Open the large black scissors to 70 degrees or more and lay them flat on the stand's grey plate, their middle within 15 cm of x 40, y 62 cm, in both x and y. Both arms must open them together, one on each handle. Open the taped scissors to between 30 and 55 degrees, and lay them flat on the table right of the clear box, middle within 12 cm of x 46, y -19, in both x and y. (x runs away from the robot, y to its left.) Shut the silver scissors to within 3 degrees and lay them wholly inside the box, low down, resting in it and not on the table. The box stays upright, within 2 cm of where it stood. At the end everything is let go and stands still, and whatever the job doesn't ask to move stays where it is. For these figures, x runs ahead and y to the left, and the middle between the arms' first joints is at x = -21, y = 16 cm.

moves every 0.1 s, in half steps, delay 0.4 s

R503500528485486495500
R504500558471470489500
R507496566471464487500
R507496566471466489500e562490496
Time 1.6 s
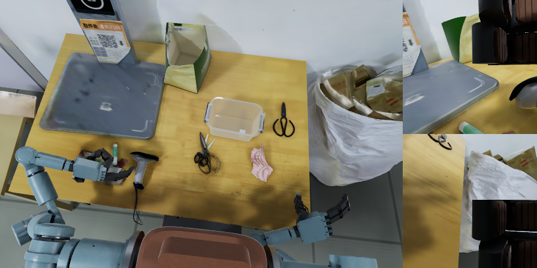C567 R613758293508562578400501509145e601754217 L406757336508536593600500491146e370743273

R507498566471466489494e560488498
R509498565471466489494
R509496565469466487500
R509494567471466487500
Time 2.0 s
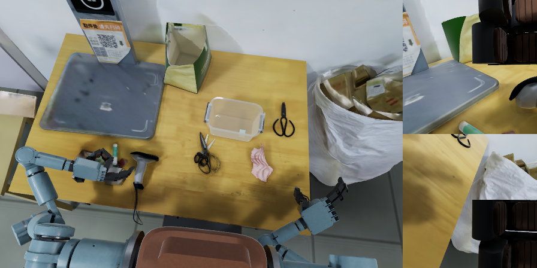C567 R613758304498576565401508487145e611753217 L406757336508537593600500491146e370743273

R509494567471466489500
R509496567471466489500
R509496571471466489495
R510496575469466487495
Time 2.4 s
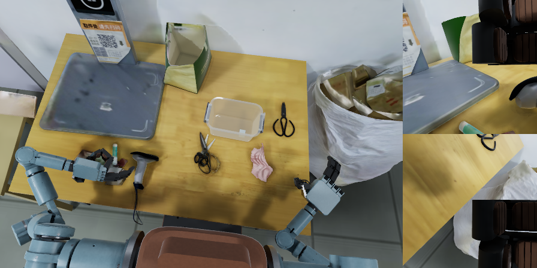C567 R614759318490590543409509460138e625749219 L406757336508537593600500491146e370743273

R511498587471468489500
R512502599473470491500
R515510605477478492500
R515514609483486494500
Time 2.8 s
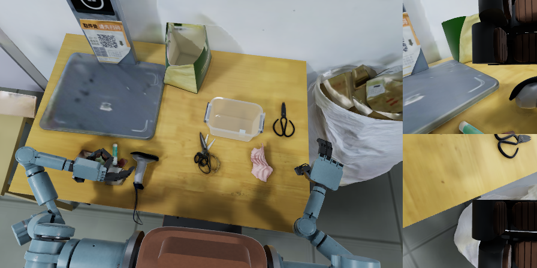C567 R615760333490598517424503436135e637743227 L406757336508537593600500491146e370743273

R513524607492498499500
R513530605498506502500
R512538603500510502500
R512538603502514502500
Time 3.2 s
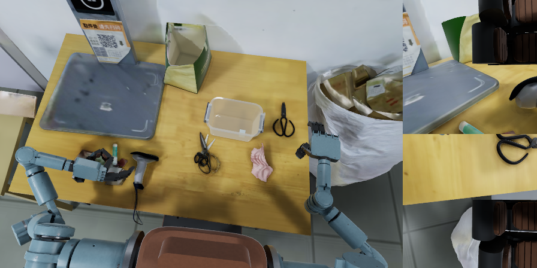C567 R618763356496600494439492421133e641737245 L406757336508537593600500491146e370743273

R510540601504514502500
R508540602504512502500
R508524558500508500500
R505502514
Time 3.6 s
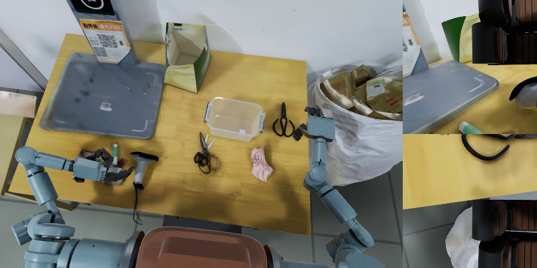C567 R620770376493600494434491425133e634735260 L406757336508537593600500491146e370743273

hold
hold
hold
R498512498500480498500
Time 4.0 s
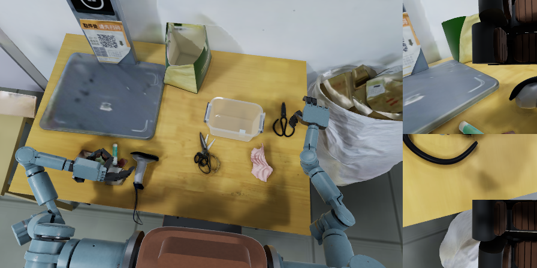C567 R620775392490599497430491429134e621731274 L406757336508537593600500491146e370743273

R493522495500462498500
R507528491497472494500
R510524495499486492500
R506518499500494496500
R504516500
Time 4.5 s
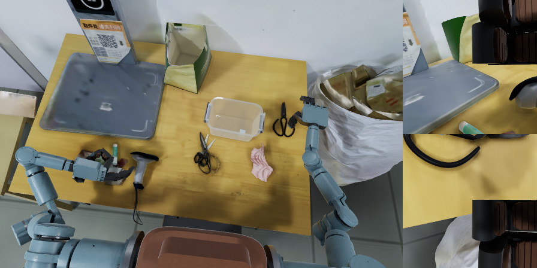C567 R619777391489599497438491422134e624730273 L406757336508537593600500491146e370743273

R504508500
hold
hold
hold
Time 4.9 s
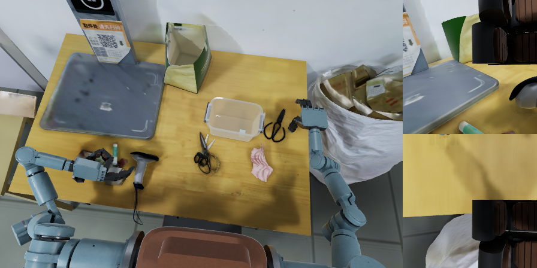C567 R619782390492600495446491417134e628727274 L406757336508537593600500491146e370743273

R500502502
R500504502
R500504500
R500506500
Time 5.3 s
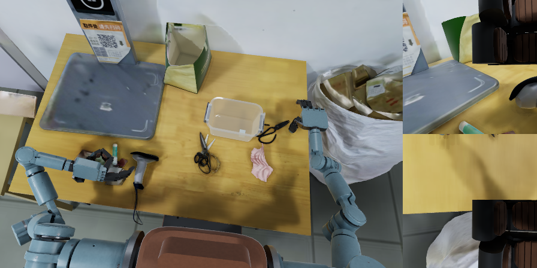C567 R620782390492600494445491417134e628727274 L406757336508537593600500491146e370743273

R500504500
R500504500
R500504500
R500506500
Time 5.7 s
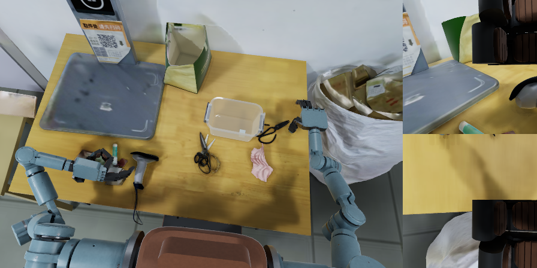C567 R620783390493600494446491417134e627727274 L406757336508537593600500491146e370743273

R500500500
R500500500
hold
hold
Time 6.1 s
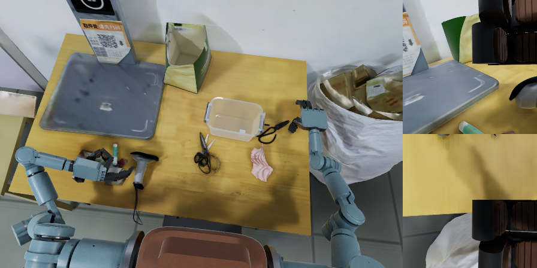C567 R620783391492600495445491417134e627727274 L406757336508537593600500491146e370743273

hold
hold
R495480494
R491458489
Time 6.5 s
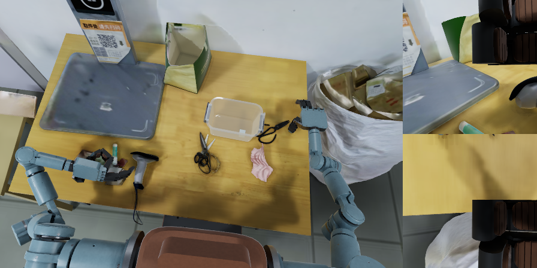C567 R620783391493600495446492417134e627727274 L406757336508537593600500491146e370743273

R470460481
R451474475503502506500
R437490472503502506500
R435500470502502502500
R433502471
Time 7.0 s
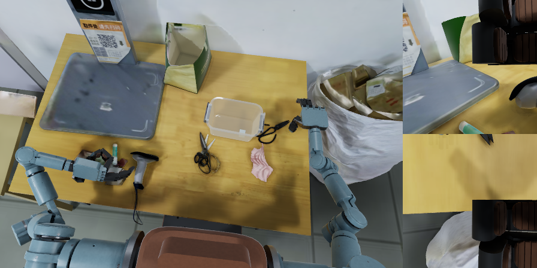C567 R619778389495600495446493416134e629729271 L406757336508537593600500491146e370743273

R433500471500502502500
R433500473
R433500471502502502500
R460500484
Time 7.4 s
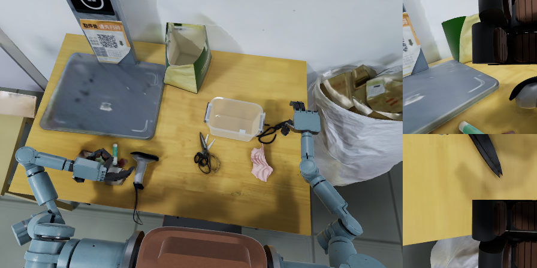C567 R607776383494600496444494417134e627735266 L406757336508537593600500491146e370743273

R487502495
hold
hold
hold
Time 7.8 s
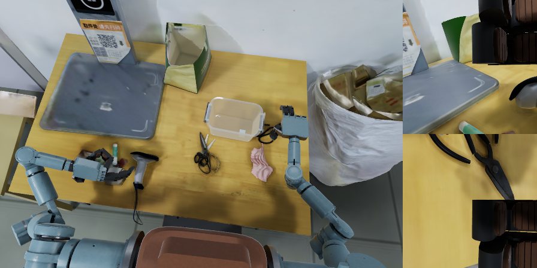C567 R594776378493600497443494418134e622739264 L406757336508537593600500491146e370743273

hold
R500512500
R500524498
R500530498
R500530498
R500516498
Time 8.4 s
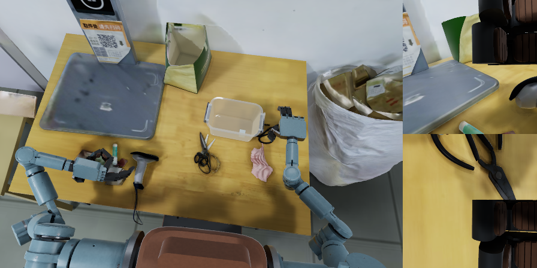C567 R593776377493600497443494418134e621739264 L406757336508537593600500491146e370743273

R502506498
hold
hold
R498502500
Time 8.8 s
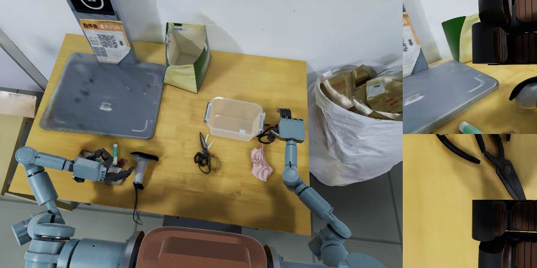C567 R594781377493600498442494418134e620740264 L406757336508537593600500491146e370743273

R498504500
R500504500
R500500500
hold
hold
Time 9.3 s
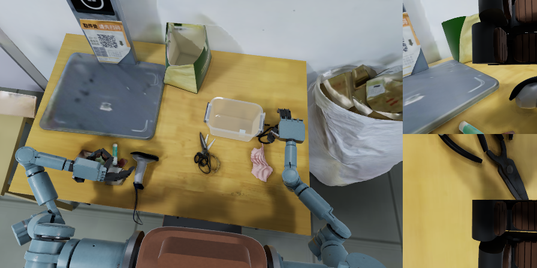C567 R594782377493600498443494418134e620740264 L406757336508537593600500491146e370743273

hold
R498496504
R495492507
R495500509
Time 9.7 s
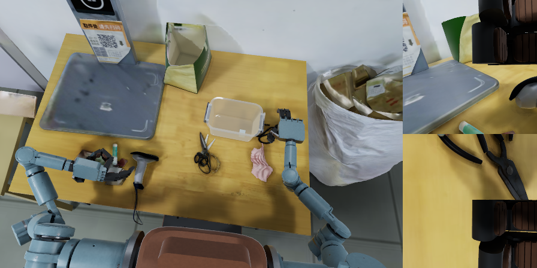C567 R593782377493600498443494418134e620740264 L406757336508537593600500491146e370743273

R495508509
R496506504
hold
hold
hold
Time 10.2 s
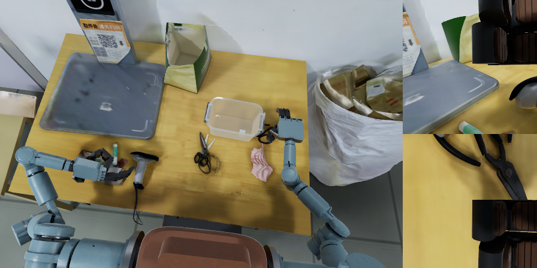C567 R593782378492600498442494418134e619739265 L406757336508537593600500491146e370743273

R500502500
R500504500
R500504500
R500500500
hold
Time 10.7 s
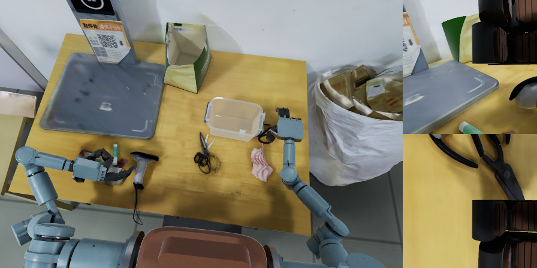C567 R592782379493600498443494418134e618739265 L406757336508537593600500491146e370743273

hold
R500498500
R500496500
hold
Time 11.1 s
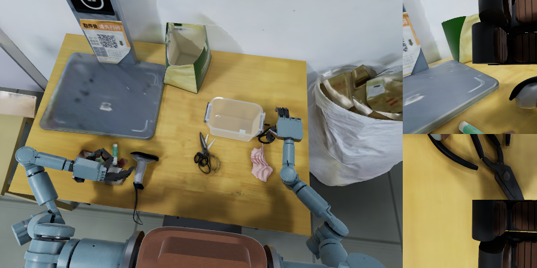C567 R592782379493600498443494418133e618739266 L406757336508537593600500491146e370743273

hold
hold
hold
hold
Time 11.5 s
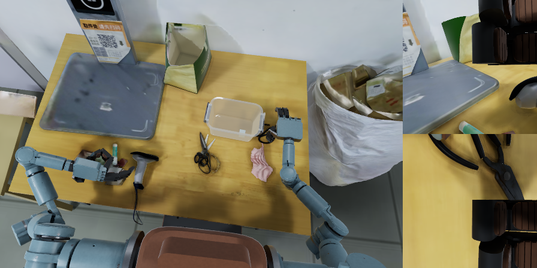C567 R592782379493600498443494418133e618739266 L406757336508537593600500491146e370743273

R500492500
R500486500
R498486500
R496486500
R490494503500496502500
R484502506500492502500
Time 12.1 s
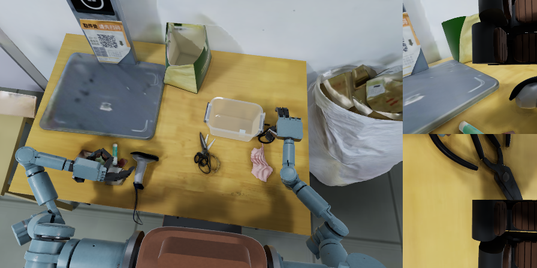C567 R592781379493600497443494418133e618739266 L406757336508537593600500491146e370743273

R492508503
R498512500
R500508500
hold
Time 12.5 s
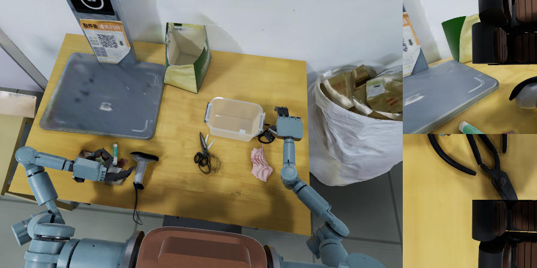C567 R590780379492600497445493417133e618739265 L406757336508537593600500491146e370743273

hold
hold
R500502500
R500504500
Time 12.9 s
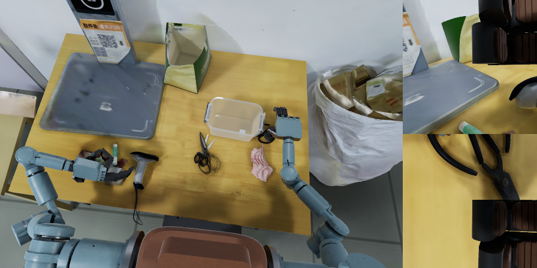C567 R590781379493600497445494416133e618739266 L406757336508537593600500491146e370743273

R500504500
R500504500
R500506500
R500506500
R500504500
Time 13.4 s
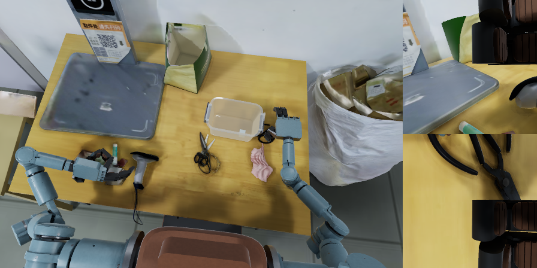C567 R590782379493600497445494416133e618739266 L406757336508537593600500491146e370743273

R500504500
R500500500
R500500500
hold
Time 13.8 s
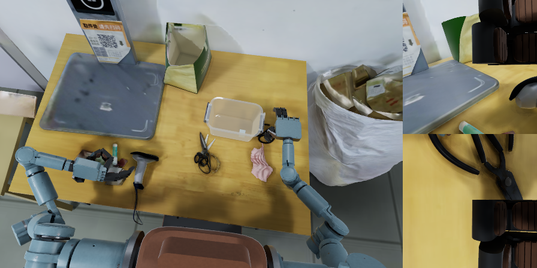C567 R590783379493600497445494416133e618739266 L406757336508537593600500491146e370743273

hold
R506500497
R512502497
R518502494
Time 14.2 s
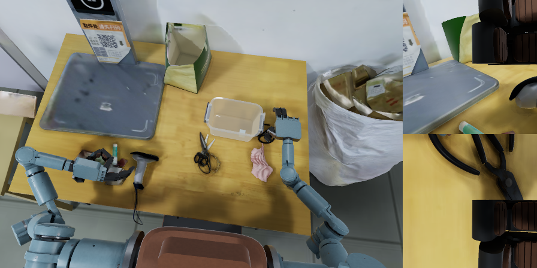C567 R590783379493600497446494416133e618739266 L406757336508537593600500491146e370743273

R521500492
R527500491
R529502493500498498500
R531502493
R531502491
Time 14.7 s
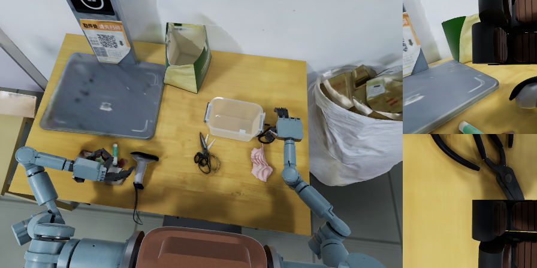C567 R592783379492600497446494416133e620739265 L406757336508537593600500491146e370743273

R531502489
R533502489500498500500
R537502486
R539502484500496498500
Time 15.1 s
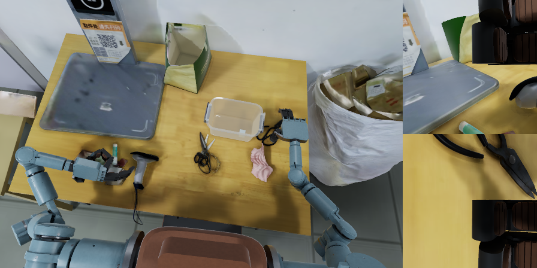C567 R597782377492600498447494416133e625738263 L406757336508537593600500491146e370743273

R536502482
R540502482
R536504478498498498500
R534504474
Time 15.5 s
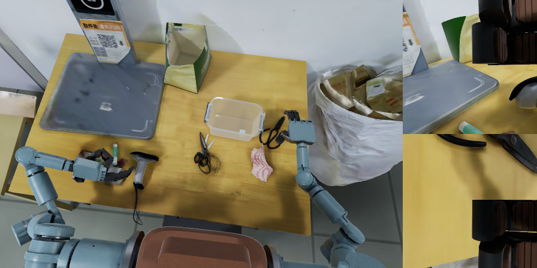C567 R604782375492600498448494415133e630737260 L406757336508537593600500491146e370743273

R531502471
R527504467
R522504464
R518504462
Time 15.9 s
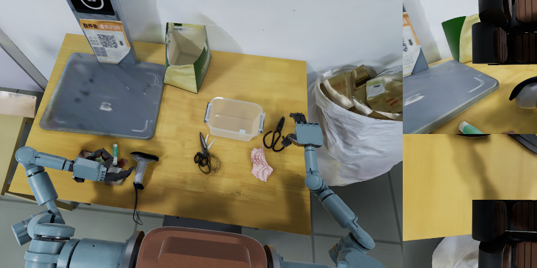C567 R611782371492600498450494414133e637736255 L406757336508537593600500491146e370743273

R514504460
R512502461498500502500
R506502461498502502500
R502500462
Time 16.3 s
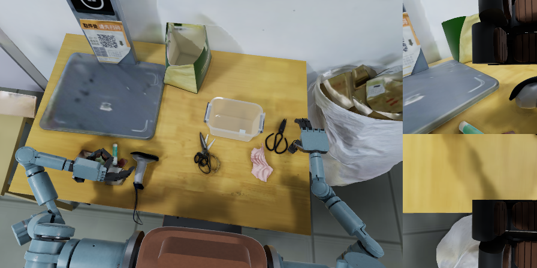C567 R616783364494600496450494414133e642735249 L406757336508537593600500491146e370743273

R500502460498504502500
R502502462
R498502478
R499502494
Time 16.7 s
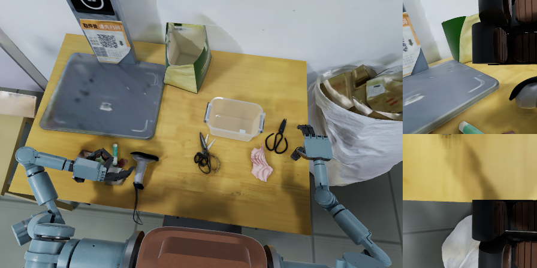C567 R618783355493600496449493414133e645735242 L406757336508537593600500491146e370743273

hold
hold
R497482506
R491466515
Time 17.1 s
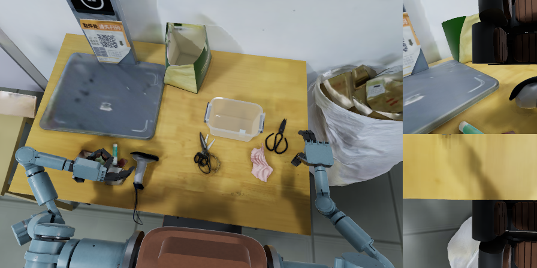C567 R618783350492600495448492415133e647735237 L406757336508537593600500491146e370743273

R477472532502498504500
R467482548505496508500
R461492556505492508500
R462498558505492508500
R463502556505492508500
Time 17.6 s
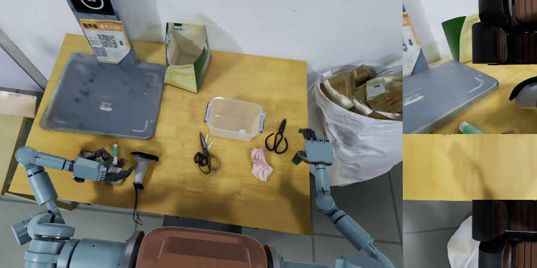C567 R617780352492600495448492415133e646735239 L406757336508537593600500491146e370743273

R463502554505492508500
R479514534
R493524515
R500518504
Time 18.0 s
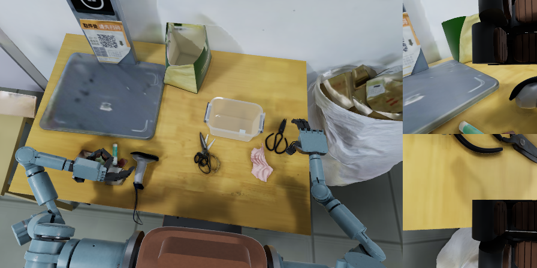C567 R609778363486599498453491412133e642736247 L406757336508537593600500491146e370743273

R500506500
hold
hold
hold
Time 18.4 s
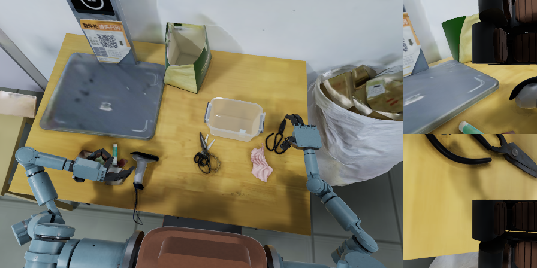C567 R605782369483599499456492411133e638736254 L406757336508537593600500491146e370743273

R500502500
R498504500
R498504500
R500504500
R500504500
R500504500500500502500
R500504500
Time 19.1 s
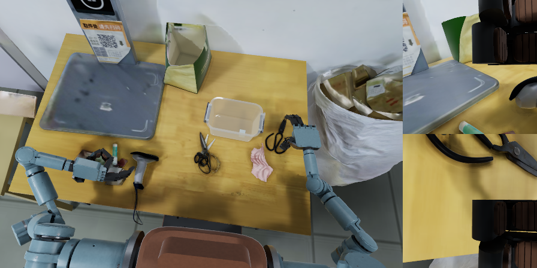C567 R605782369484599499456492411133e638736254 L406757336508537593600500491146e370743273

R500506502
R500506502
hold
R500504500
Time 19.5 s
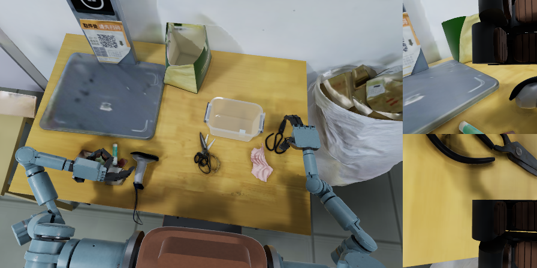C567 R605783369483598499456491411133e637736254 L406757336508537593600500491146e370743273

R500504500
R500500500
R500500500
hold
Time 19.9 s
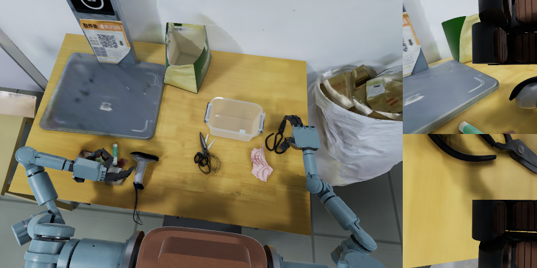C567 R605784369482598499456491411133e637736254 L406757336508537593600500491146e370743273

hold
R504500496
R507500489
R511500485
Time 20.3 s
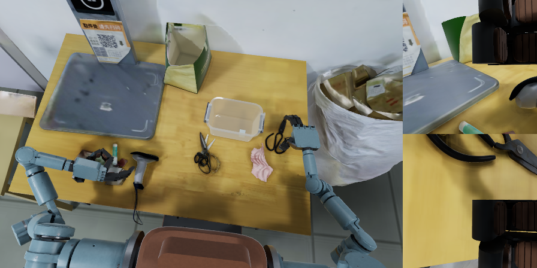C567 R605784369482598499456491411133e637736254 L406757336508537593600500491146e370743273

R514502482500498500500
R516504480
R520504480
R515502484
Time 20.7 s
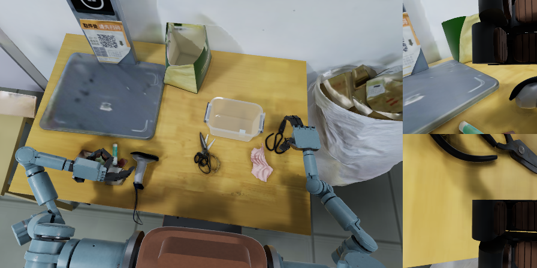C567 R605784368482598499456491411133e638736253 L406757336508537593600500491146e370743273

R512502483
R514502478
R514502478
R512502477498502500500
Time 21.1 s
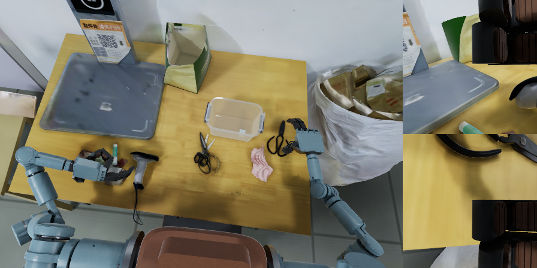C567 R608784365482598500457492410133e641735250 L406757336508537593600500491146e370743273

R510502475
R509502473
R506502481
R506502481500502500500
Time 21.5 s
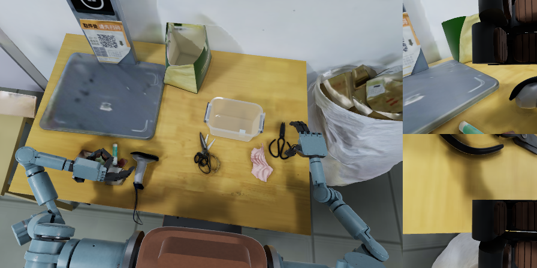C567 R611784360482598500456492410132e644734246 L406757336508537593600500491146e370743273

R508502475
R509504471500502500500
R506502481
R504502479500502500500
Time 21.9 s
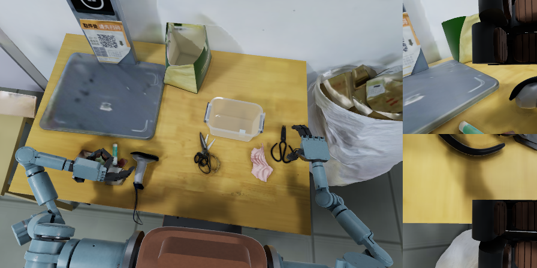C567 R613784356482598500456491411132e646734242 L406757336508537593600500491146e370743273

R505502473
R507502471498504500500
R506502477
R502502476
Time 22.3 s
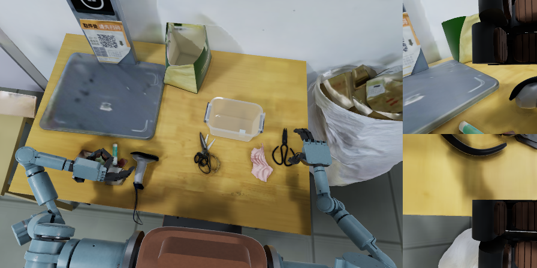C567 R614784351482598500454492411131e647734238 L406757336508537593600500491146e370743273

R503502474500502500500
R503502472500504500500
R503502474
R503502472500504500500
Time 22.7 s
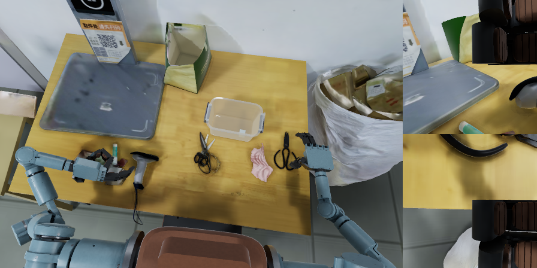C567 R615784346482598500452491412131e649733234 L406757336508537593600500491146e370743273

R503502472
R501504470498504502500
R503502472
R499502472500502500500
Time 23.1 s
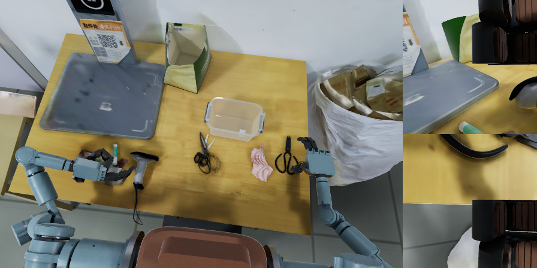C567 R616784341482598501450492414131e650733229 L406757336508537593600500491146e370743273

R501502472500504500500
R501502470
R499502470500504500500
R500502482
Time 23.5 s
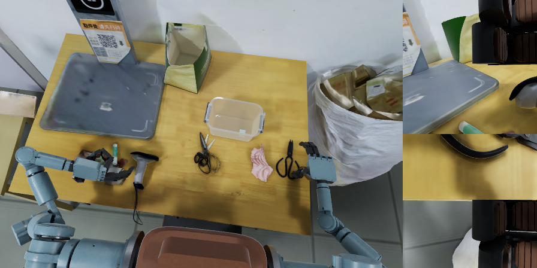C567 R616784335482598501448491415131e650732225 L406757336508537593600500491146e370743273

R498502482
R497502474500502500500
R497502470
R497502470498504500500
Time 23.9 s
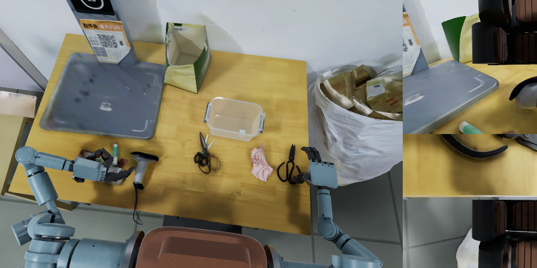C567 R617784329482598502446492416131e651732220 L406757336508537593600500491146e370743273

R500502480
R496502480
R497502474500502500500
R499502470
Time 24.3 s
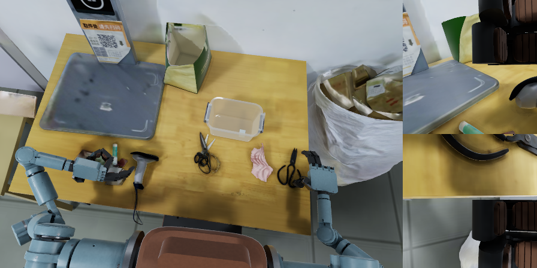C567 R617784324483598502444492417131e651731217 L406757336508537593600500491146e370743273

R497502470500504500500
R498502480
R496502480
R497502474498502500500
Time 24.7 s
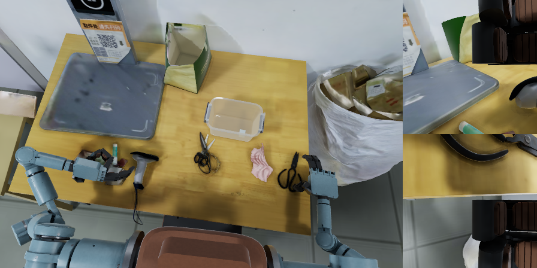C567 R616784320482598503443492418130e651730214 L406757336508537593600500491146e370743273

R497502470
R497502470500504500500
R500502480
R498502482
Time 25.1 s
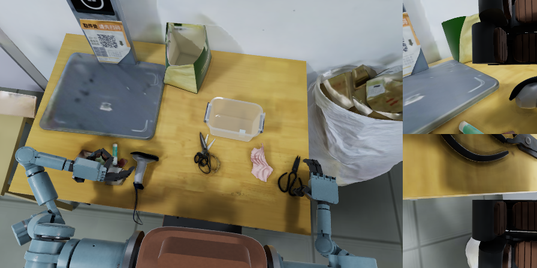C567 R616784315482598503441492419130e651730211 L406757336508537593600500491146e370743273

R498500478
R498502478498502500500
R498502480
R498502482500502500500
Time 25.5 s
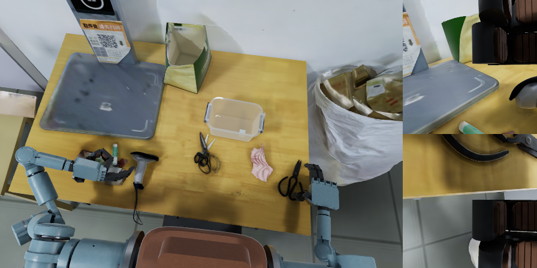C567 R616784310482598503440492421130e650729208 L406757336508537593600500491146e370743273

R498502484
R499502488
R499502488500502500500
R499502488
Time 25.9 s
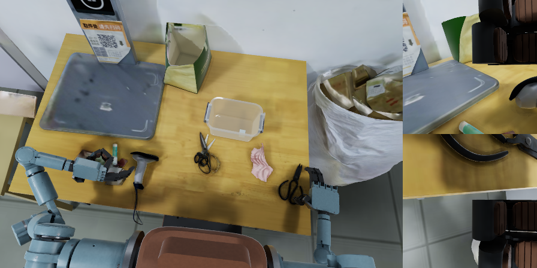C567 R615784306483598503439492421130e651728206 L406757336508537593600500491146e370743273

R499500488
R499500488
R497502490
R499502492500502500500
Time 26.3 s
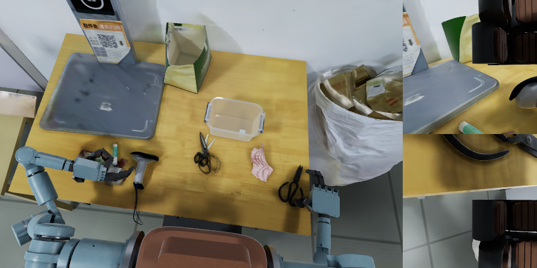C567 R615784303483598504438492422130e650727205 L406757336508537593600500491146e370743273

R499502492
R499502492
R499502492
R499500494
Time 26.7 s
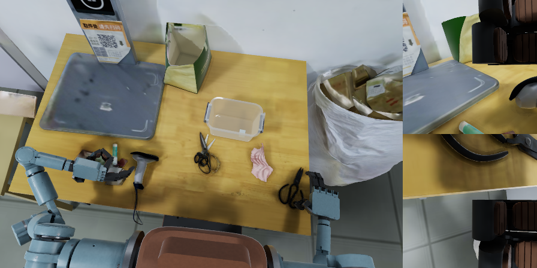C567 R615784301483598504437492422130e650727204 L406757336508537593600500491146e370743273

R497500494
R497502494
R499502494498502500500
R499502494
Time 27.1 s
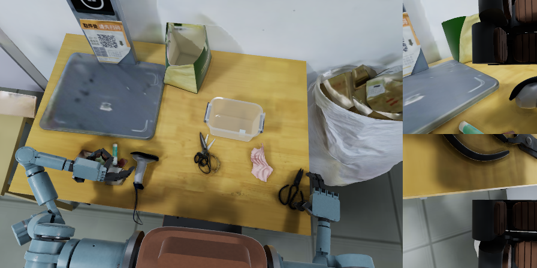C567 R615784300483598504437492423130e650727203 L406757336508537593600500491146e370743273

R499500494
R499500494
R499500494
R499502494
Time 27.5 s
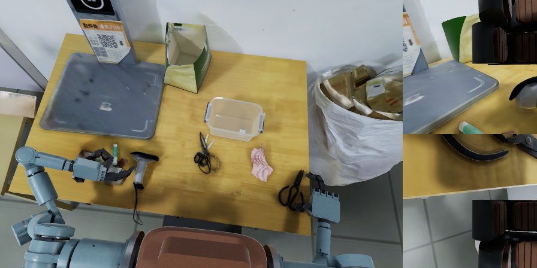C567 R615784299483598504436492423130e650726202 L406757336508537593600500491146e370743273

R500502496
hold
hold
hold
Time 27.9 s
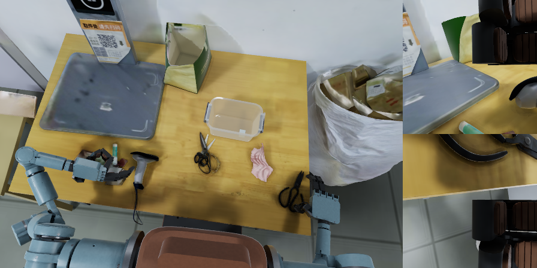C567 R615784298483598504436491424131e650726202 L406757336508537593600500491146e370743273

hold
R500500500
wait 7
R502498502500506496500
R506496503499514494500
R500496504497512494488
R496498502497510494487
R492500501499506492477
R486502499499502492482
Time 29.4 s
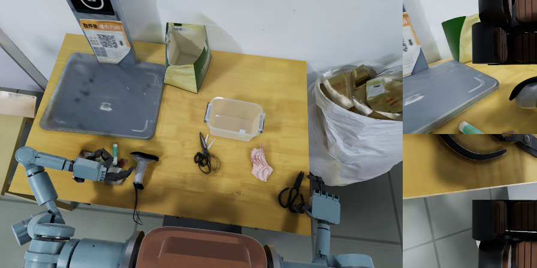C567 R615784298485599504434493426132e649727201 L406757336508537593600500491146e370743273

R486504499499502492476
R486504499499502492483
R492502499497502494495
hold
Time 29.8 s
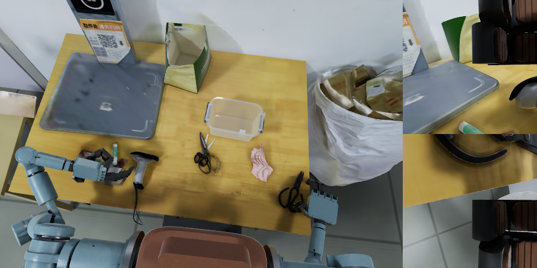C567 R614784298491600502429495430096e643733201 L406757336508537593600500491146e370743273

hold
hold
hold
R497500490501490506500
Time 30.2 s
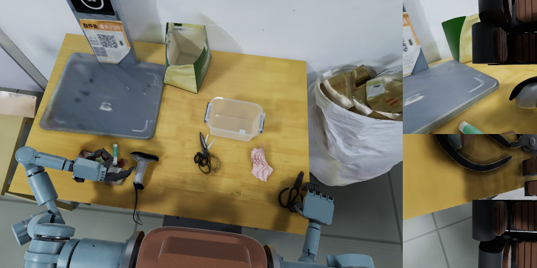C567 R612784297495600501428498431076e641735201 L406757336508537593600500491146e370743273

R492500483501482512500
R496502476501476506500
R491502475500472500500
R496504480500480498500
R494502481500480498500
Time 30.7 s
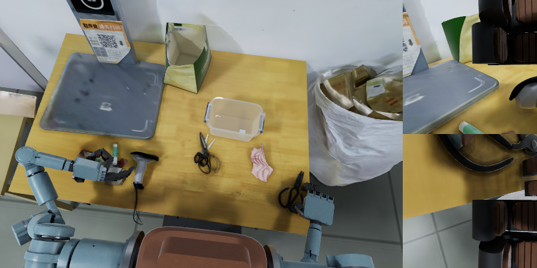C567 R611784296491600501433495426077e644731201 L406757336508537593600500491146e370743273

R492500477500474500500
R496502482500480500500
R496502482500480498500
R490500477500474500500
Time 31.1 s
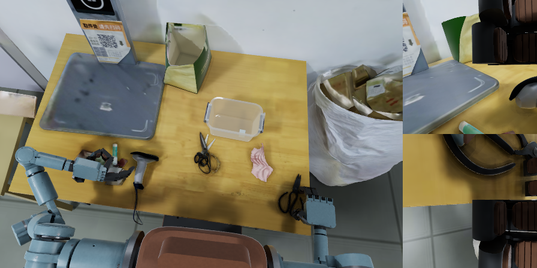C567 R609785292490599501445495417077e651724201 L406757336508537593600500491146e370743273

R494500482500480498500
R492500485500480498500
R484500482500474500500
R491500489502482498500
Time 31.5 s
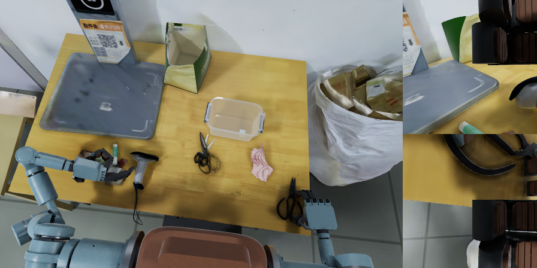C567 R607785288489599499460495409079e657717203 L406757336508537593600500491146e370743273

R478504484500472498500e514482517
R479502488500468496500
R487500495502480498500
R488500499502486498500
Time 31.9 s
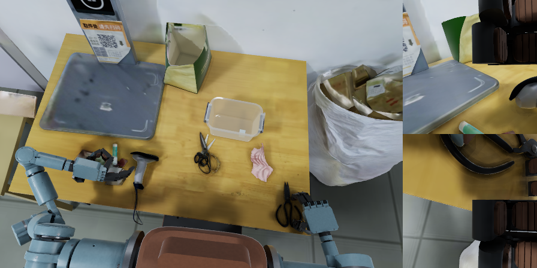C567 R605784284489599497473495404080e661711206 L406757336508537593600500491146e370743273

R480500500500482498500
R480500500500482498500
R470506497500476496500e506498518
R484498506504484496500
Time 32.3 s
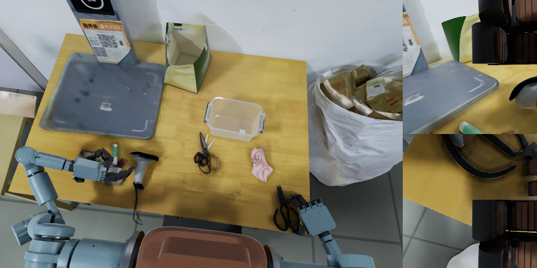C567 R601785282491600496490496401079e663708209 L406757336508537593600500491146e370743273

R486500503500488500500
R488498503500490500500
R488498503502490498500
R488498503502490498500
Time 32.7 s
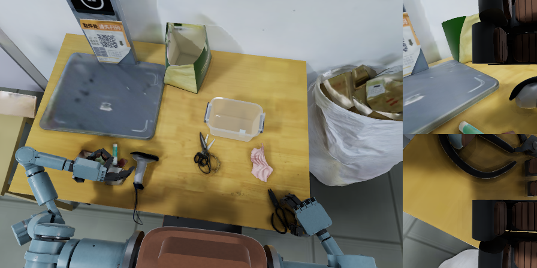C567 R597785282493600496502496400079e663708211 L406757336508537593600500491146e370743273

R490498503500492498500
R494498503500494500500
R492500501500494500500
R492500501502494498500
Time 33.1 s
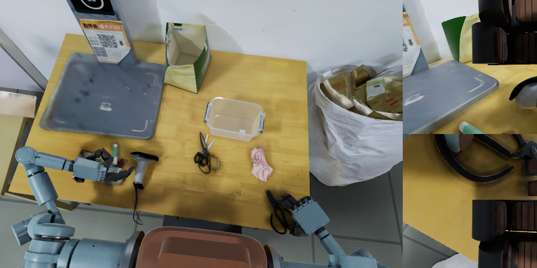C567 R594785282494600496510496401079e664708213 L406757336508537593600500491146e370743273

R492498501500494500500
R494500501500494500500
R494500503
R494498503500496500500
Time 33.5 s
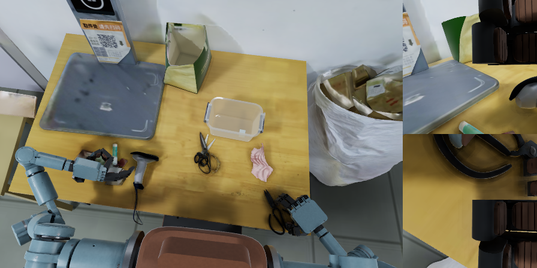C567 R593784283496600496515496401079e664707214 L406757336508537593600500491146e370743273

R496500500
R496500500500496500500
R494498501500496500500
R496500500502496498500
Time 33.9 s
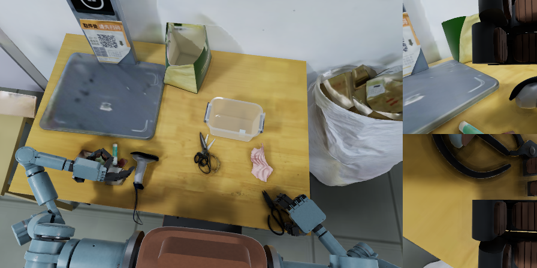C567 R591784283496600495518496402078e664708215 L406757336508537593600500491146e370743273

R494500503
R494500501500496500500
R496498500
R496498502500496500500
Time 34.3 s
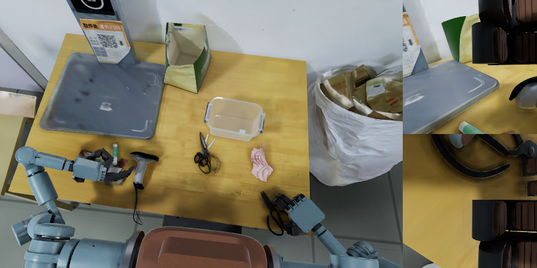C567 R590784283496600495521496402078e664708216 L406757336508537593600500491146e370743273

R494500501500496500500
hold
hold
hold
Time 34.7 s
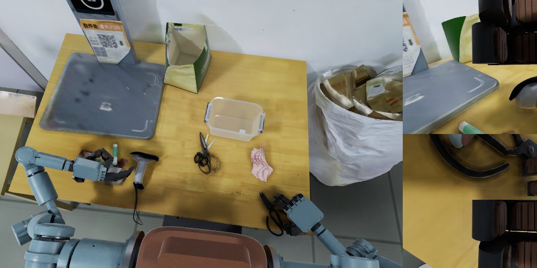C567 R589784283497600495524496403078e664708216 L406757336508537593600500491146e370743273

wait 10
R496500500 L521488492483500492500
R492498501502498500500 L543476486466498483500
R482498502502496500500 L553468487466498479500
R474498505500494500500 L553468485464498480500e503494508
R470498505500492502500 L553468485464498480500e494494501
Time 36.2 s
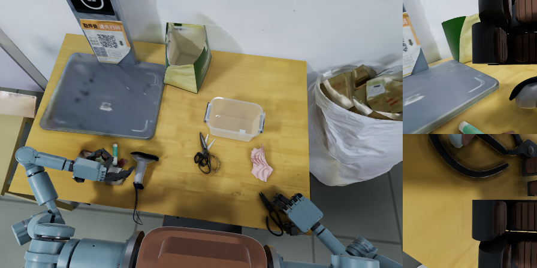C567 R589784283497600496525497403078e664708217 L407757335508539592600499491146e371743274

R500500500500500500500 L500500500500500500500
R500500500500500500500 L500500500500500500500
R496506496 L509496491486498497500
R494500503 L508494499
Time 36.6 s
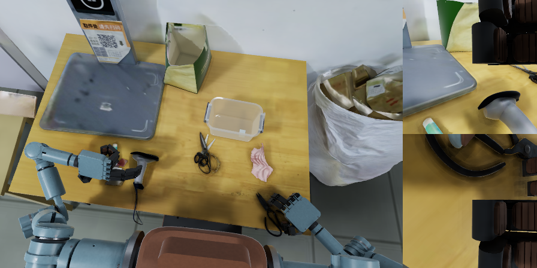C567 R586784283497600496527497404078e664709217 L417751331514562577598483496146e374743277

hold
hold
hold
hold
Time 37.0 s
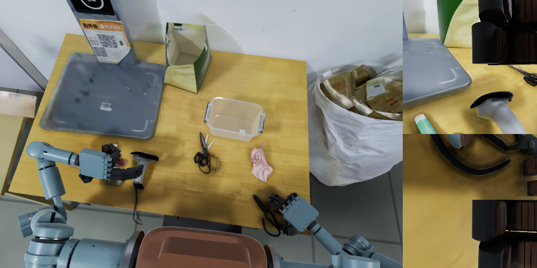C567 R585784283497600496528497404078e664710218 L418750331514565575598481497146e374743277

R488500503500498500526
R476498504500498500526
R472498505500496500514
R480500504500496502505
R481500506502498502478
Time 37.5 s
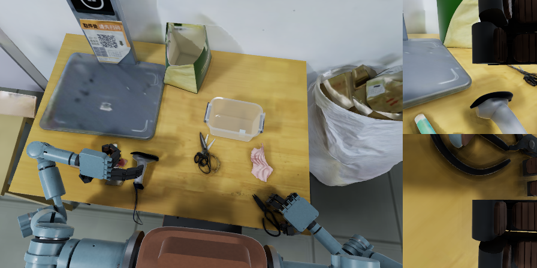C567 R584784283497600495529497404083e664710218 L418750331514565575598481497146e374743277

R460510506500494500477e489528511
R465500508500496500495
R473500507
R482500502
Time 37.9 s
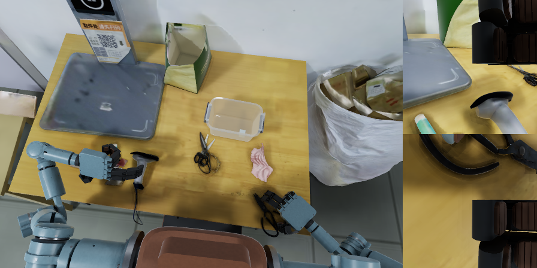C567 R581783284497600496530497405096e663711219 L418750331514565575598481497146e374743277

R482500502500498500500
R476500504
R472500505500496500500
R472500505
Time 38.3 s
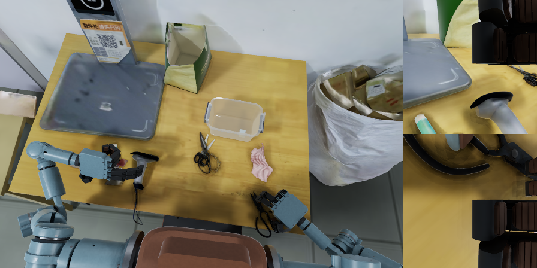C567 R574783286496600496532498405079e661716220 L418750331514565575598481497146e374743277

R470510503e487522513
R468500505500496502500
R466514501e483528514
R466500505
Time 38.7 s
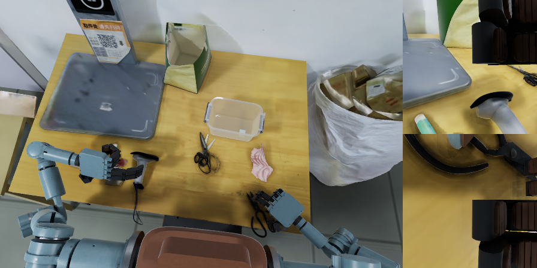C567 R570783287497600496533498406078e660718221 L418750331514565575598481497146e374743277

R473500507500498500500
R476500504
R476500504500498500500
R472500505
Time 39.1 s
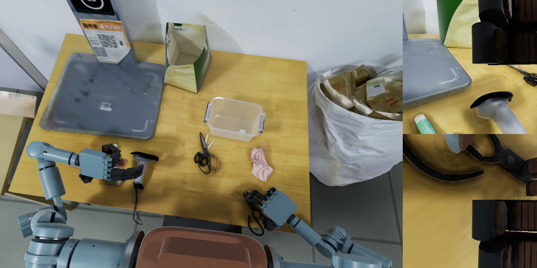C567 R564783288496600496535498406077e658723223 L418750331514565575598481497146e374743277

R470498505500498500500
R470498503
R476498502500498500500
R476498502
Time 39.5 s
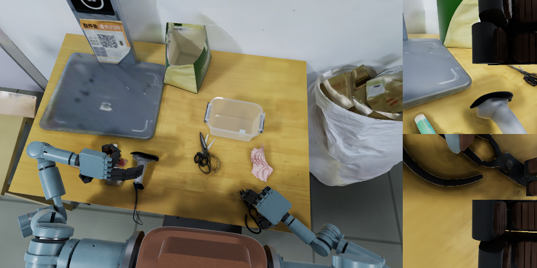C567 R559783289497600496537498407077e655726224 L418750331514565575598481497146e374743277

R472500505500498500500
R470500505
R472498503500498500500
R474498503
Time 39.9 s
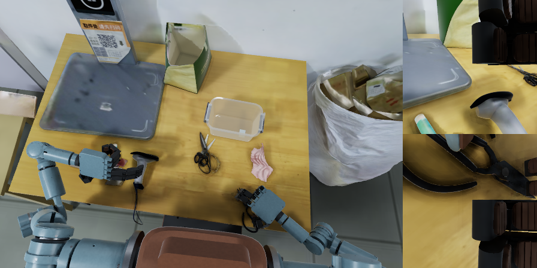C567 R553783289497600496538497408078e652730225 L418750331514565575598481497146e374743277

R474500503500498502500
R472502503
R472502503
R472500503500498500500
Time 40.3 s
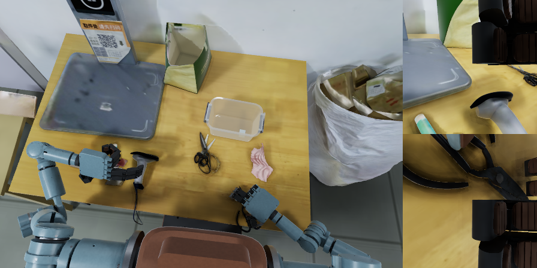C567 R547783290498600496539497408079e648734226 L418750331514565575598481497146e374743277

R474500503
R474500505
R472498505500498500500
R472498503
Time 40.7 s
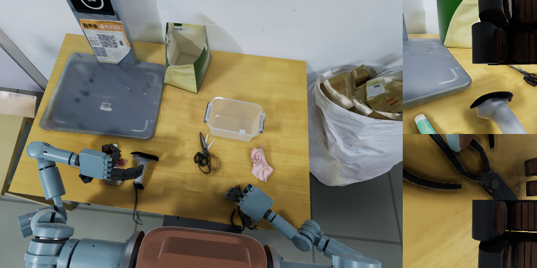C567 R541784291497600496540498409078e643739227 L418750331514565575598481497146e374743277

R472498503
R474500503498498502500
R474500503e481512510
R474500505
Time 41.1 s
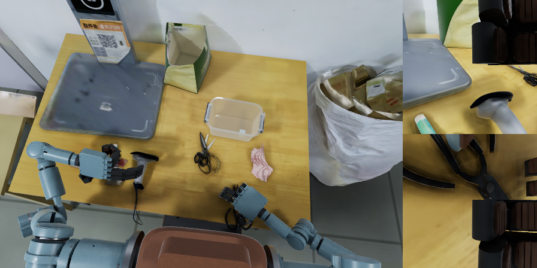C567 R536784291498600496542498409078e639742227 L418750331514565575598481497146e374743277

R470500503500498500500
R470500503
R476500502
R476498502500498500500
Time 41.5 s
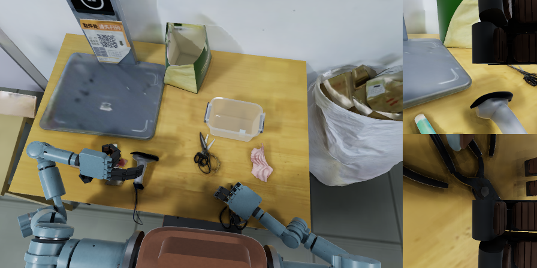C567 R531784292497600496543497410078e635745228 L418750331514565575598481497146e374743277

R476500502
R476500504
R478500502
R480498502
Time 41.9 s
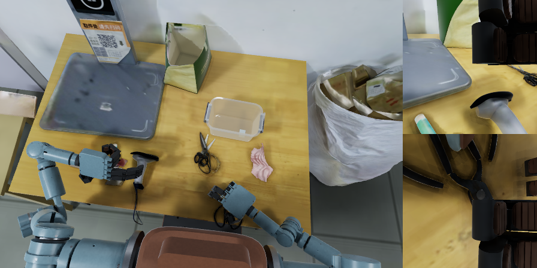C567 R525784293498600496544497410078e629747228 L418750331514565575598481497146e374743277

R482498502500498502500
R488498501e493502509
R490500503
R488500503
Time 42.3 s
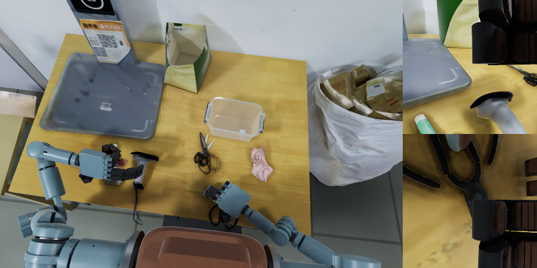C567 R520784293498600496544497410079e624750229 L418750331514565575598481497146e374743277

R488500503
R490500503
R490500501
R492500501
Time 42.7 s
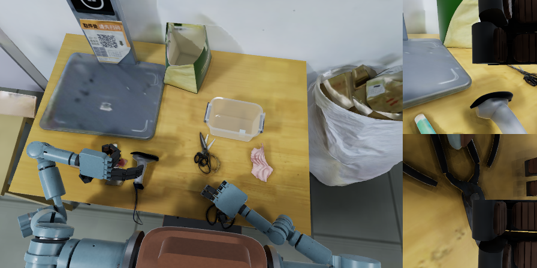C567 R518783294497600496545498411079e622750229 L418750331514565575598481497146e374743277

R492500501
R494500501
R494500501
R494500503
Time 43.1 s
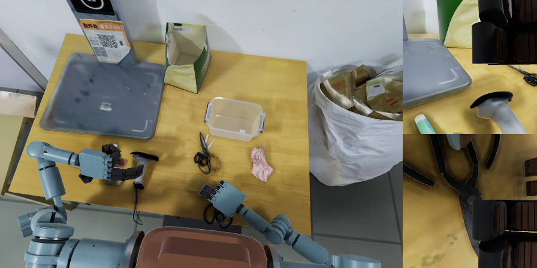C567 R516783294497600496545498411079e620751229 L418750331514565575598481497146e374743277

R496500502
R496500500
R496500500
R496500500
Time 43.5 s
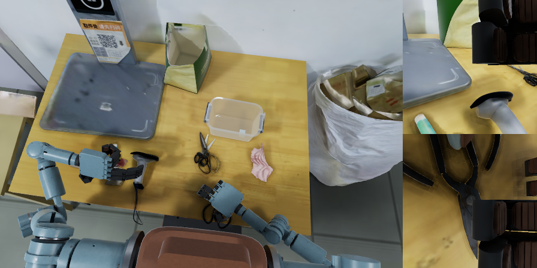C567 R514783294497600496545498411079e618752229 L418750331514565575598481497146e374743277

R496500500
R494500501
R494500503
R496502502
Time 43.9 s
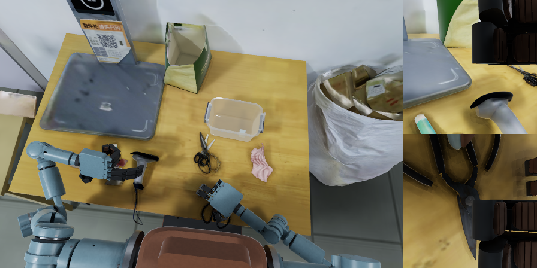C567 R513783294497600496545498411079e617752229 L418750331514565575598481497146e374743277

R496502500
R496500500
hold
hold
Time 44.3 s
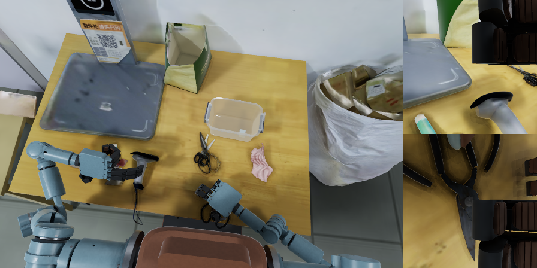C567 R512783294497600496545498411079e616752229 L418750331514565575598481497146e374743277

hold
hold
hold
hold
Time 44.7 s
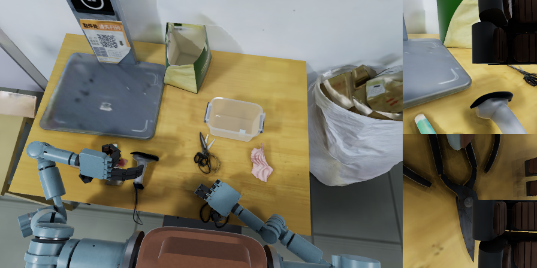C567 R511783295497600496545498411079e615753228 L418750331514565575598481497146e375743277

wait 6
R500490500 L538494478482498502467
R500478500 L576490454466496505467
R512476499498506504514 L589486447464496506490
R524480498499512508514 L589486447464496506500
R536486494499516508528 L591490449469496507492
R544492494499518508523 L593496450471496509493
R545496491497518510530 L591506451475498511493e539512490
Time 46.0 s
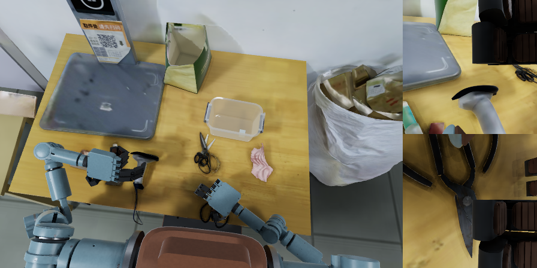C567 R512781295497600496545498411082e614753226 L428749325510577563599484503108e379746276

R545498491497516510521 L591512451479500512494e541512490
R528508495498510504511 L590522451483500516493
R510516497 L590528455490500517495
R500510500 L586532455492500517493
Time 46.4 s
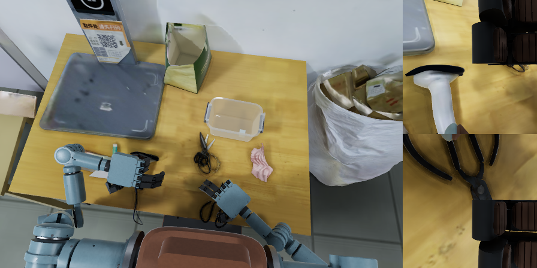C567 R520778294490599496534500406117e617752217 L448748314503591541599493510098e388749274

L582532458492500517495
L574534460495502515500
L569534463497502510500
L559536464497500508500
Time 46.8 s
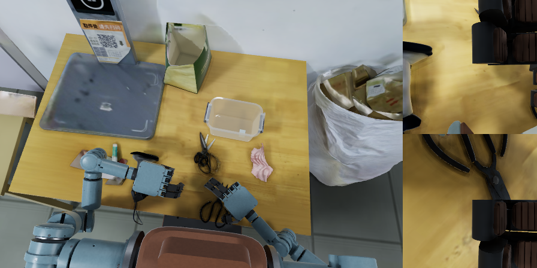C567 R524780293487599496528499404132e620750214 L466753303490595530599506511087e398752271

L553538467
L547540467500502504500
L543540468
L541538470502502502500
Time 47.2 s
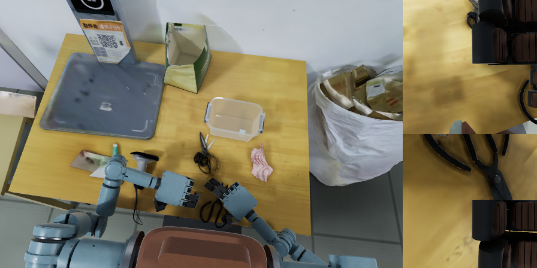C567 R524780293487599496528499404132e620750214 L482761296481594527598517511082e408753267

L541540470502500504500
L524522481
L507504493
hold
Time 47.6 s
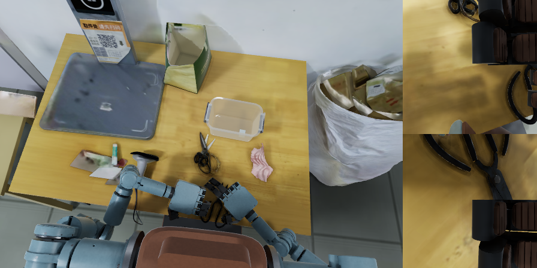C567 R524780293487599496528499404132e620750214 L492769290478594528598519510082e413754260

hold
hold
R500504500 L498512504
R500506500502500502500 L499522506
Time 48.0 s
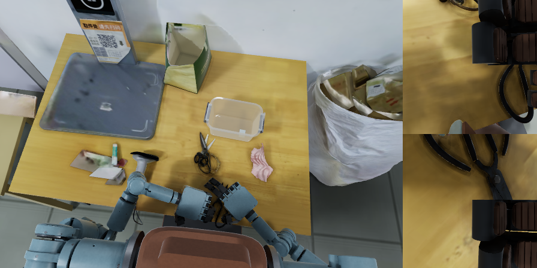C567 R524780293487599496528499404132e621750214 L496773286477593528597521510082e415754256

R500506500 L498522504
R502508500 L498518502
R502508502 L500516502
R500508502 L500514500
R500504500 L500508498
hold
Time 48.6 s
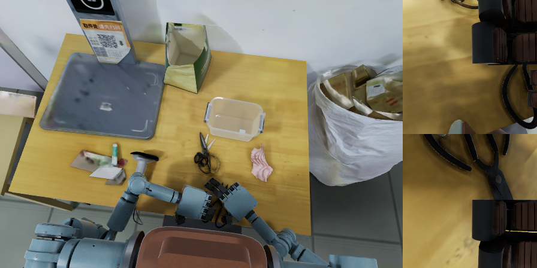C567 R524781293486599496528500404132e622750216 L496777287477593529597521510082e415754256

hold
hold
hold
R500502500
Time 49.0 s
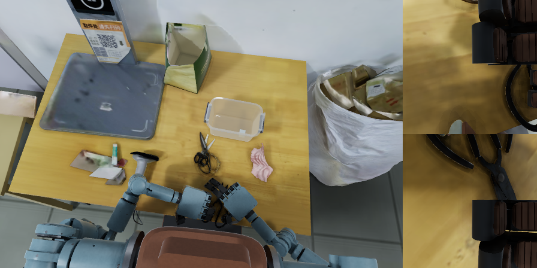C567 R524782293486599496528500404132e622750216 L496779288477593529597521511082e415754255

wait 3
R498506500
R498508500
R500506500
hold
L500500500
hold
L500500502
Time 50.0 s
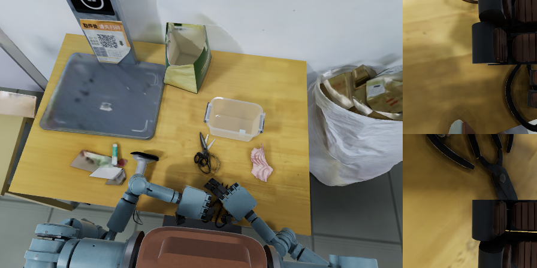C567 R524783293485599496528500404132e622750217 L496779287477593529597521511082e415754255

hold
hold
hold
hold
hold
L498500500
R500500500 L498500500
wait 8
L500502500
L500504500
hold
L500504500
L500506500
L500504498
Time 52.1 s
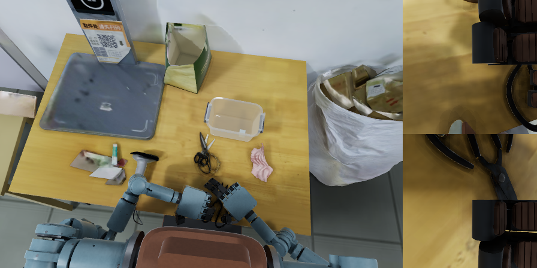C567 R524783293485599496528501404133e622750217 L496779288477593529597521510082e414754255

L500504500
L500506500
L500504500
L500500500
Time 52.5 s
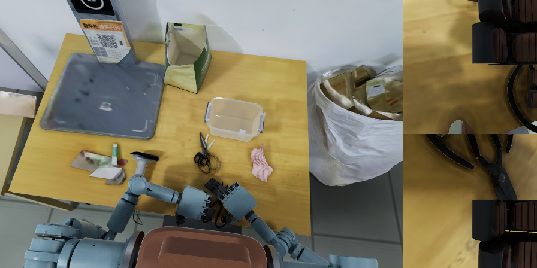C567 R524783293485599496528501404133e622750217 L496780288477593529597521510082e414754255

hold
hold
hold
L494500501
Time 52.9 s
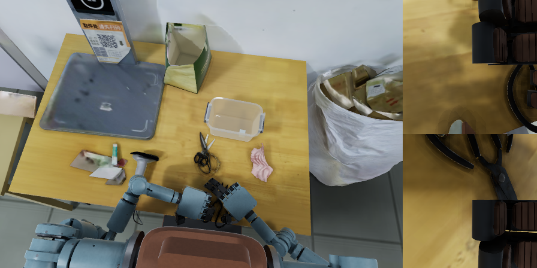C567 R524783293485599496528501404133e622750217 L496780288478593529597520510082e414755254

L486500499
L482502500
L482502498
L478500498
L472502497
L470502497
L470502497
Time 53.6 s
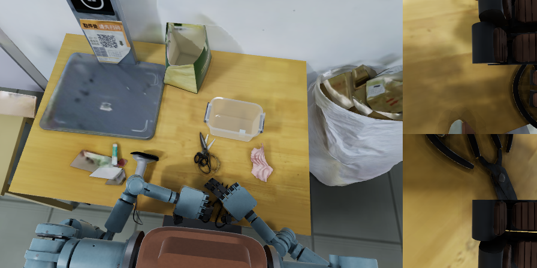C567 R524783293485599496528501404133e622750217 L493780288478593529597520511084e412755254

L470500497
L469500495
L469502495
L468502497
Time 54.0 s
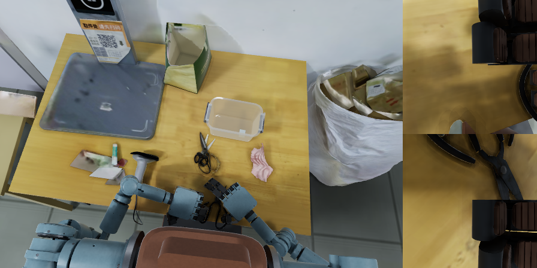C567 R524783293485599496528501404133e622750217 L488780287478593529598520511085e408755253

L470502497
L474502497
L486502497
L496502500
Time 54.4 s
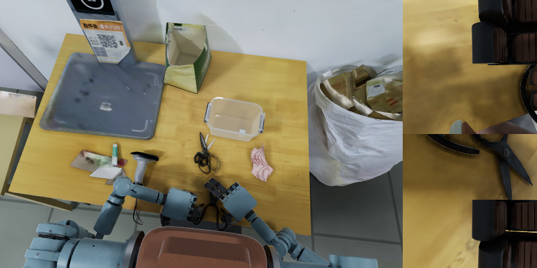C567 R524783293485599496528501404133e622750217 L481780286478593529597520511084e403756252

hold
hold
R500498500 L504500496
L509500493
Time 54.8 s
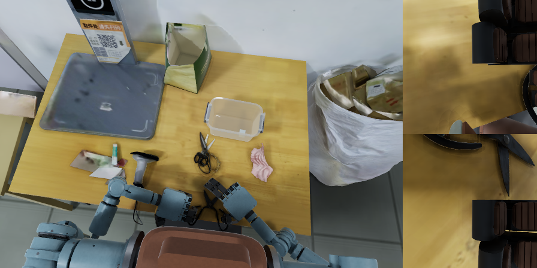C567 R524783293485599496528501404133e622750217 L477780286478593529597520511084e399756251

R500498500 L511500493
L509500493
R498498504 L505502489
R495498507498498500500 L503502486
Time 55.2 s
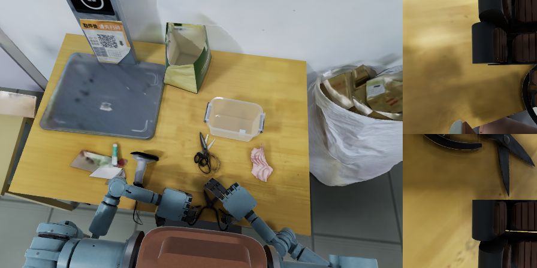C567 R524783293486599497528501404133e622750217 L478780286478593528597520511084e400756251

R493498507500496498500 L500502484
R495500507 L498502484
R493500509500496500500 L496504484
R491500509500494500500 L496504484500498500500
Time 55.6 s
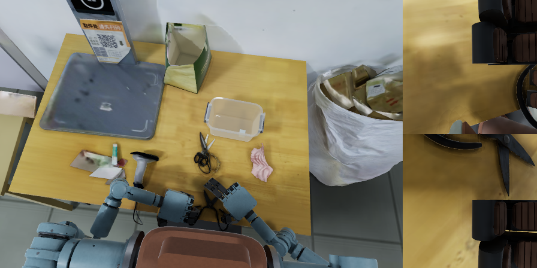C567 R524783293486599496528500404133e622750217 L479780284478593529597520511081e401756249

R491498511502494498500 L495506486
R491498511500494498500 L495506486500498500500
R489498511500494500500 L495504486498496500500
R487500511502494500500 L493502489
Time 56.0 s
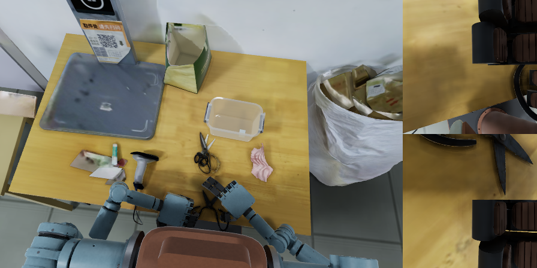C567 R522782295486599496531500405134e622751221 L479781281477593528597520511082e400756246

R487500513502492498500 L491502489500496500500
R489498513502492498500 L491502489
R489498513502494498500 L491504489498496500500
R489500513500494498500 L493502491
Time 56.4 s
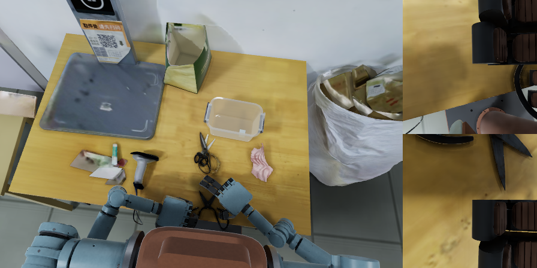C567 R520783297487599495535500406134e622751226 L478781279477593528597520513082e398756242

R487500511500492500500 L493502489500496500500
R487500513502492500500 L491502489
R491500513502494498500 L491502489
R491498511502494498500 L491502491500498500500
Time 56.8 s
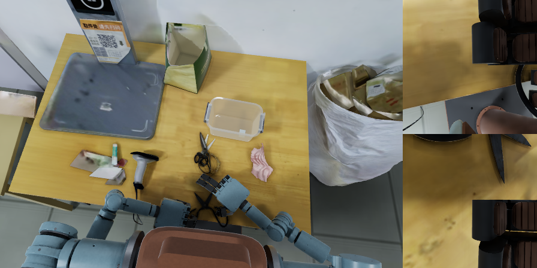C567 R518782300488599495540500408134e622750233 L476782276477593527597520516083e396755239

R489498509 L491500491
R489500511500494498500 L491500489500496500500
R494500505 L493502493
L498502496
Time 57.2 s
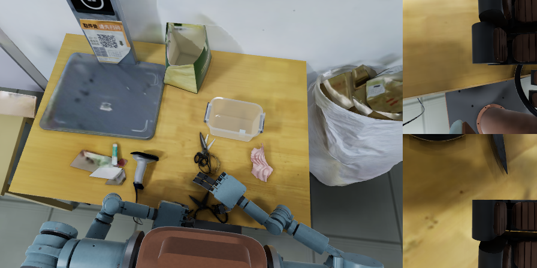C567 R515782302489599495545500410134e623749241 L475782274476593527596520517083e394754235

hold
hold
hold
L500480500
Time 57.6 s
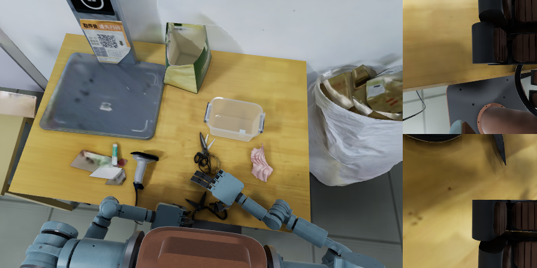C567 R513782304490599495547500412134e622747246 L473783273475593526596520519084e392754232

L502462500
L522476496489498491495
L539494490478496482495
L545506487474494477500
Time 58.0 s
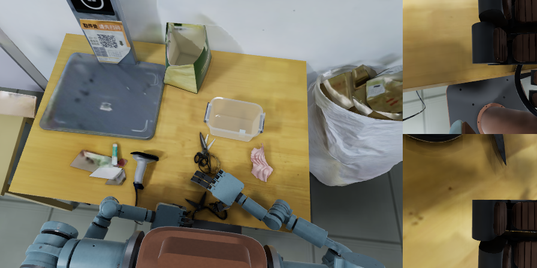C567 R513782304490599495547500412134e622747245 L473782272475593526596520519083e392754233

L547512485474492477500
L549514483472492479500
L549514483472494477500
L529508491482496486500
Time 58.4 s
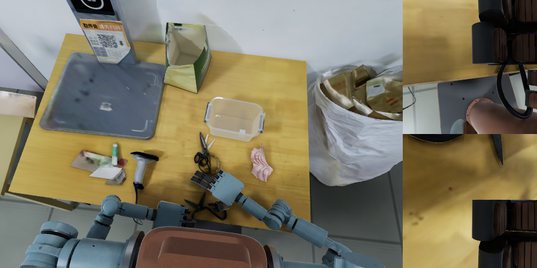C567 R513782304490599495547500412134e622747245 L478779271483597516597514519078e396754233

L508502497494498497500
hold
hold
hold
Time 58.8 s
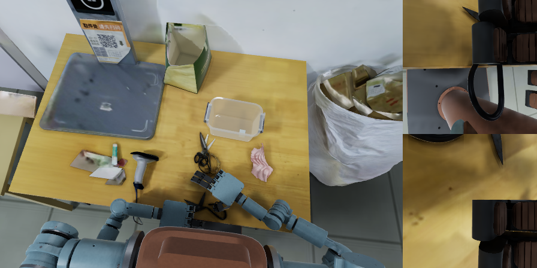C567 R513782304490599495547500412134e622747245 L487782269498600497597503523078e402754230

L504508500
L508518501502502500500
L506520501
L502518502
L500518500
L500518500
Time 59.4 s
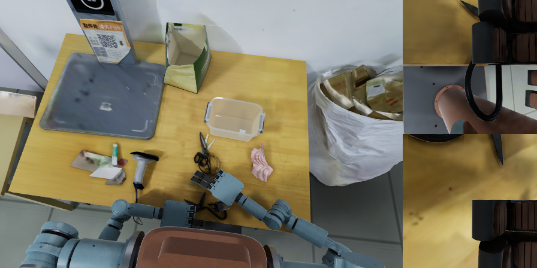C567 R513782304490599495547500412134e622747245 L488783268499600496597502523078e403754229

L500518500
L500518500
L500510500
hold
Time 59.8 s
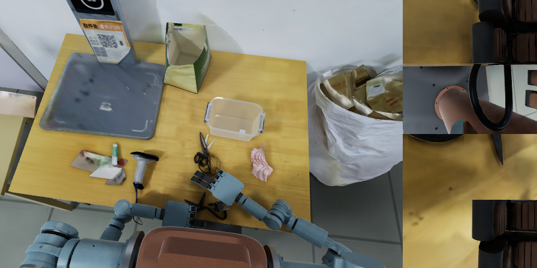C567 R513782304490599495547500412134e622747245 L489787268499600496597502522078e404754230

hold
hold
L500500500500498500471
L500500500500498500471
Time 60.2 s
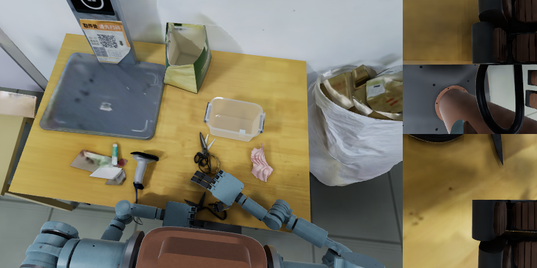C567 R513782304490599495547500412134e622747245 L489790268499600496597502522078e404754230

L500500500500500500473
L500500500500500500478
L502500500500498500469
L502502500500498500477
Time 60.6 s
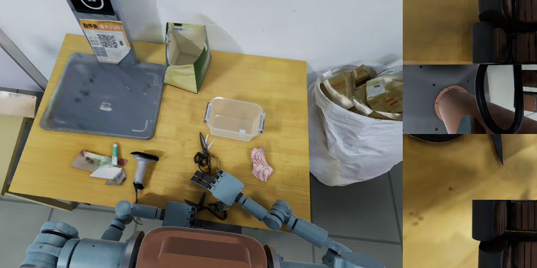C567 R513782304490599495547500412134e622747245 L489790268499600496597502523048e404754230

R500480500
R500460500
R500452500
R498450500
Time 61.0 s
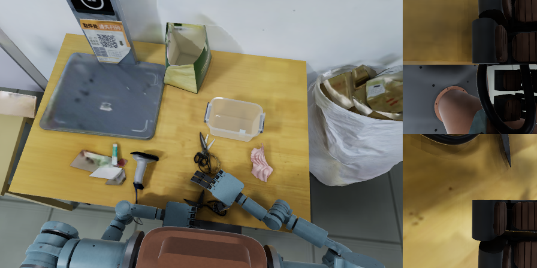C567 R513782304490599495547500412134e622748245 L489790268499600497597502523006e404754230

R529460505503494488496 L496488504506498501499
R559470508505488471500 L495474509510496503499
R574474515507488467493e515494511 L495470509512496503500
R572472513507488467500 L493472509514496503500
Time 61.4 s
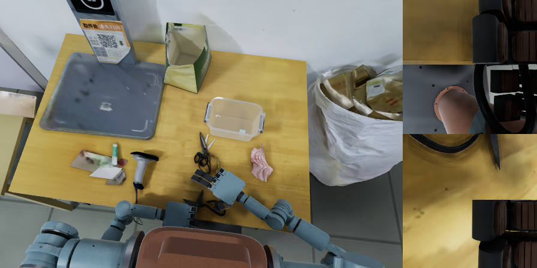C567 R514775304491599495548500412134e622749242 L489790268499600497597502523005e404754229

R572480513504492481500 L491472515517494504500
R572486515 L492472519519492506500
R576498512 L492470521521492506500
R575498510 L492470519521494506500
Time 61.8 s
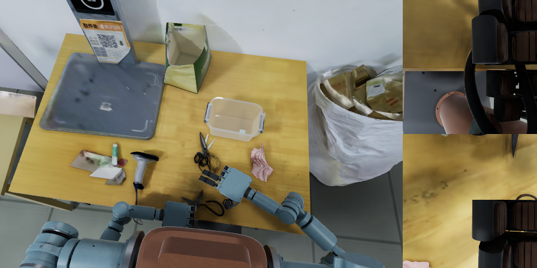C567 R527769305515599498555490417124e626747242 L488784270498600505596501526002e403753227

R545500506 L496480522523494508500
R514502501 L501488528525492510500
L503490530527492509500
L503490528527494509500
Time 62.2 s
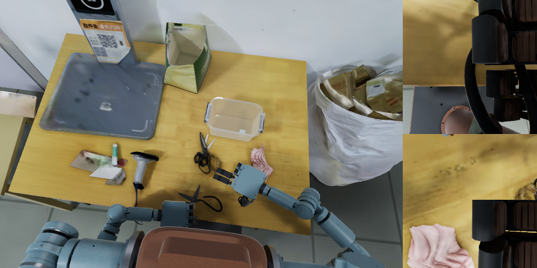C567 R540766307516599500556491418124e636742243 L487778274493598517595501531001e402753224

L503478534523494510500
L506464542521494508500
L507460548523496508500
L505460548523496508500
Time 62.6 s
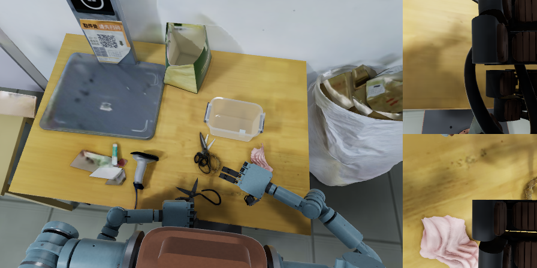C567 R544766308517599500555490417124e640739243 L486776280484592535593502537001e402752223

L503476530513498505500
L503492508
hold
hold
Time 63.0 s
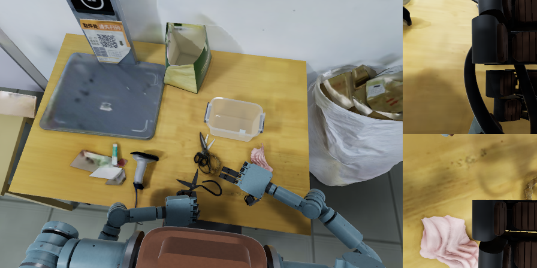C567 R544766308517599500555490417124e640739243 L487770289476584548591502541001e406753225

hold
L473478533500492500500
L448456564500486500500
L440448578504484500500
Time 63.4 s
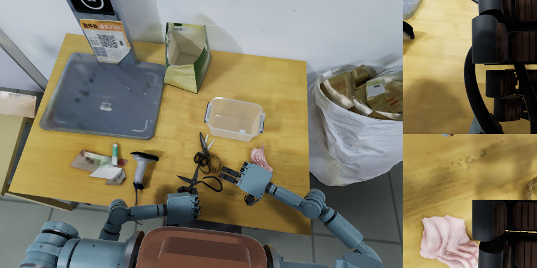C567 R544766308517599500555490417124e640739243 L487768291475582551591502541001e408754228

L438448579504484502500
L438448579504482502500
L440446580504482500500
L438454581502482502500
L436460585504482502500
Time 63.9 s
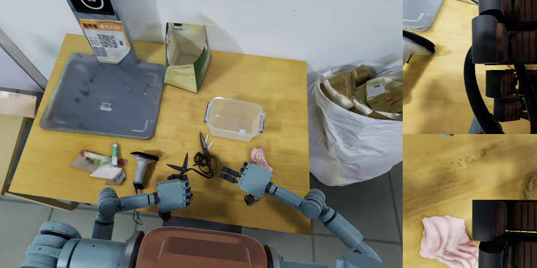C567 R544766308517599500555490417124e640739243 L476758305470583546586503551001e406756241

L436470587504480500500
L436480587502478500500
L436490587500476502500
L437498589500476500500
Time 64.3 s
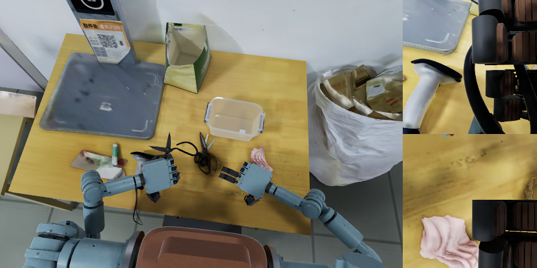C567 R544766308517599500555490417124e640739243 L464749319464583544579502561001e403756257

L439504589500476500500
L439506589500476500500
L439504589500476500500
L439506589500476500500
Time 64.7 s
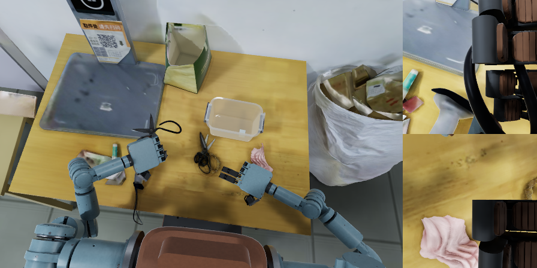C567 R544766308517599500555490417124e640739243 L451746337458582538568502573001e400754267

L440508586500476500500e515488533
L442510584500476498500e517486532
L450520577499478494500
L453532573497480494500
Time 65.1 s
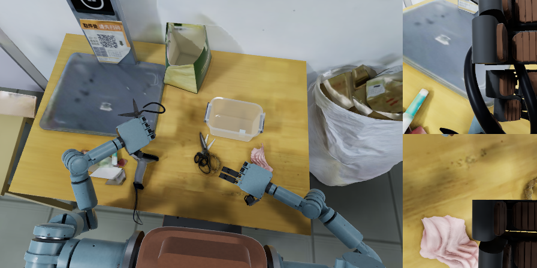C567 R544766308517599500555490417124e640739243 L438747357451582530554502584001e399752274

L464548558497486492500
L473558547497490490500
L481568534495492486500
L487568527496494484500
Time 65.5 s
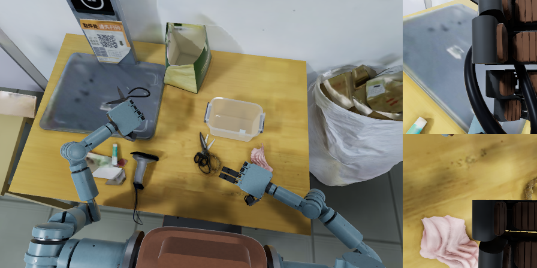C567 R544766308517599500555490417124e640739243 L426751374448583521539501592001e401749279

L492564517494494477500
L495558507489494469500
L498550502489496467500
L500546500491496467500
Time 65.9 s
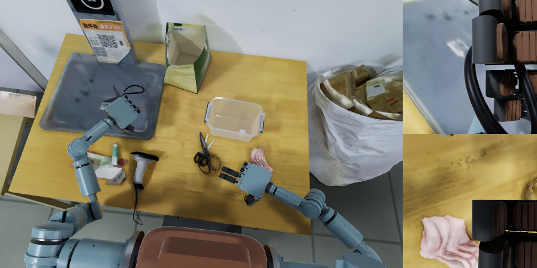C567 R544766308517599500555490417124e640739243 L420763384453587516532500595001e403749281

L500536500493496475500
L500530500494498482500
L500520502497500490500
L500516500
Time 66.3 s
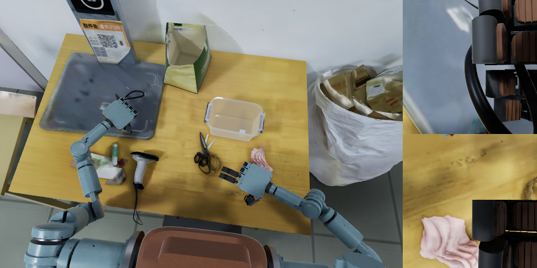C567 R544766308517599500555490417124e640739243 L419775386473596508529500596001e404748281

L500516500
L500516500
L500508500
hold
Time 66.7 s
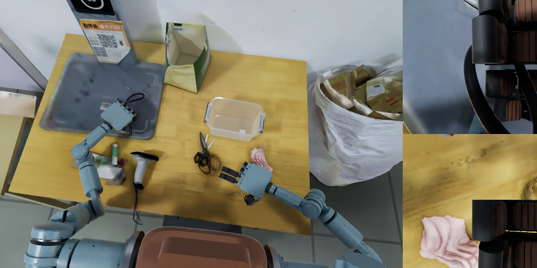C567 R544766308517599500555490417124e640739243 L419781386483598505528499596001e405748283

hold
hold
L500500500500498500514
L500500500500500500514
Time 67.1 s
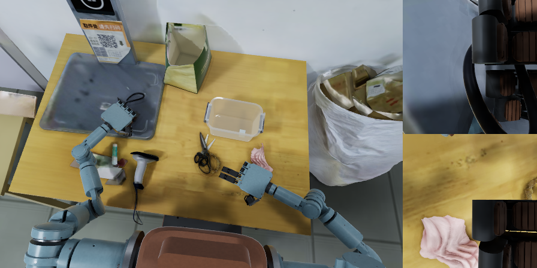C567 R544766308517599500555490417124e640739243 L419782386484599506527499596001e405747283

L500496500500500500528
L498492500500500500523
L500490498500500500536
L500488500500500500529
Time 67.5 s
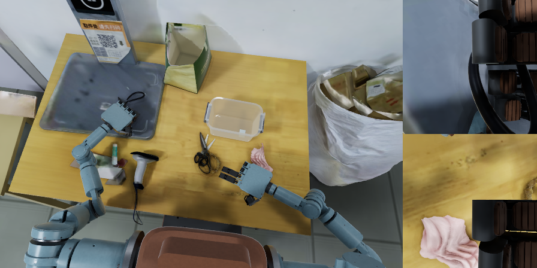C567 R544766308517599500555490417124e640739243 L419782386484599506527499596005e405747283

L502486498500500502539
L502482498498500502528
L509460489498504502516
L516440480498506504500
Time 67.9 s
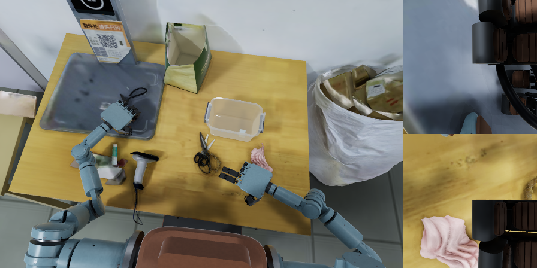C567 R544766308517599500555490417124e640739243 L419781386485599506527499596036e405747283

L518434476499506506500
L518434476497508506500
L518432478497508506500
L518430480499506508500
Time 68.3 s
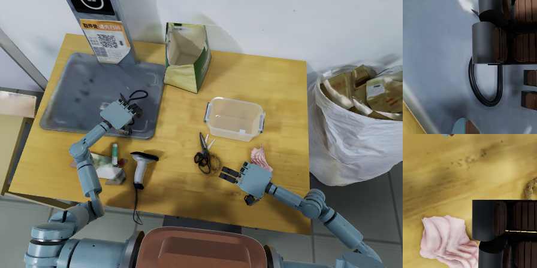C567 R544766308517599500555490417124e640739243 L421774384484599504529501596070e404748282

L509460489501504506500
L500490498
hold
hold
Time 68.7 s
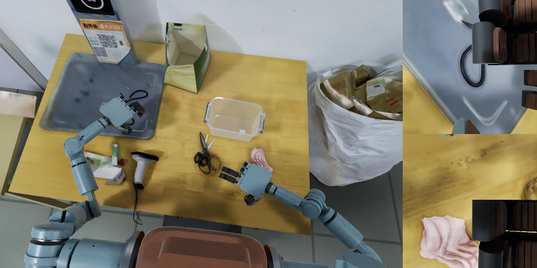C567 R544766308517599500555490417124e640739243 L425760379481598501534506594071e401748283

hold
hold
R496496517499496494500 L533494467498508504508
R493492531501492488500 L565490431497516508508
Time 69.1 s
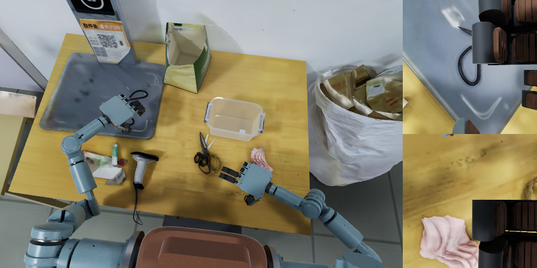C567 R544766308517599500555490417124e640739244 L426757378479598502535506593071e401747283

R492488539503490486500 L576490420497520510512
R492488537503488486500 L574490420497520510509
R490488537503488488494 L574490420497518510512
R490490537501490488494 L574490420497518510509
R491492535501490488500 L576488420497520510512
R491492533503490488500 L577488422497520510509
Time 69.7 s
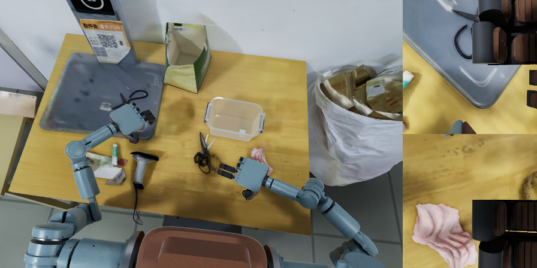C567 R543765314525597501559485421124e638736253 L438755364473596502545510589083e403749279

R489496531501492488500 L577492424497520510512
R487498529501492488500 L575494424497518510508
R488508521501494492500 L574510432499514508508
R489516513 L574524440498512504505
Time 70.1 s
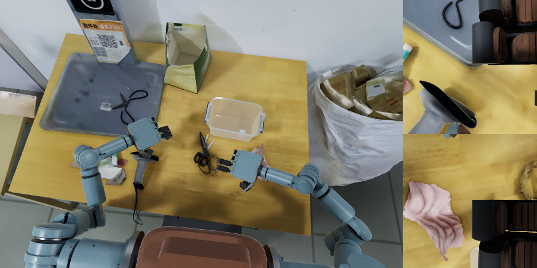C567 R542763321534594504564480426118e633732264 L454753347466594503556517581097e407751275

R488520505 L569542447498506502500e544510439
R490522501 L566552457e539510430
R494514499 L564558459
R498504498 L560560462
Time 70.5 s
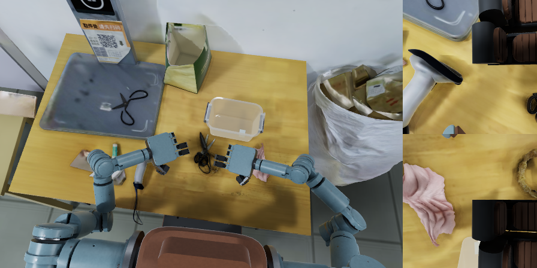C567 R539765327541591507566476429118e628730271 L472755330460592506565523573110e415752269

L534536476
L509510491
hold
hold
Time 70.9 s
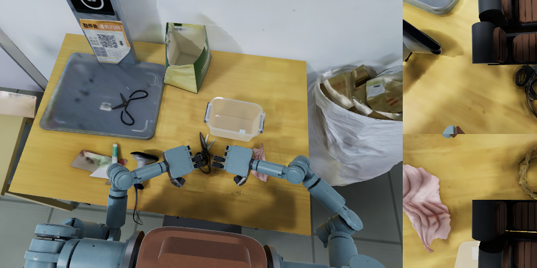C567 R538768327541591507566476429118e627731271 L484765324460591507565523573110e421753258

hold
R496514502500498500500 L506512501498502500500
R494528503 L512524501
R494530501 L512528499
R494526501 L510528499
R496524500 L506524499
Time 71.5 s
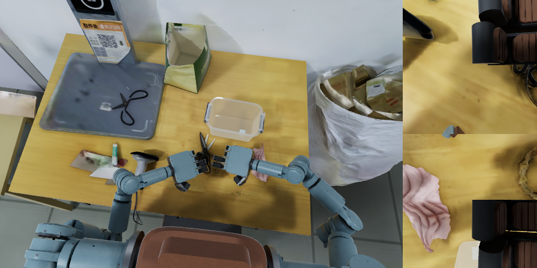C567 R538768327541591507566476429118e627731271 L487769321460591506565524572110e422754253

R498520500 L502520498
R500518500 L500518498
R500516500 L500518498
R500512500 L500514500
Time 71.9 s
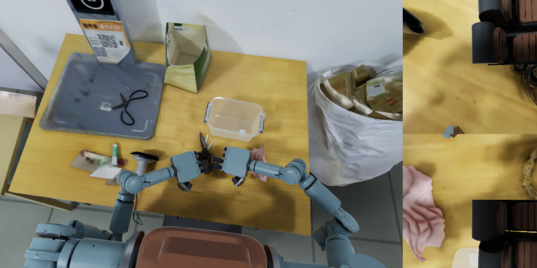C567 R537774327541591507567476429118e625734269 L489774322460591506565524572110e422754252

R500510500 L500510500
R500506500 L500504500
L500502498
hold
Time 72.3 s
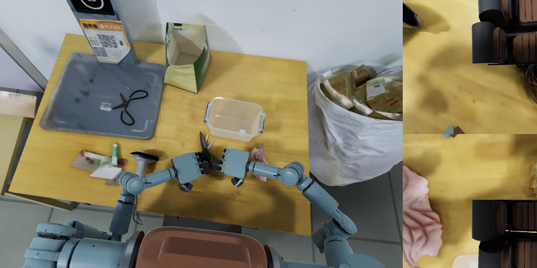C567 R537777327541591507567476429118e623735268 L489777322460592506565524572110e421754251

hold
hold
hold
hold
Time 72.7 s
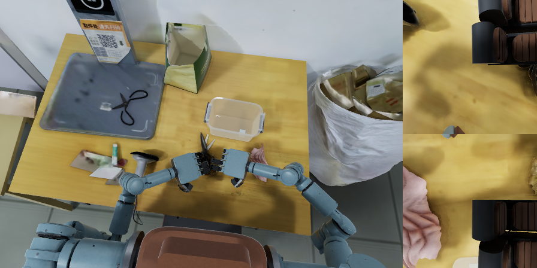C567 R537779327541591507567476429118e623736267 L489778322460592506565524572110e421754251

hold
hold
R504506500 L498506500
R504508500 L498508500
L498504500
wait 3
L500502500
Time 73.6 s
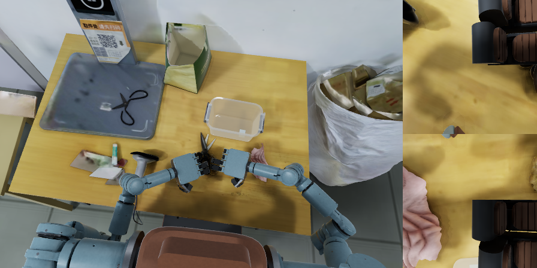C567 R537779327540591507567476429118e623736267 L489779322460592506565524572111e420754250

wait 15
R506500495 L496500498
R509500493 L492500499
R511500491 L488500497500502500500
R511500491 L488498497
R513500487 L489500493500504500500
R515500484 L489500489
R517500484 L487500489500504500500
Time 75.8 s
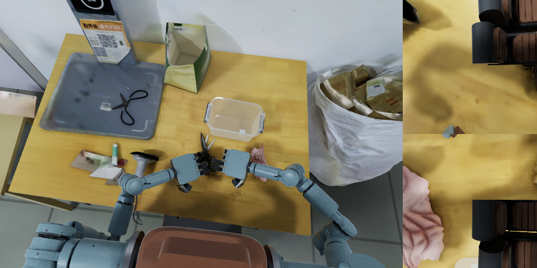C567 R538779327540591507567476429118e624737266 L488779322460592506566524571112e419754250

R515500484 L489500489
R515500484500502500500 L489500489500504500500
R515500484 L489502487500506500500
R517502484 L487502487
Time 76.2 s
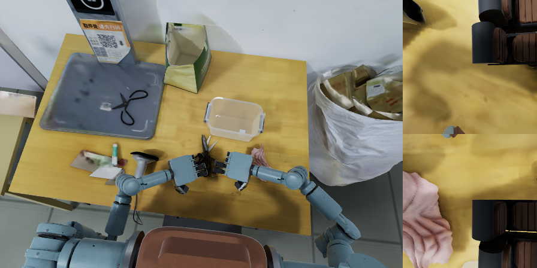C567 R540779324540591507567476429119e627737263 L485779320460592507568524570114e416755250

R517502484 L487500487500504500500
R515500484 L489500487
R515500484 L489500487500504502500
R511500469500502500500 L496502482500508502500
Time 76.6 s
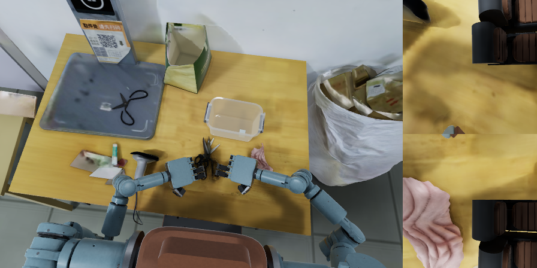C567 R544779320540591507566476429119e630737260 L483779318461592509570523568114e413756249

R506502455 L504500479500510500500
R505502451 L506500475500510500500
R505502449500502500500 L506500475500510500500
R505502447 L506500475500512500500
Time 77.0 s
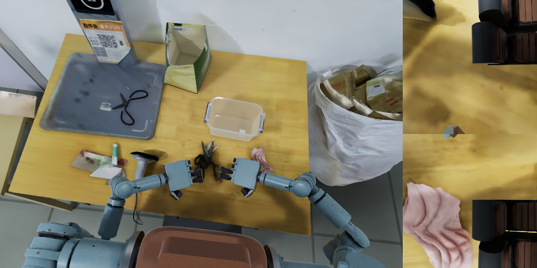C567 R546779317540591507566476429119e634737257 L481779315461591511572524565114e410756248

R505502447e519496472 L506500475500512500500
R503500449500502498500e517498472 L506500475500510500500
R505502449 L508500475500510500500
R503500449 L508500475500512500500
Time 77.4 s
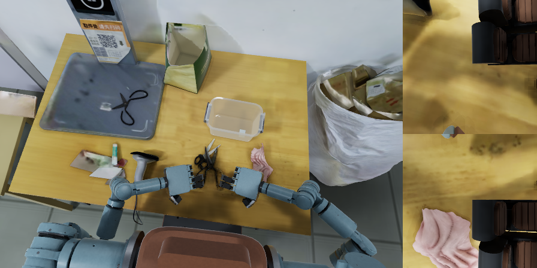C567 R547779306540592506565477427119e638738250 L482779310461591514577523560114e408756248

R505502449500502500500 L506500475500512500500
R505502447 L506500477498510500500
R503502447 L506500477500510500500
R503502447500502500500 L506500475500512500500
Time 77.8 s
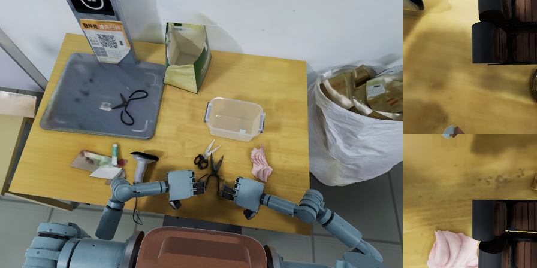C567 R548778296540591506564477427119e641738244 L483779305463591517581523553113e407756247

R505502447 L505500473498512500500
R505502445 L508500475500510500500e505500493
R503502447498502500500 L508500475500510500500e505500491
R503504445 L508500475498512498500
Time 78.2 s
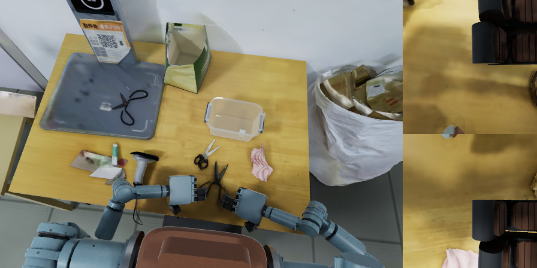C567 R548778284540592506563477425119e642739233 L484779299464591521586523545113e406756247

R503502445500502500500 L506500477500512500500
R500500500500500500500 L500500500500500500500
R500500500500500500500 L500500500500500500500
R506498501506502497500 L502500496
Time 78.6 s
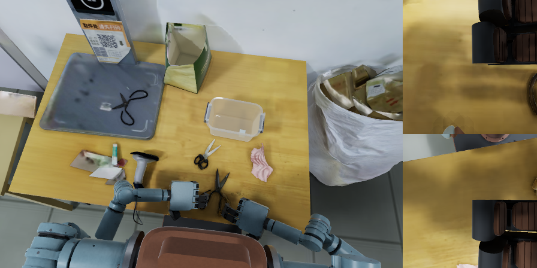C567 R549778275539592505562477425120e643739224 L486779295466591523589523539113e406756247

R501500488
hold
hold
hold
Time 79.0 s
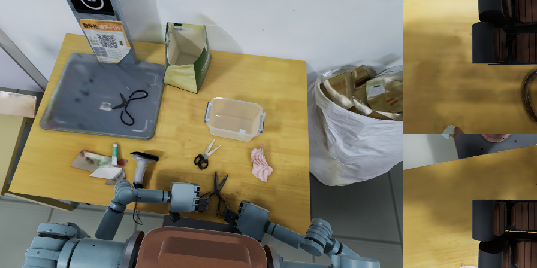C567 R549778273540591506561478424118e643739221 L486779293467591524590523536112e406756247

hold
R500488500
R500476502500498500500
R495484515493490507500
R493498527485482512500
R502508536483480512500
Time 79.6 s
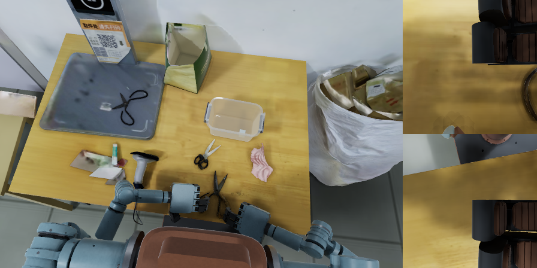C567 R550777271540591505561477424118e644738222 L486779293467591524590523536112e406756247

R502510536483480512500
R502512536481482512500
R495508533479480514500
R494502517487490509500
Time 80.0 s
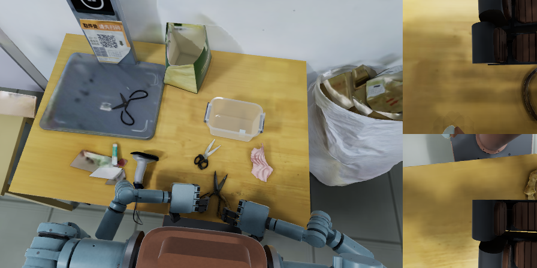C567 R547775274534594503570477432118e647735231 L486779293467591524590523536112e406756247

R497498506
hold
hold
R498506500
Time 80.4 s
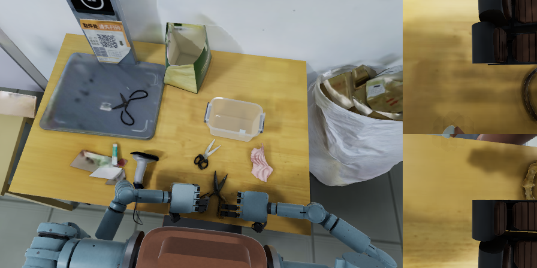C567 R548777281526596496581476446118e647733240 L486779293467591524590523536112e406756247

R496514502
R496516502498502498500
R496514500
R498508500
hold
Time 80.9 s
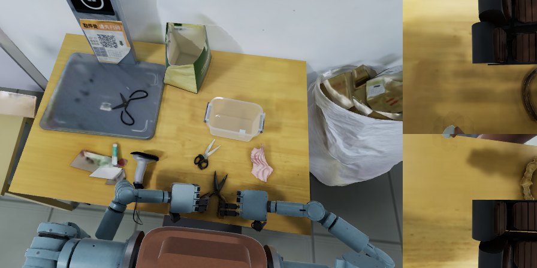C567 R547778281526597496581476446118e646734240 L486779293467591524590523536112e406756247

hold
hold
R500502500
R500504500
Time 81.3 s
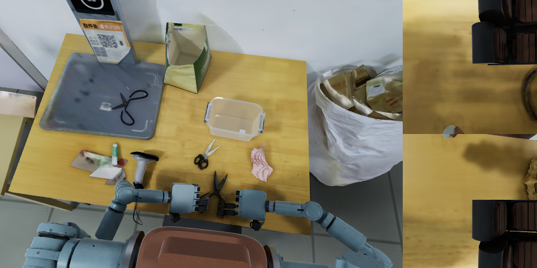C567 R547780282526596494580475446118e645735240 L486779293467591524590523536112e406756247

R500504500
hold
R500504500
R500506500
R500506500
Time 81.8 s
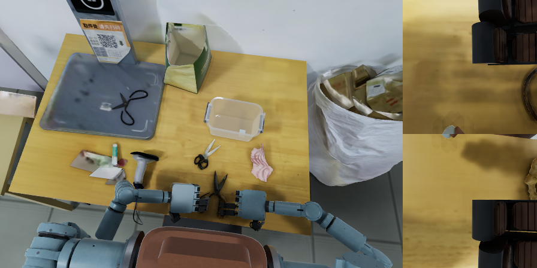C567 R547780282526596495580475446118e645735240 L486779293467591524590523536112e406756247

hold
R500502500
R500504500
R500500500
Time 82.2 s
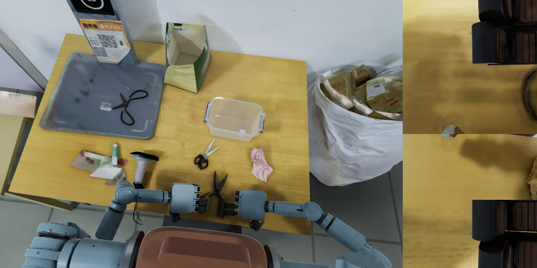C567 R547781282526596495580475446118e645736240 L486779293467591524590523536112e406756247

R500500500
hold
hold
R499500494 L498500498500502500500
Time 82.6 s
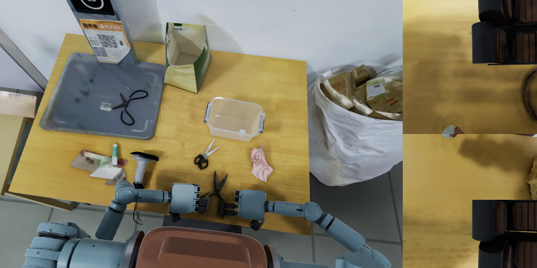C567 R547782282526596494580475445118e645736239 L486779293467591524590523536112e406756247

R499500486500504500500 L496500496500504500500
R496500482 L496498496500506500500
R496500482500504502500 L494498497500506500500
R496500480502506502500 L493500495500506500500
R495502472500506500500 L493500491
R495500470500506500500 L495500490500504500500
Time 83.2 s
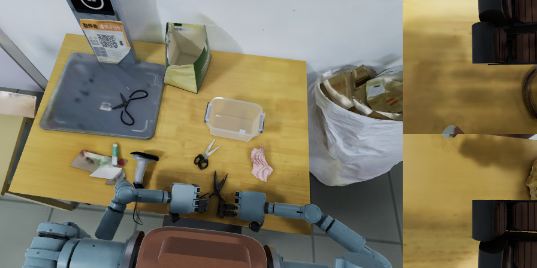C567 R546781280526596495579476444118e645736238 L486779293467591524591524534113e405756248

R495500472500506500500 L495500488
R495502472500508500500 L493500489500504500500
R495502472500508500500 L493500489
R495500470500506500500 L493500491500504500500
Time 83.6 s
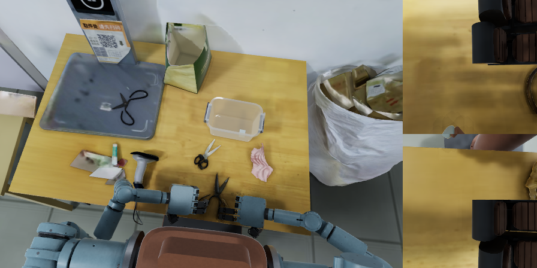C567 R545782276525597494577476441118e646735234 L485779291468591525592524531113e404756248

R495500472500506500500 L493500491500506500500
R495500472500506500500 L495500490
R495500472500506500500e503498488 L495500488500504500500
R493500469505506493500 L493500489500506500500
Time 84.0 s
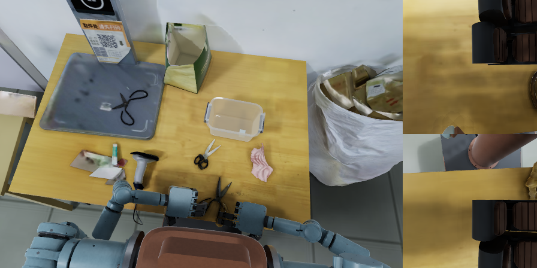C567 R544782270524597492574476436118e648734230 L483779289469591526593524528113e403756248

R490500465511506489500 L493500489
R489500467515508488500 L493500489500504500500
R488498463511508491500 L493500489500506500500
R488496465507506491500 L495500490
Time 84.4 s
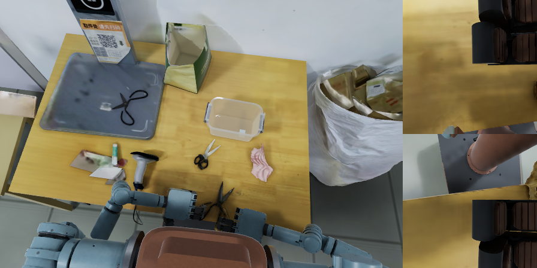C567 R543782263525596491570476433118e648734226 L482779287470591527594524525113e401756248

R489498471505506491500 L495500492
R489498475505506493500 L495500492500502500500
R491498473505504493500 L495500492500504500500
R491498473505504493500 L497500494
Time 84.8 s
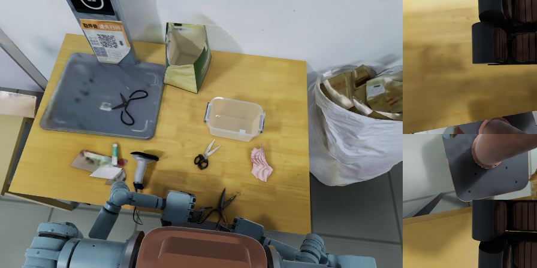C567 R541782256533594498565476428118e638739207 L481779285470591528595524522114e399756247

R489498473505504493500e448476419 L497500494
R494500482e462482442 L498500496
R495500488
hold
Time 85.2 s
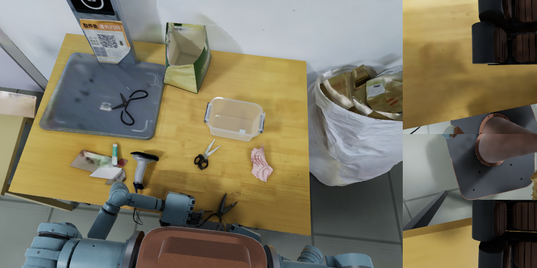C567 R539782250539592502560476424118e630738193 L480779283471591528595524520114e398756247

hold
hold
R500484500
R500464500
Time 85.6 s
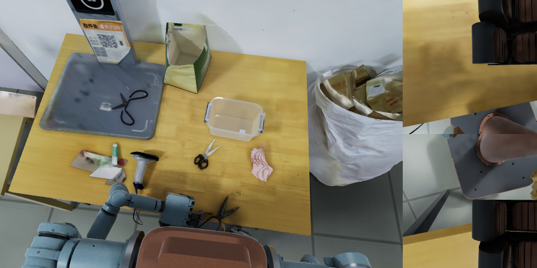C567 R538781248540591503559476423118e624736186 L480779282471591529595524520114e398756246

R483474512499502512487
R468492523498504524487e504510516
R465508528498502524488e520516536
R462514526497502526491
R465516528499500526487
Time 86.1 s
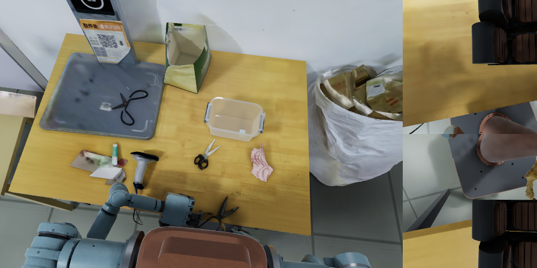C567 R538777249539592502560477423114e623737186 L480779282471591529595524520114e398755246

R466518526498502524492
R465518528498502524488
R465518528499500526492
R482512518501498512500
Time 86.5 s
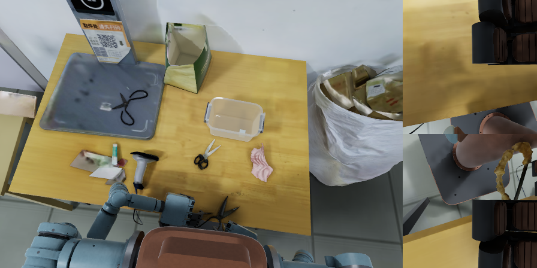C567 R529778254519598500561488422092e629740196 L480779282471591529595524520114e398755246

R499508506
hold
hold
hold
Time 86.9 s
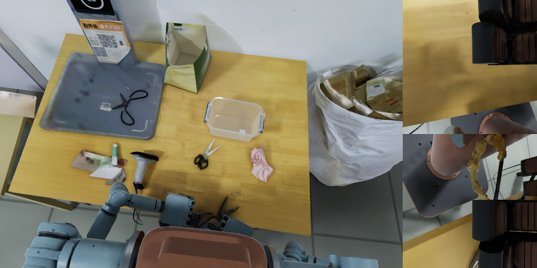C567 R522781259501600498561498421073e637743218 L480779282471591529595524520114e398755246

R498508496
R495518490500500502500
R497522492
R500520498
R500518500
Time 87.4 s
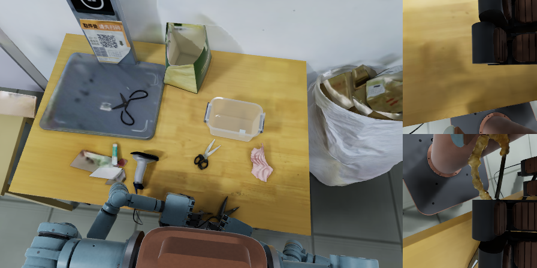C567 R522782259501600498562498421073e637743221 L480779282471591529595524520114e398755246

R500520500
R500520500
R500520500
R500510500
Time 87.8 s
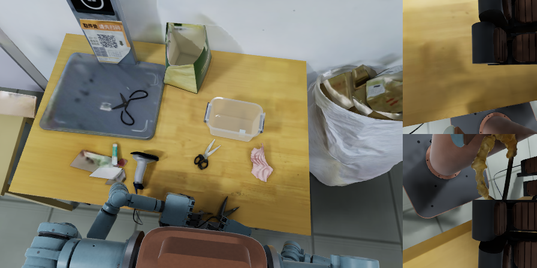C567 R521786258500600498562498421073e636743223 L480779282471591529595524520114e398755246

hold
hold
hold
R500500500500500500476
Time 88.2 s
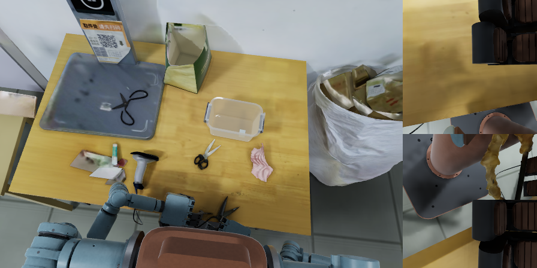C567 R522790258501600498562498421073e636743224 L480779282471591529595524520114e398755246

R500502500502500500476
R500502500500500500471
R500502500500500498478
R500500502502500498470
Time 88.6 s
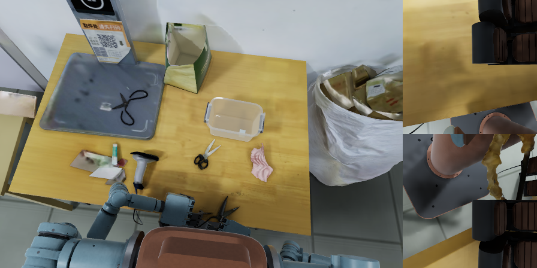C567 R522790258501600498562498422065e636743224 L480779282471591529595524520114e398755246

R500500500500500500478
R500500500500500500495 L500478500
L500454500
L500446504
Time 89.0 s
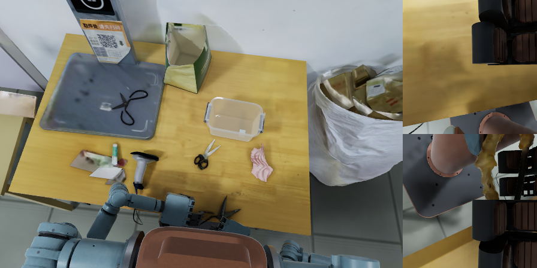C567 R522790259501600499562499422015e636744224 L480779282471591528595524520114e398755247

L500446504
R503482506505500491496 L473454527499488492500
R507462509513500485496 L447462550494476484500
R505450508513502487496 L433470555490470483500
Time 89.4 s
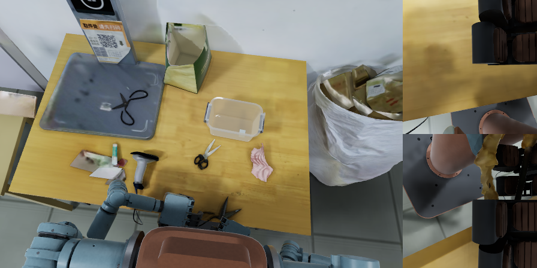C567 R521790258501600499562499422009e636744224 L479774281470591527595525520113e398755249

R505454508511502485496 L433468555492468483500
R510458523507504489496 L456480545495480488500
R518462538503506494496 L483492534495494494500
R523464546505506493496 L493492533495500494500
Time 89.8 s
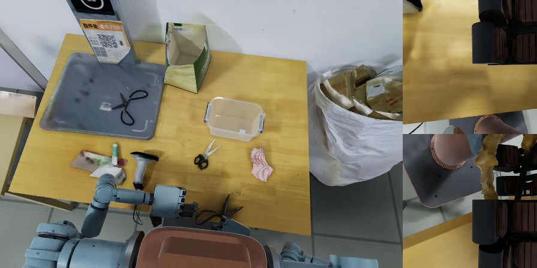C567 R523785260510599506562499422009e634744216 L472764288475594522594518530113e394755252

R523464544505504493496 L493490535497500492500
R525464546505504493496 L493490533497498492500
R525464548505506493496 L495492533495498494500
R513478529504504498496 L498496518
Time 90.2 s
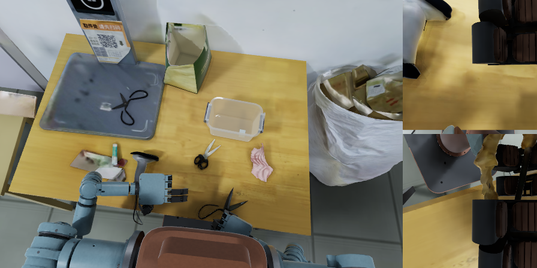C567 R526777266518598511560498420009e625745202 L465760297481597515591512540113e388754252

R501492510 L499498506
hold
hold
hold
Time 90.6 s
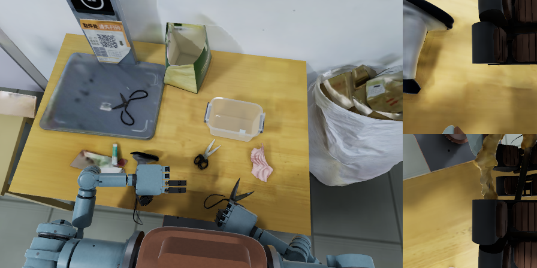C567 R530770274523596514558498418009e618747200 L464758304485598512591509541113e388754257

hold
R539496524500504500496
R575492551498506502496
R591492561500506502496
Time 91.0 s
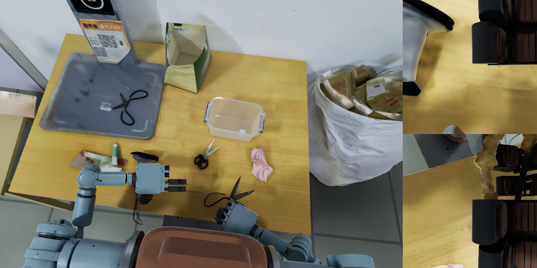C567 R530770275523596514558498418009e619747201 L464758304485598512591509541113e388754257

R593494561500508500496
R593494561498508500496
R591492561498506500496
R590494559498508500496
R590492559498508502496
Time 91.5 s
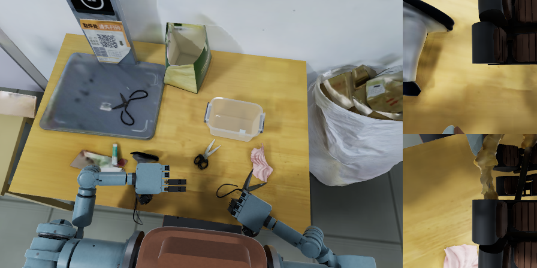C567 R545768285521597512554499416009e631744208 L464758304485598512591509541113e388754257

R588492559496508504500
R587492564498508504500
R581494570499510506500
R576498575497510508500e510500541
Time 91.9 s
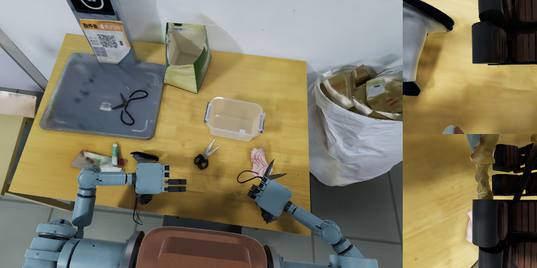C567 R564766298522597511550498413005e643738213 L464758304485598512591509541113e388754257

R567504584497510508500e506504558
R559510590495510509500
R546514596495510513500
R538518601495510515500
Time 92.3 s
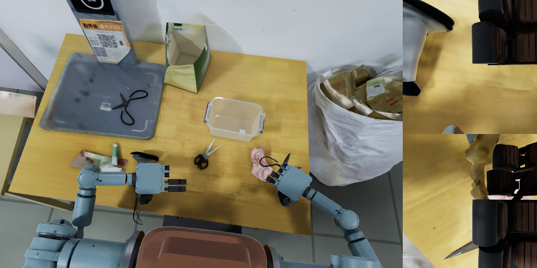C567 R582765312518598508545498411003e644739217 L464758304485598512591509541113e388754257

R532520601495510515500
R530518601495512515500
R523526586495510515500
R516534575495506515500
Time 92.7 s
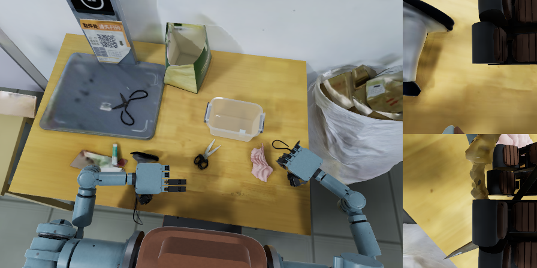C567 R594769331512599503538498408003e642740231 L464758304485598512591509541113e388754257

R505542550495504513500
R497546530497502508500
R495538515497500506500
R497524506
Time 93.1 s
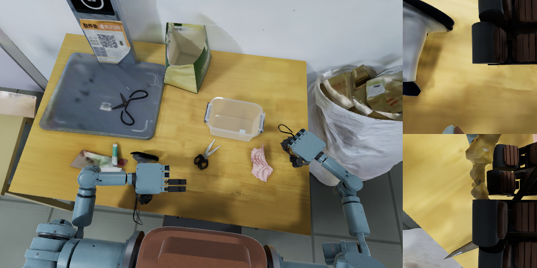C567 R600775350502600499532498405003e636741248 L464758304485598512591509541113e388754257

R498518504
R498516500
R498508500
hold
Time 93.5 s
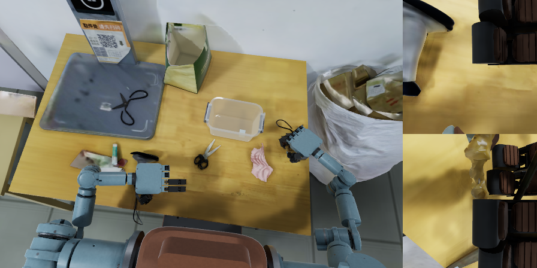C567 R601783356497600497531498405003e630740258 L464758304485598512591509541113e388754257

hold
hold
R500500500500500502526
R498500500498500502526
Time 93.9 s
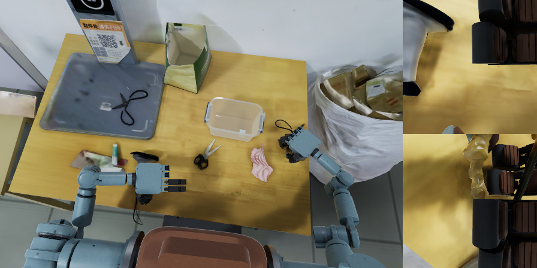C567 R601786356497600497531498405003e629740259 L464758304485598512591509541113e388754257

R498498500498500500533
R500494500500498500517
R500492500500500500522
R500488500500500500516
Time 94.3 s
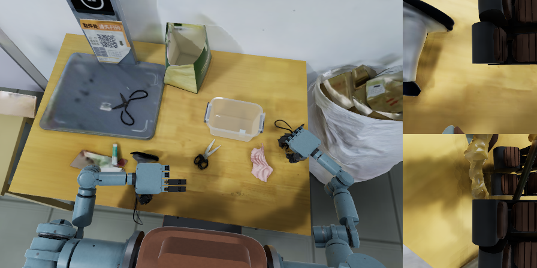C567 R601786356496600497531498405016e629740259 L464758304485598512591509541113e388754257

R500480498502500498518
R500476496500500496512
R499456486501500488506
R500438476504500479500
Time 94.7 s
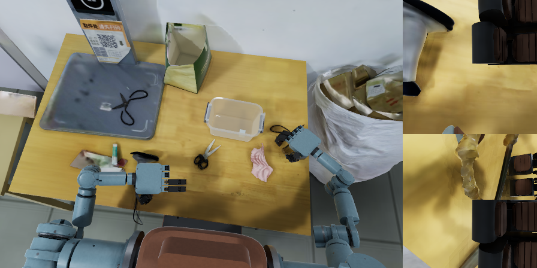C567 R600784357495600497531499405049e629740259 L464758304485598512591509541113e388754257

R499432470506498475500
R499432472504498476500
R502462484503498486500
R504490496
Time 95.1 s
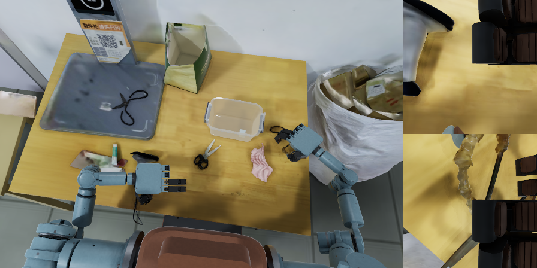C567 R599776355501600498531497405064e634740254 L464758304485598512591509541113e388754257

hold
hold
hold
R509514525498514498515
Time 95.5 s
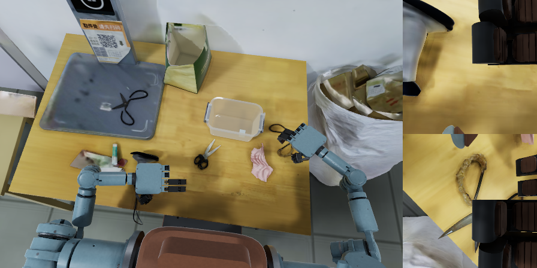C567 R600765350514599500531496405065e642737248 L464758304485598512591509541113e388754257

R515528549500528496515
R514530555500530496522
R514530555500530496516
R510534543500522496514
R505536530500516498509
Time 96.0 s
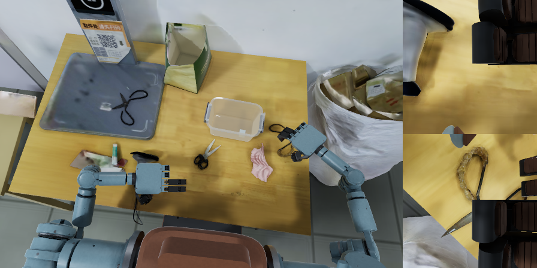C567 R601767354515599498524495403074e640737249 L464758304485598512591509541113e388754257

R501534514500508500505
R496534502
R496520500
R496504500
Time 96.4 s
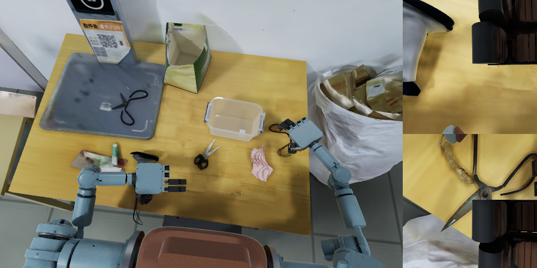C567 R604775364518598495505494400096e635740252 L464758304485598512591509541113e388754257

hold
hold
hold
hold
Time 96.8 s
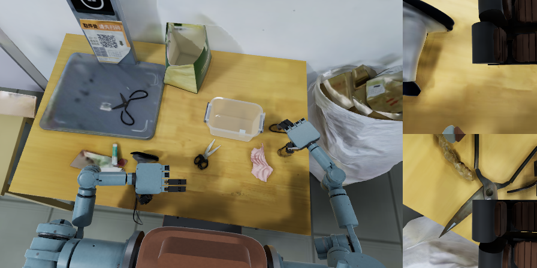C567 R605780365519598495502494400098e630742253 L464758304485598512591509541113e388754257

R498504500
R494510501502500502500
R492512503
R492512501
R496506500
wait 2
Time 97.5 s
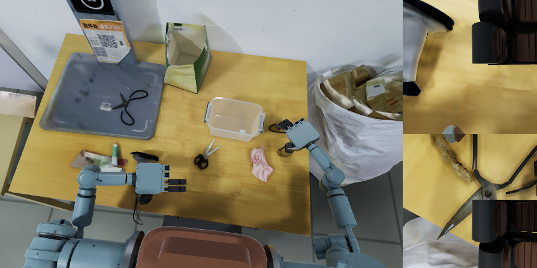C567 R604781366518598496502495400098e629743253 L464758304485598512591509541113e388754257

hold
R500502500
R500504500
R500504500
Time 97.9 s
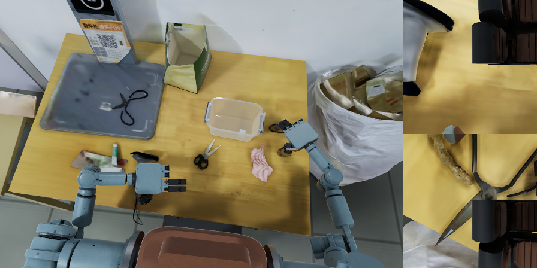C567 R603782366517598496502495400098e627744253 L464758304485598512591509541113e388754257

R500504500
R500504500
R498504500
R498504500
R500504500
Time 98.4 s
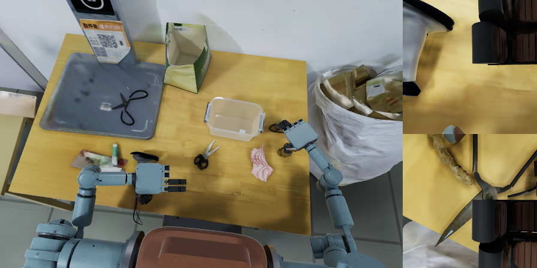C567 R603782366517598496502495400098e627744253 L464758304485598512591509541113e388754257

R500506500
R500504500
R500500500
hold
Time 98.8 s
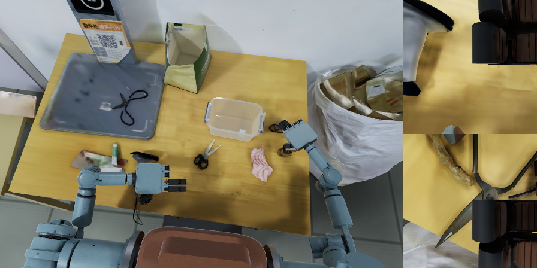C567 R603783366517598496502495400098e626744253 L464758304485598512591509541113e388754257

R500498500
R502498500
hold
hold
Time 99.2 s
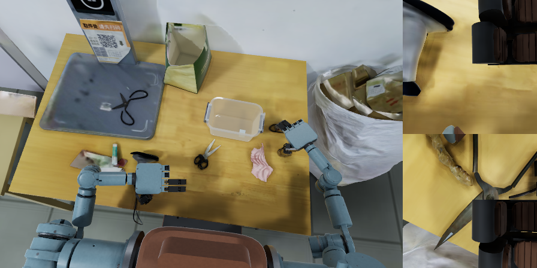C567 R603783366517598496502496400098e626745253 L464758304485598512591509541113e388754257

hold
R499498512
R498500522
R497502526
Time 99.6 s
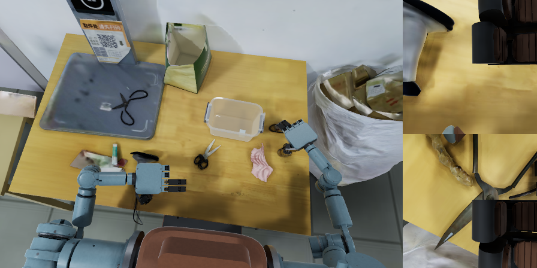C567 R603783366517598496502495400098e626744254 L464758304485598512591509541113e388754257

R499502526502500500500
R497500526502500500496
R492500525
R495500515
R490500505502500500500
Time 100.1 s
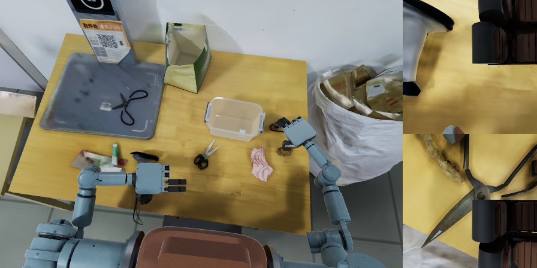C567 R602783370517599496503496400097e624743258 L464758304485598512591509541113e388754257

R484500504
R482502502
R484500500
R486500499502498500500
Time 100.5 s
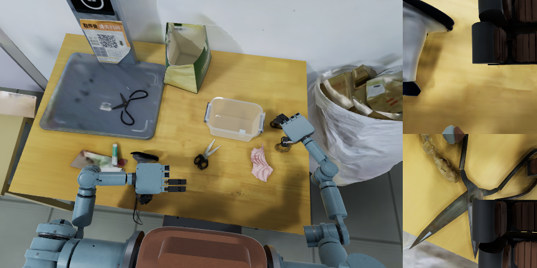C567 R601783374517599497503497400095e621742262 L464758304485598512591509541113e388754257

R486502499
R488502499
R490500497500500500494
R490500497500500500494
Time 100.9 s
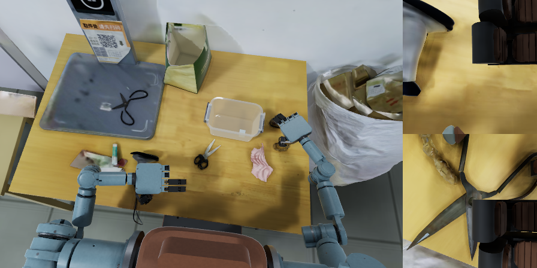C567 R598783375518598498503498400095e620743261 L464758304485598512591509541113e388754257

R490502499
R492502499
R492500499
R492500499
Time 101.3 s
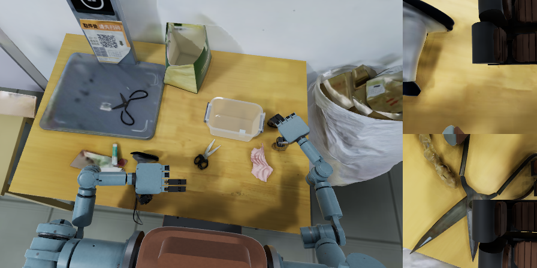C567 R596783374518598499503499400089e619744261 L464758304485598512591509541113e388754257

R494502499
R496500500
R496500500502500500500
R496502498
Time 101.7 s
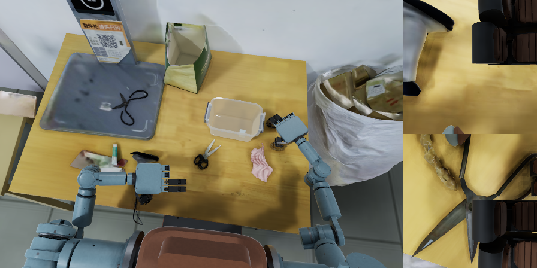C567 R594783374518598499503499400089e618744261 L464758304485598512591509541113e388754257

R494502499
R494500501
R494500499
R496500498
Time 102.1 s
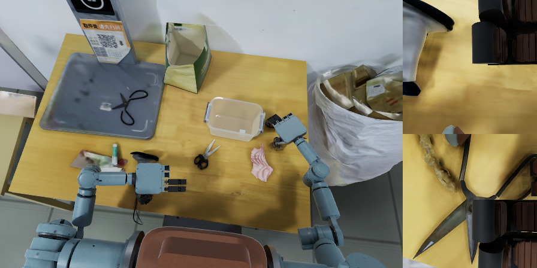C567 R593783374518598500504499400089e617744261 L464758304485598512591509541113e388754257

R496502498
R496502500
R496500500
R494500499
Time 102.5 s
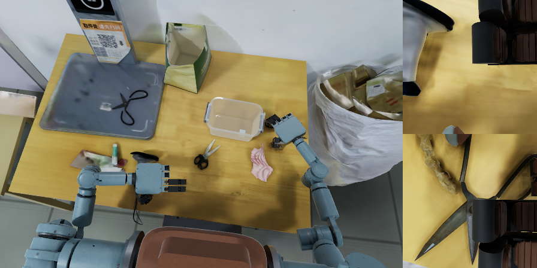C567 R592783374518598500504499400089e616745260 L464758304485598512591509541113e388754257

hold
hold
hold
hold
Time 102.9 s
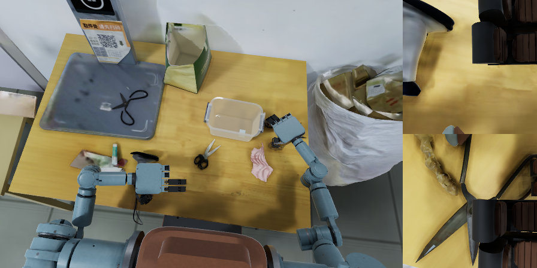C567 R591783374518598500503499400089e616745260 L464758304485598512591509541113e388754257

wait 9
R498500502500500500495
R498500504502500500495
R498500504
R498500504502498502500
R499498506
R499498506
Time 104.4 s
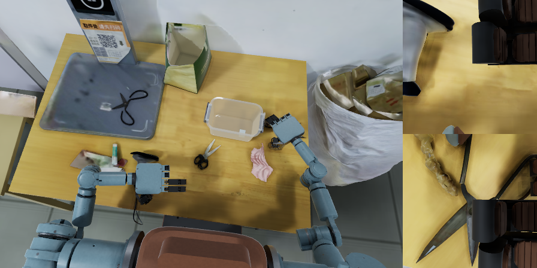C567 R590783374518598500504500400086e616745260 L464758304485598512591509541113e388754257

R499500506502500500495
R501500506502500500495
R498500504
R498500504502498500500
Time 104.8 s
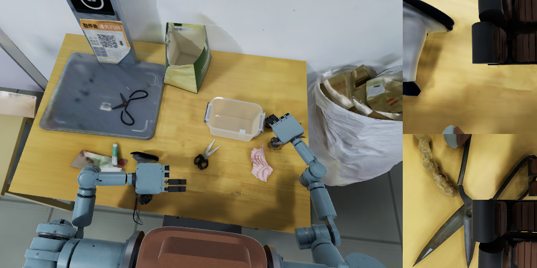C567 R590783375516599501505501400085e615745261 L464758304485598512591509541113e388754257

hold
hold
hold
hold
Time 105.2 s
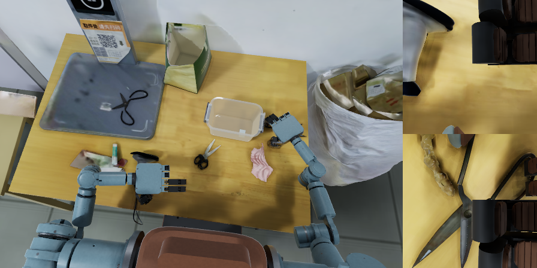C567 R590783376517599503505502400078e614745262 L464758304485598512591509541113e388754257

R504498502
R508496501
R508478499
R506462499
R502450464502496498500
R498446424500490498500
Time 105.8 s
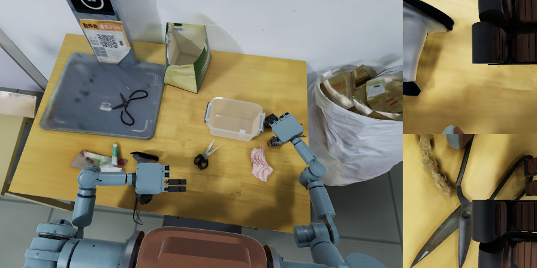C567 R590783376516599503506502400078e615744261 L464758304485598512591509541113e388754257

R493454406500486496500
R486456405499484494500
R463466409500482496500
R445478415502482498500
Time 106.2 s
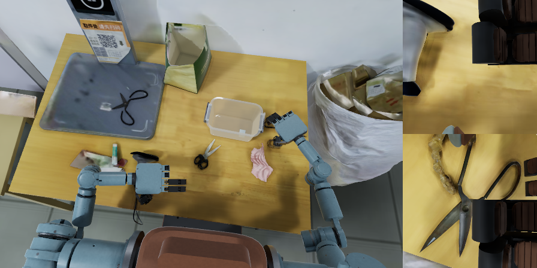C567 R589773368515599503509502400078e624743256 L464758304485598512591509541113e388754257

R426490423502480500506
R419496430502478500506
R413498434502478500505
R411498437502480500500
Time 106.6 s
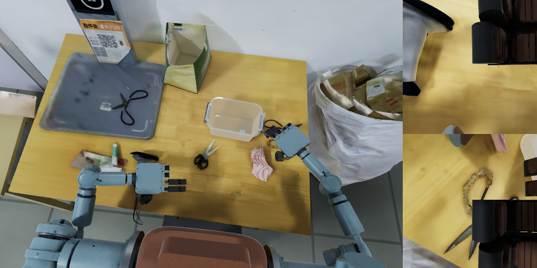C567 R583766351516599504520501402078e636741246 L464758304485598512591509541113e388754257

R404502449502480502500
R400504462502480504500
R392506481501482508500
R389510497501482508500
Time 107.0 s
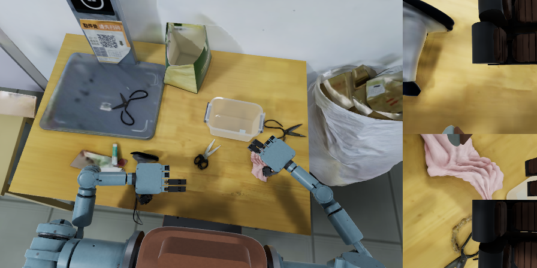C567 R565765336515599508535503406082e637742242 L464758304485598512591509541113e388754257

R389512511499484510500
R389512519497486510500
R390512523497486512500
R390512525497486512500
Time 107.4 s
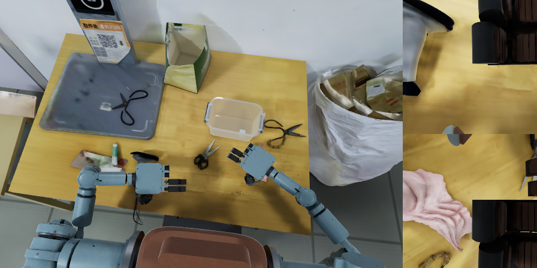C567 R541767330510599511549505413083e625746245 L464758304485598512591509541113e388754257

R406516526495488511500
R423520530497488510500
R443524532495492511500
R453524531493494509500
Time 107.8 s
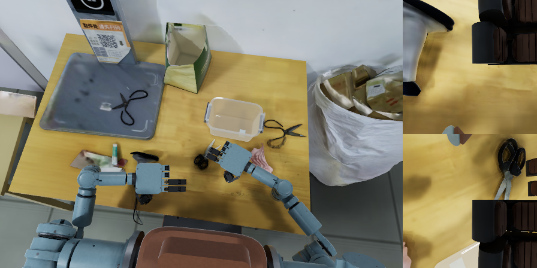C567 R521771334503599511556507418083e608749251 L464758304485598512591509541113e388754257

R474514519496496504500
R490500505
hold
hold
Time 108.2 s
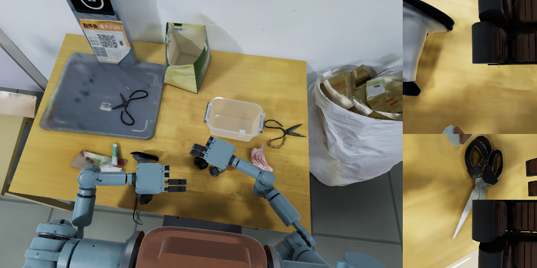C567 R507776340496600508562509422083e591747258 L464758304485598512591509541113e388754257

hold
R504510498493500495500
R505520493485500487500
R508522497487500487500
R508520499491500489500
R504520500495500494500
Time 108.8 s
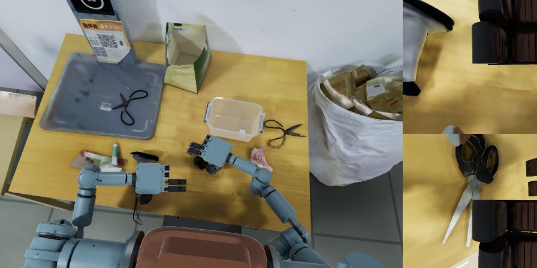C567 R505777341495600506563508422083e588745261 L464758304485598512591509541113e388754257

R502518502
R502510500
hold
hold
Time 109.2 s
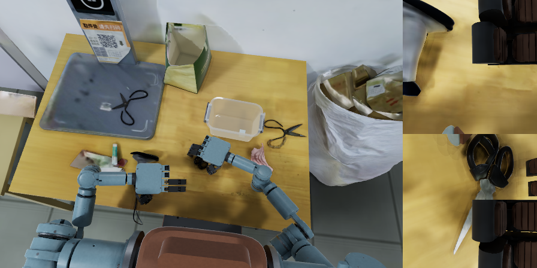C567 R506782340502600497563496422083e590744264 L464758304485598512591509541113e388754257

hold
R500502500
R500504500
R500504500
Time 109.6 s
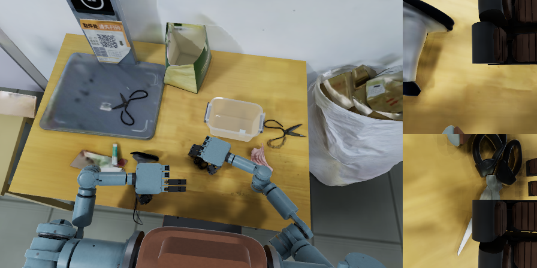C567 R506783341503600497563496422083e589743264 L464758304485598512591509541113e388754257

hold
R500504500498500498500
R500506500
R500504500
R500500500
R500500500
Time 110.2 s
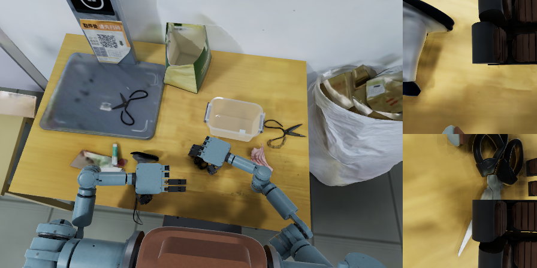C567 R506784341503600497563496422083e589743264 L464758304485598512591509541113e388754257

hold
hold
R498500500504500504490
R494500501507500507490
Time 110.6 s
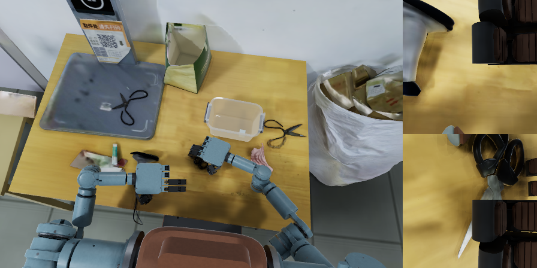C567 R506784341503600496563495422083e589743264 L464758304485598512591509541113e388754257

R494502499507500507487
R494500501507500507493
R494502501507500505491
R494502501507500505494
R496502498505500506492
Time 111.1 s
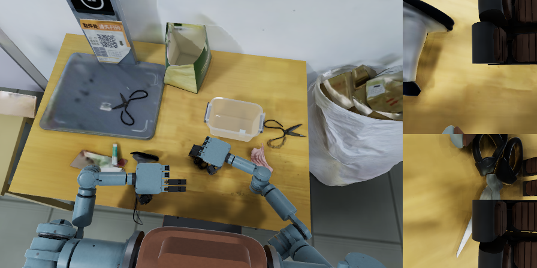C567 R506784341501600500563499422071e588744263 L464758304485598512591509541113e388754257

R498502500504500504495
R498502500504500504492
R496500500504500504495
hold
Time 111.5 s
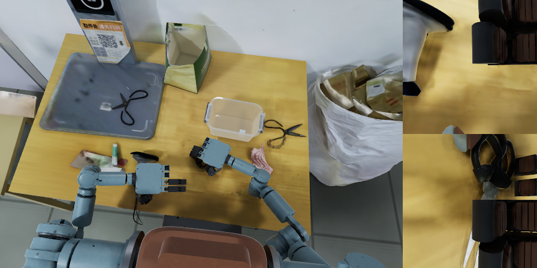C567 R505785341497600504563505422056e586744262 L464758304485598512591509541113e388754257

hold
hold
hold
R500500500500500500507
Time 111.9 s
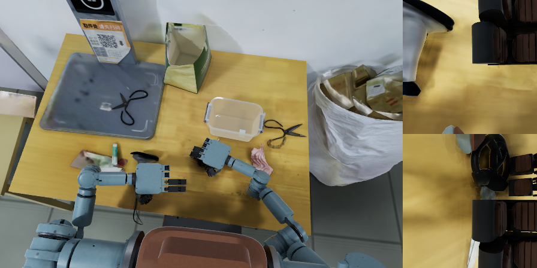C567 R504785341495600506563508423045e585744261 L464758304485598512591509541113e388754257

R500500500500500500507
R505500506500500500505
R509498509
R513500511
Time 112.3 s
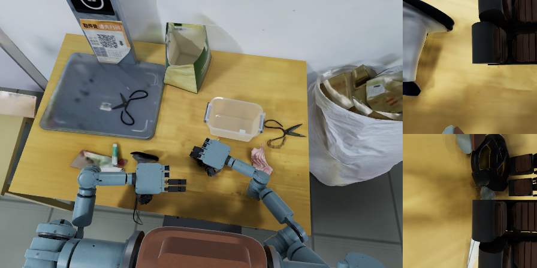C567 R504785341495600507563508423045e585744261 L464758304485598512591509541113e388754257

R513500513
R509500511
R505500508
R502500504502498500492
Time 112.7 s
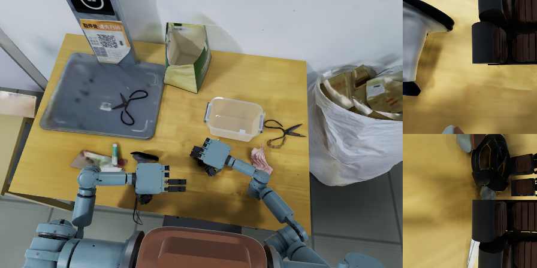C567 R505785341494600506563508423049e585744262 L464758304485598512591509541113e388754257

R502500502504498502492
R502502500502500502492
R500502500502502502500
hold
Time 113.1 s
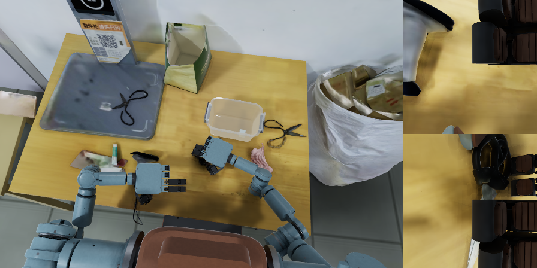C567 R506785343494600506563509423049e585743264 L464758304485598512591509541113e388754257

hold
hold
hold
R498500496
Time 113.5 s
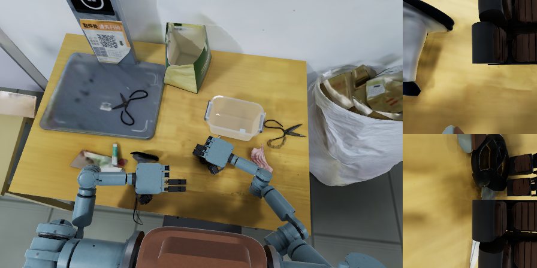C567 R507785344493599509563511423042e585743264 L464758304485598512591509541113e388754257

R493500491
R492500483
R494500477500498500500
R497502468500496500500
R503502466500496500500
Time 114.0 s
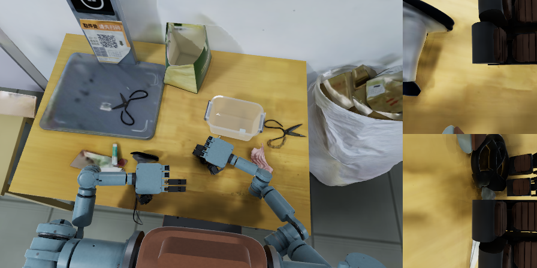C567 R507785344493599509563512423042e585744263 L464758304485598512591509541113e388754257

R514502462500494500500
R522502462500490500500
R528504461500490500500
R530504461500490498500
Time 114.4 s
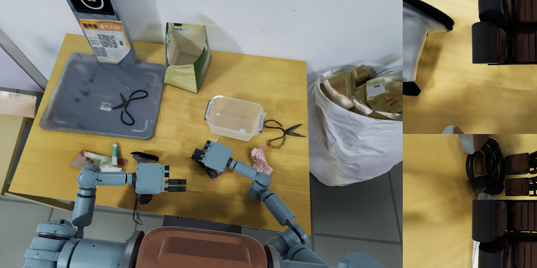C567 R505784338493599509564512424036e587746259 L464758304485598512591509541113e388754257

R530502461502490498500
R530504461502490500500
R526504459500490500500
R524502459500490500500
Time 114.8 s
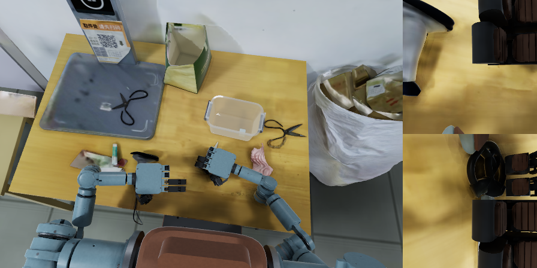C567 R510784329492599508570511430037e593749254 L464758304485598512591509541113e388754257

R522502456500490500500
R517504454500490500500
R513504452500488498500
R511502453500488498500
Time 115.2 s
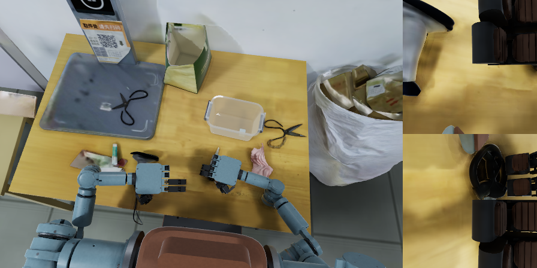C567 R515784321491599508575512435038e599751250 L464758304485598512591509541113e388754257

R509504453502488500500
R509504453500488500500
R509502453500488500500
R500500500500500500500
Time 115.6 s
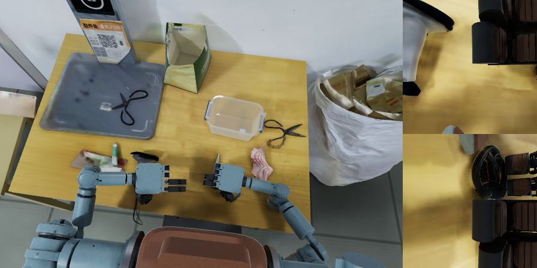C567 R518784311491599507580512441038e604752246 L464758304485598512591509541113e388754257

R500500500500500500500
R495500527
R495498515
R500500504e498500502
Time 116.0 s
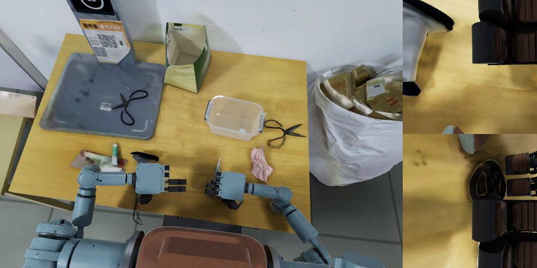C567 R520784303490599506584512448037e606752244 L464758304485598512591509541113e388754257

hold
hold
hold
hold
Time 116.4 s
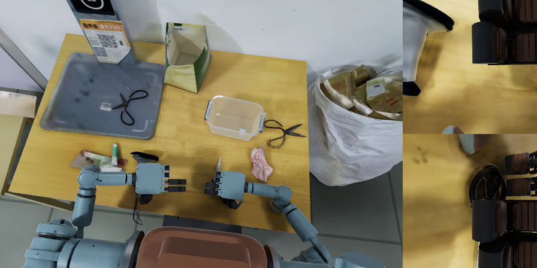C567 R520784305491599506584511447037e606752244 L464758304485598512591509541113e388754258

R500484498 L528510519494500501500
R500470498 L554518541488500501500
R503476468514496497508 L565518550486500501500
R506486437525490491508 L565518550486500501500
R506494423527488491512 L565518548486500501500
R508496423527490491509 L563520548484500504500
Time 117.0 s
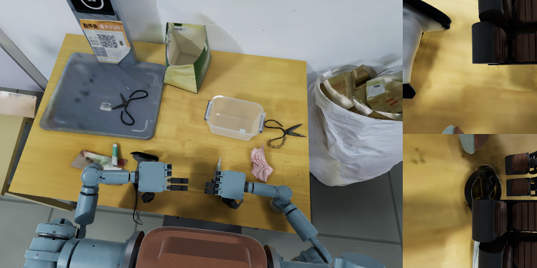C567 R519782305490599506584512447037e607752243 L467760306484598509591511540113e392754260

R508496421527490491512 L563520548484500504500
R508496421527490491509 L563518548486500501500
R508496421527490491513 L561520542488500501500
R508496421527488491510 L556520537490500501500
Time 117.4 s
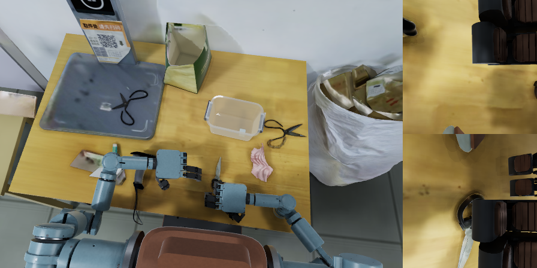C567 R520779292494597523588516455048e612753234 L480765317482598497590517539113e404751271

R505498453514494495505 L549522531494500501500
R503500486 L545526528
L542528522
L540528520
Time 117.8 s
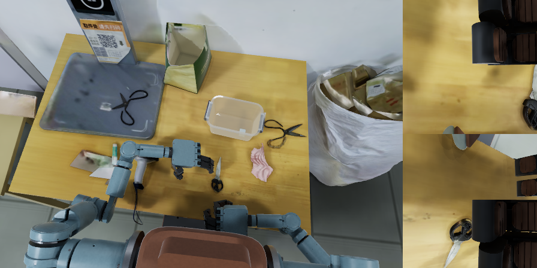C567 R522778276498590543592518466063e617752221 L493770327481597488590522537113e416746281

L523514512
L506500501
hold
hold
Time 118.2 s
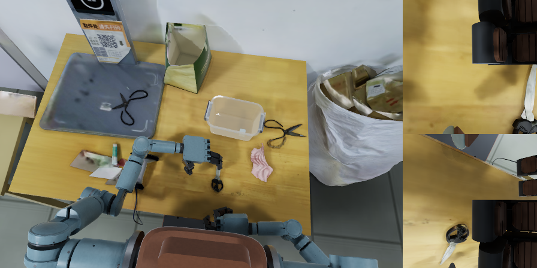C567 R522778272499588547593518468065e619751217 L502776332480597487590523537113e423741286

hold
hold
L491510495
L485520491
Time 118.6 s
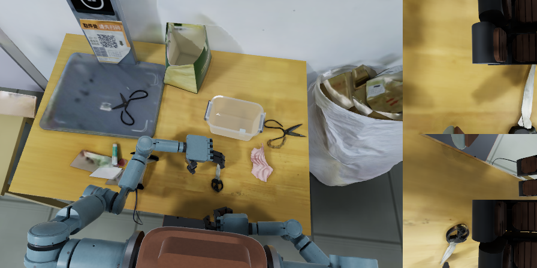C567 R522778272499588547593518468065e619751217 L504777333481597486590523537113e425740287

L489522493
L496518496
L498510498
hold
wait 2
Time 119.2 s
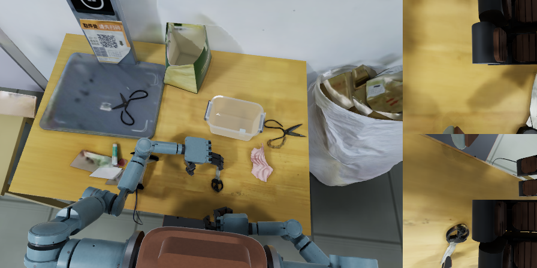C567 R522778272499588547593518468065e619751217 L503780332481597487590523537113e424741286

L500502500
L500504500
L500504500
hold
L500504502
L500504502
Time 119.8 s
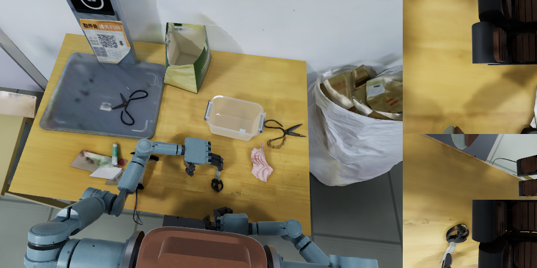C567 R522778272499588547593518468065e619751217 L502781332481597487590523537113e424741285

L500504500
L500500500
L500500500500500500495
hold
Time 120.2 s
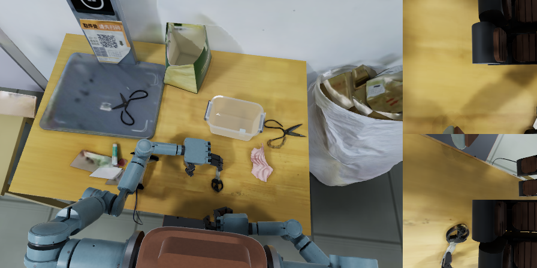C567 R522778272499588547593518468065e619751217 L502782332481597486590523537113e424741285

hold
hold
hold
L499500494
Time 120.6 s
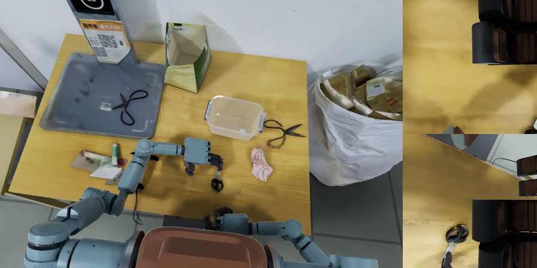C567 R522778272499588547593518468065e619751217 L502782332481597486590523537112e424741286

L499500488
L498502480
L497502474
L497504470
L496502478
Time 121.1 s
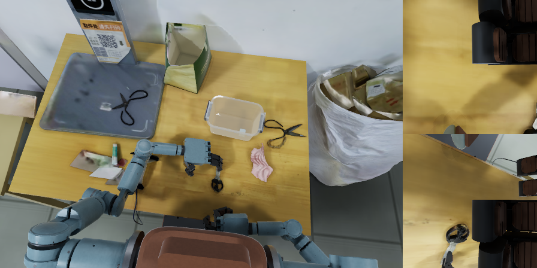C567 R522778272499588547593518468065e619751217 L502782331481597486590523537110e424742285

L496502478
L497504474
L497504470
L498502478
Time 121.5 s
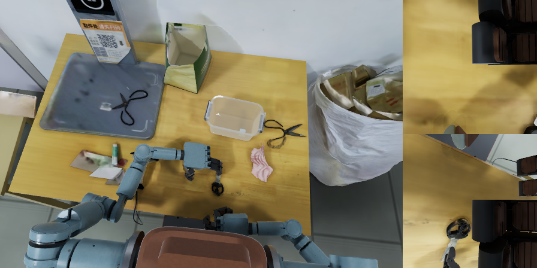C567 R522778272499588547593518468065e619751217 L502782327481597487590522537110e423745280

L496504478
L495502472
L497502470
L498502476
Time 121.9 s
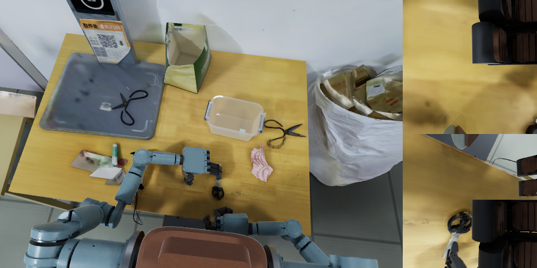C567 R522778272499588547593518468065e619751217 L501782322481597487590522537110e421747276

L498502476
L497502474
L497502472
L496502476
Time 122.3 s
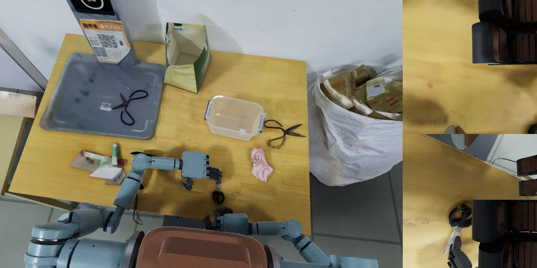C567 R522778272499588547593518468065e619751217 L501782317482597487590522537110e420750271

L496502476
L497502474
L497502472
L498500476
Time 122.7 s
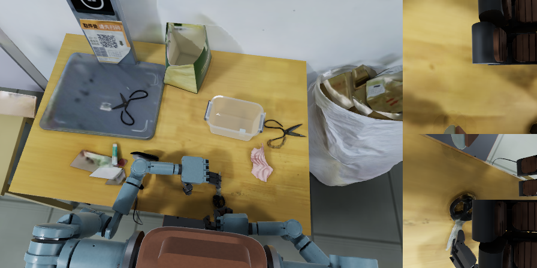C567 R522778272499588547593518468065e619751217 L500782311482597487590522537110e418752267

L498502478
L498502480
L498502482
L498500484
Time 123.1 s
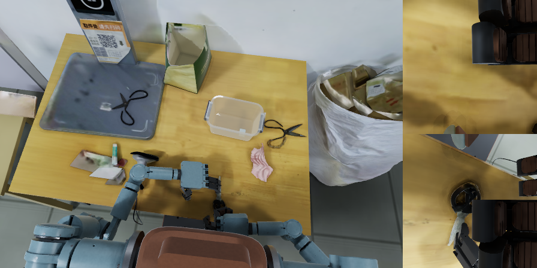C567 R522778272499588547593518468065e619751217 L500782306482597487590522537110e417753262

L498500484
L497502486
L497502490
L499500492
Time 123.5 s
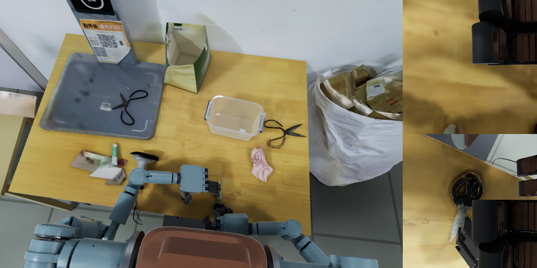C567 R522778272499588547593518468065e619751217 L500782303482597487590522537110e415754259

L499500490
L499500490
L499500492
L499502492
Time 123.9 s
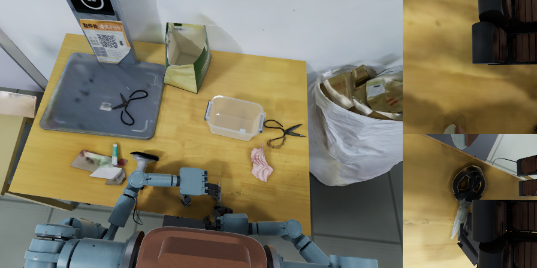C567 R522778272499588547593518468065e619751217 L499782300481597487590522537110e415754257

L499502494
L499500494
L499500494
L499500494
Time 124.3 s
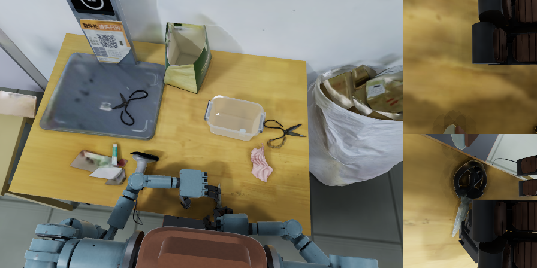C567 R522778272499588547593518468065e619751217 L499782298481597487590522537110e414755256

L497502494
L499502494
L499500494
L500500496
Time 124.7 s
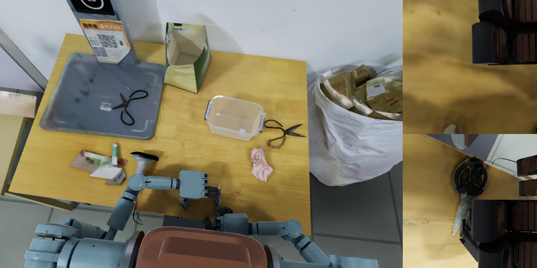C567 R522778272499588547593518468065e619751217 L499782297481597487590522537110e414755255

L500502496
L499500494
L499500494
L497502494
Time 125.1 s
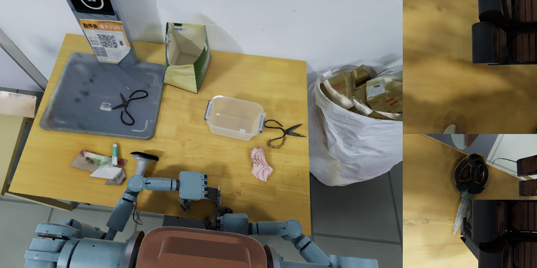C567 R522778272499588547593518468065e619751217 L499782296481597487590522537110e414755254

L500502496
hold
L500500500
hold
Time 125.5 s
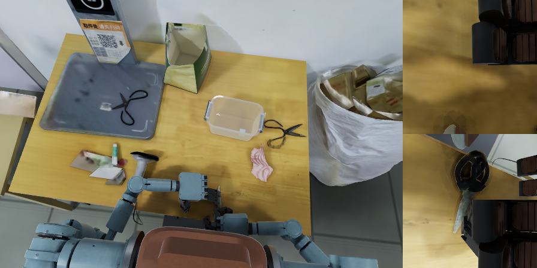C567 R522778272499588547593518468065e619751217 L499782295481597487590522537110e413755253

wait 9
L500492500
L500484502
L507488513
L512494523
L512500521
L510504515
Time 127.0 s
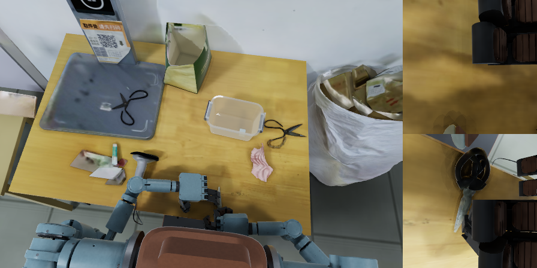C567 R522778272499588547593518468065e619751217 L499781295481597486590523537110e413755253

L505502508
hold
hold
hold
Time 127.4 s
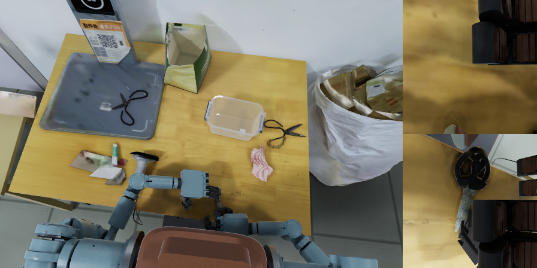C567 R522778272499588547593518468065e619751217 L500781298480597486590523537109e415754256

L500502500
L500504500
L500506500
L500504500
hold
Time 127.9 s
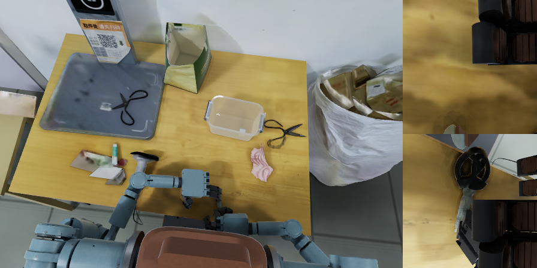C567 R522778272499588547593518468065e619751217 L501781298480597486590523537109e416754257

hold
hold
hold
L500500498
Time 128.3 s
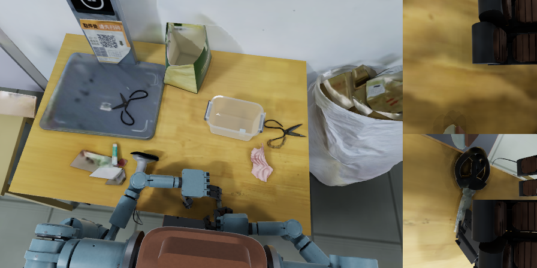C567 R522778272499588547593518468065e619751217 L501782298481597486590523537109e416754256

L499500494
L499500488
L500500484
L500502482
L498500480
L498500480
L500500480
L500500480
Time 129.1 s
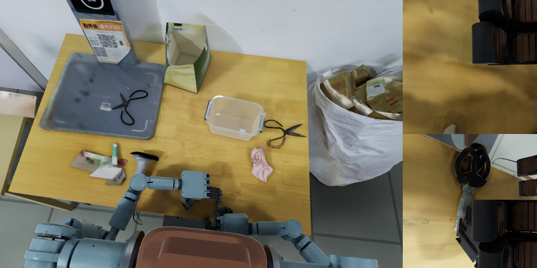C567 R522778272499588547593518468065e619751217 L501782296481597486590523537109e415754255

L500500480
L499500488
hold
hold
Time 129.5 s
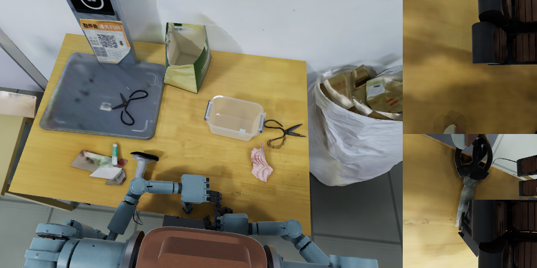C567 R522778272499588547593518468065e619751217 L501782293481597486590523537109e414755251

hold
R504500500500494500500 L502500498
R510500501500490500500 L502502496
R512502503500488500506 L501502492
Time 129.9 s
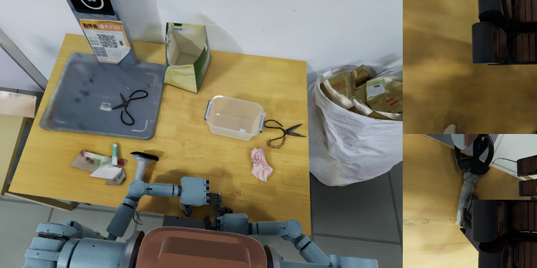C567 R522778272499588547593518468065e619751217 L501782291481597486590523537109e414755250

R512502503500488498506 L501500490
R512500503500488498506 L503500490
R512500503502488500500 L503500490
R510500503500488500505 L503500488
R510502503500488500500 L503500488
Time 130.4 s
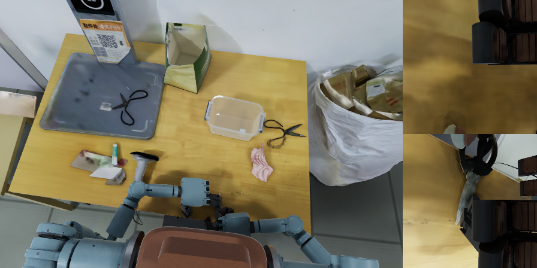C567 R524778272496589546595518475068e620751221 L501782290481597487590523537109e414755249

R512502503502490500505 L501500494
R512500503500490500500
R506500501500494500500
hold
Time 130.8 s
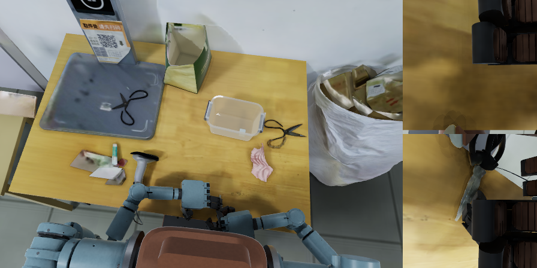C567 R527778272492589546597517484074e622751226 L501782287481597487590523537109e414755247

hold
hold
R500508498 L500502500
R500516496
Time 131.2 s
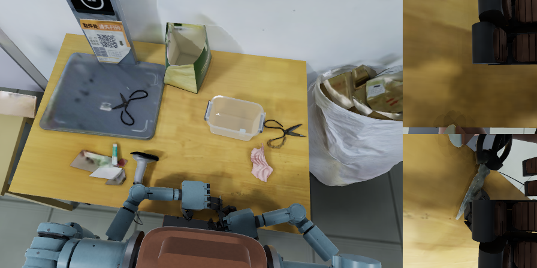C567 R528778273489588545598517489076e623751229 L501782287481597487590523537109e413755246

R498518496 L500502498
R498514498
R500512498
R500512500
R500510500
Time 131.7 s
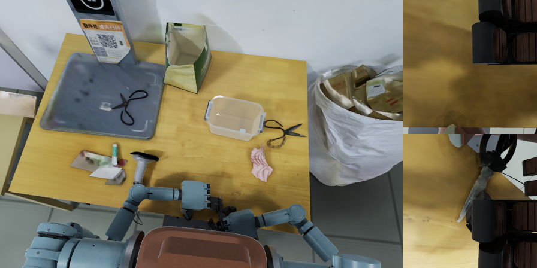C567 R529780273490588546598517489076e623751229 L501782287481597487590523537109e413755246

R500510498
R500506498
hold
hold
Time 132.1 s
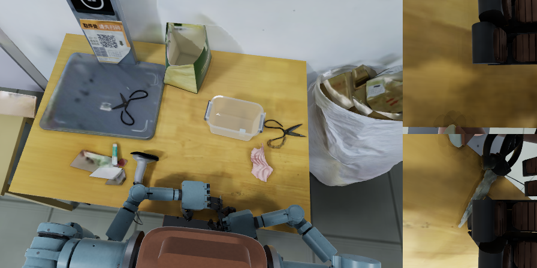C567 R529783272490588546598517489076e622751228 L501782287481597487590523537109e414755246

hold
R498502500500502500495
R494504501500506500495
R494506499500508500491
R494504499500508500494
R500500500500500500500
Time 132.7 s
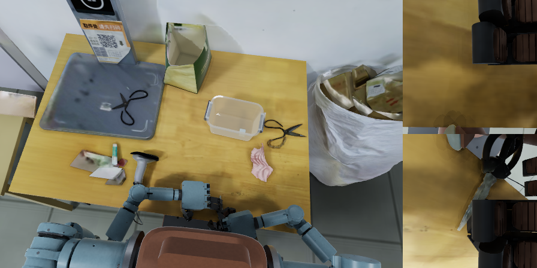C567 R528784272489589545598517489075e622751228 L501782287481597487590523537109e414755246

R500500500500500500500
R499502508
hold
hold
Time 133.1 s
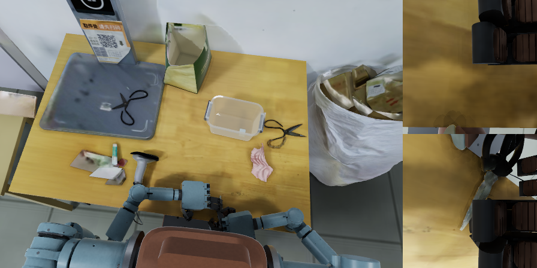C567 R528784272491589545597517485065e622751226 L501782287481597487590523537109e414755246

hold
R498500498500506500500
R498500496500510500500
R498502496498508500500
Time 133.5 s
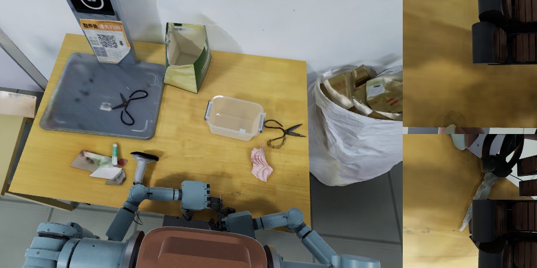C567 R528784272492589546597517485065e621751225 L501782287481597487590523537109e414755246

R498502498498506500500
R498504500
R496504500500504500500
R496504500500504500493
R498502500500502500493
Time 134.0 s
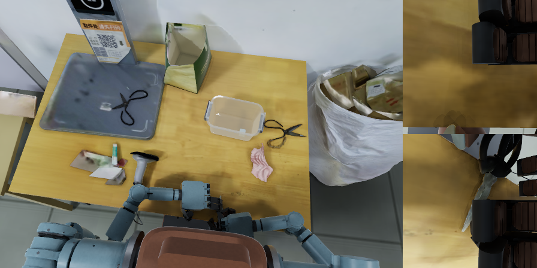C567 R527784272494589546596517479065e621751222 L501782287481597487590523537109e414755246

R500502500500502500495
R498504500
R498502500500500500491
R500500500500500500493
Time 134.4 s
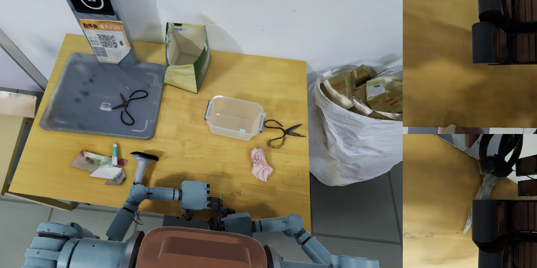C567 R527785272495589546596517477060e621751221 L501782287481597487590523537109e414755246

R500500500500500500490
R500502500500500500492
R500500500500500500491
R500500500500500500494
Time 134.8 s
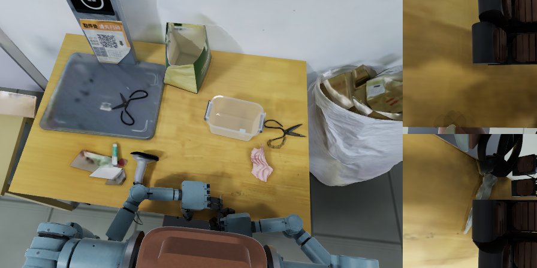C567 R527786272496589546596517476051e620751220 L501782287481597486590523537109e414755246

R500502500500500500489
R500502500500500500493
hold
hold
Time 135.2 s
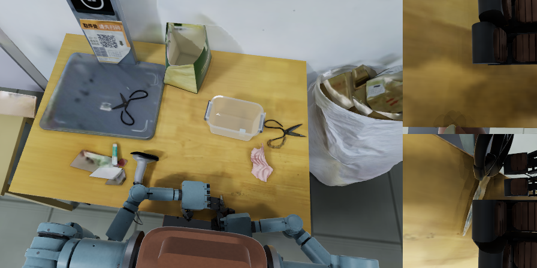C567 R527786272496589546596517476031e620751220 L501782287481597486590523537109e414755246

hold
hold
R498500502 L488490505
R498498504 L475482509
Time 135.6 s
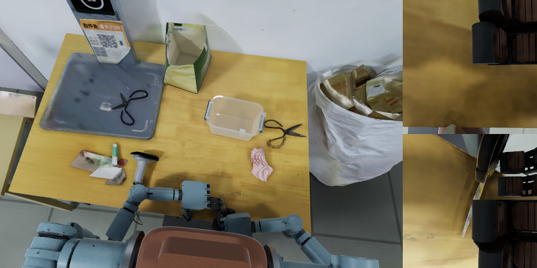C567 R527786272496589546596517476022e620751220 L501782287481597486590523537109e413755246

R498498504500500500495 L469480511
R498500504500500500495 L469478511
R498500504 L469478511
R498500504 L469480511
R498498504500500500496 L482490506
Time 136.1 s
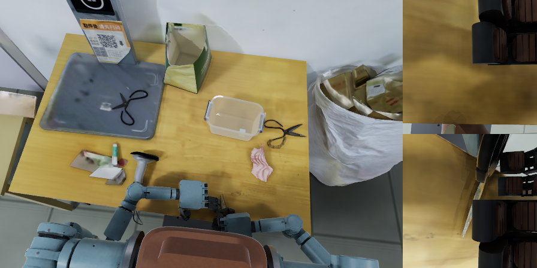C567 R526786272496589546596517476021e620751220 L498780287481597486590523537109e411755247

R498498504500500500495 L494498503
R498500504
R498500504
hold
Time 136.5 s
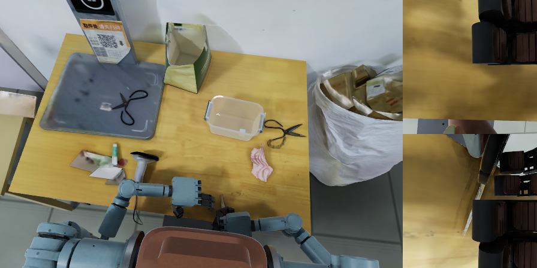C567 R526786273496589546596517476016e620752221 L492776289481597486590523537109e408756249

hold
hold
hold
R500494504 L480480504
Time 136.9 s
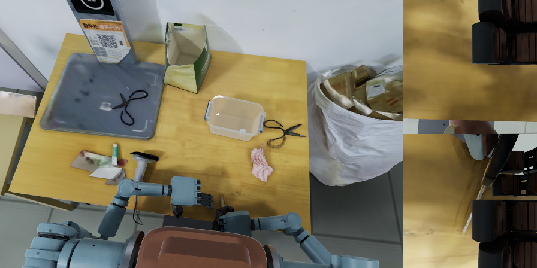C567 R526786274496589546596517476011e620752222 L492776289481597486590523537109e407756250

R501488506 L459462510
R503484514500500500492 L449460517504500500500
R506482521500500500493 L449462517506500499500
R507482529 L450464521510500501500
R507484533 L448468525514502501500
R510482539502506500500 L447470530516502498500
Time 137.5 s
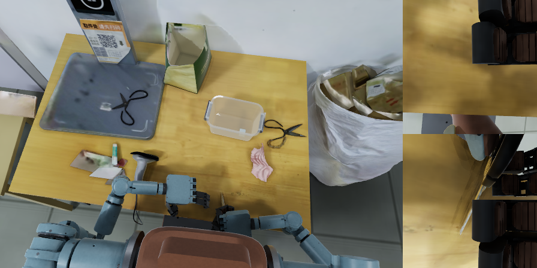C567 R526784275496589546596517476008e620752223 L486770290481597486590523537109e403756252

R510478543502510500500 L447472530518502498500
R513476547500516502500 L449472529518502500500
R515474549500520502500 L449472529518500500500
R515472549500522500500 L470482517510500499500
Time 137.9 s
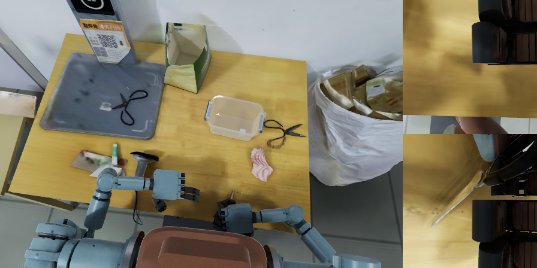C567 R527780281496589546595517475004e620751228 L475763295481598494591520538109e396755257

R515472551502522500500 L490496503
R509484529502512500500
R501496508
hold
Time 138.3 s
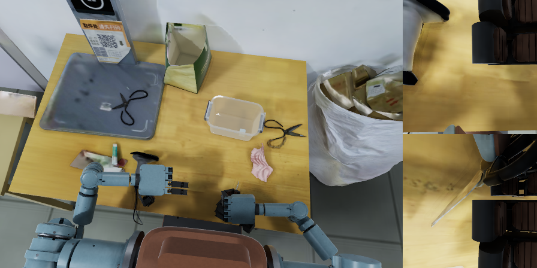C567 R530775291501589545591517463004e621751230 L465757301482598506591514539109e388753260

hold
hold
R487474535501510506500
R475448573503522514500
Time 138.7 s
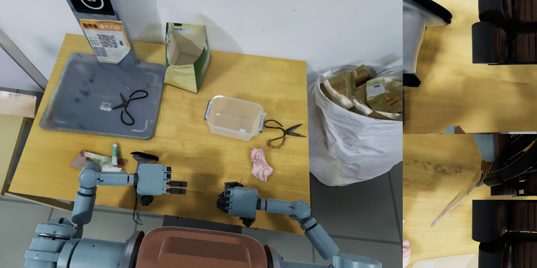C567 R532772296505589546588518456004e621751231 L465757301483598507591513539109e387753260

R471432589504526518500
R471428591500526518500
R472422597500528520500
R474418597500528522500
R477418595496530522500
R479418595494530523500
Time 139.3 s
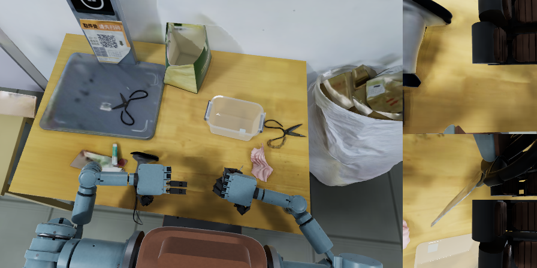C567 R526760313503589545577527442004e614752237 L465757301483598507591513539109e387753260

R483424594492530521500
R485430594490532521500e479476566
R491440589488532519500
R495452585484532518500
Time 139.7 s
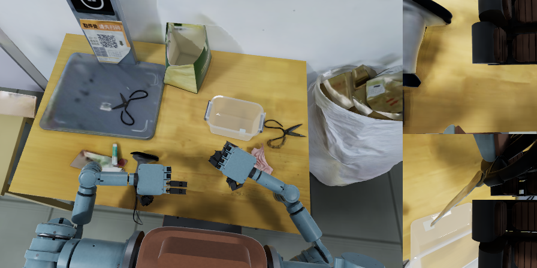C567 R522745332499590543559535427004e607752246 L465757301483598507591513539109e387753260

R503466586485534514500
R510480583485534510500e504436576
R509492571479534510500
R513496567479536508500
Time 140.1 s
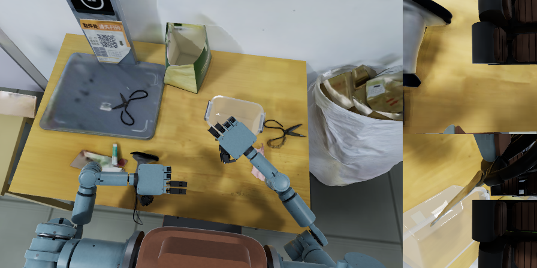C567 R519731351492594533533534412004e603745261 L465757301483598507591513539109e387753260

R518506558479536508500
R524512554479536508500
R531514545481536506500
R534514537482536502500
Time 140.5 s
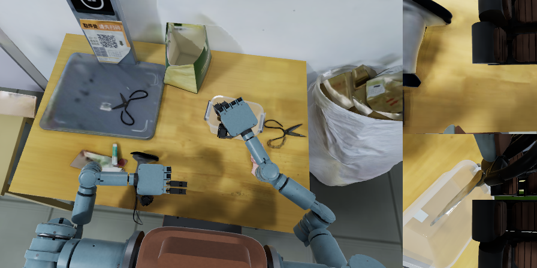C567 R522728368492597522505522403004e605733277 L465757301483598507591513539109e387753260

R537514528484536502500
R539512524486534501500
R540510516490532499500
R539506510492530499500
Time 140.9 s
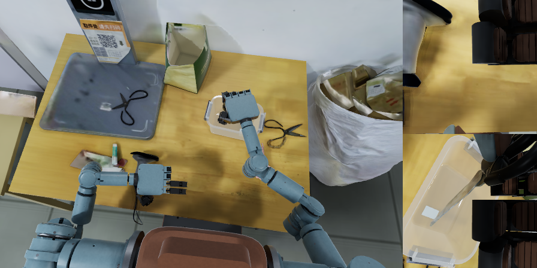C567 R529732379492599509477507403004e594728281 L465757301483598507591513539109e387753260

R521502506494516499500
hold
hold
hold
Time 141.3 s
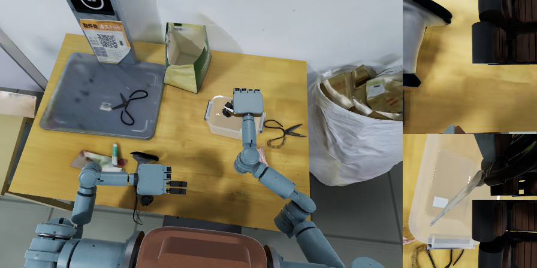C567 R538734384493600501453498412003e586724283 L465757301483598507591513539109e387753260

hold
R492536499493488511500
R484572498484474524500
R492586499484476522500
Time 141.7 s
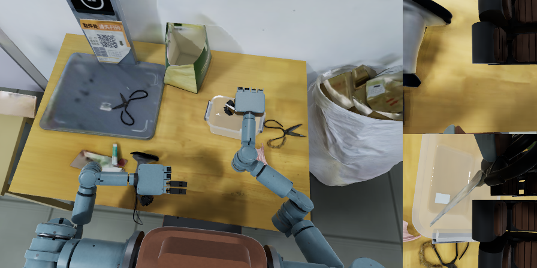C567 R540734384494600499449496414003e585723284 L465757301483598507591513539109e387753260

R496580500487482515500
R498578498489486509500
R500572498491490507500
R502562500494496503500
R502552500498498500500
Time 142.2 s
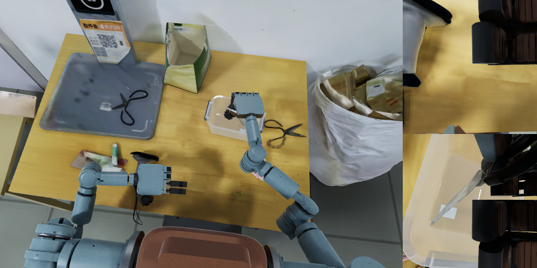C567 R536747384481598489465483408004e590727282 L465757301483598507591513539109e387753260

R502542500
R502536500
R502520500
R502506500
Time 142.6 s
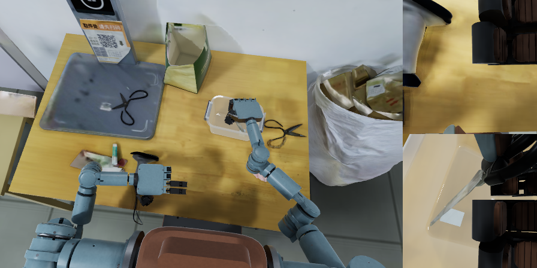C567 R536761385477596483471476407004e592729280 L465757301483598507591513539109e387753260

hold
hold
R500500502500502498500
R502502502
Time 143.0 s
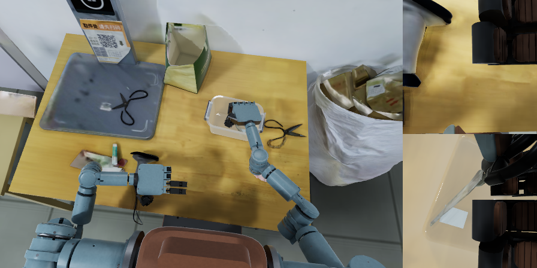C567 R536767385477596482471476407003e591730279 L465757301483598507591513539109e387753260

R502502502500504498500
R502502504
R500502504502504498500
R503502506502506496500
R502502504500506496500
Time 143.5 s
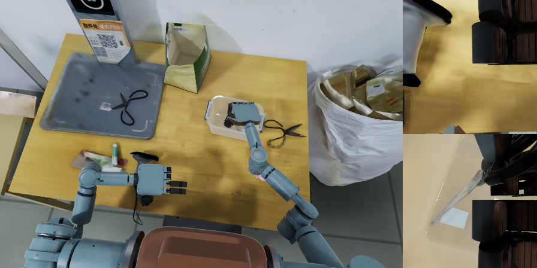C567 R536768384478596482470476408003e590730279 L465757301483598507591513539109e387753260

R502502504
R502502504500502498500
R502502504502504496500
R502502504
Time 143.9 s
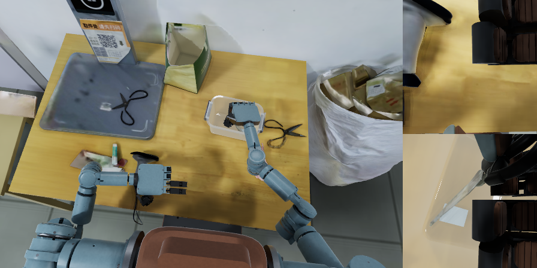C567 R537768385479596483467477409003e589730279 L465757301483598507591513539109e387753260

R502502504500504498500
R502502504500506498500
R500502504502504496500
R502502504502504496500
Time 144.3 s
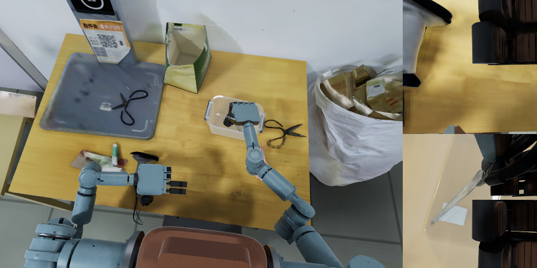C567 R537769386480597484465478409003e587729279 L465757301483598507591513539109e387753260

R502500504
R500502502
R502504502
R502504502
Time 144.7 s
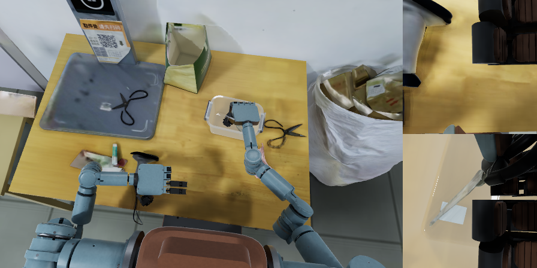C567 R538769387482597485461479410003e585728280 L465757301483598507591513539109e387753260

R500504502500502498500
R500506502
R500504500
R500500500
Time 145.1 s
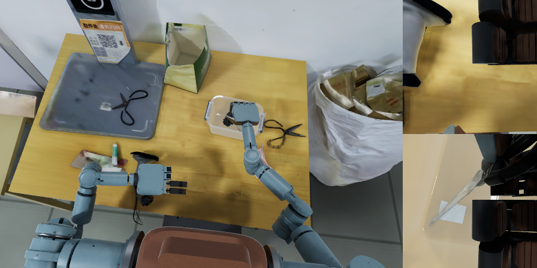C567 R538770387481597486461479410003e585728280 L465757301483598507591513539109e387753260

R500500500
hold
hold
hold
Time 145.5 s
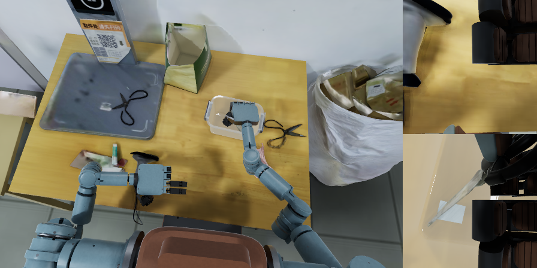C567 R538770387482597486460480411003e584727280 L465757301483598507591513539109e387753260

R500502500500500496500
R502504500499500492500
R502502502499500492500
R502504502499500490500
R502504502501498490500
R502504500501498490500
R504504500499500492500
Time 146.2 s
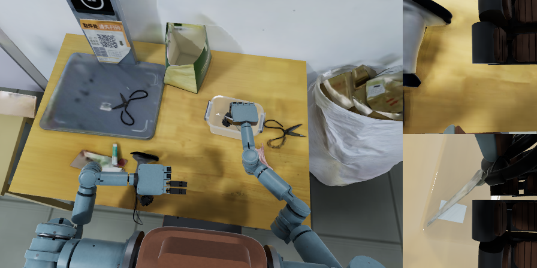C567 R538771387485598485459480411003e582727280 L465757301483598507591513539109e387753260

R500504500
R500504502500500496500
R502504500
R500504500500498496500
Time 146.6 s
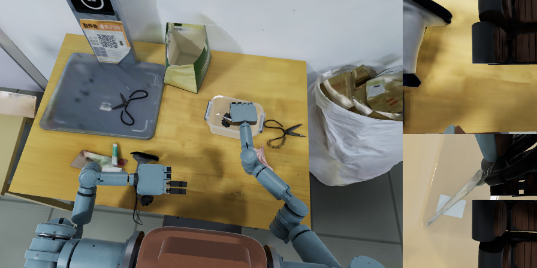C567 R538772387492599485459483410003e581726280 L465757301483598507591513539109e387753260

R500504500
R502504500500500496500
R502504500
R500504500
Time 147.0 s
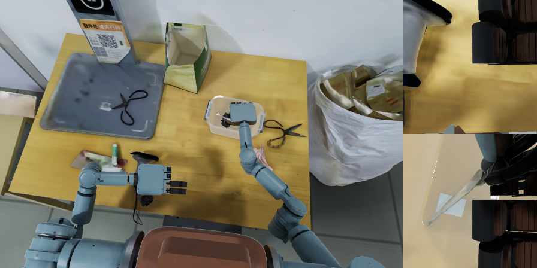C567 R539773387494599485459484410003e579725280 L465757301483598507591513539109e387753260

R498504500
R498502500500498500500
R500504500e511498505
R498504500500498502500
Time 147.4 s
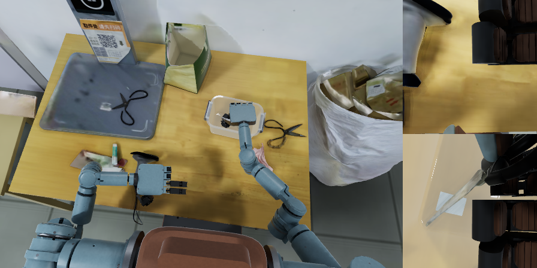C567 R539774387496599485458484410003e579725280 L465757301483598507591513539109e387753260

R502504502
hold
hold
hold
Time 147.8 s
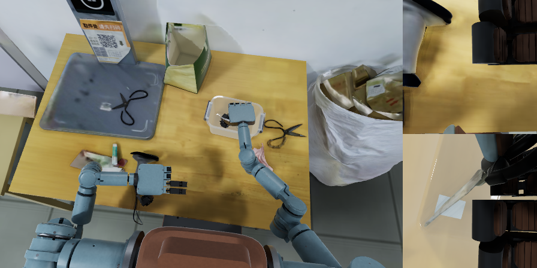C567 R538774387495599485460484410003e579724281 L465757301483598507591513539109e387753260

hold
R502500500500500500514
R502500500500500500508
R500498500500500500505
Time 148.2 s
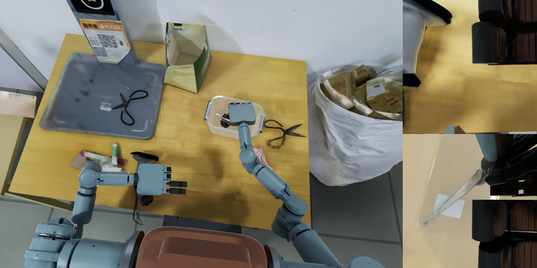C567 R538774388495599485460484410003e580724281 L465757301483598507591513539109e387753260

hold
R500500500500500500505
hold
R500498500500500500505
hold
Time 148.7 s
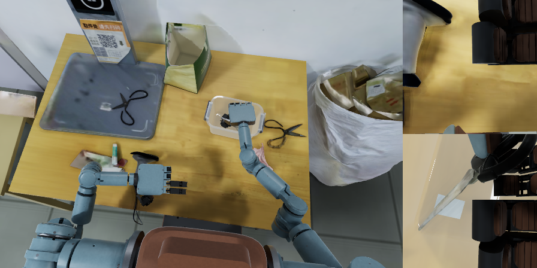C567 R538774388495599485460484410009e580724281 L465757301483598507591513539109e387753260

R500498500500500500505
hold
R500500500500500500505
hold
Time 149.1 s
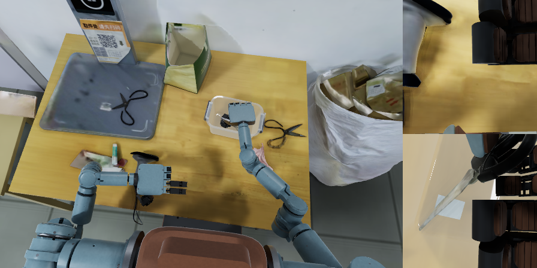C567 R537774388495599485461484410014e580724281 L465757301483598507591513539109e387753260

hold
hold
hold
hold
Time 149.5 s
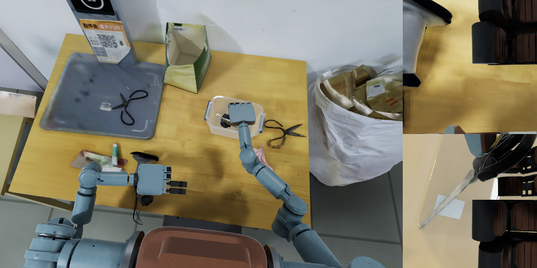C567 R538774388495599485461484410019e580724281 L465757301483598507591513539109e387753260

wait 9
R500500500500500500506
R500500500500500500506
hold
hold
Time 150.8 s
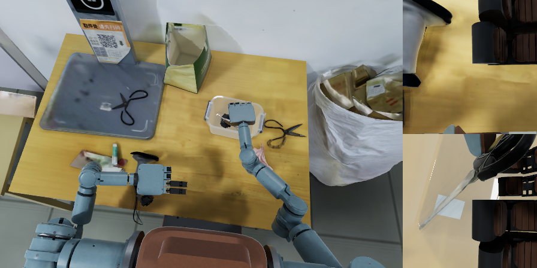C567 R538774388495599485461484410020e580724281 L465757301483598507591513539109e387753260

hold
hold
hold
hold
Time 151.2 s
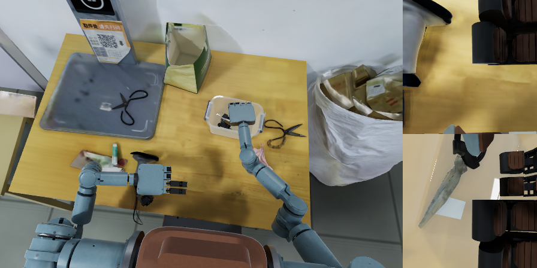C567 R538774388495599485461484410024e580724281 L465757301483598507591513539109e387753260

hold
hold
hold
R500500500500500500506
R500500500500500500506
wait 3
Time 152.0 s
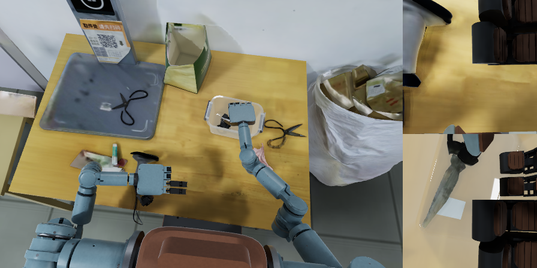C567 R538774388495599485461484410025e580724281 L465757301483598507591513539109e387753260

hold
R500500500500500500505
R500500500500500500505
hold
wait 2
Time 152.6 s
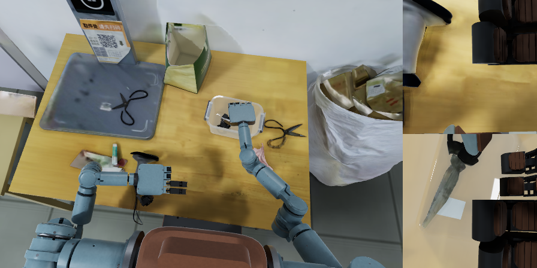C567 R538774388495599485461484410027e580724281 L465757301483598507591513539109e387753260

R500500500500500500505
R500500500500500500505
R500500500500500500505
hold
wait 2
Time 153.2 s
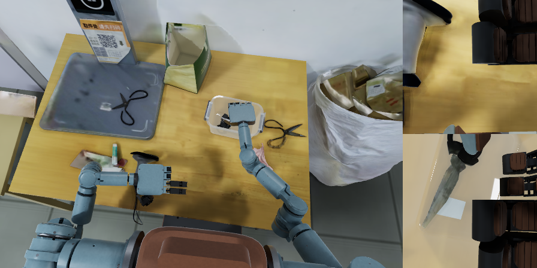C567 R538774388495599485461484410029e580724281 L465757301483598507591513539109e387753260

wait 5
R500488500500500500496
R500474500
R498464500500500502494
R498460500500500502495
R498448500
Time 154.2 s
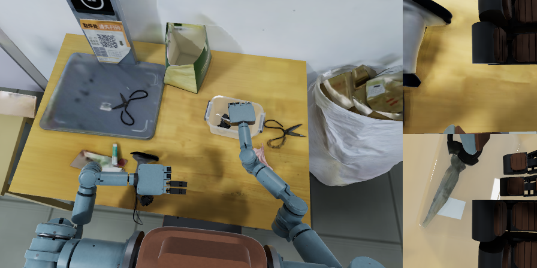C567 R538773387495599485461484409030e580724281 L465757301483598507591513539109e387753260

R498438500
R500500500500500500500
R500500500
R504490498
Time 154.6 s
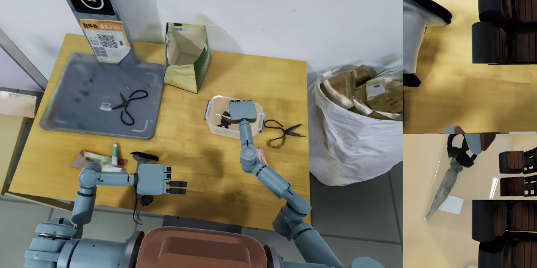C567 R538766387496599484461484410023e583724282 L465757301483598507591513539109e387753260

R496488500
hold
hold
hold
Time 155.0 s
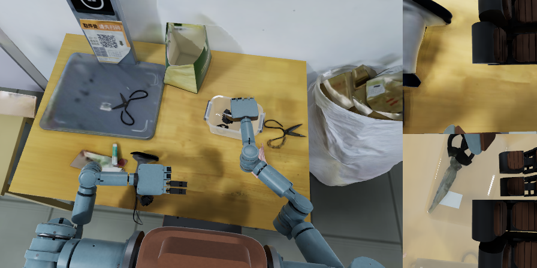C567 R538760387496599485460485410023e584724282 L465757301483598507591513539109e387753260

hold
R500456500
R500414500
R501396494
R509400487
R526430459
R544454435
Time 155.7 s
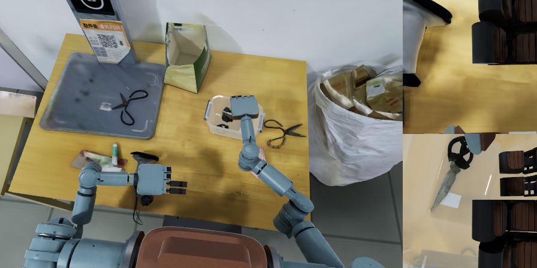C567 R538755387497599484460484410023e585723283 L465757301483598507591513539109e387753260

R554482422
R556494418
R558502418e544556453
R558500418e539550452
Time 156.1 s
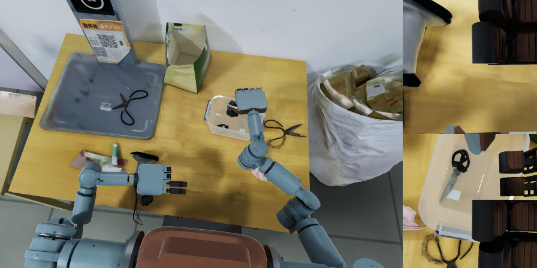C567 R542737381497599485460485409023e591722285 L465757301483598507591513539109e387753260

R531500453
R507502487
hold
hold
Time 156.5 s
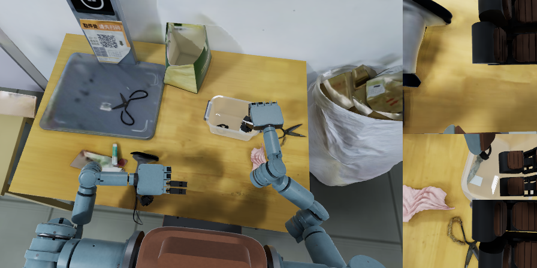C567 R554735363496599485461485409023e601732278 L465757301483598507591513539109e387753260

hold
hold
hold
hold
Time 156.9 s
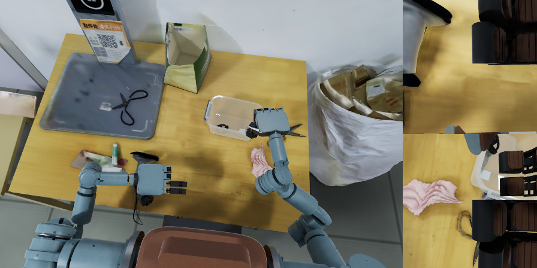C567 R558736360496599484460484410023e604735275 L465757301483598507591513539109e387753260

hold
hold
hold
hold
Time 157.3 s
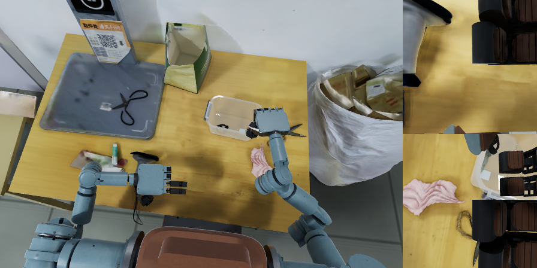C567 R558736360496599484460484410023e604735275 L465757301483598507591513539109e387753260

hold
hold
hold
hold
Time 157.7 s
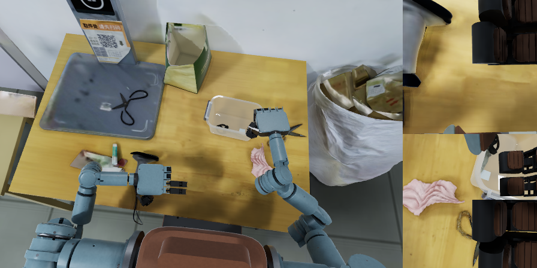C567 R558736360496599484460484410023e604735275 L465757301483598507591513539109e387753260

done
